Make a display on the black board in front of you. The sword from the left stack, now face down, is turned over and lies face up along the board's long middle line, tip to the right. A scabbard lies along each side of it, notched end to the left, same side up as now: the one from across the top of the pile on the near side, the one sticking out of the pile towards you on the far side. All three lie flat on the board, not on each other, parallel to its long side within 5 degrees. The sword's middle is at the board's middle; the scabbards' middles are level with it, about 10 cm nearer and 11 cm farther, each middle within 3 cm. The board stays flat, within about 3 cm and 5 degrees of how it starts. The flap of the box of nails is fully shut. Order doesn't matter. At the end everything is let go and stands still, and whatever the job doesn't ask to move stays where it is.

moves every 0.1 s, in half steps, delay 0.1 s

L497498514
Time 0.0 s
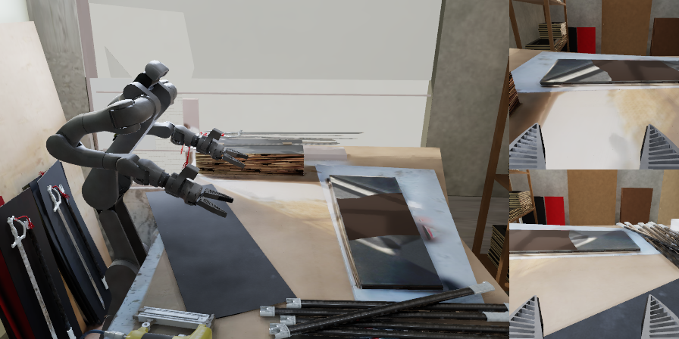C520 R473680628591538485485498401119e317629672 L488682761592537489488501401119e328625782

L491496527500498504500
L483492551499496506491
L477488568499496508491
L471486590501496510486e485442511
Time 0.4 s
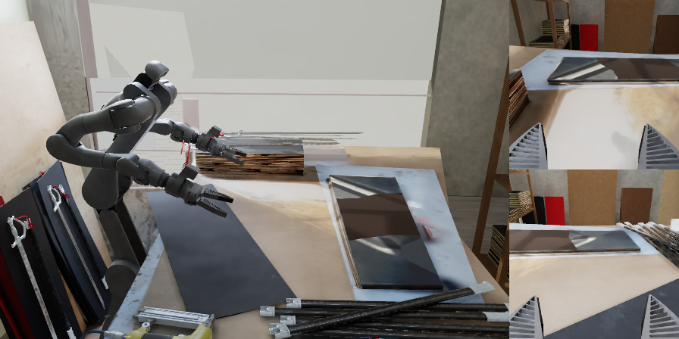C520 R473680628591538485485498401119e317629672 L486680769591540491489501401112e326621781

L465484605501494512490e488436517
L463486605499496514485
L461486609499496514490
L463490613501494514485e500446524
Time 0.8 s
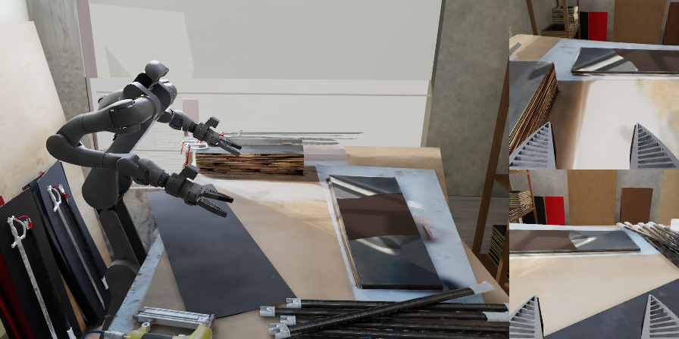C520 R473680628591538485485498401119e317629672 L478676794587549494493500400089e324608784

L462494615501492514489e504444537
L460502615501494514489
L460506615499494514494
L462512617499494514500
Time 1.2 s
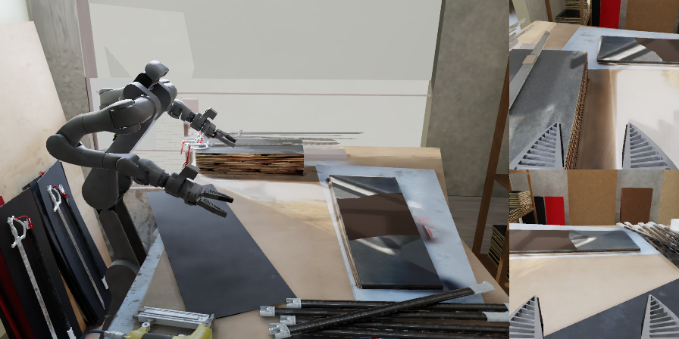C520 R473680628591538485485498401119e317629672 L472674816583555498498500400073e325600789

L464516615501496514500
L467520603501496512500
L470524594499496512500
L474520582499496510500
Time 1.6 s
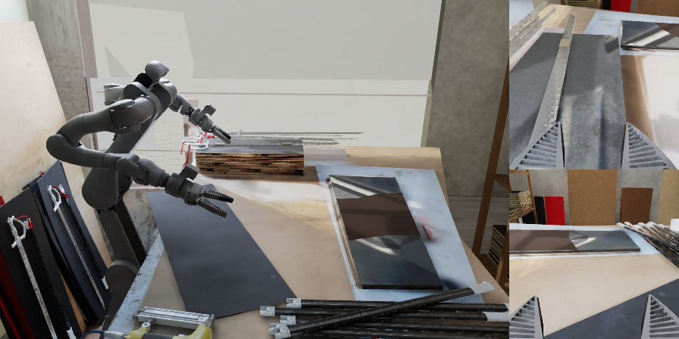C520 R473680628591538485485498401119e317629672 L464677841578563502502501400072e328595798

L477518570499496508500
L482516557499496506500
L485512549501498506500
L489508533
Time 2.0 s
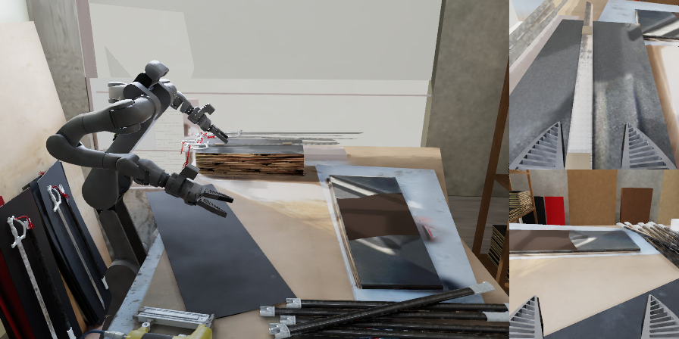C520 R473680628591538485485498401119e317629672 L460680853575566503504501400072e331594803

L492506521500498504500
L497504510
L498502504
hold
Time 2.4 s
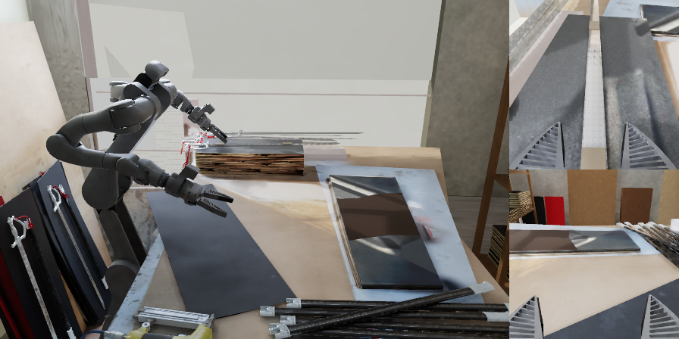C520 R473680628591538485485498401119e317629672 L460681855574568504504501400072e332593805

hold
L502504502500500500495
L504506500500500500495
L508508499
L508508501
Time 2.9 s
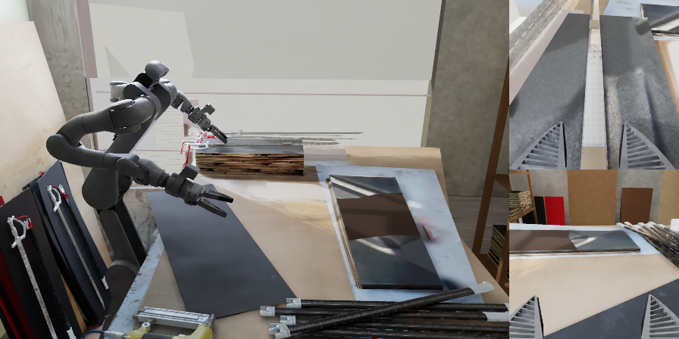C520 R473680628591538485485498401119e317629672 L460682855574568504504500400067e333593805

L508508501
L508506503
L510508501
L508508501
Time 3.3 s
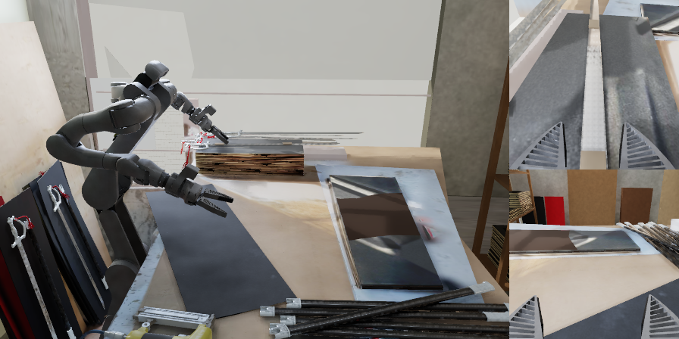C520 R473680628591538485485498401119e317629672 L461683855574568504504501400067e333594806

L506508501500502500494
L506508503500502500494
L510506501
L510506499
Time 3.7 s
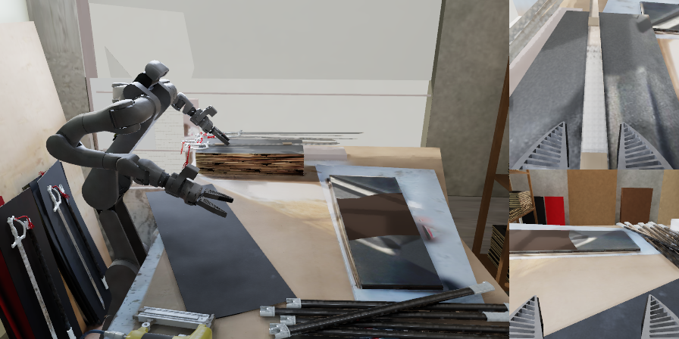C520 R473680628591538485485498401119e317629672 L463685855573568503504500400061e334595808

L510506501
L510506501
L508506501
L506506501
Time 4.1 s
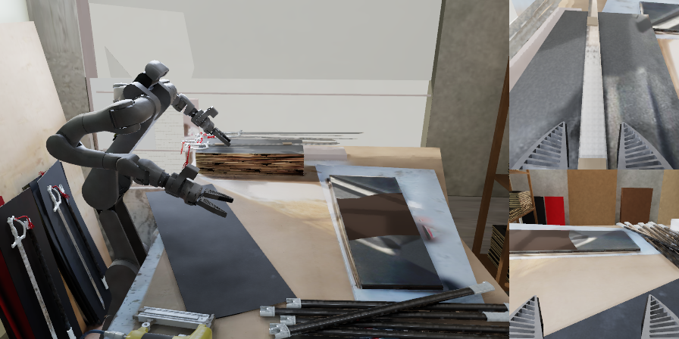C520 R473680628591538485485498401119e317629672 L464686855574568503503500400061e335597809

L504506502
L504506502
L506506503
L506504503
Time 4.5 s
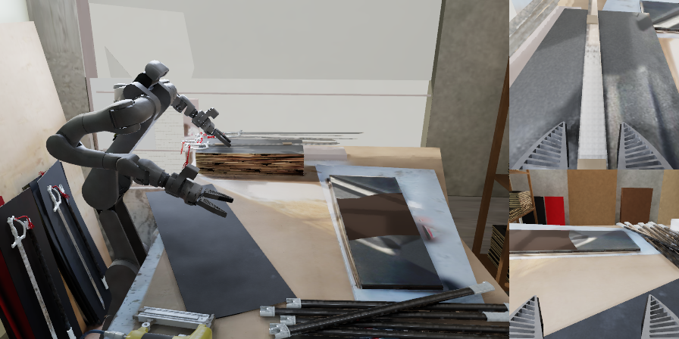C520 R473680628591538485485498401119e317629672 L465687855573568503503500400061e336597809

L506504503
L506506503
L500500500
L500500500
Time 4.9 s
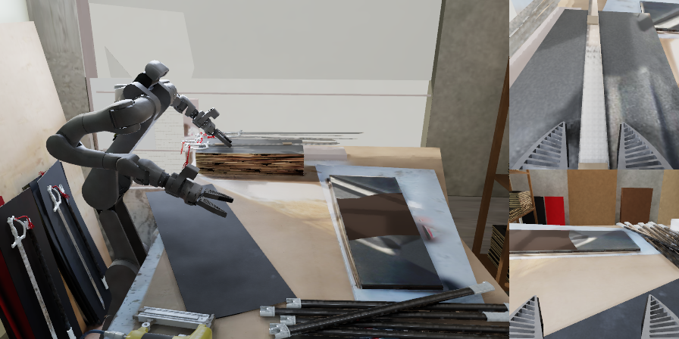C520 R473680628591538485485498401119e317629672 L466687855574567503503500400061e336598810

hold
hold
L500500500500500500460
L500500500500500500460
L500502500500500500460
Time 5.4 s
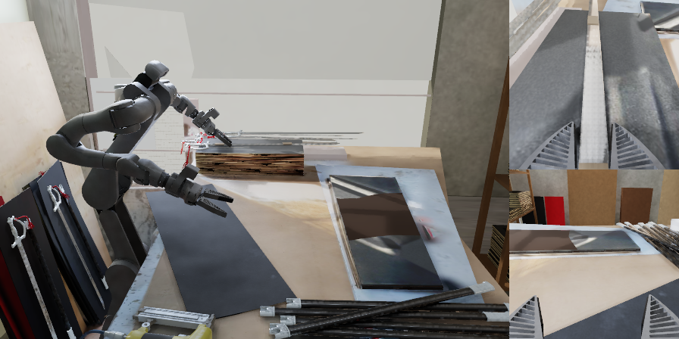C520 R473680628591538485485498401119e317629672 L466687855574567503503500400036e336598810

L500502500500500500469
L500502500500500500469
L500502500500500500469
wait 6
R502496502496496498500 L500492500
R505494507494492495500 L500482500
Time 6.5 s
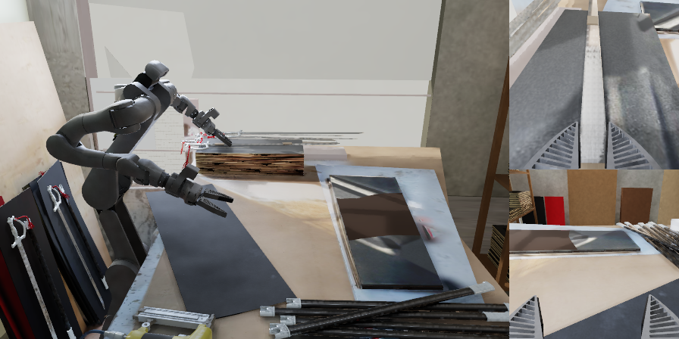C520 R474679628592537486486497401119e317630671 L466687856574567503504500400031e336597810

R509490513489484493500 L500460498
R513486515485480490500 L503446494
R518482522481474486492 L502442478494504501490
R519478526480468484492 L504444462489506505490
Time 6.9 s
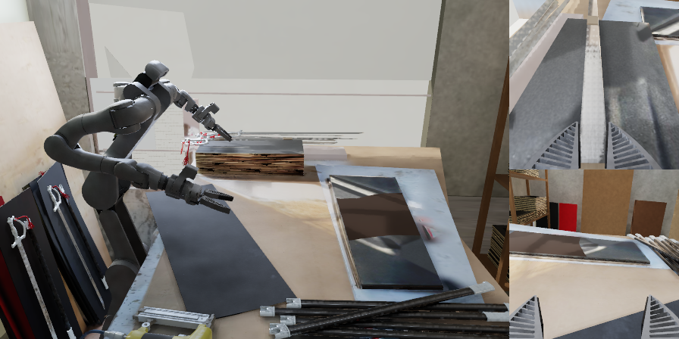C520 R476677631595530495499488401115e317632665 L466677855574568502503499400031e336593809

R521474528478466482492 L508454439483510508490
R523472530476466481500 L510464419477514512490
R525472531476466481493 L512468401470518515490
R525472531476464479495 L511470391466518517490
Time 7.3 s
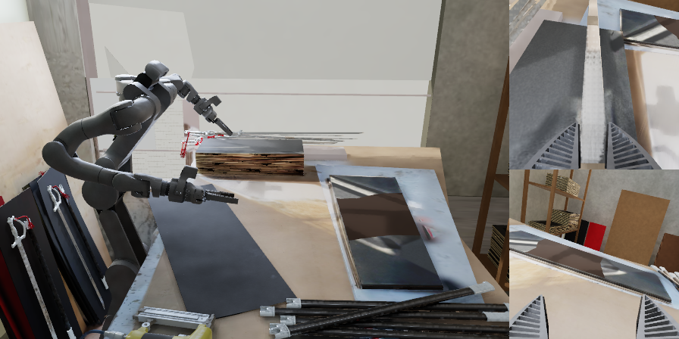C520 R480672637597519515520471406104e319638654 L468668839568572484495483402031e340584813

R523472530476464479493 L512474377464520518490
R523470530476464479495 L515476367460522518490
R525470531476466481492 L518480363458522520490
R525470529476466481495 L520482365460522520490
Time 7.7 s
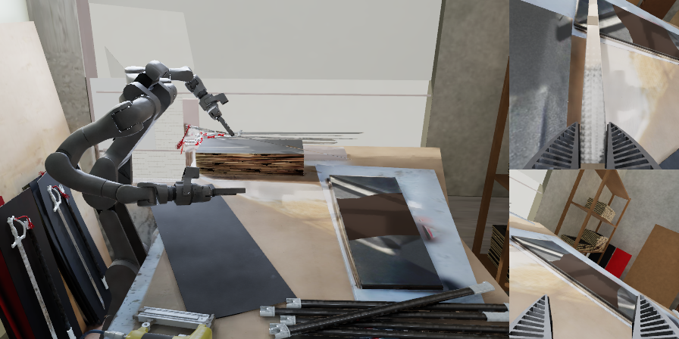C520 R484667643593511536536452420094e327647640 L471662813555571455486455412031e353578822

R523470528476464479493 L522484363460520520490
R523470528476464479495 L526484362458518520490
R525470529476464479492 L528488364458518520490
R525470529476466479494 L528490364458518520490e615502534
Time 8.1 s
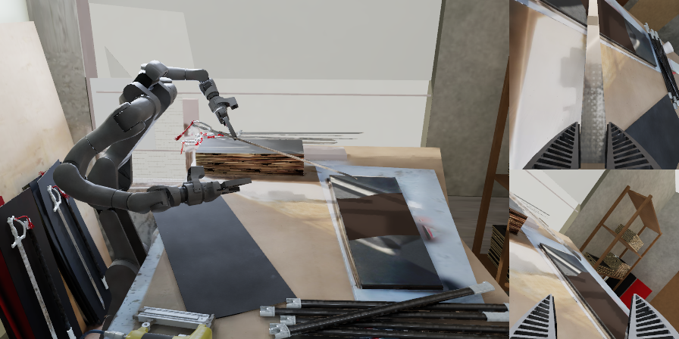C520 R487663649584507554546437438086e337654627 L475659789540562432484432429031e369576830

R525470531474466479491 L530492362458516520490e620510526
R525472535474464479494 L530494362458514522490
R525472535476464479494 L534496363460514520490
R525472533476464479500 L536496361460514520490
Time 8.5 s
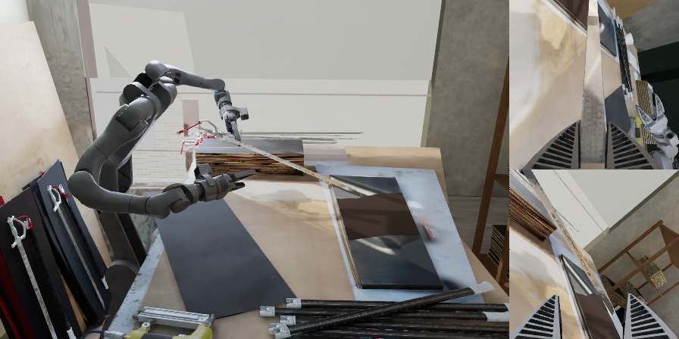C520 R492659656567509574549420465074e357657611 L482658759523540411491410457031e396581835

R525472533474464479500 L538494361458512520490
R527472533474466479500 L540494361458512522490
R529474535476466479500 L534492365462502518490
R520478518485480484500 L533486417475510508490e558602488
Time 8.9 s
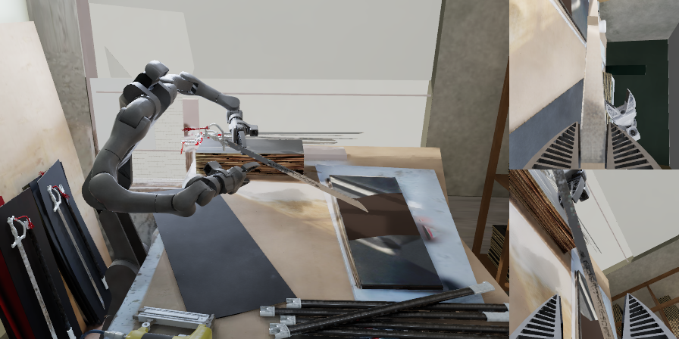C520 R496657665547515587545411491072e377656601 L485662735514520403507402480031e415591833

R522476516483482484500 L557464397463514506490e577646490
R519490532481476486500 L570456360453516511490e599704476
R527482533480474482500 L583450317440520518490e628742451
R527478527484478482495 L589440280432524519490e656756425
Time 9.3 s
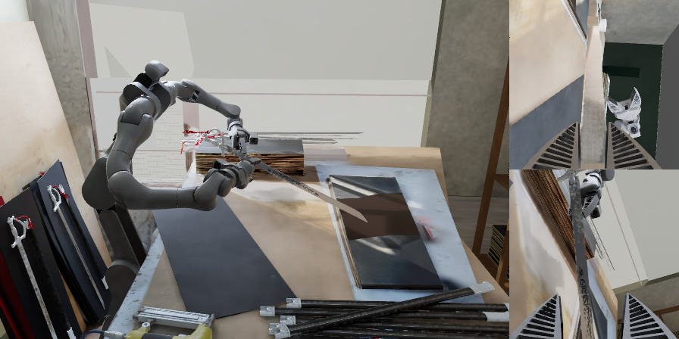C520 R498656671535522591537407508072e393654597 L488666736517517403512402485031e415603833

R526478523485480484495 L583428233422532520490e689758396
R520482520489484487500 L569414197420542518490e716736375
R518478516491488489500 L556402182422548512490e733702359
R511488513495492493500 L544398201431548507490e727656360
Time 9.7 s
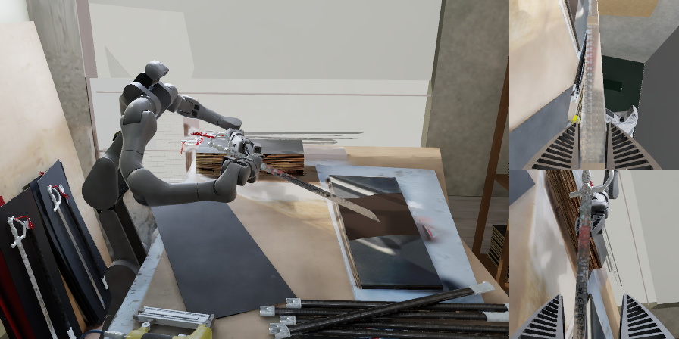C520 R502654675525528593528406520067e407652597 L496670728522501402521402504031e420623829

R507488509497494494500 L535400236443546502490e708610368
R504496504 L523404295460538498490e667564394
R502496502 L515416367477526494490e614524427
Re499494494 L521434452489510489490e549500471
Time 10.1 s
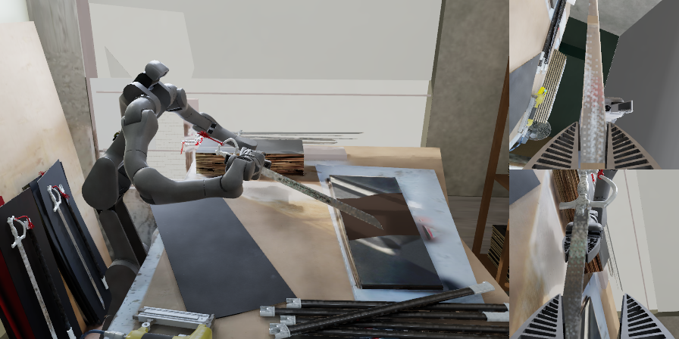C520 R503653676524528593525406522067e411651598 L499661696503479402527406521031e439638817

Re499494494 L515472495496500496490
L502490498
L502490500
L502492500
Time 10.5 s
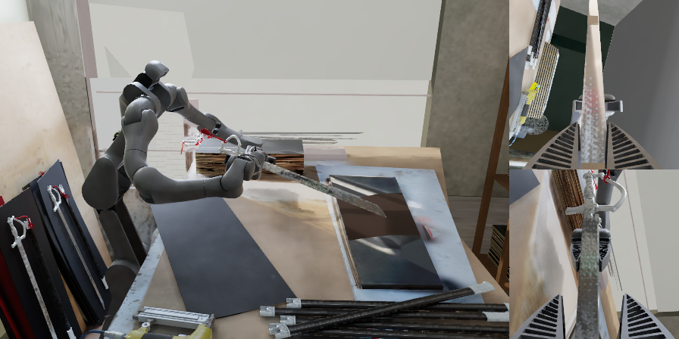C520 R503653676524528593525406522067e411651597 L500659695502478402525406522031e444638815

L502492500
R503506514 L502492500
R505512527 L502492500
R508516539502500502490 L502494500
R510518545504502502490 L502494500
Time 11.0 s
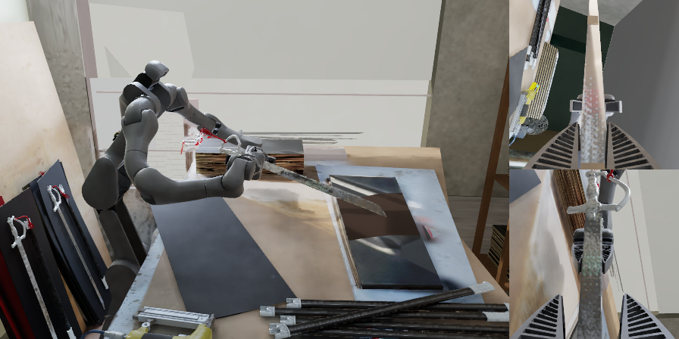C520 R504655681523529593525406523062e411653599 L500658695502478403525406522031e444638815

R510514541504502500492 L500496500
R509512535
R508508525
R504506519
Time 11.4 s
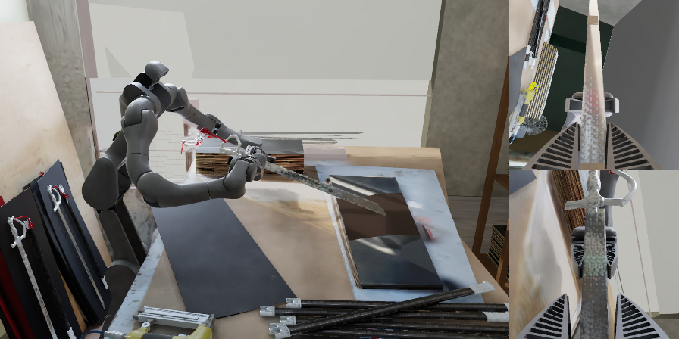C520 R505658688524528593525406522054e412656603 L500658695502478403525406522031e444638815

R501504508502500502460
R500502502502500502460
R502502500500500500466
R502502500500500500468 L502496500
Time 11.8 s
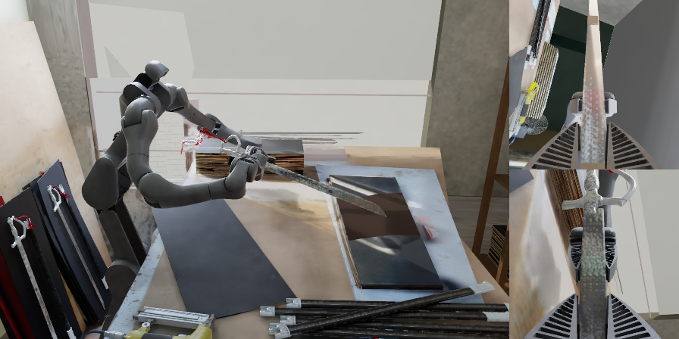C520 R505658689524527593525405521032e412657604 L500658695502478402525406522031e444638815

R500502500500500500468 L502496500
R500502498500500500468
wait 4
L502498500498500500534
L502498502498500500534
L499500506500500500529
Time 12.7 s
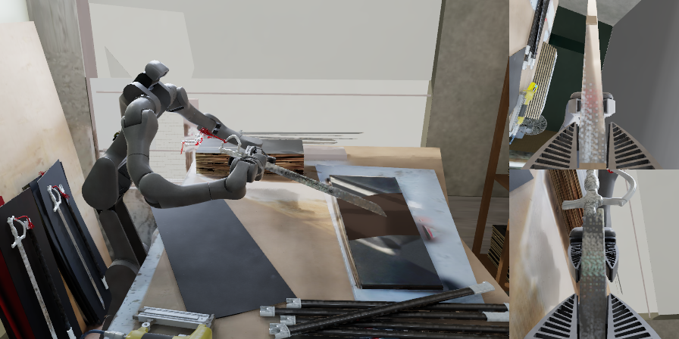C520 R505659689524527593525406521032e413657604 L501656696503476403525406524058e444638815

L497512508504502500506e510482505
L496516520e509478507
L503516532
L499524552
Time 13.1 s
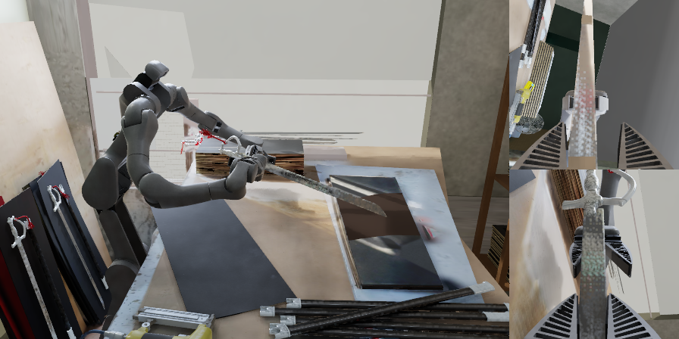C520 R506659689524527593525406521032e412657604 L501657699502476403525406524063e445635816

L497526566
R492504501498502504490 L502512559508498497500e498458524
R484508500495502508490 L508496545515494495500e495436534
R474518495493504513490 L526454523522490486500
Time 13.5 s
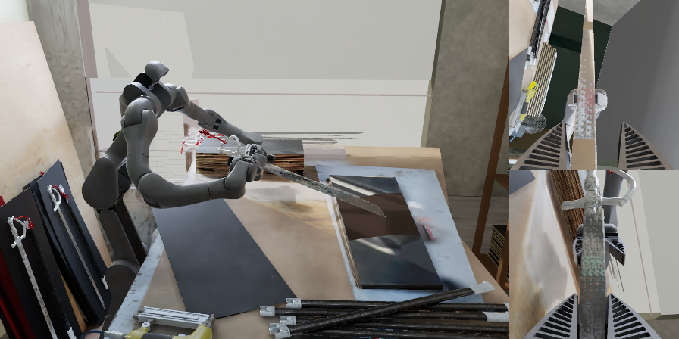C520 R504659689524528593526406522032e411657603 L501657709503477403524406523063e444630819

R466526495490506517490 L528438499528490483500
R450538495485508525490 L532420483534488479500
R438546494481508528490 L536406478538486478500
R424558492476508536490 L543406468541484476500
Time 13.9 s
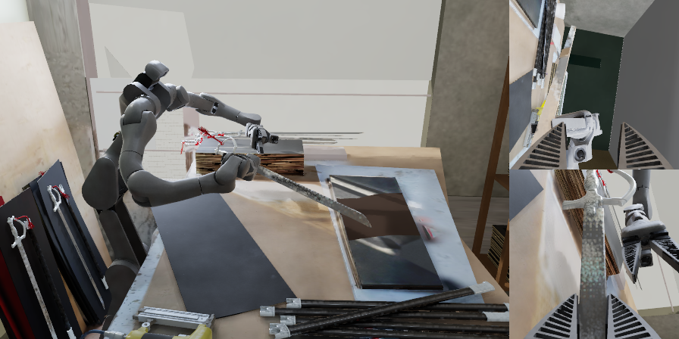C520 R495664689523540589542414528032e401651596 L509638707511497401510401504063e438609827

R414564491476510540490 L548416459543482472500
R406568491473512544490e443430450 L554438445543482472500
R398574492471512545490e454434459 L555454433543482472500
R399576490469512545490 L556468419541482472500e544546484
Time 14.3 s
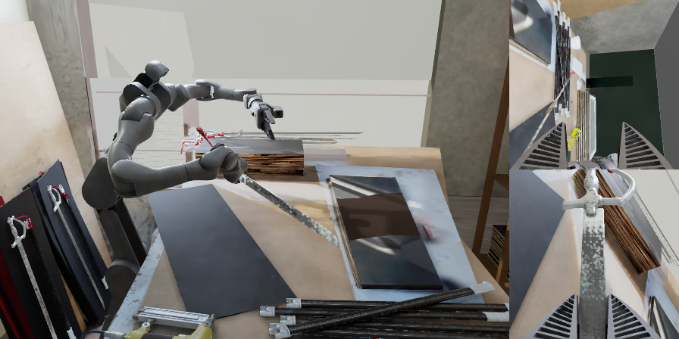C520 R479675687515560578566435537032e391641588 L520625696526524406493404474063e438599828

R396574494471512547490 L555474411537482472500e580576466
R398568492473512546490 L550504399537482476500
R407562489474510542490e507488495 L551498391537484474500
R413560489474510540490e516504500 L552490383535486471500
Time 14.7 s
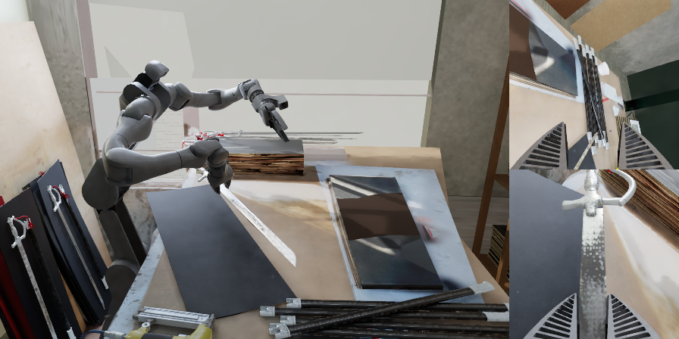C520 R461687687501575567584463540032e389633584 L530627681542542420484416448063e451607820

R426546493476510534490 L552494379535486469500
R437546492479508526490 L556502381535484471500
R443550490482506522490 L556504381535484471500e590340344
R455552491486504515490 L567482398533482467500e557306333
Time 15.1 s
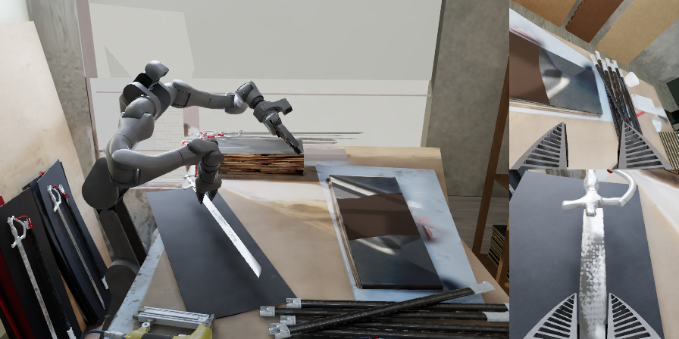C520 R442701686483583554593495537032e391634584 L540637655558555440478440423063e476598789

R464550494493504507490 L574470403534482465500e523314307
R468550497 L564460408527486467500e493360314
R466552495 L545470414523490472500
R472542495 L531486435518492482500
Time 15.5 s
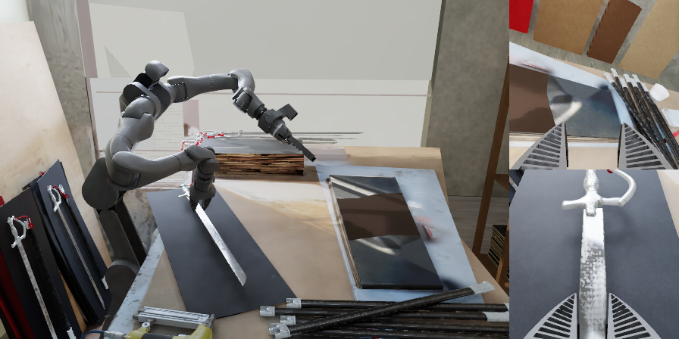C520 R436710685482583552593498536032e388635585 L553636638574553459478462410063e479573757

R476536496 L523500448517492488500e463466388
R482526496 L519500468513494489500e464472416
R488518497 L513488473507496491500
R494512495e493510505 L509492489503496494500
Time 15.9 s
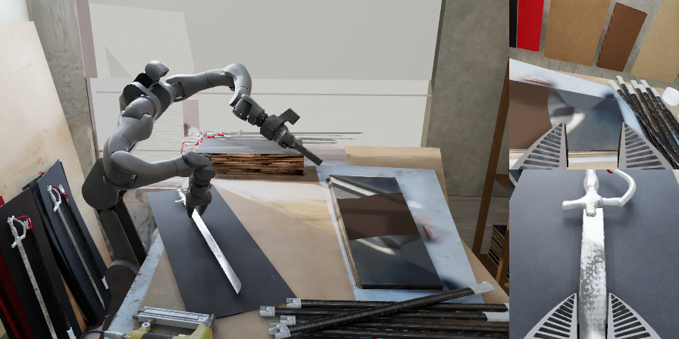C520 R433715685482583552593499535032e385635585 L556638631578552466479471407063e475567740

R498506496e498510504 L506498501
R496502500 L507498507e494492495
L507496507e494492495
R498502498 L506492503
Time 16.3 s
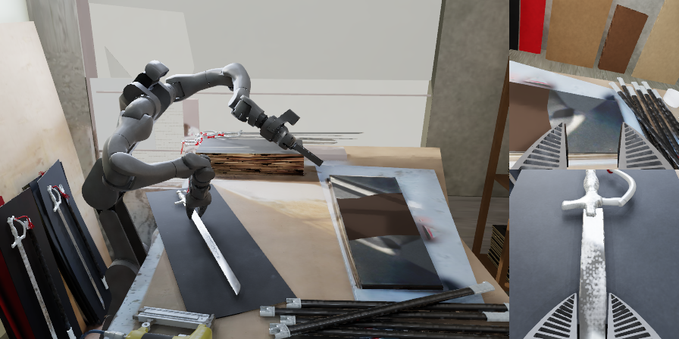C520 R433716685482583552594498535032e384636585 L556638630579552467480471406063e473567737

R498502496 L506496505
R498502496 L506496505
R498502496 L506496505
R498502496 L506496505
R498502496 L506496505
R498502496 L506496505
R498502496 L506498505
L506498505
L504498502
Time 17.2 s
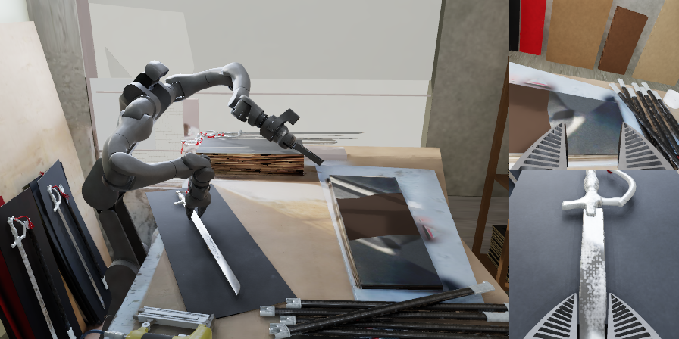C520 R433716685481584552593499536032e384636585 L556637630579551467480472406063e473566737

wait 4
R500500500500500500533
R500498500500500500533
R500494500500500500529
R498492500500500502507
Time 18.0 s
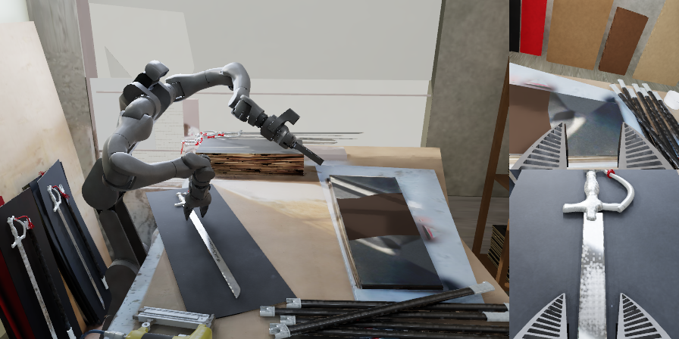C520 R433715685482584552593498536062e385635585 L557637630580551468480472406063e473566737

R498478502e502500500
R502464502
R502452496
R503444486500504500500
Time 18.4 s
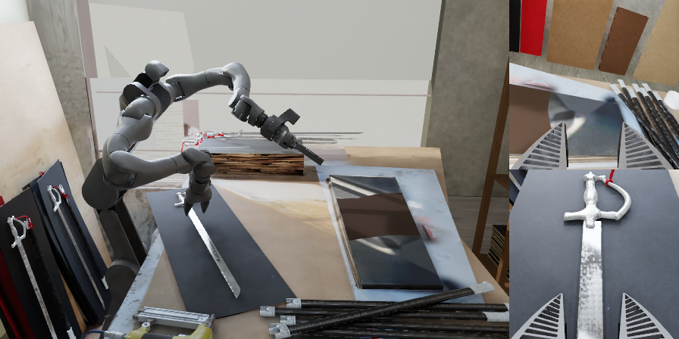C520 R434709685482584552593498536064e385634584 L557637630580551468480472406063e473566737

R522460460500512500500
R526484440502516504500e449516511
R530504423505522509500e433552525
R565498412508528501500
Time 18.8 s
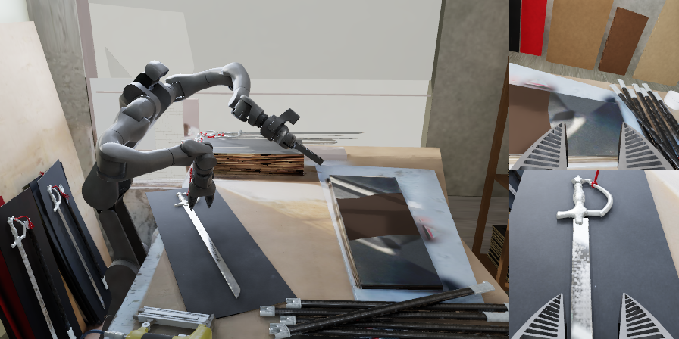C520 R444700672489584554596496526064e380630584 L557637630580551468480472406063e473566737

R572500403506530501500
R576500401506530499500e480496502
R581498398504530496500e492482495
R575502397504530498500
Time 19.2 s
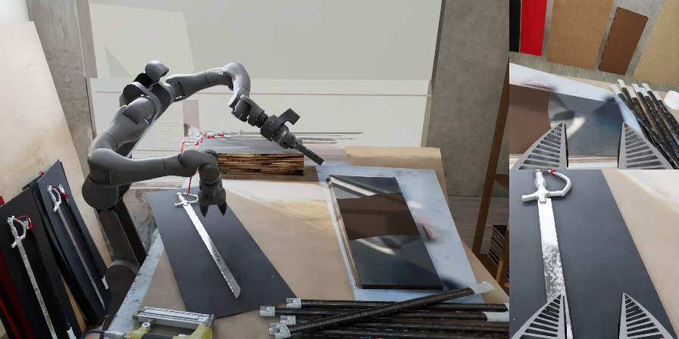C520 R458699654501582557599493508064e375634586 L557637630580551468480472406063e473566737

R579498397506530499500
R585492394506532497500
R579494389505534494500e511486493
R576494389505534494500e509484493
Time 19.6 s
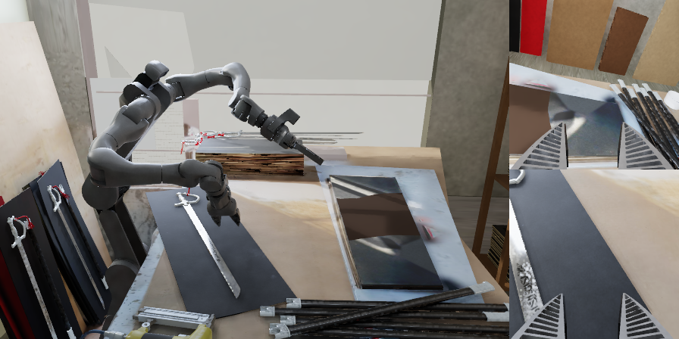C520 R474699632515580559599491486064e376633585 L557637630580551468480472406063e473566737

R564504384506536497500
R566502382507538495500
R565500378507542493500
R561498377507544493500
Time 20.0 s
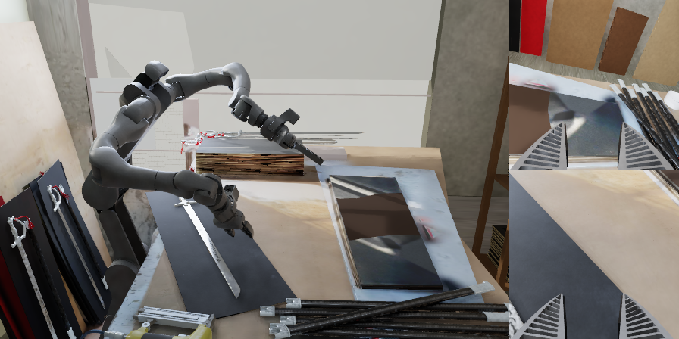C520 R488699608533577555591489461064e378632585 L557637630580551468480472406063e473566737

R553502375509544495500e506506503
R547504372509546495500e506506501
R541504367507548493500
R535508369507550493500
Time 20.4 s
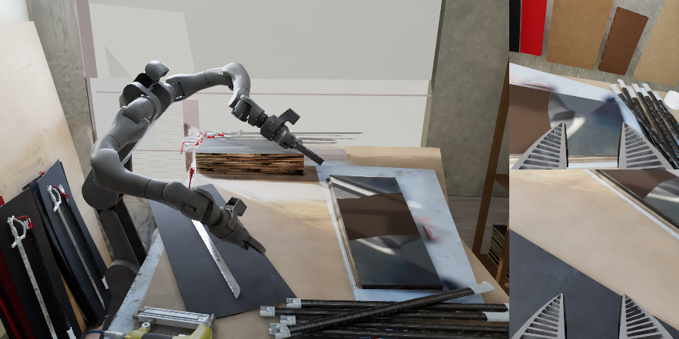C520 R499700579554572544571488431064e379635586 L557637630580551468480472406063e473566737

R532508366509550493506
R528508366509552493506
R521510367509552493505
R517512369509552493500
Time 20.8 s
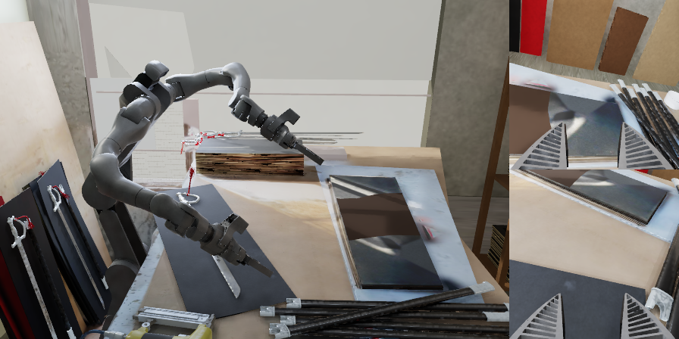C520 R503701555569567527546489412068e380638587 L557637630580551468480472406063e473566737

R517510367509552493500
R517514371509552493500
R516510379509548491500
R515510389509546493500
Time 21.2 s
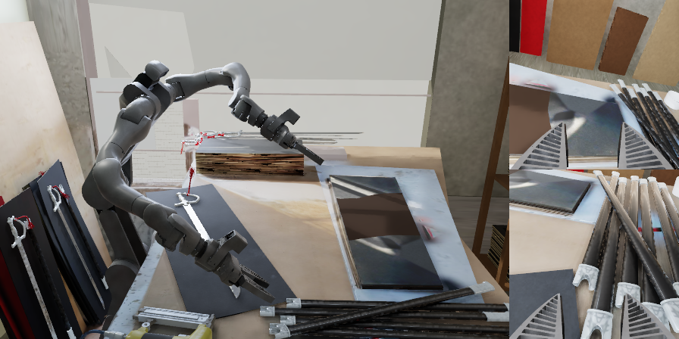C520 R506704525578562501507493401070e385643589 L557637630580551468480472406063e473566737

R516506401509540493500
R514504417507534495500
R513502433505528494500
R511502447505522494500
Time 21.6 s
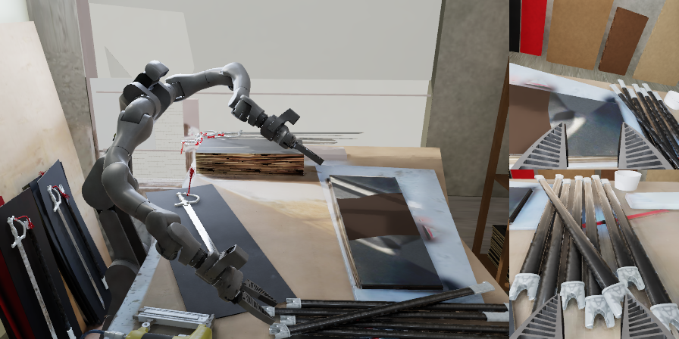C520 R508705506579560483482496402070e393645590 L557637630580551468480472406063e473566737

R508504465504516496505
R507502475504510498505
R503506488
R502500496
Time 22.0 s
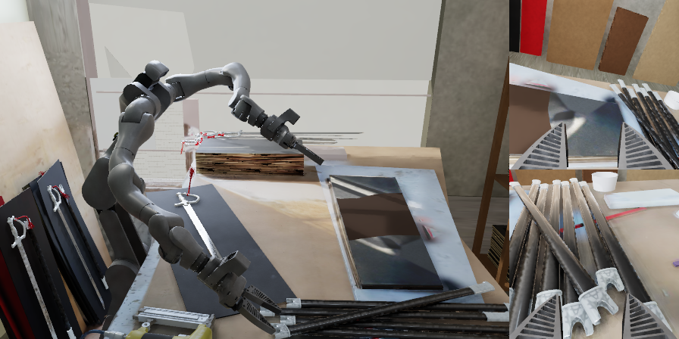C520 R509706501578559479474499403073e398646591 L557637630580551468480472406063e473566737

hold
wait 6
R510508499
R518512498
R531508495
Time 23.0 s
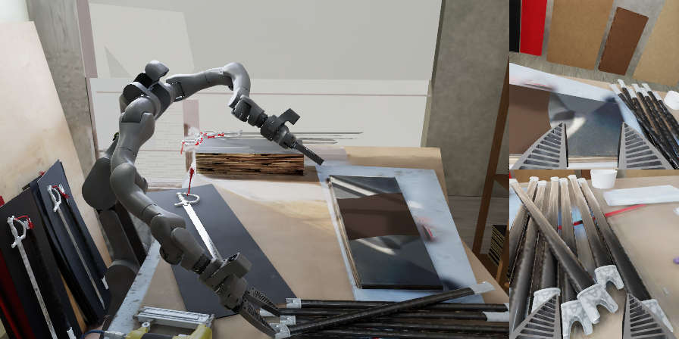C520 R510708501577560479474499403073e401645591 L557637630580551468480472406063e473566737

R537510494
R537506494
R535502493
R521498510
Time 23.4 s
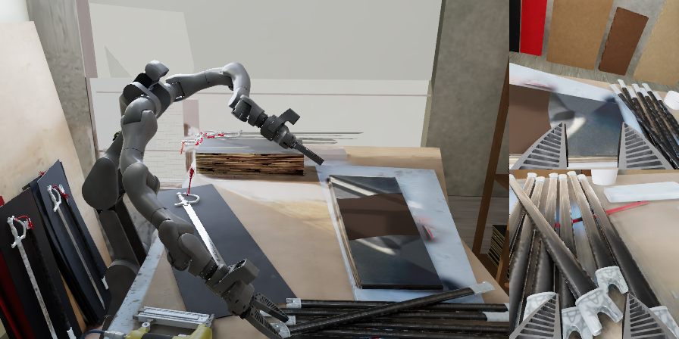C520 R515713500577560479474499403073e408645592 L557637630580551468480472406063e473566737

R512490525
R490506535
R486514539
R484514541
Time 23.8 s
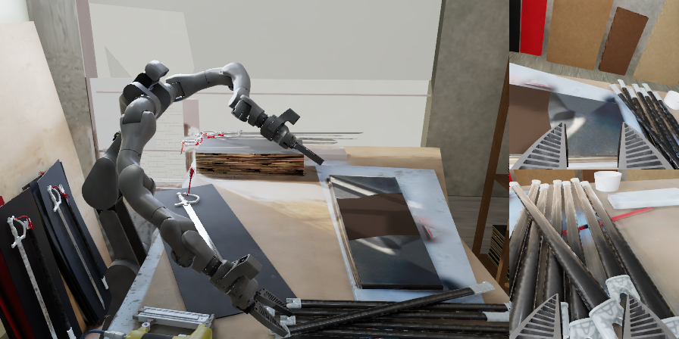C520 R517710505578558478474499403073e402648593 L557637630580551468480472406063e473566737

R486514541
R486514541
R486512539
R486512541
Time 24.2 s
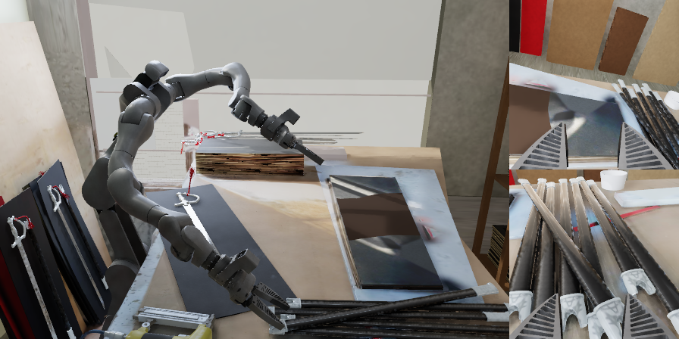C520 R515710512579558478474498403074e393651594 L557637630580551468480472406063e473566737

R486514543
R486516543
R486516543
R486514543
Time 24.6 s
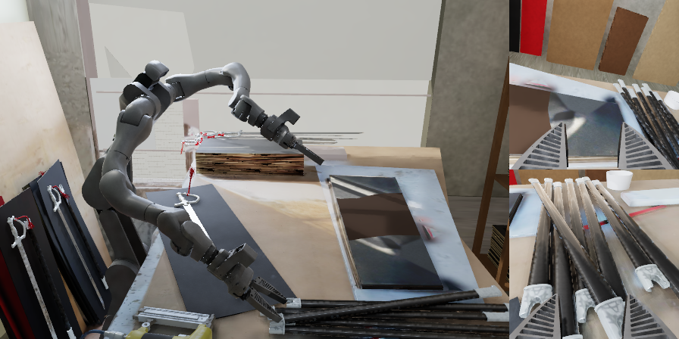C520 R514710519578558478474498403074e386653596 L557637630580551468480472406063e473566737

R486514543
R486516539
R486516537
R487514529
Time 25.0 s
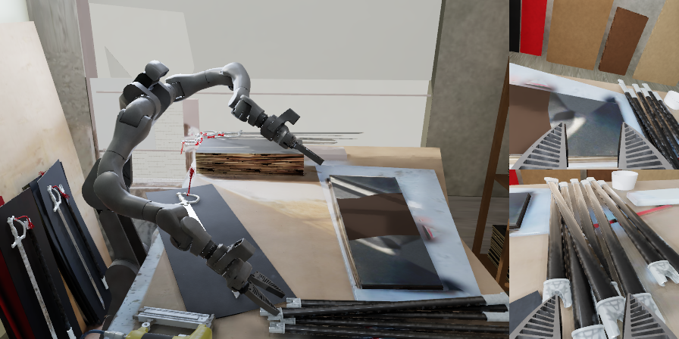C520 R513710526579558478474498403075e381655598 L557637630580551468480472406063e473566737

R488514523
R489498507
R492482497
R499478492503490514491
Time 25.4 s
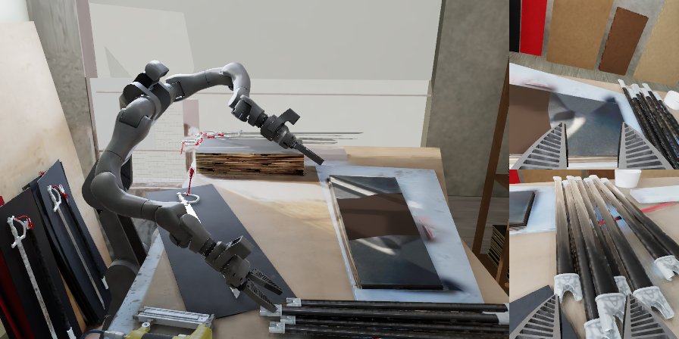C520 R511709528578559479474499403075e381653597 L557637630580551468480472406063e473566737

R507480493502480524491
R512476485501476528489
R514476481501474528494
R513472475499476526492
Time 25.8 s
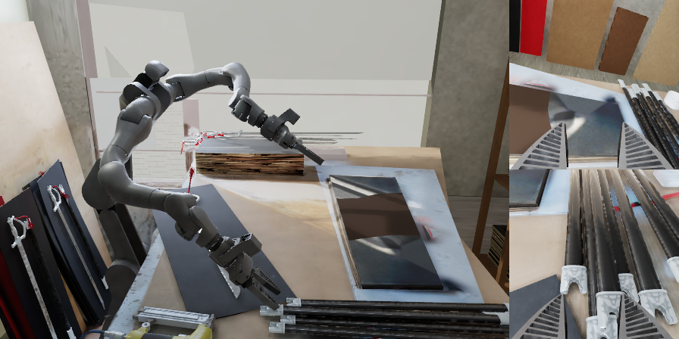C520 R513708529568573492491498400059e388644590 L557637630580551468480472406063e473566737

R500500500500500500500
R500500500500500500504
R501506510502496502505
R506492501
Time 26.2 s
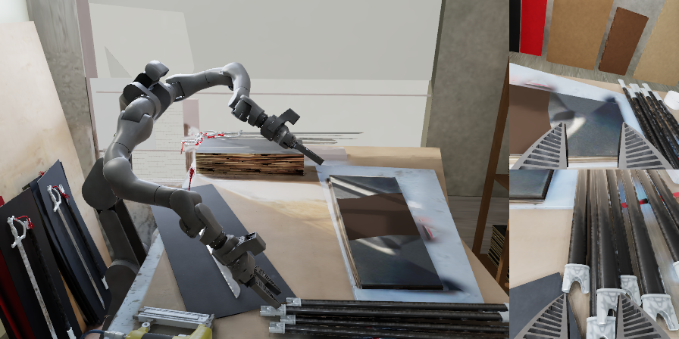C520 R513709530566574494494498400057e391641588 L557637630580551468480472406063e473566737

R504496498
R504496498
R502496498
hold
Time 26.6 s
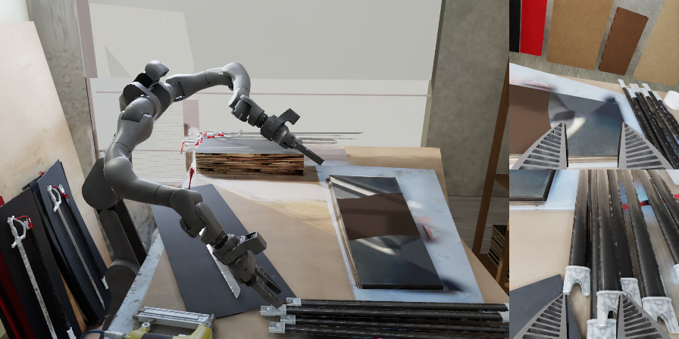C520 R513709530567574494494498400058e392641587 L557637630580551468480472406063e473566737

hold
R502490498
R502482498
R497486492501500506500
R491498485503500512500
R495490473501502514500
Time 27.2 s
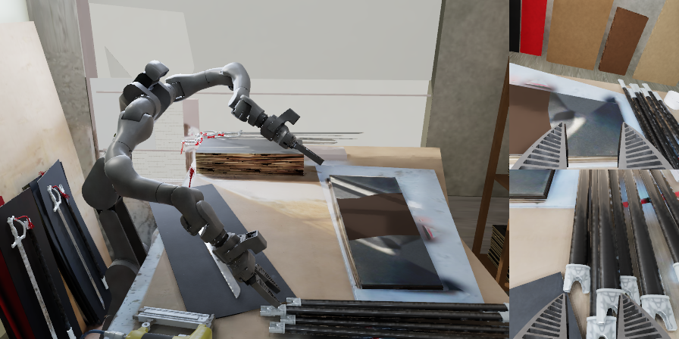C520 R511709529562578496495499400058e395638586 L557637630580551468480472406063e473566737

R497486470501502514500
R501482474501502510500
R508478477501502506500e548492503
R506486484e538500506
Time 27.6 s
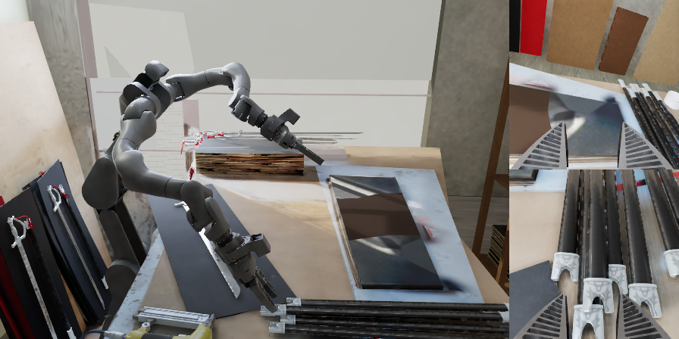C520 R508709524554584495494498400058e403635585 L557637630580551468480472406063e473566737

R510490497504502500500
R504496498
R506494501
hold
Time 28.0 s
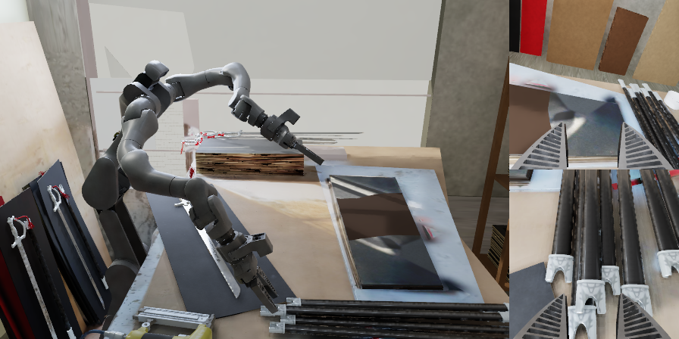C520 R510708523553585496494499400058e407635586 L557637630580551468480472406063e473566737

hold
hold
R502504502
R504508502
R504510500
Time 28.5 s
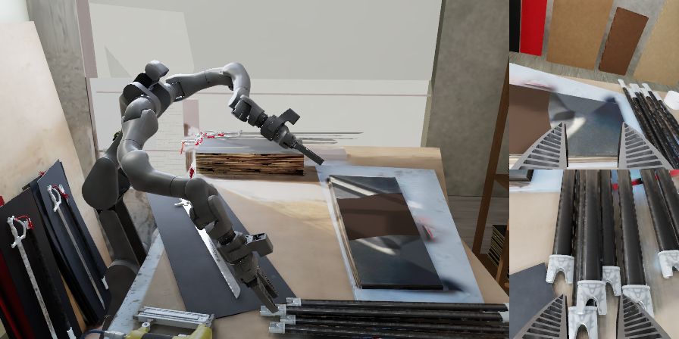C520 R510709524553585496494500400058e407635586 L557637630580551468480472406063e473566737

R504508498
R504506498498500500496
R506508499
R504510498e513508507
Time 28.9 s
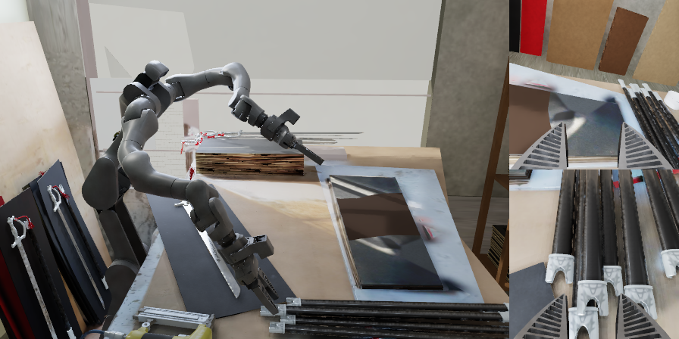C520 R510710524553585496494499400055e408636587 L557637630580551468480472406063e473566737

R504508498
R508508505
R506508501
R506506501
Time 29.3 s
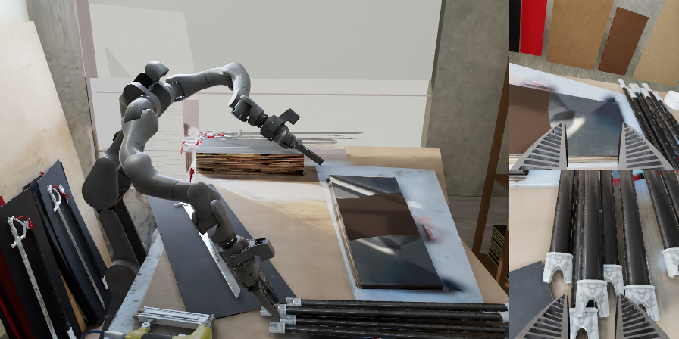C520 R511712524553585496493499400055e409637588 L557637630580551468480472406063e473566737

R506504501
R504504500
R504504500
R504506500
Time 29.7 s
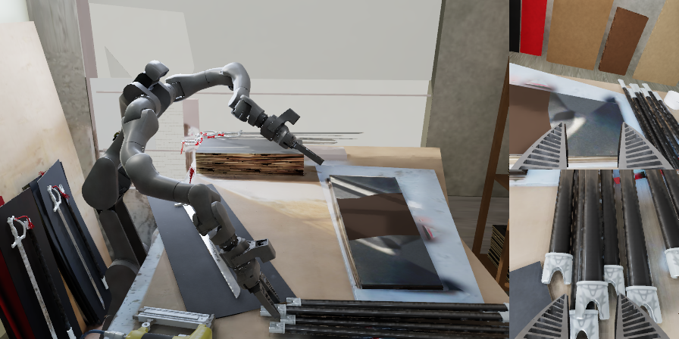C520 R511713524553585496493499400055e410638588 L557637630580551468480472406063e473566737

R506506501
R506506501
R506504501
R504504498
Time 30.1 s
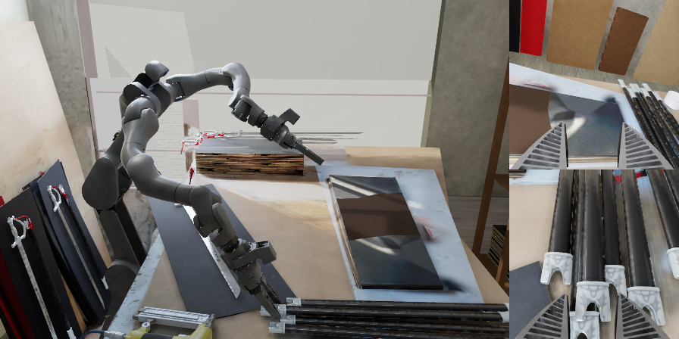C520 R512715524553585496493499400055e411638589 L557637630580551468480472406063e473566737

R502502498500500500460
R502500500500500500460
R502500498500500500460
R502500498500500500460
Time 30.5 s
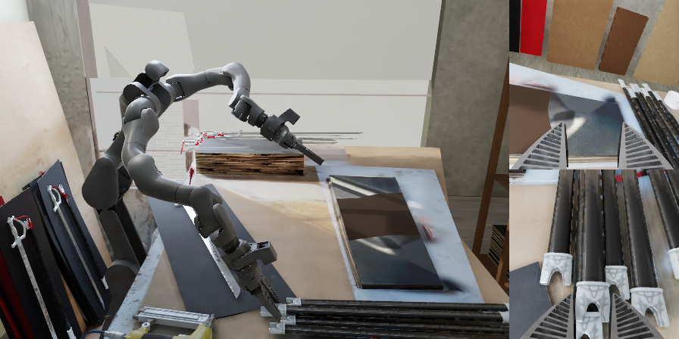C520 R512715524553585496493499400040e412638589 L557637630580551468480472406063e473566737

R500500500500500500460
hold
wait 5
R500492498
R500484498500500502490
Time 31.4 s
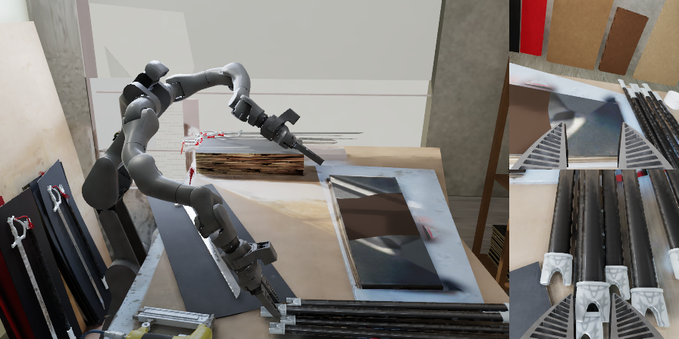C520 R512715524553585496493499400040e412637589 L557637630580551468480472406063e473566737

R502472502502500504490
R504462504499500506490
R505464515500502504490
R503474528500504502490
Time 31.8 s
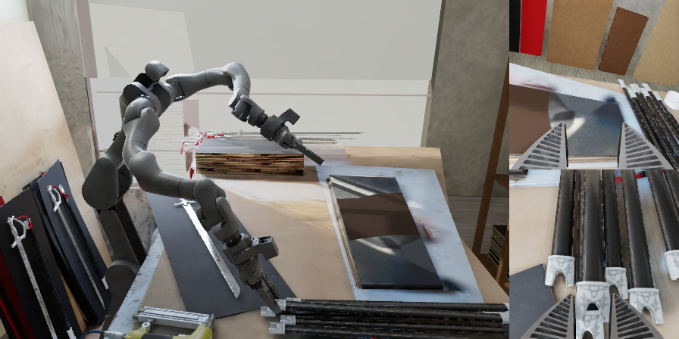C520 R512709525550587496493499400040e412636588 L557637630580551468480472406063e473566737

R497490546500506500490
R490504557500508502490
R482520575500510504490
R483520585502510504490
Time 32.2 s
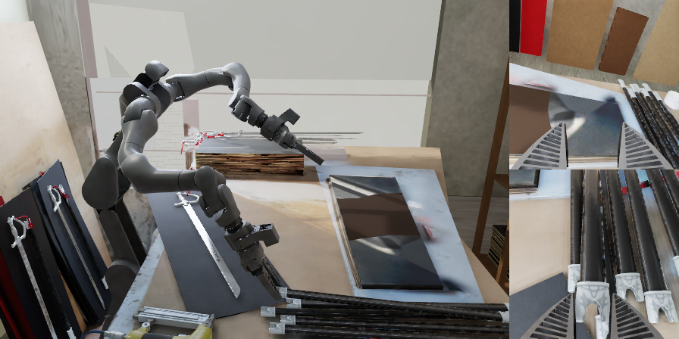C520 R513705535551586491486498401040e407640589 L557637630580551468480472406063e473566737

R483524591504510504490
R489518587502510502490
R492514582502508502490
R489506567500508502490
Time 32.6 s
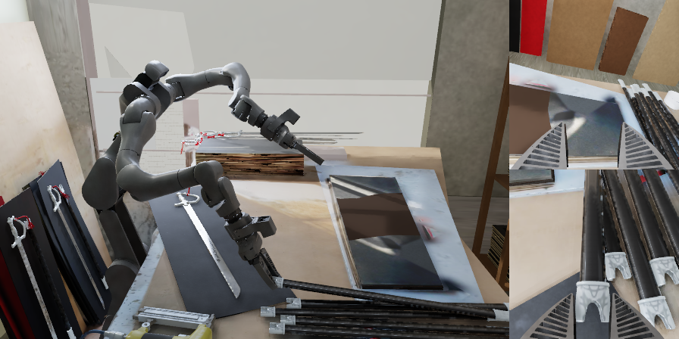C520 R511708552549586490479500402040e403647592 L557637630580551468480472406063e473566737

R489506551498508502490e474508501
R490510541498508500490
R495518532498506498490
R499528532500504496490e471516509
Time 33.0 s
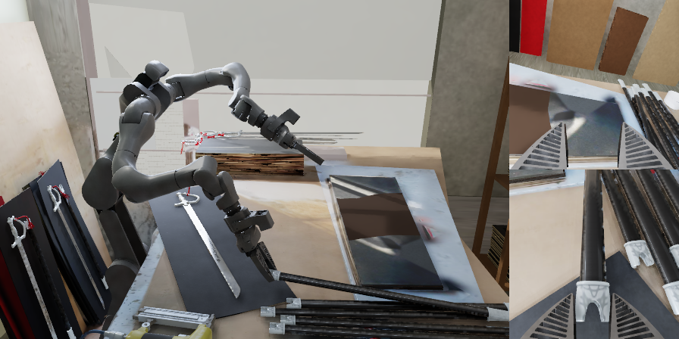C520 R510709560549586485474498404040e398649593 L557637630580551468480472406063e473566737

R499530526e460502496
R495530510498502496490
R496524504
R498518504e473488489
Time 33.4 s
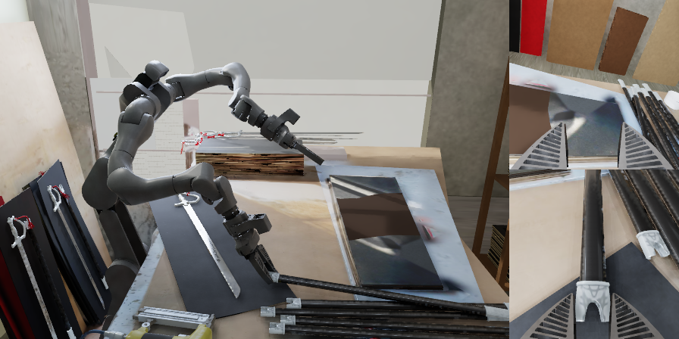C520 R509715564551585485472500404040e393650593 L557637630580551468480472406063e473566737

R502508502498500498520e478476480
R498500496498500500520
R498496496498500500519
R500494500500500500505
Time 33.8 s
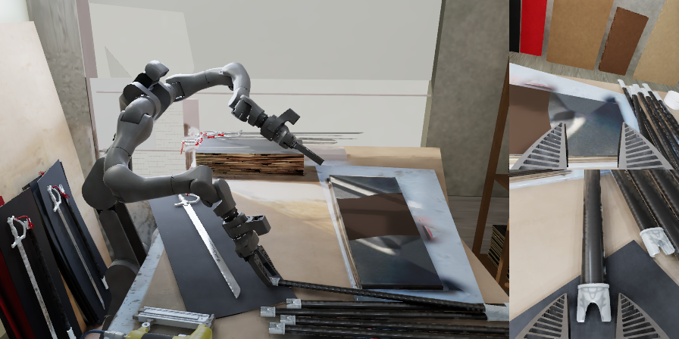C520 R509715564552584485473499404058e390647591 L557637630580551468480472406063e473566737

R510486497e502470480
R521476492e513460475
R541464476
R559456476
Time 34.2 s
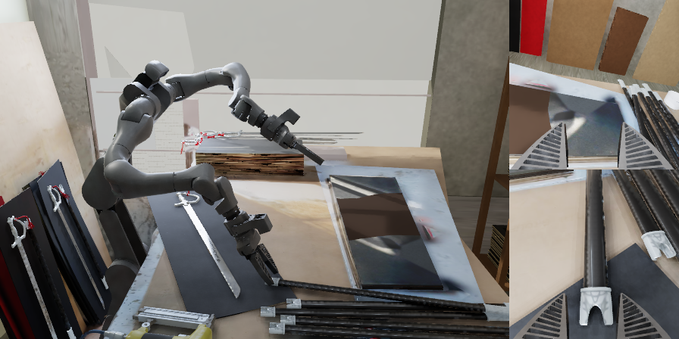C520 R512713564550585485473500404058e395643589 L557637630580551468480472406063e473566737

R587454471
R608460469
R618458464
R618462470501502494500e615472520
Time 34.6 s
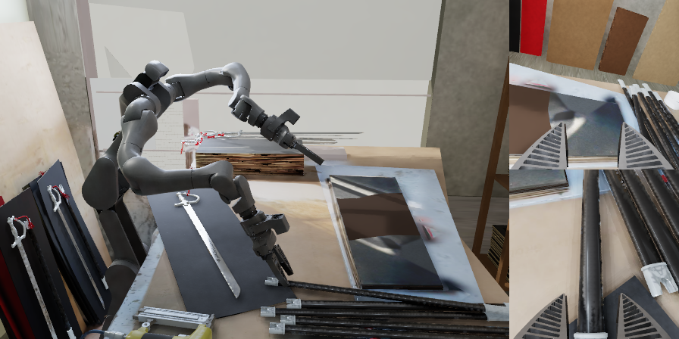C520 R528711558549586485473498404058e411640590 L557637630580551468480472406063e473566737

R603470478e602468520
R597460474501502492500
R578472484
R563480490
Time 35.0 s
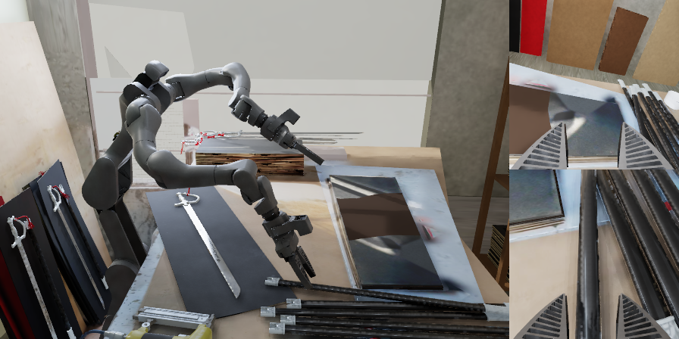C520 R542710554549586485472499404058e427636594 L557637630580551468480472406063e473566737

R545484494500500498496
R535484495
R522488500
R512490501
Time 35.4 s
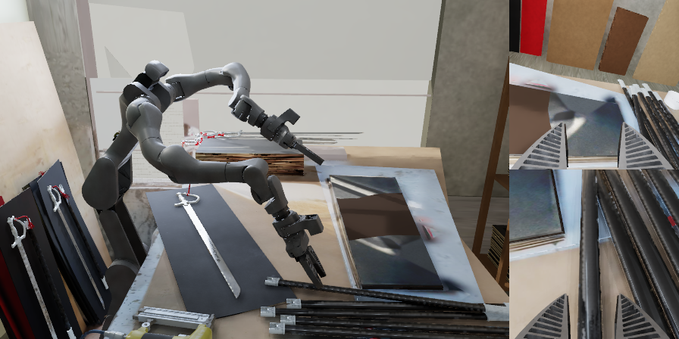C520 R549708552550585485472499404055e435633597 L557637630580551468480472406063e473566737

R504496500
R504496498
R504496498
R504496498
R504496498
R504498500
R502498500
hold
R504502498
R506506499
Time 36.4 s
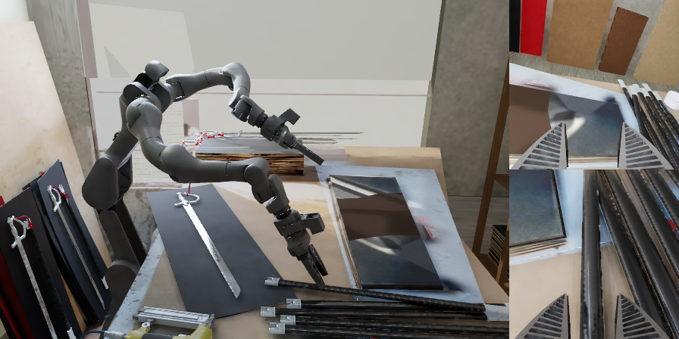C520 R550708552550585485472499404055e436632597 L557637630580551468480472406063e473566737

R508508501
R508506501
R506506499
R508506499500498498500
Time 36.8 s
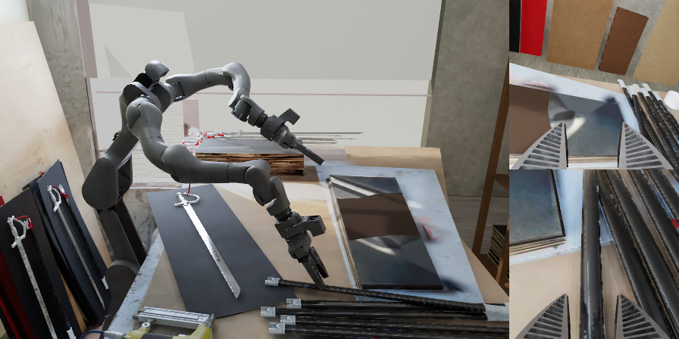C520 R550710552550585485472499404055e437633598 L557637630580551468480472406063e473566737

R508506501
R508504499
R508504499
R508504499
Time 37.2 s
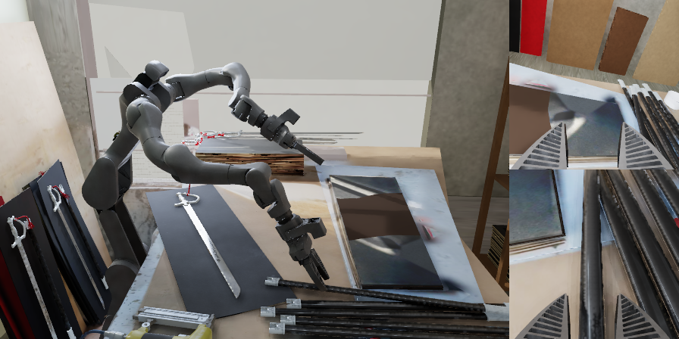C520 R551712552551585485473500404055e438633599 L557637630580551468480472406063e473566737

R508506501500498500500
R508506501
R510502499
R508504499
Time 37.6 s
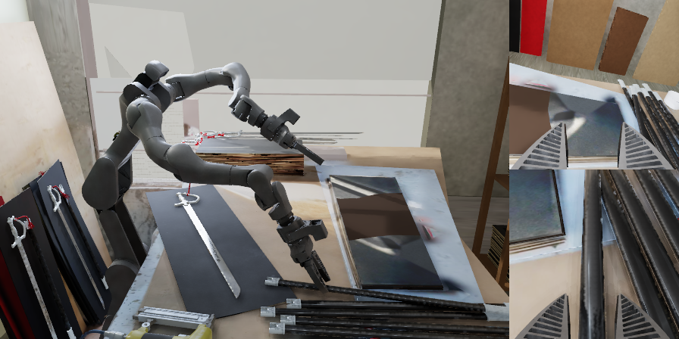C520 R552713552550585486474500404055e439633600 L557637630580551468480472406063e473566737

R508504501
R506504501
R506504501
R506504499
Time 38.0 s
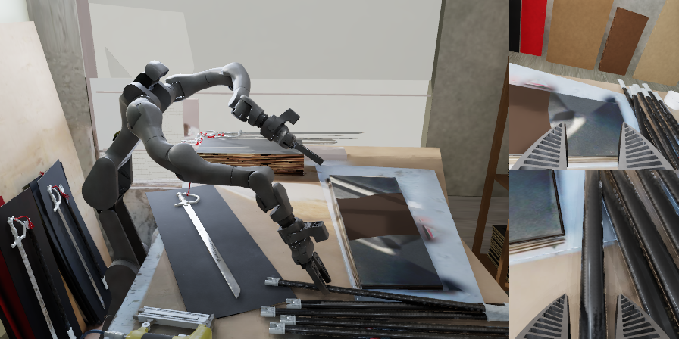C520 R553715552551585486473500404055e440632601 L557637630580551468480472406063e473566737

R506504499
R506502499
R506502501
R506502501
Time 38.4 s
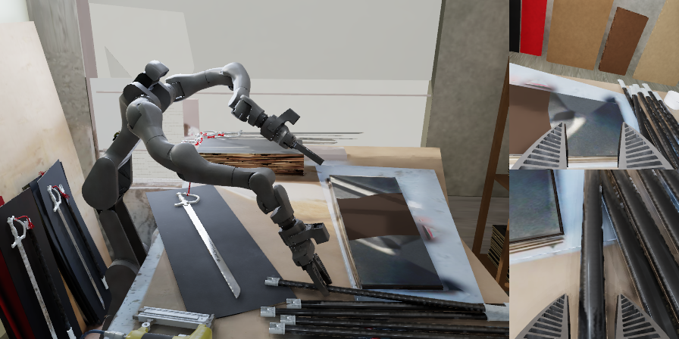C520 R554716552551585486473500404055e441632602 L557637630580551468480472406063e473566737

R504502500500498500460
R502498498498498500460
R504496498498500498465e495498493
R502498498500500498468
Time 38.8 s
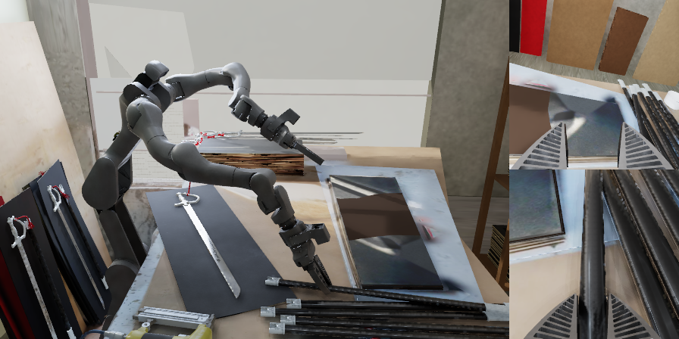C520 R554716552551585486474500403032e442632602 L557637630580551468480472406063e473566737

R500498496500500500468
R502496496500500500468
R502496498
R502496500
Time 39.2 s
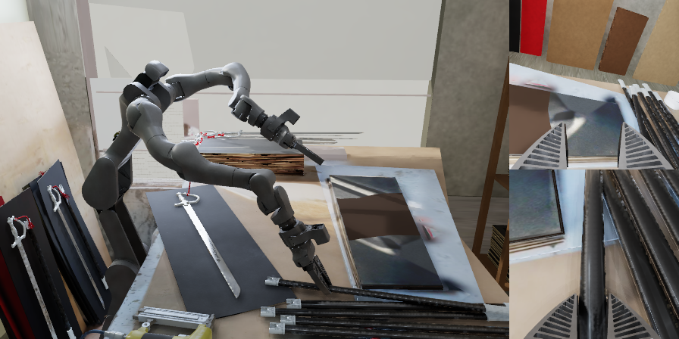C520 R554716552551585486474500403032e441632602 L557637630580551468480472406063e473566737

hold
hold
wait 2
R500492498
R500484498
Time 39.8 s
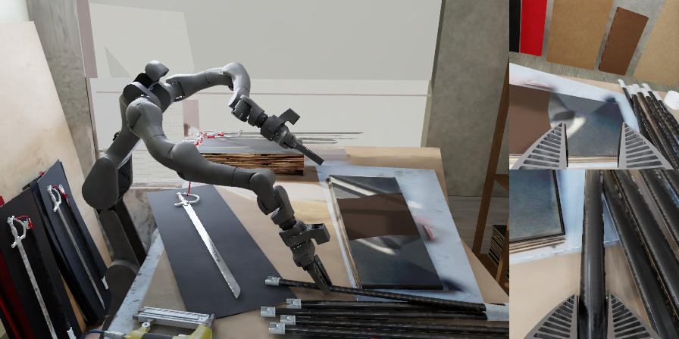C520 R554716552551585486475499403032e441632601 L557637630580551468480472406063e473566737

R502468498
R504454500
R504444504
R501440506498500496490
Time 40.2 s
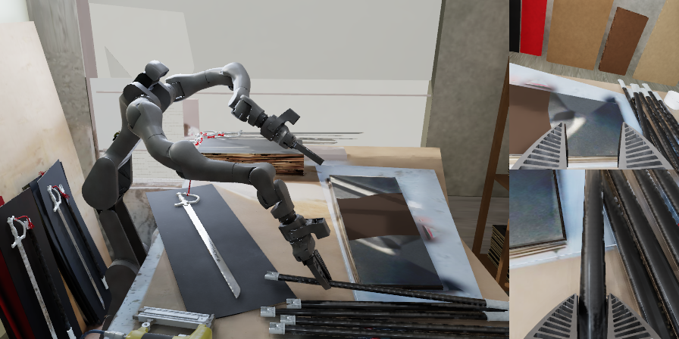C520 R554710552550585486474499403032e440630600 L557637630580551468480472406063e473566737

R496444520495498493490
R483458528493498493490
R471476547491496491490
R464484559487494487490
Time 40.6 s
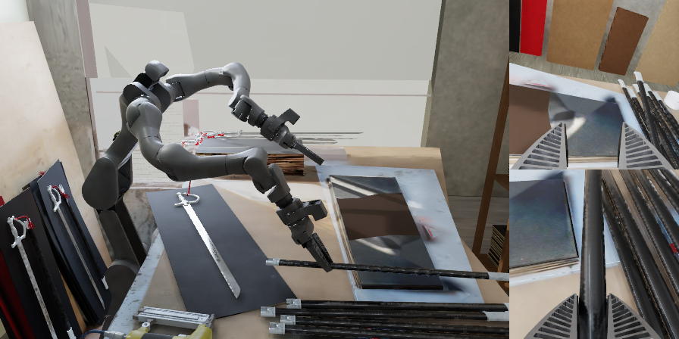C520 R554697557556581484475498403032e432632595 L557637630580551468480472406063e473566737

R456490574483494484490
R451490584484494482490
R448490595484492480490
R448488597482492480490
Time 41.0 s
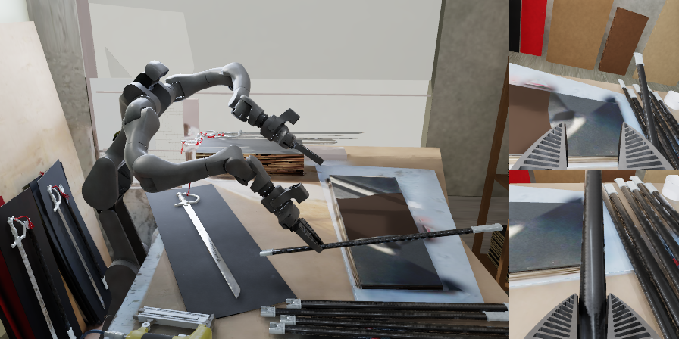C520 R547687574570567477478490403032e409640590 L557637630580551468480472406063e473566737

R449486603482492480490
R451484604484492480490
R456478602484492480490
R458474602484494480490e449542525
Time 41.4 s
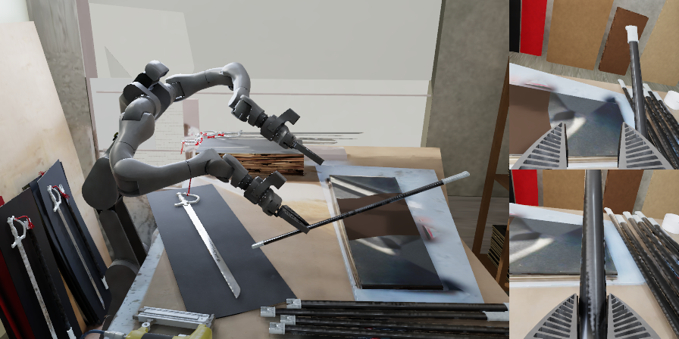C520 R538681594581552472480480404032e393645590 L557637630580551468480472406063e473566737

R464470601488494481490e462552536
R467474603490494481490
R473482592493496487490
R482478581497498490490
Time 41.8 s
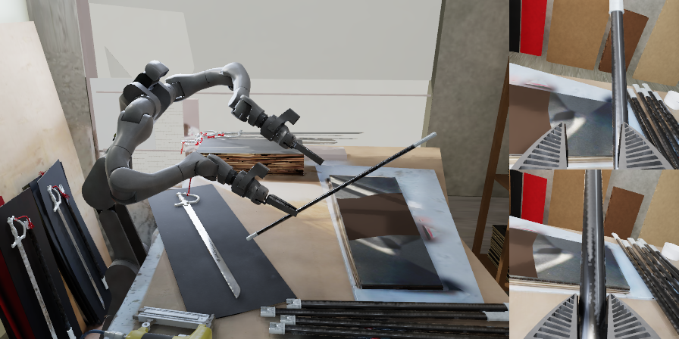C520 R531676614587539471481474405032e387653597 L557637630580551468480472406063e473566737

R492472559495498491490e502564564
R495480552497498494490e496570576
R494490538
R495500532
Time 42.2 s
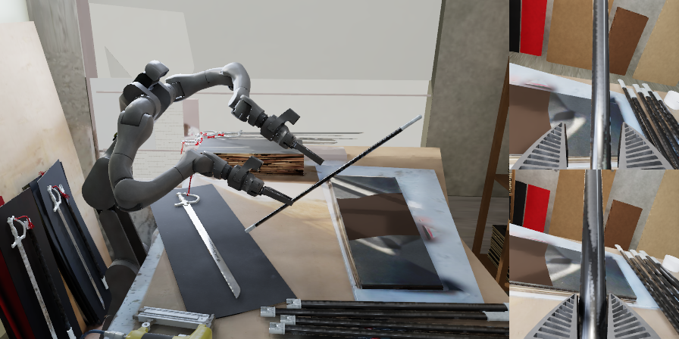C520 R530672624589535471481472406032e387663606 L557637630580551468480472406063e473566737

R499496512e495520528
R502496504e494512518
hold
hold
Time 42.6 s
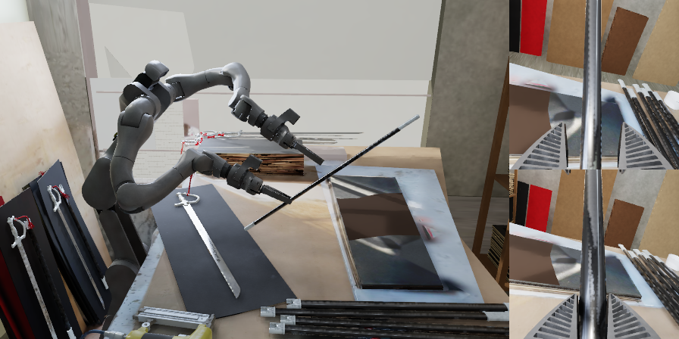C520 R529672626589535471481472406032e387666610 L557637630580551468480472406063e473567737

hold
L511508495
L521518492
L529528489502502502493
L533532487502502502493e485502468
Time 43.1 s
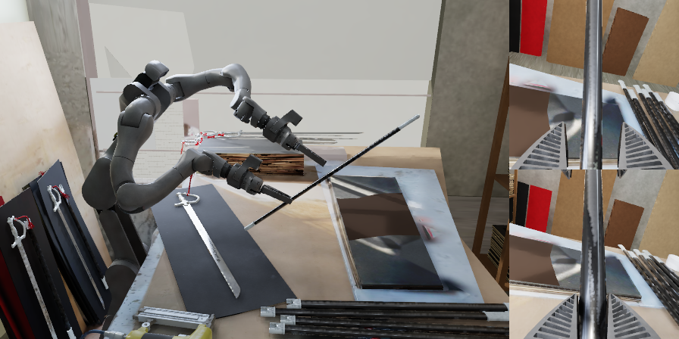C520 R530671626589534471480472406032e387666610 L560639629580551468480472406062e473568735

L529532489502500502493e482498464
L524508484
L517510490
L511516495
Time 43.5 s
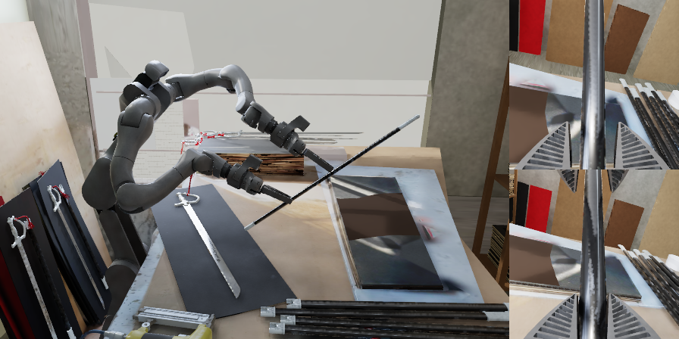C520 R530671626589534471480472406032e387666610 L566643627579552468480472406054e470569730

L504510496502500502460
L500506498502500502460e495496493
L498504498500500502467
L498502498500502500471
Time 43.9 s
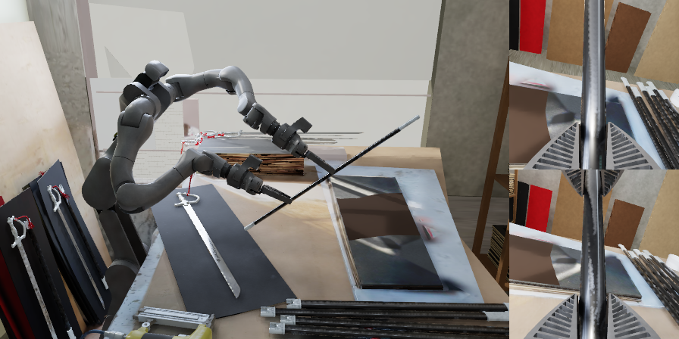C520 R529672626589535471481472406032e387666610 L567645627579552468480473406029e470570728

L498502498500502500471
L498502500500500500471
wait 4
R498498500500500498532
R498496502500500498532
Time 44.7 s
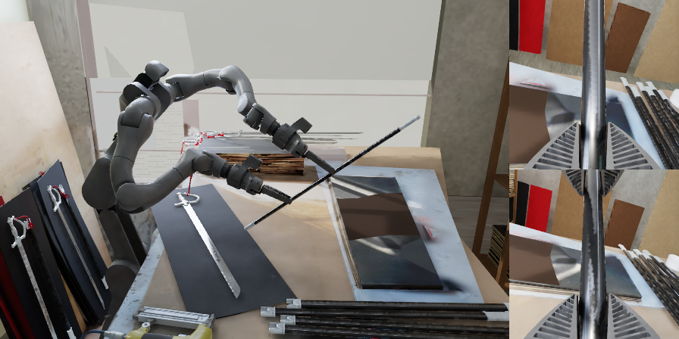C520 R529671625589534471480472406035e387666612 L567645627579552468480473406029e470570728

R496496504500500500529e491518531
R493500505500500502507e492524541
R480492518
R472472521
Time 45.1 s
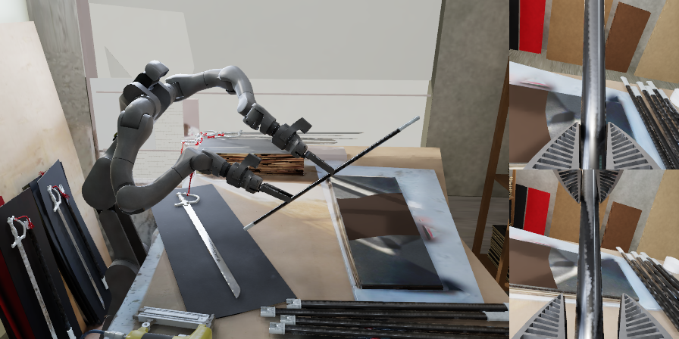C520 R528668626590533470479472406063e386669617 L567645627579552468480473406029e470570728

R466466519e498526556
R466466517e503530569 Le494492495
R468490495505498507500 Le494492495
R473506469507498511500 L500490496
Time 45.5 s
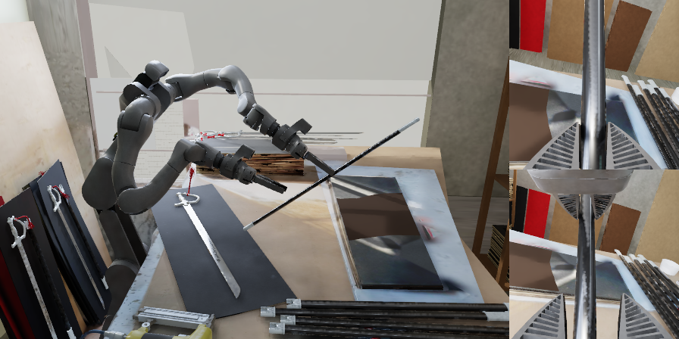C520 R522661626589534470479472406063e387673623 L566646627579553468480473406029e470569728

R474530439508496517500 L490496497500502500490
R476542415510496519500 L480502500502504502490
R474554399510496521500 L463506506504508504490
R471560393512496523500 L451508509508512505490
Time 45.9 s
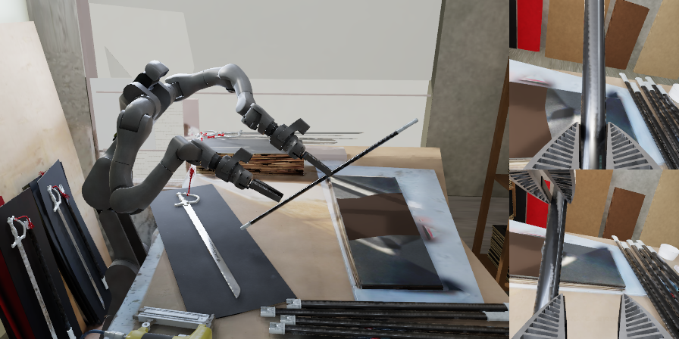C520 R518664611586543473482476404063e385671620 L563647627577554467478474406029e469567729

R471564393512496525500 L433512511511516507490
R472564397510496523500e457430409 L416514512513518509490
R474562401510496521500e449420410 L398518516515522510490
R472564403510496523500 L388522519517526512490
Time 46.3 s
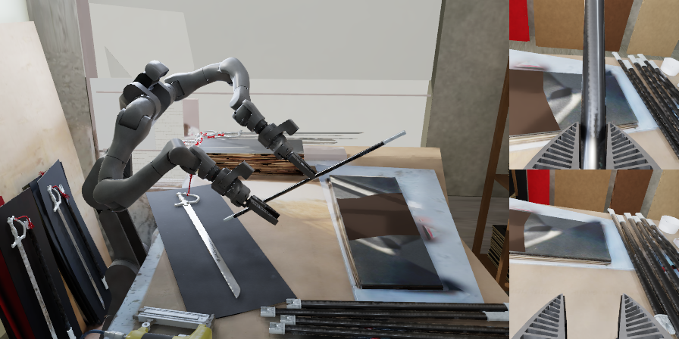C520 R513676585579558480488483402063e379659603 L544651629568563462466481408029e470560737

R474564403508498521500 L380524518517528512490
R476560403508498519500e479428448 L380524518517528512490
R475560411510498519500e485426450 L378530514517528512490
R475560411508498519500 L380534512517526510490
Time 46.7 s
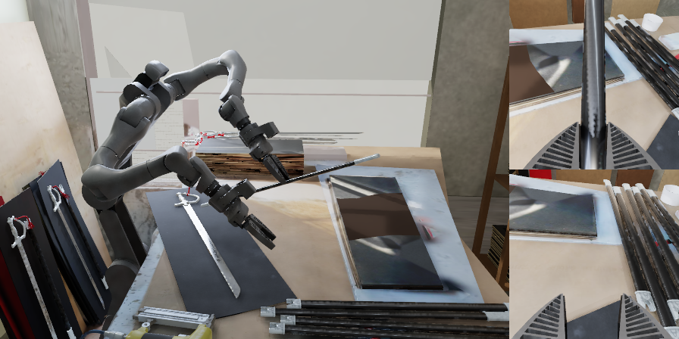C520 R509687565571569486491489401063e375646592 L519658633554573459449489414029e469554743

R478556415506498517500 L378540510515526510490
R480552418507500515500 L378542510515528508490
R481548430507500515496 L377546508515528508490
R484540436507498513500 L377548504515528508490
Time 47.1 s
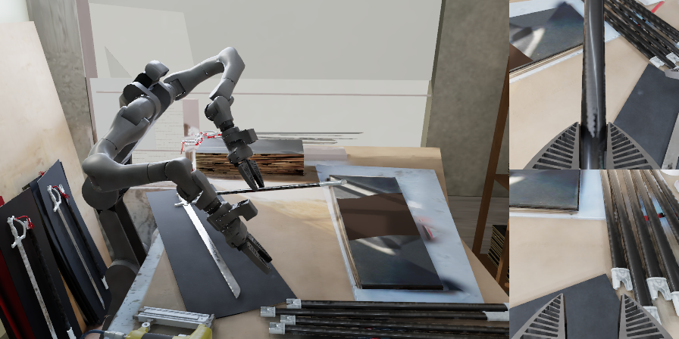C520 R505697549563577490493493401062e377636587 L494667635541581458435494424029e467552742

R490532443505498511500 L377554502513528507490
R491526445503500508500 L377556502513526507490
R493520453503500506500 L375560500514526505490
R494516457503500506500e535498495 L377562500512526505490
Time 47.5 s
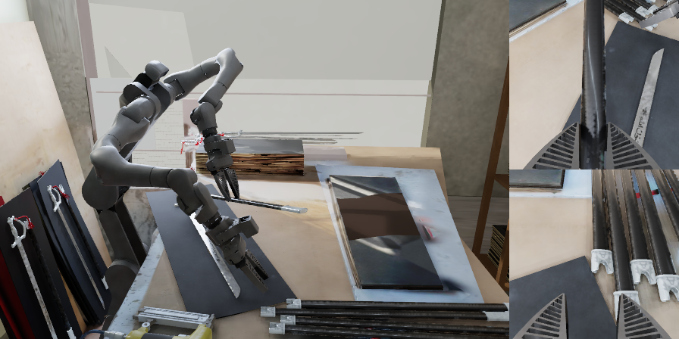C520 R503704539558581494494496400059e383631584 L470677635530586460422498437029e465554736

R498512464501500506500e534506499 L377564502512528505490
R507502473504500502500 L377562500512528505490
R502502476 L382560498512526505490
R502500476502500500500 L388556497512524505490
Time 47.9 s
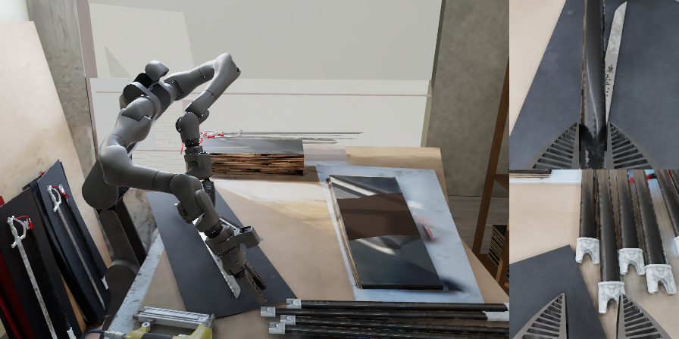C520 R502707532555583495495498400059e388631583 L447690636520591463412500452029e462559726

R500506484e524516504 L402552496510522505490
R502500482502500502500e525520507 L410550497508520505490e486544456
R504504496 L428552497506516503490e492550461
R504498496 L440558498506512503490
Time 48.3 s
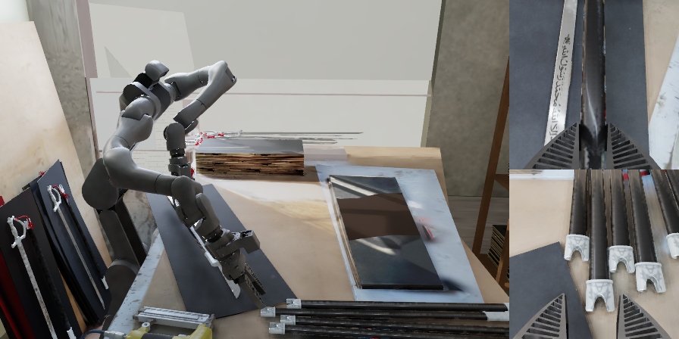C520 R502709529554584496495498400059e392633584 L429700635513593466406500465029e459566717

R498502498 L464558498504508502490
R496508498 L480554496
R496508498e513516507 L490544495
R498504500e515518508 L493534493e511544493
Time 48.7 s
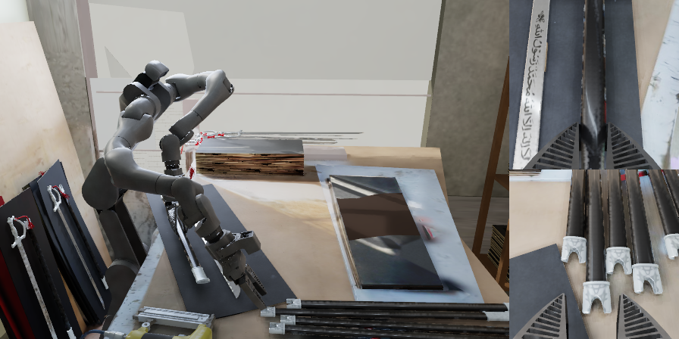C520 R501709527553584495495497400059e393633584 L425712636511594467405500468029e458574712

R501504508 L496524496e512536499
R500504504504500502500 L496518500
L500510498
L500502496
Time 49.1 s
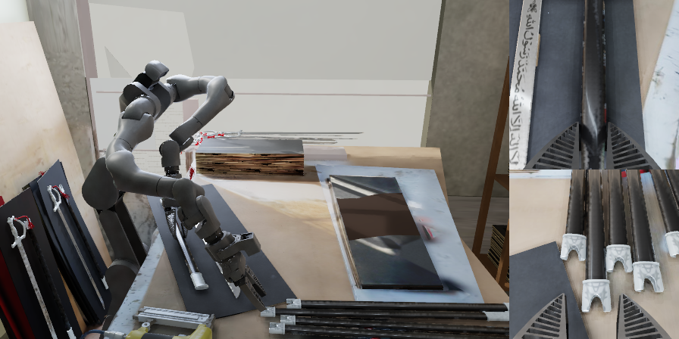C520 R501710528553585497495499400059e394635585 L424715636511594467405500468029e459578711

L500500496
R496504502 L500500496
R498504502 L500498496
L502498496
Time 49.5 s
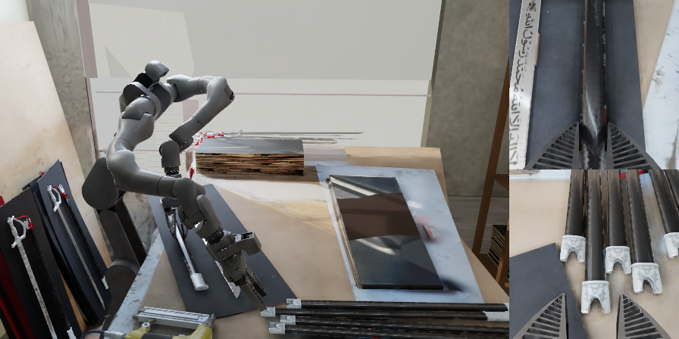C520 R501709528553585497495499400059e395635585 L424716636511594467405500468029e459579711

L502498496
L502498496
L502498496
L502498496
L500500496
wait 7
R504504498 L500498500500500500531
R508510497 L500496500500500500531
R519512496500500498495 L502494500500500500527
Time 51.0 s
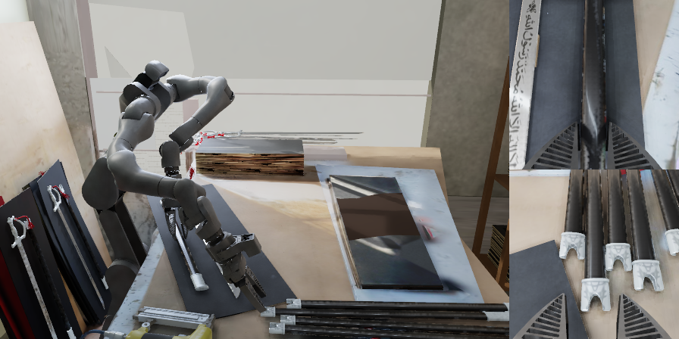C520 R501712527552585497495500400059e397635585 L424715635511594467405499468054e459578711

R527514495500498498495 L502492502500500500505
R529510495 L502478504
R531500493e529516511 L500466504
R522504496e521516512 L503442506
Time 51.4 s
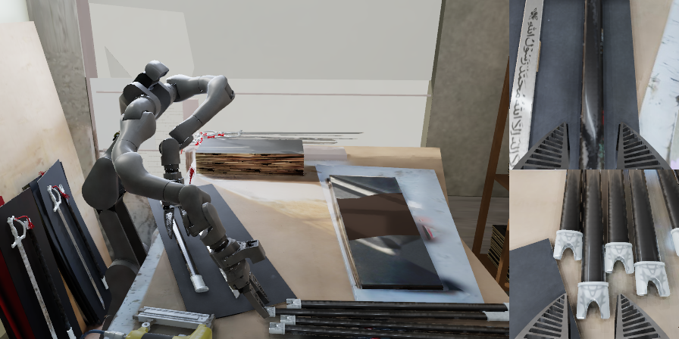C520 R504716526551586497496499400054e401637586 L424711634510593466405499468058e460575713

R520506504 L503420508
R512502503500500498460 L529412507498494496500
R508498501498500498460 L554412507496490496500
R502498500498500498464 L590424503491482493500
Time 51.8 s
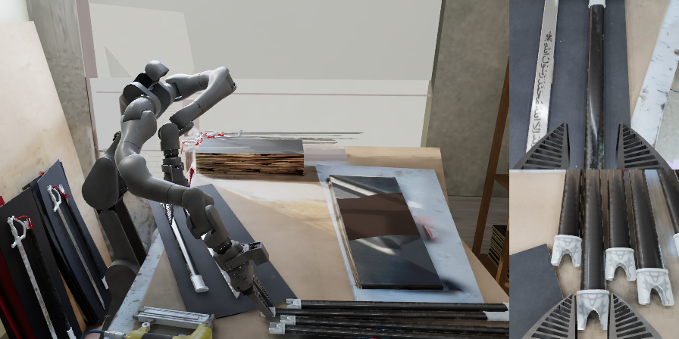C520 R506717526552585497495499400037e404639587 L427696634512593465406499466058e461568718

R502498500500500498463 L616438502485474490500
R502500500500500500463 L625444499483470490500e511452555
L627446501483470492500e503450549
R500492500 L629442499483472490500
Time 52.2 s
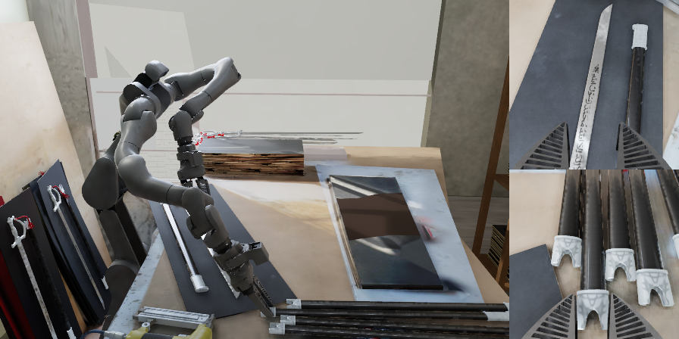C520 R507717526553585497495499400037e403639587 L452682633525587458415499447058e465559730

R498486500 L629444499483472490500
R490482501502500502490 L627446499483470490500
R482480502e488496497 L625446499483470492500e497476528
R455484504 L625446499483472492505e492474521
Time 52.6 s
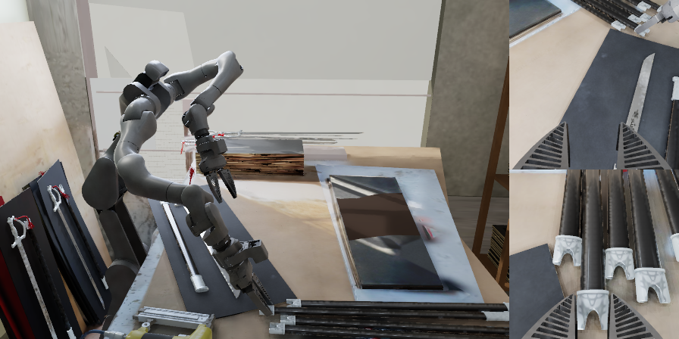C520 R505714526552585497495499400037e402638587 L474673633538581455426497433058e467555737

R429502509 L629442497481470490505
R406520511 L627444497481470490500
R402524510 L627446497483470490500
R402526512 L627446499483470492500e496496500
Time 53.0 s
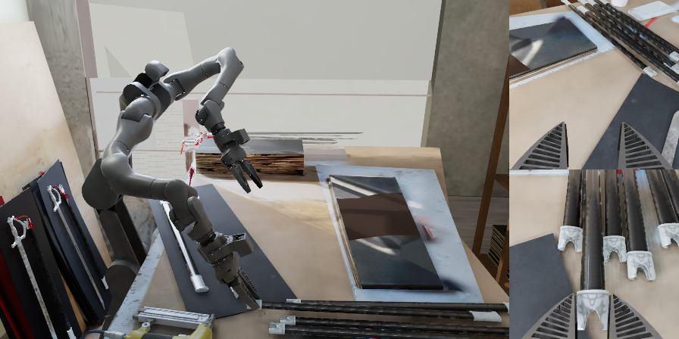C520 R492710526554584497495499400037e388638586 L503660631554570455443491418062e467552740

R404526514 L625448499483472492500e496498496
R428524513500498504490e442518516 L619446496483472490500
R455524510e467516513 L613452497485474492500
R477516508502500498490 L599462498486476495500
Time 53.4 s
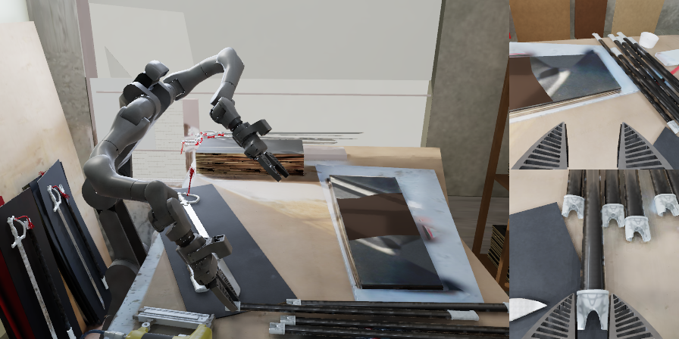C520 R479713528552585497496499400037e376640588 L528649631567561458459484410062e467553739

R484510502 L587466499486478495500
R492504503500500498521 L572474501490482495500
R498498502500500500521 L562478500492486495500
R500492500500500500520 L552482499492488497500
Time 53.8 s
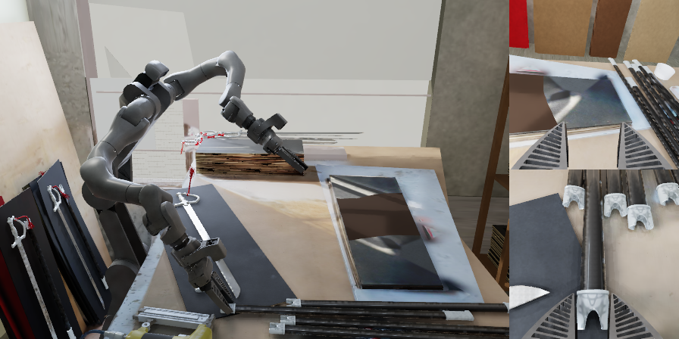C520 R477715529553585497495500400045e374641590 L543643630574556463470478407062e467556736

R500488498500500500505 L544486500494488497500
R516484498 L532490499496492498500e494502483
R532480497 L522494500496494500500
R565474496 L518490498
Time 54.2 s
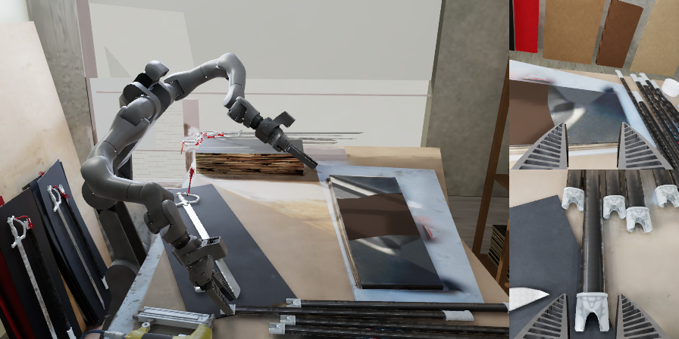C520 R479713528552585497496500400056e378640588 L552640630578553466476475406062e467558733

R587470493 L516492500498496500500
R600466486 L512498499
R602468482497500494500 L508500499498498500500
R592468481497500494500 L506502501498498500505
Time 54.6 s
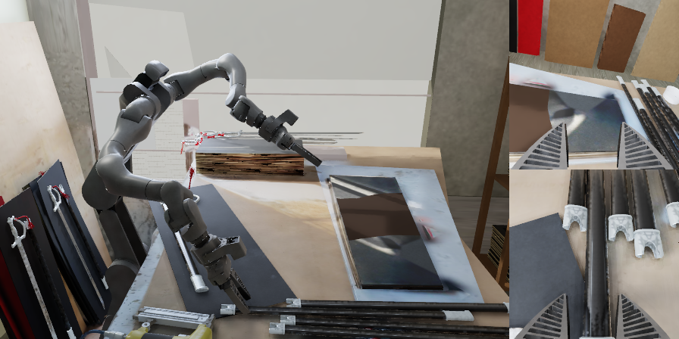C520 R491714529550587498496500400056e389638586 L555638630579552467478474406062e467558732

R584466484499502492500 L506500499500498500505
R563468488499502492496 L506498499
R545474492499500494500 L504502500500498500500
R522488498 L500504502
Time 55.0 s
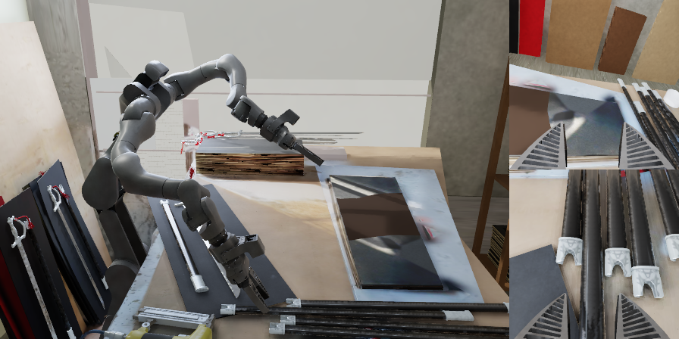C520 R504711526552585497495499400053e401637586 L556638630580551467479473406066e467559732

R512490499e512506505
R504496498
R506498505
R504496502
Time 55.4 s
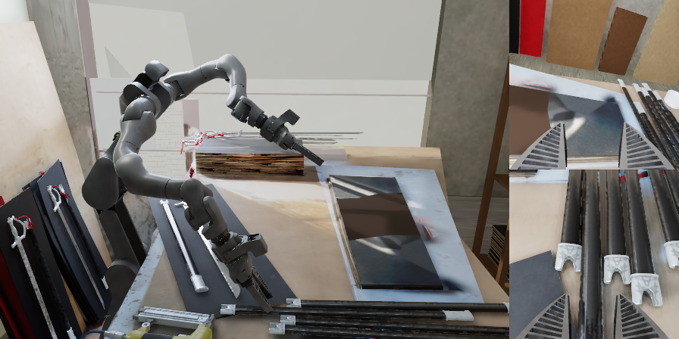C520 R506710526553585497496499400053e403637587 L556638630580551468479473406066e467559731

hold
hold
hold
hold
hold
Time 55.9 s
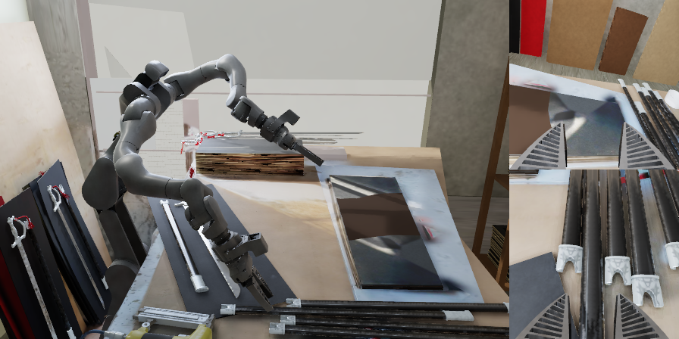C520 R506709526553585497496499400053e403638587 L556638630580551468479473406066e467559731

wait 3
R500504500
R502508500500500498500
R502510498500500496500
R502510498
R502512500500500496500
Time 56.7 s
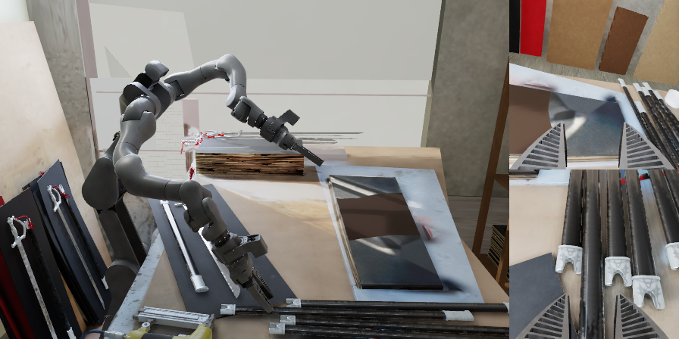C520 R506711526554584497496499400053e402638587 L556638630580551468479473406066e467559731

R504510500
R500514502500498496500
R502510502
R502510502500500498500
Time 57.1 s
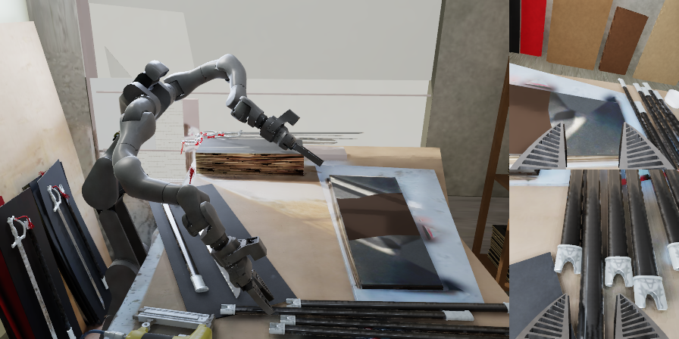C520 R507713526556583498496499400053e401640588 L556638630580551468479473406066e467559731

R504510500498500496500
R504510502
R502512504
R504506502500500498500
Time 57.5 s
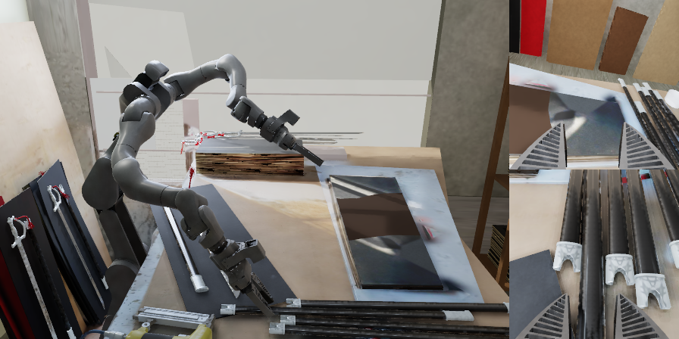C520 R507715527558582497496499400053e400642589 L556638630580551468479473406066e467559731

R506506501
R504506500
R506504501
R506504501
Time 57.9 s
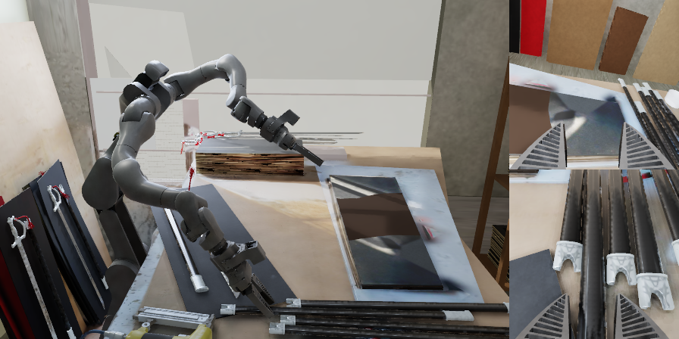C520 R507716527558581497496499400053e400642589 L556638630580551468479473406066e467559731

R506504499
R504506498
R506506499
R504506498
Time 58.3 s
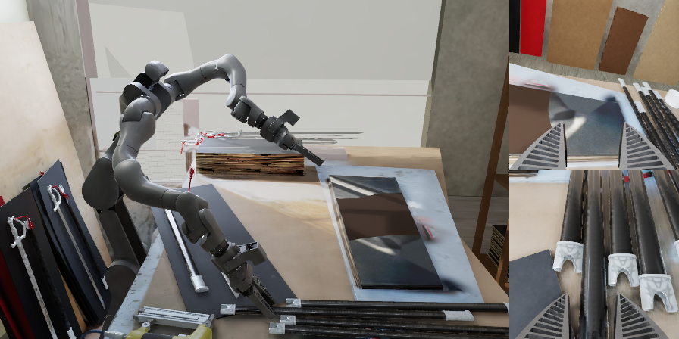C520 R508716527558581497496499400053e401643589 L556638630580551468479473406066e467559731

R504506498
R502504498500500498460
R502502500500500498460
R500502500500500500467
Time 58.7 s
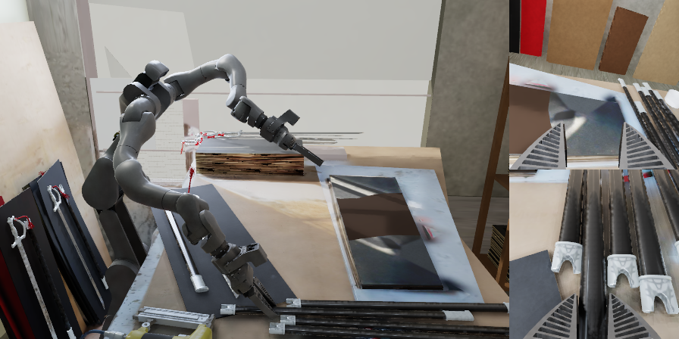C520 R509717527559581497496499400033e401643590 L556638630580551468479473406066e467559731

R500502500500500500468
R502500500500500500469
R502500500500500500469
hold
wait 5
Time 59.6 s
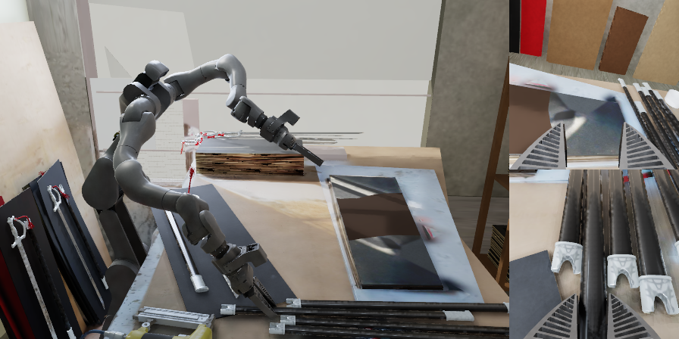C520 R509717527559581497496499400032e401643589 L556638630580551468479473406066e467559731

R500494500
R500486500
R500470500
R500456500
R502446504
R501442508
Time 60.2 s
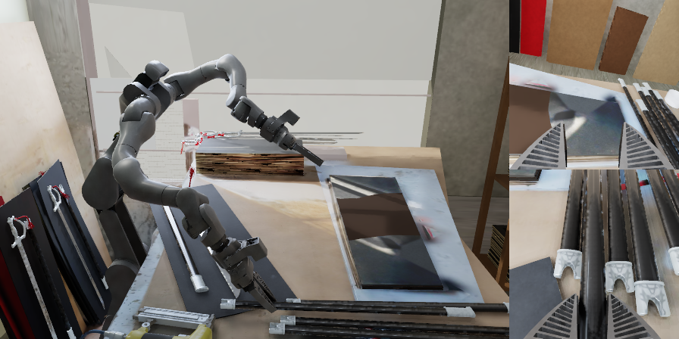C520 R509711527559581497496499400032e400641588 L556638630580551468479473406066e467559731

R506448523498498496490
R508454537495500491490
R506476557493500491490
R505492575495500491490
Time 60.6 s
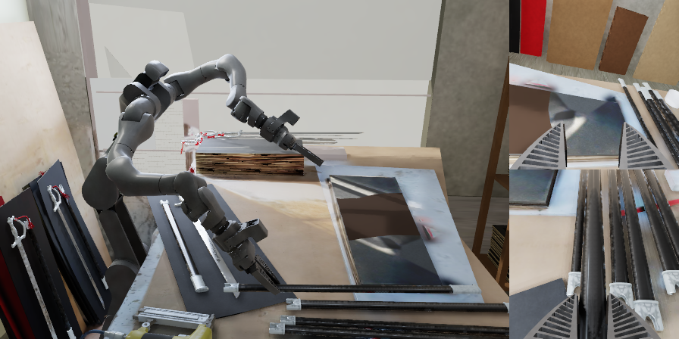C520 R512698532564577493495495400032e394642589 L556638630580551468479473406066e467559731

R509490591493500487490
R514482598492502483490
R517482608492502481490
R521476609492502481490
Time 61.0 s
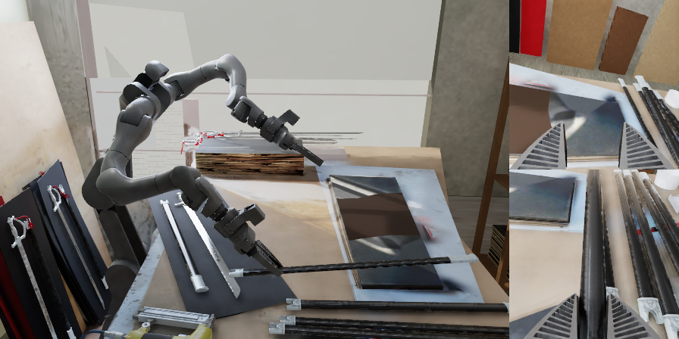C520 R515693550572568487493489401032e386654597 L556638630580551468479473406066e467559731

R523470609492500479490
R523466607492502479490
R523470607490502479490
R524466605490502479490e469538567
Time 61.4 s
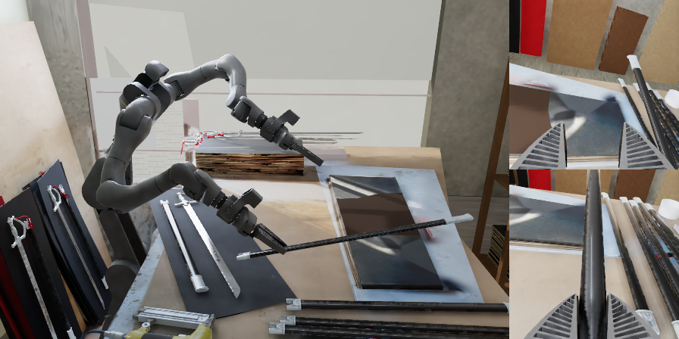C520 R520687569580558482490484402032e381664609 L556638630580551468479473406066e467559731

R522464605490502479490e468530561
R522464605490502479490
R520462601490502479490
R520460599490502479490
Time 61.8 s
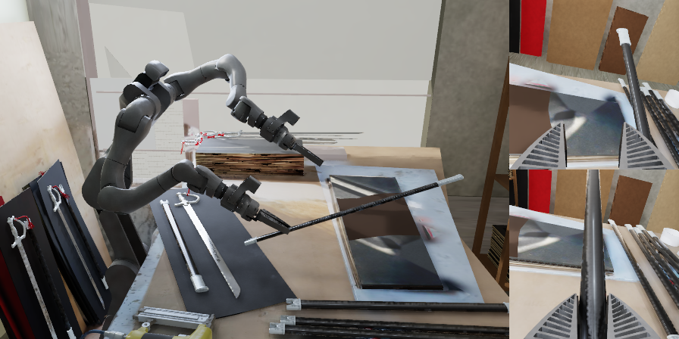C520 R525681591587544477486478404032e376671622 L556638630580551468479473406066e467559731

R516462596492502481490
R515464594492504483490
R510468581493504487490
R509468571495502489490
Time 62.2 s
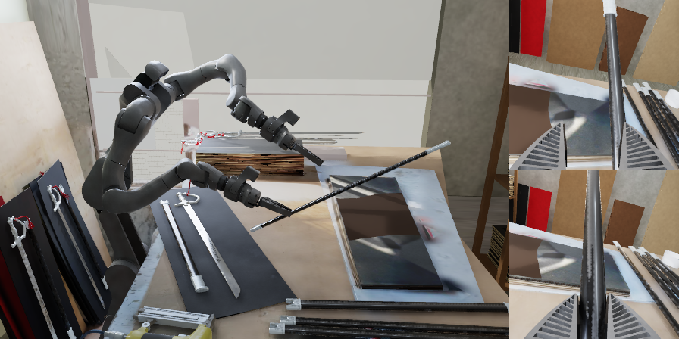C520 R528676612591533473482473405032e373674632 L556638630580551468479473406066e467559731

R507472553497502492490
R506476543497500492490
R503480526497502494490
R502486518
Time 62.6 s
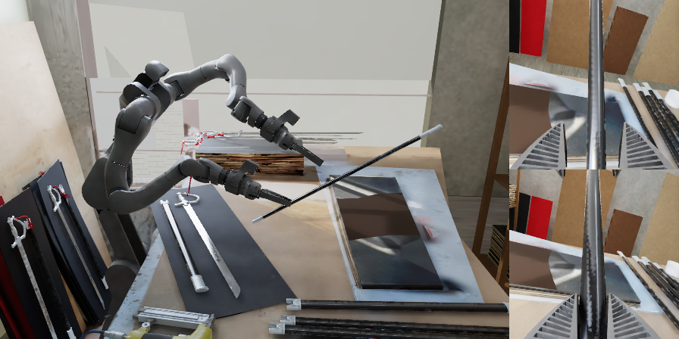C520 R529672625592528472480472406032e374675637 L556638630580551468479473406066e467559731

R501488506
R502492498
R500492496
R500494496
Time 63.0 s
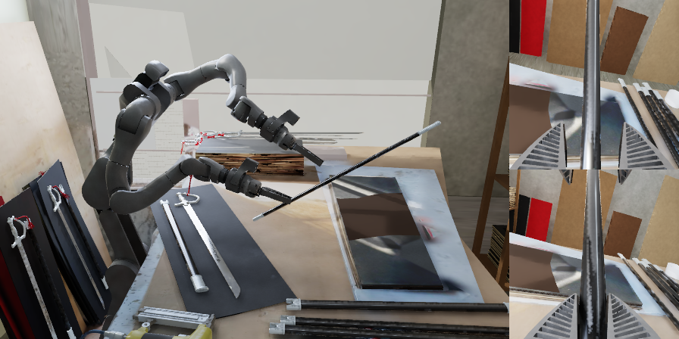C520 R529671626592527472480472406032e374675637 L556638630580551468479473406066e467559731

R500494496
R500494496
R500494496
R500494496
R500494496
R500496498
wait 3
L511508495500502504500
L521516490501502506500
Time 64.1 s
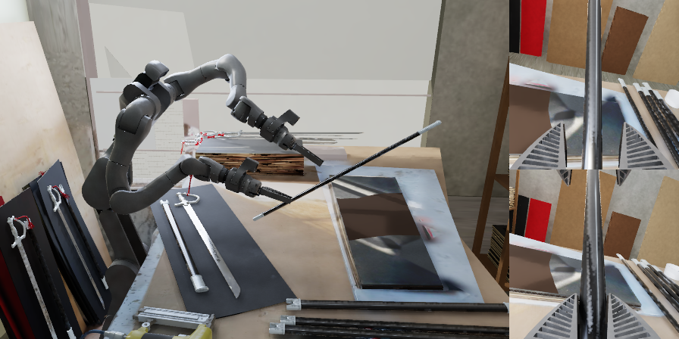C520 R529671626592527471479472406032e374675638 L557639630579552467479473406066e467560731

L531524487501502508494
L530530483501502508494
L532530483501502508492
L530530483501504508500e513542489
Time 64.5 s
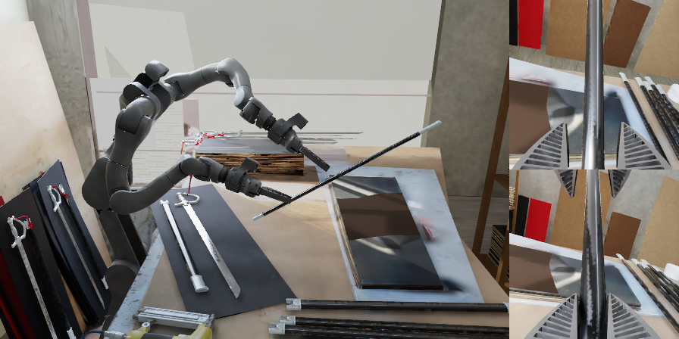C520 R529671626592527471479472406032e374675638 L563643628576556467479473406059e468563729

L525528486501502508500e515540493
L525532494501500508500
L517522494
L511512491500502502500
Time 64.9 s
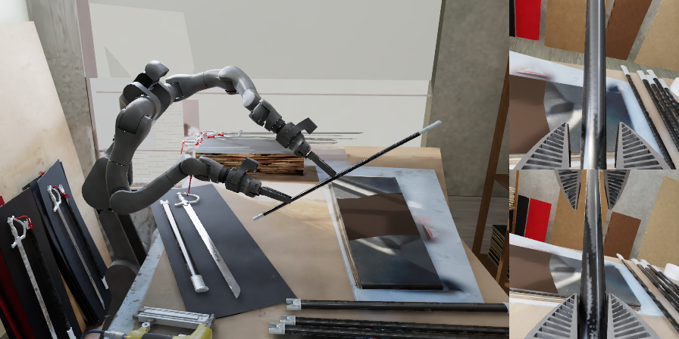C520 R529671626592527471479472406032e374675638 L568648625573560467480472406056e469570727

L505506494500502502460
L502502498500500500460
L500500498500500500464
L500500498500500500470
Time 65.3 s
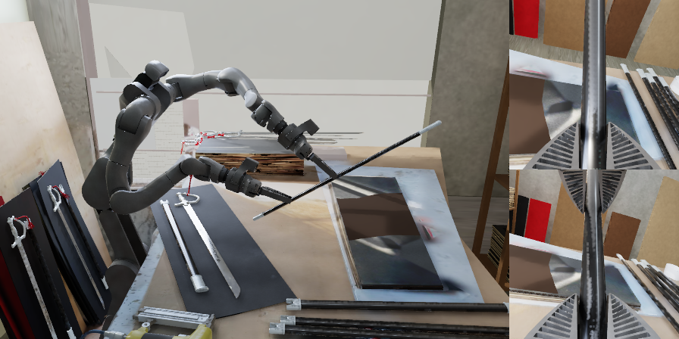C520 R529671626592527471479472406032e374675638 L569649624572560466479472406030e469571726

L500500500500500500470
L500500500500500500470
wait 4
R500500500500500500534
R498498500500500500534
R496496502500500500529
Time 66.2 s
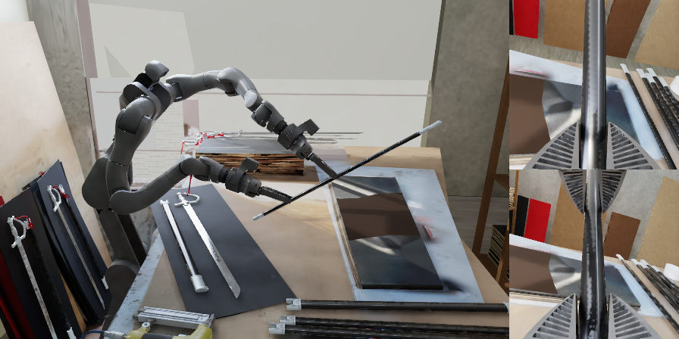C520 R529670626592526471479472406058e374675638 L569649624572560466479473406030e469571726

R494498501500500500506
R481484508
R468470515
R462466514 Le507508507
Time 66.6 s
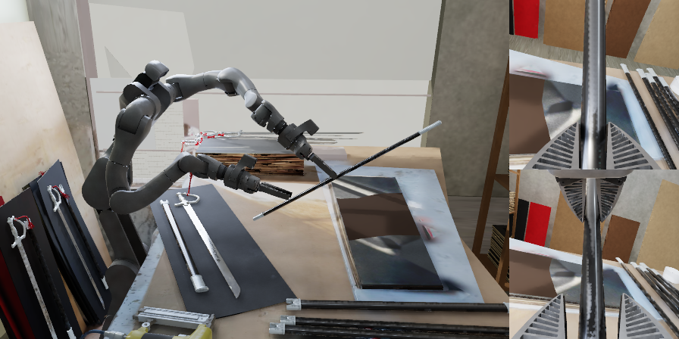C520 R526665628593525471479472406063e374675638 L569649624572560466479473406030e469571726

R461466510 Le507508507
R460484480504506504500 L502504504
R463500448506510505500
R460516418508514505487 L493502505502504502490
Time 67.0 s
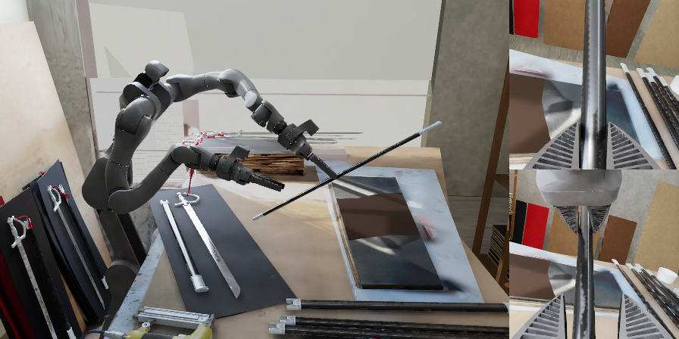C520 R520659625592526469476473407063e372675640 L568649624572560466479472406030e470572727

R456528399510516505487 L483504510504506502490
R451532389510518505479 L466506519506512503490
R451532389512520505487 L453510527510516505490
R451532387512520505480 L439516542513522507490
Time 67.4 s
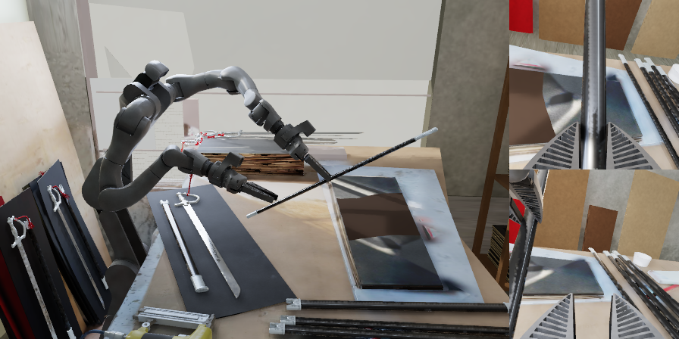C520 R510661600586529458463479410035e367675643 L561652628567564464472476407030e472568734

R451532385512520505487e494498499 L425520549515526510490
R451534387512518505481e501500492 L410526559519530512490
R452532383510520505488 L399528564521534512490
R453536385512518505487 L393536562521536512490e505476575
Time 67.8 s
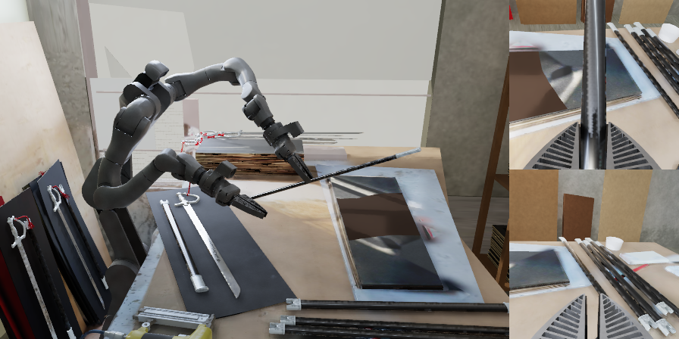C520 R500666575578534448451484415006e368675642 L542659638553575460454486412030e474562747

R457532385512518503494 L391540559519536510490e506488565
R457532385510520503500 L392550555519534510490
R457532385512520503500 L390556551519534508490
R457534385512518503500e526498458 L393560544518534506490
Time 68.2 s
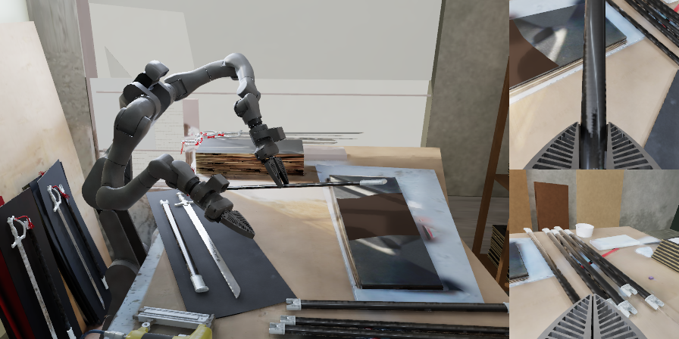C520 R491671550570539440439489422000e373675639 L519669649537584460434493425030e475559758

R459532385510518503500e523494450 L392564539516534506490
R456530381510520503500 L392568535514534505490e514524520
R458530381510520503500 L390572533514534505490e517534514
R459532383510518503500 L392578533514532505490
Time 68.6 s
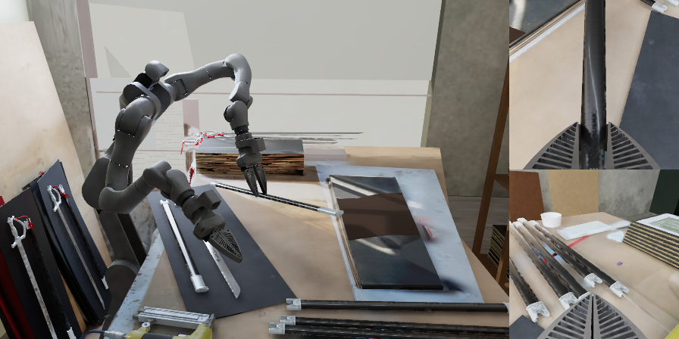C520 R482678526560545434429493430000e379674630 L497683657525589462418498443030e476561760

R458532383510518503500e522482442 L396576532514530505490
R458532383510518503500e520478440 L403568526512528505490
R454530379510520503500 L411564523510526505490e513536487
R456530379510520501500 L428562519508520503490e516544485
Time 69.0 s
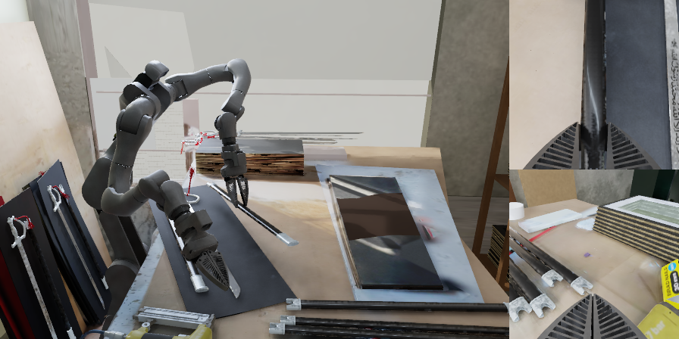C520 R473685502550551430420496440000e385670619 L479697663515593465408500460030e478567758

R458528379508520501500 L438564516508516503490
R456528379508520503500 L461560510506510503490
R456526379508520501500e533452433 L478554504502506502490
R459522387508518501500e533450435 L492544499
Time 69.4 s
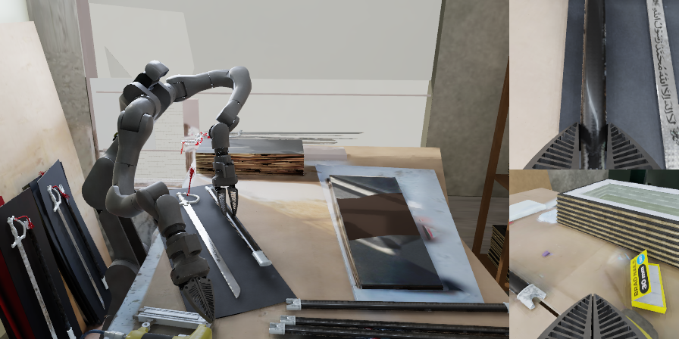C520 R465692481540556427413498450000e392665610 L471708665511594468405500468030e480574756

R462520398508516503500 L494534497
R471516413506514501500 L498526496
R474512423506512501500 L500520496
R480510440504510500500 L500514498
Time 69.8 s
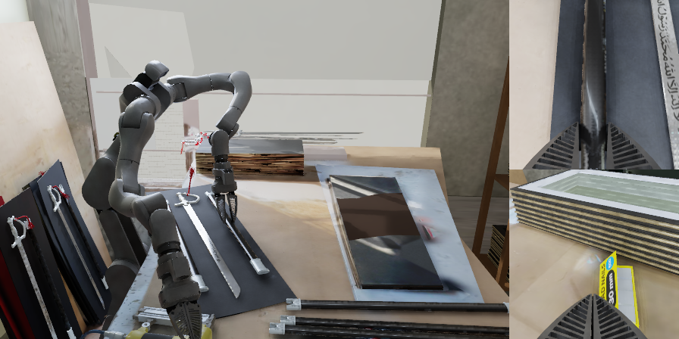C520 R457698460530560426408499461000e400654598 L470715665511594468405500468030e481579754

R481504448502508500500 L500510498
R487504465502506500500 L500506496
R490500475 L500506496
R497500488 L502504498
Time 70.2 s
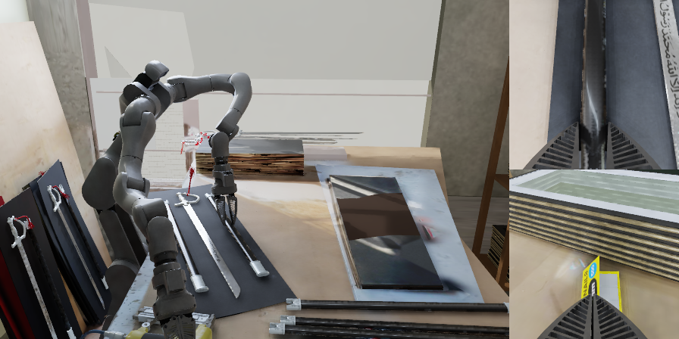C520 R454699452527561426406499465000e405648593 L470716665511594468405500468030e482580754

R498500496
hold
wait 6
R498506500 L500500500500500500531
R500510498 L500498500500500500531
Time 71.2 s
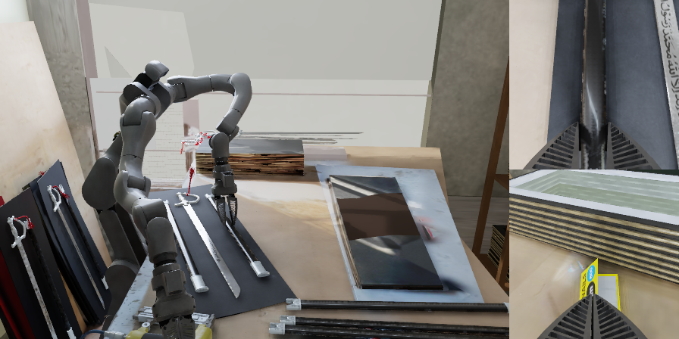C520 R454699451527561426406499465000e405647593 L470716665511594467405500468033e482581754

R500508496 L500498500500500500526
R501504494 L498498500500500500505
R501506494 L498496500
R503506494502502498500 L498494500
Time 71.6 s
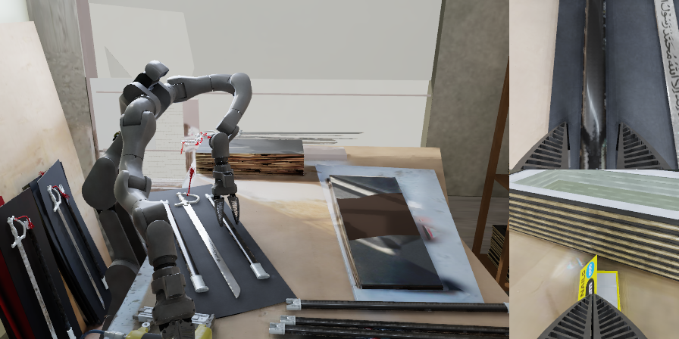C520 R454701451527562426406499465000e406646592 L470716665511594467405500468058e482580754

R502506496 L498492500
R503502494 L498494502
R500506496 L498492502
R500506496 L496490502
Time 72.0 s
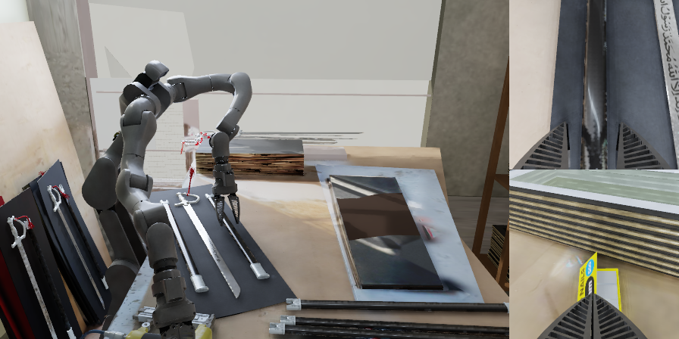C520 R454703450527562427406500466000e407645592 L471715664511594467405500468058e481580754

R500508498 L496488504
R500504498 L495492506
R500506498 L498492504
R500508498 L496490504
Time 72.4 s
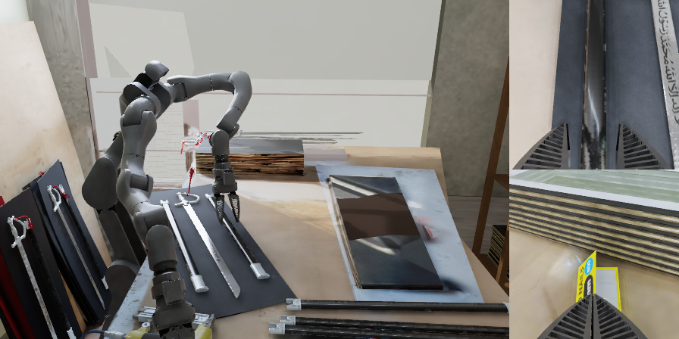C520 R454705450527562426406500466000e408645592 L471713664511594467405500468058e481578754

R498508498 L496488504
R500504500 L496492504
R498504500 L498492504
R498508500 L496490504
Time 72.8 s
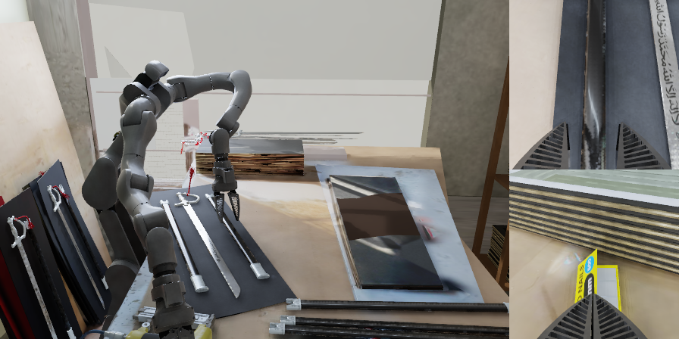C520 R454706450527562426406500466000e408645592 L471712664511594467405500468058e481577755

R496512498 L496488504
R498510500 L495492506
R500506500 L497492506
R498506498 L496490504
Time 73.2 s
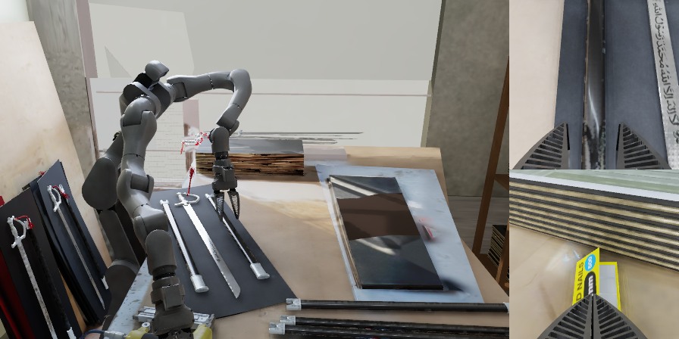C520 R453707449527562426406500466000e408645592 L471710665511594467405500468058e481576755

R498510498 L496488504
R500506498 L496492504
R500504498 L498492504
R500504498 L496490504
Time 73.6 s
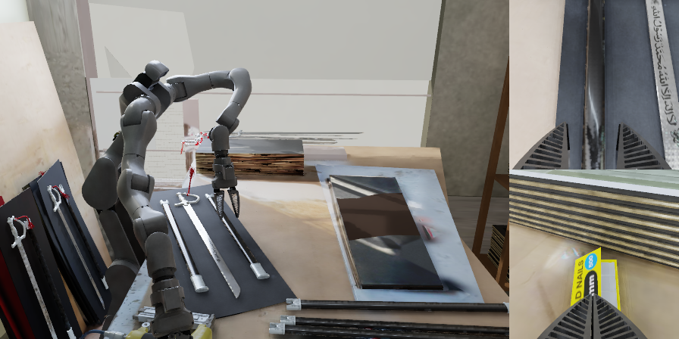C520 R453709449527562426406500466000e408645592 L471708664511594467405500468058e480575756

R498508498 L496488504
R500506500 L495492506
R500504500 L497492506
R498506498 L496490504
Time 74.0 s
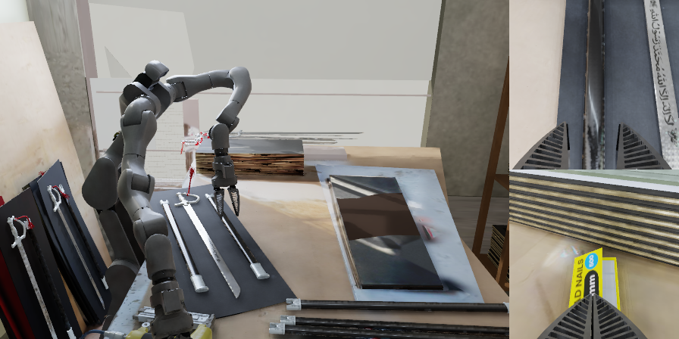C520 R453710449527562426406500466000e409645592 L471706664511594467405500468058e480574756

R498508498 L496488504
R500504498 L496492504
R500502498 L498492504
R500502498498502500500 L496490504
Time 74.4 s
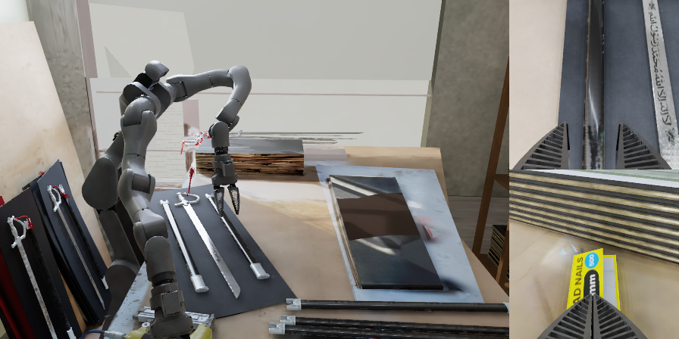C520 R452712449527562426406500466000e409645592 L471705664511594467405500468058e480572756

L496490504
R500502500 L495492506
L497492506
R498502498 L496490504
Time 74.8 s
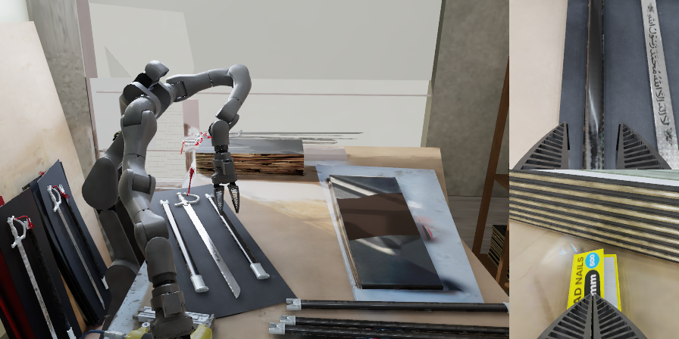C520 R453713449526562426406500466000e409645593 L471703664511594467405500468058e479571757

R498504498 L496488504
L496492504
R500502498 L496492504
R500502500 L495490506
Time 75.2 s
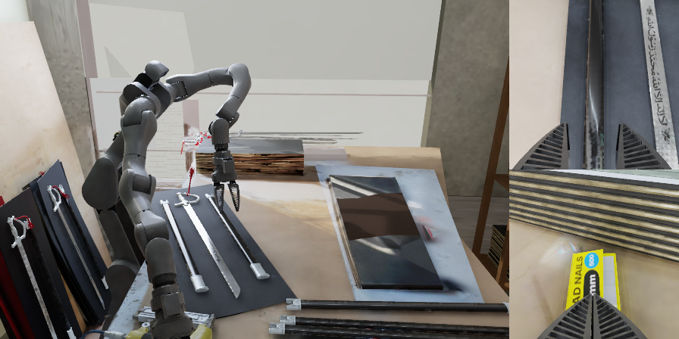C520 R452713449526562426406500467000e410645593 L471701664511594467405499467058e479570757

R500504500 L495490506
R498504500 L496492504
R500500500 L500500500
L500500500
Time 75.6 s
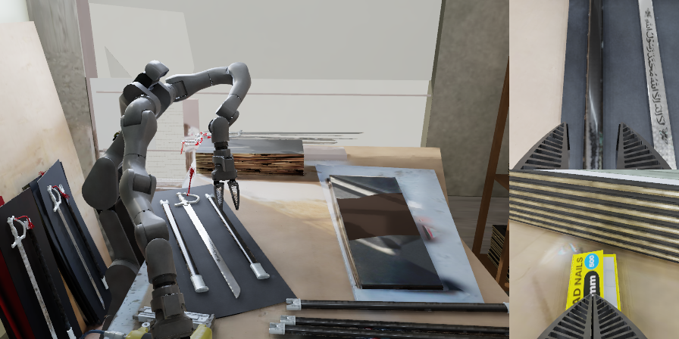C520 R452713449526561426406500467000e410645593 L471700664511594467405500468058e479569757

hold
L496500502
R500486500 L496492502500500500505
R500470500 L496484502500500500505
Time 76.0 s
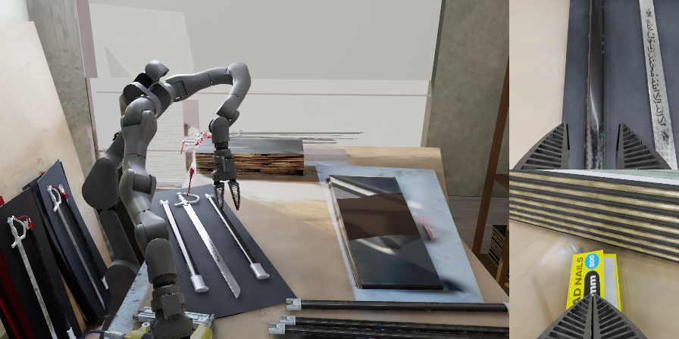C520 R453713449526562426406500466000e410645593 L471700664511594467405500468059e479568757

R496456502 L498482502500500500507
R493450505 L500482504500500500506
R490454515500500500520 L498480504500500500507
R488458523500500500520 L498480504502500500505
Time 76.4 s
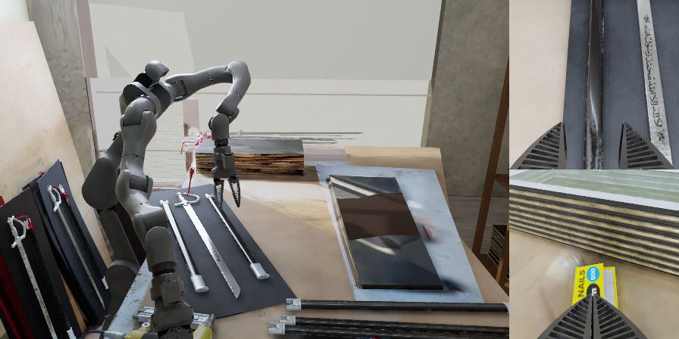C520 R452702450526561425406500467004e406647593 L471696664511593466406499467068e478566758

R485458531500500500537 L498480504502502500507
R484456537500500500525 L500480502500502500506
R492478523502500502512 L500488502
R492480521502500500524 L500490504500500500506
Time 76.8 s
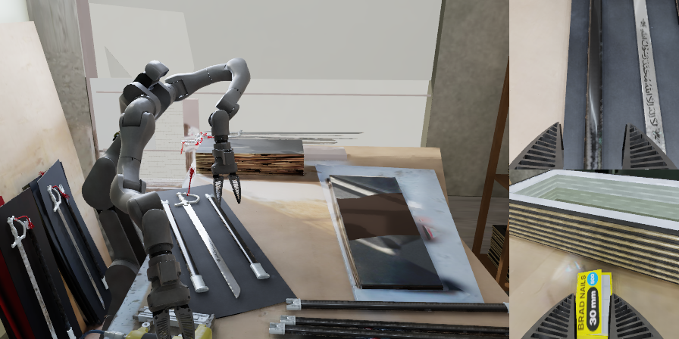C520 R450694456526561426406499467040e401650595 L471692664511593466405499467074e477564759

R492470521500500498523 L496490504502500500505
R490470521500500500512 L496488504
R493488513 L498494502
R495488510500500500523 L500494502500500498505
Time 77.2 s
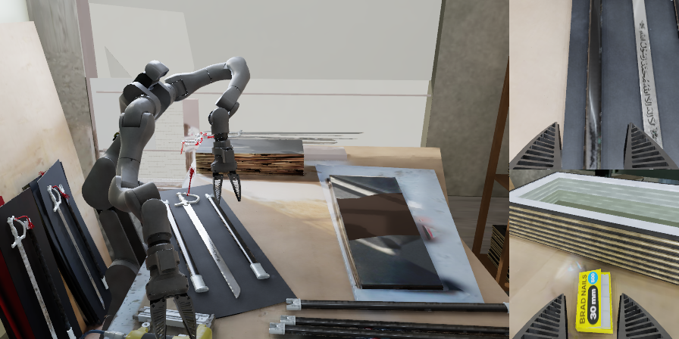C520 R449688459526562426406499466061e400652596 L471691664511594467406499467078e476563760

R493484511500500500523 L500494502500500500505
R493484511500500500512 L498492502
R495490510 L498494502
R495492508e482500498 L498496502
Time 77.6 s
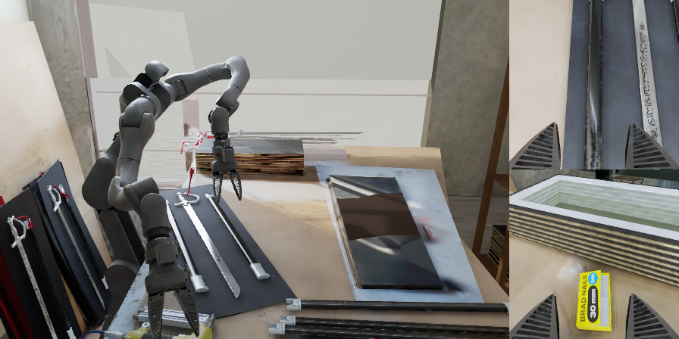C520 R448685461526561426406499466082e399652596 L471690664511594466406499467082e476562760

R495492506e480498496 L498496502
R490488501 L498496502
R494488501 L498496502
R496490504 L498496502
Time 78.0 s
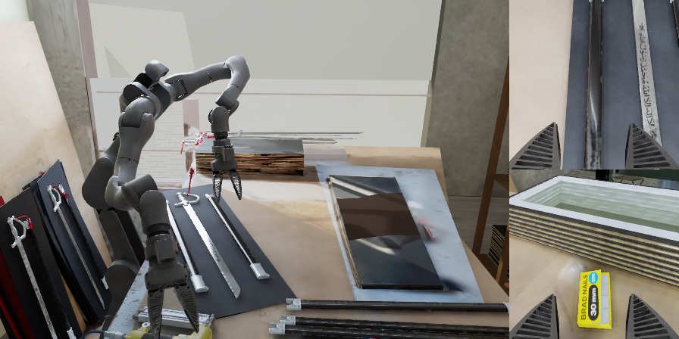C520 R448684462526561426406499466082e397652596 L471689664511594466406499467082e476562760

R496496504 L500496504
R496498502e486498499 L500498504
Re486498497
R494498497
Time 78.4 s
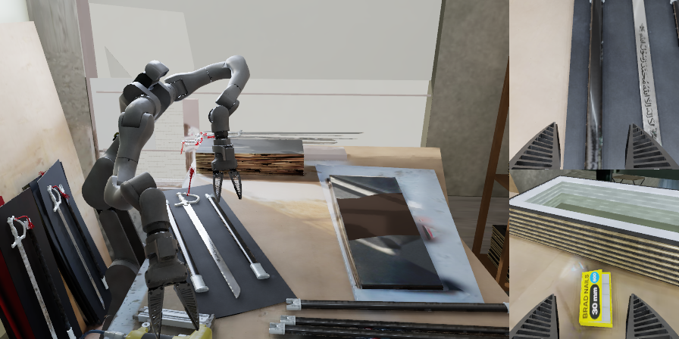C520 R448683463526562426406499466082e396652595 L471689664511594466406499467082e476561760

hold
hold
hold
R503512490500500498486
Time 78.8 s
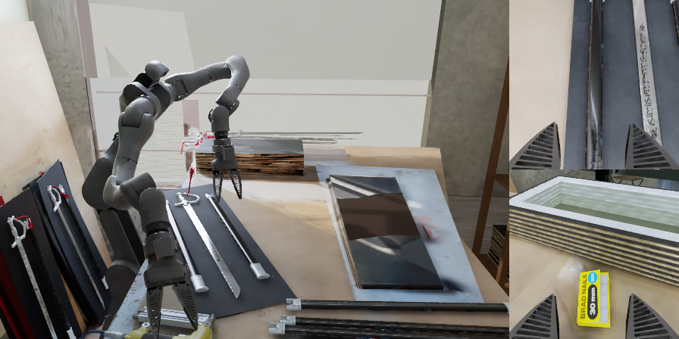C520 R448683463526562426406499466082e395652595 L471689664511594467406499467082e476561760

R504526480502500498486
R507540473502500500470
R507542467502500502478
R510540465502500500469
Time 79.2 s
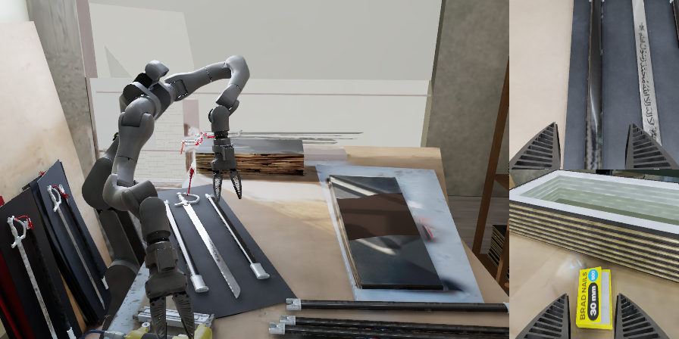C520 R449691459526563427406499466043e397650594 L471689664511594467406499467082e476561760

R510536465500500500479
R509534469500500500468
R509530471502500498480
R509528471
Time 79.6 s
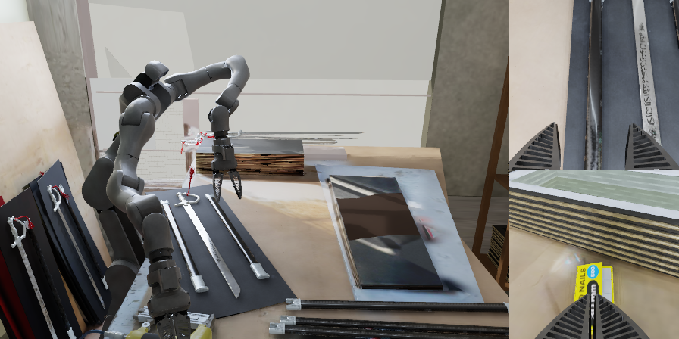C520 R451699454526564428406499465002e400646592 L471689664511594467406499467082e476561760

R509528473
R508526477
R508520481
R505512486
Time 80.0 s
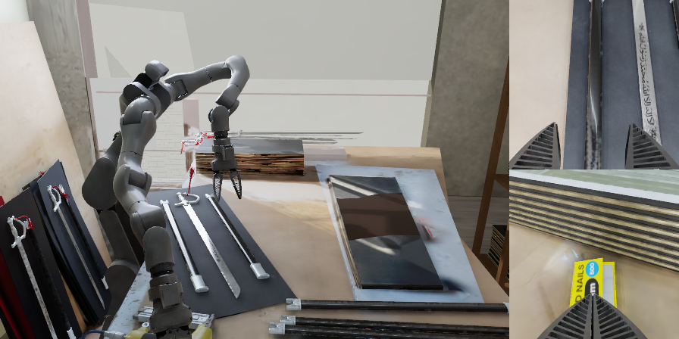C520 R452707449526565428406500465000e407641590 L471689664511594467406499467082e476561760

R505506490
R505502494
R504496496
R502496498
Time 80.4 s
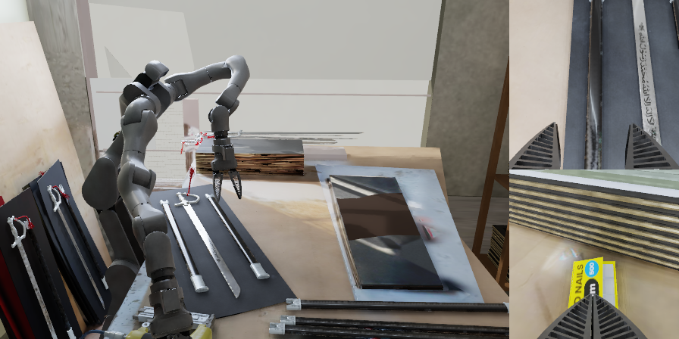C520 R453708448526564428406500466000e410639589 L471689664511594467406499467082e476561760

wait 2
R500502498
R500506498
R502508498
R502508498
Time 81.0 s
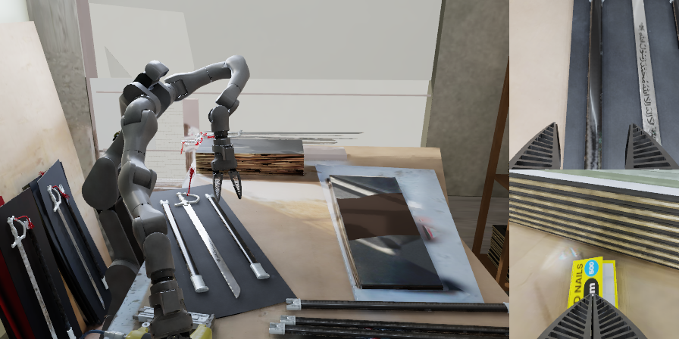C520 R452710448526564428406500466000e411639589 L471689664511594467406499467082e476561760

R502506500
R502504500
R502506500
R500506500
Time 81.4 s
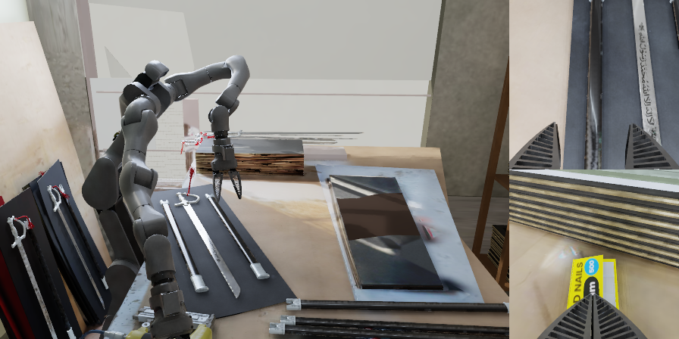C520 R452711448526564428406500466000e412639589 L471689664511594467406499467082e476561760

R502504500
R502506500
R502506500
R502506500
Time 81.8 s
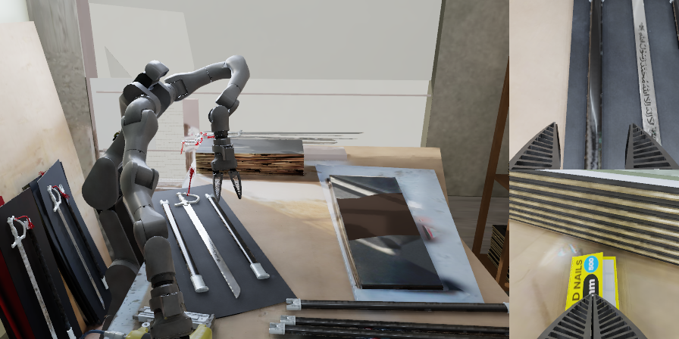C520 R452712448526564428406500466000e412638589 L471689664511594467406499467082e476561760

R502504500
R502504498
R502506500
R500500500
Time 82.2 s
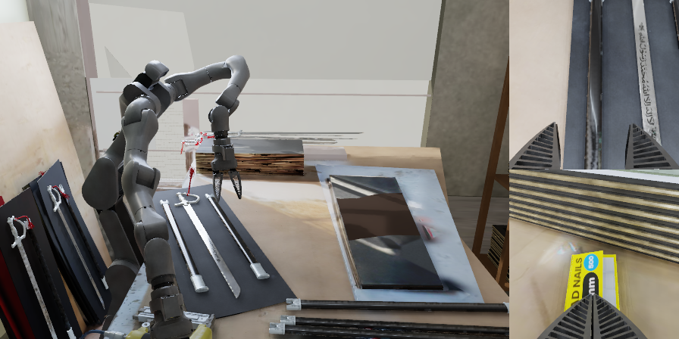C520 R452713447527564428406500466000e413638589 L471689664511594467406499467082e476561760

hold
hold
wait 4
R502490500
R502478500
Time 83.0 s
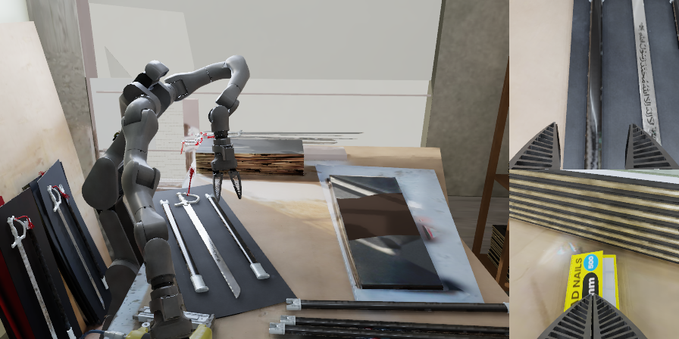C520 R453713447527564428406500465000e413638589 L471689664511594467406499467082e476561760

R498466502
R496460504
R491462511500500502515
R490466517500500502515
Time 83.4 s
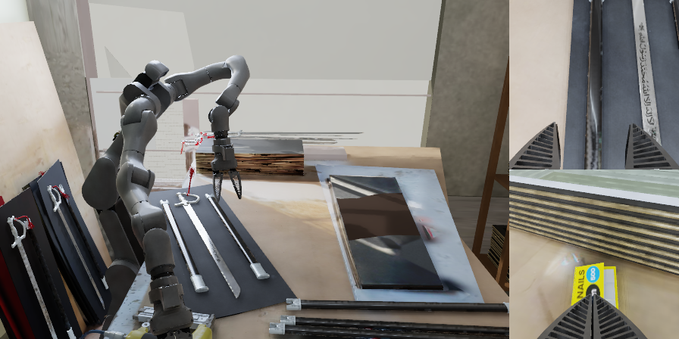C520 R453704448527564428406501466001e408640589 L471689664511594467406499467082e476561760

R487466527500498504534
R485458533500498502525
R482456536500500504536
R484458539502500504526
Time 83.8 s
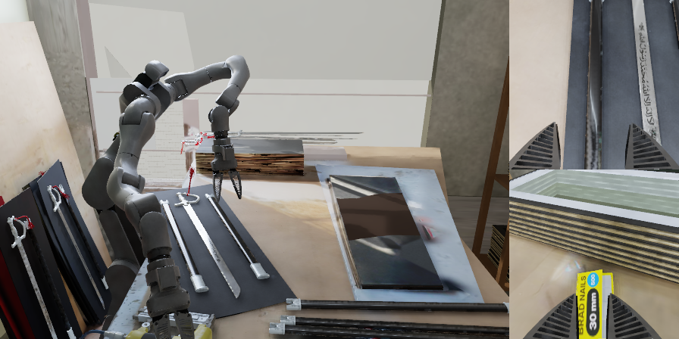C520 R451694453527563428406501466040e400645591 L471689664511594467406499467082e476561760

R489460533502498502530
R489464527500498502520
R492474521500500500517
R496486516500500500509
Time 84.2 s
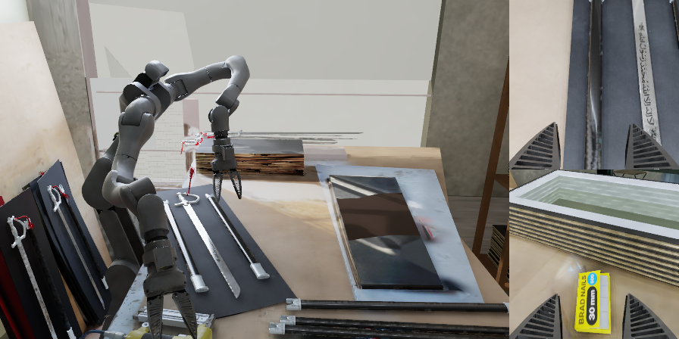C520 R448685459527564428406500465078e396647592 L471689664511594467406499467082e476561760

R497496508500500500505
hold
hold
hold
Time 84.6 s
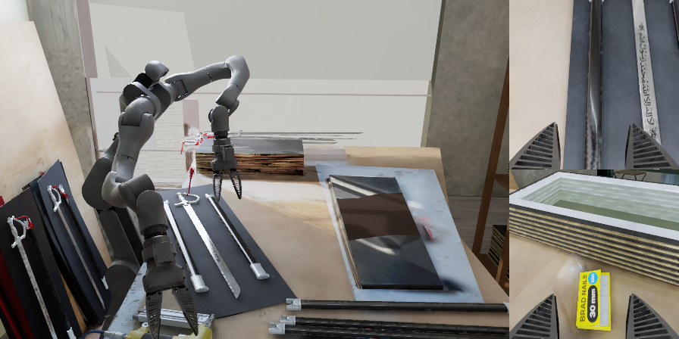C520 R448684460527564428406501465082e396648592 L471689664511594467406499467082e476561760

hold
hold
hold
hold
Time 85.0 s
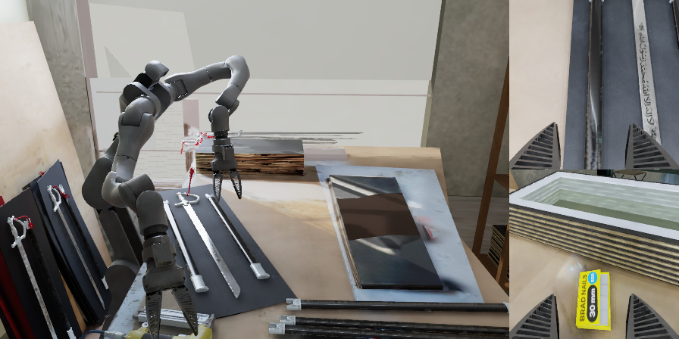C520 R448685460527564428406501465082e396648592 L471689664511594467406499467082e476561760

hold
hold
hold
hold
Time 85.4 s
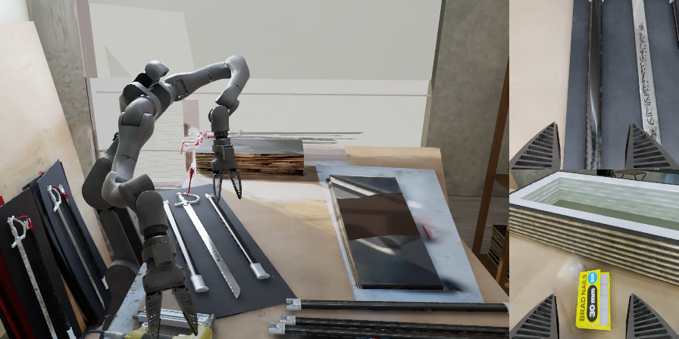C520 R448685460527564428406500465082e396648592 L471689664511594467406499467082e476561760

hold
hold
hold
hold
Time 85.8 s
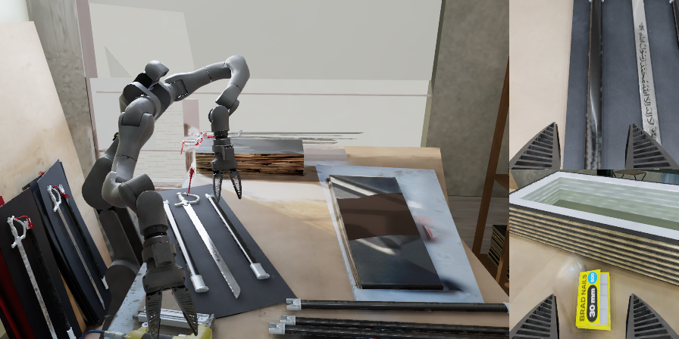C520 R448685460527564428406500465082e396648592 L471689664511594467406499467082e476561760

done
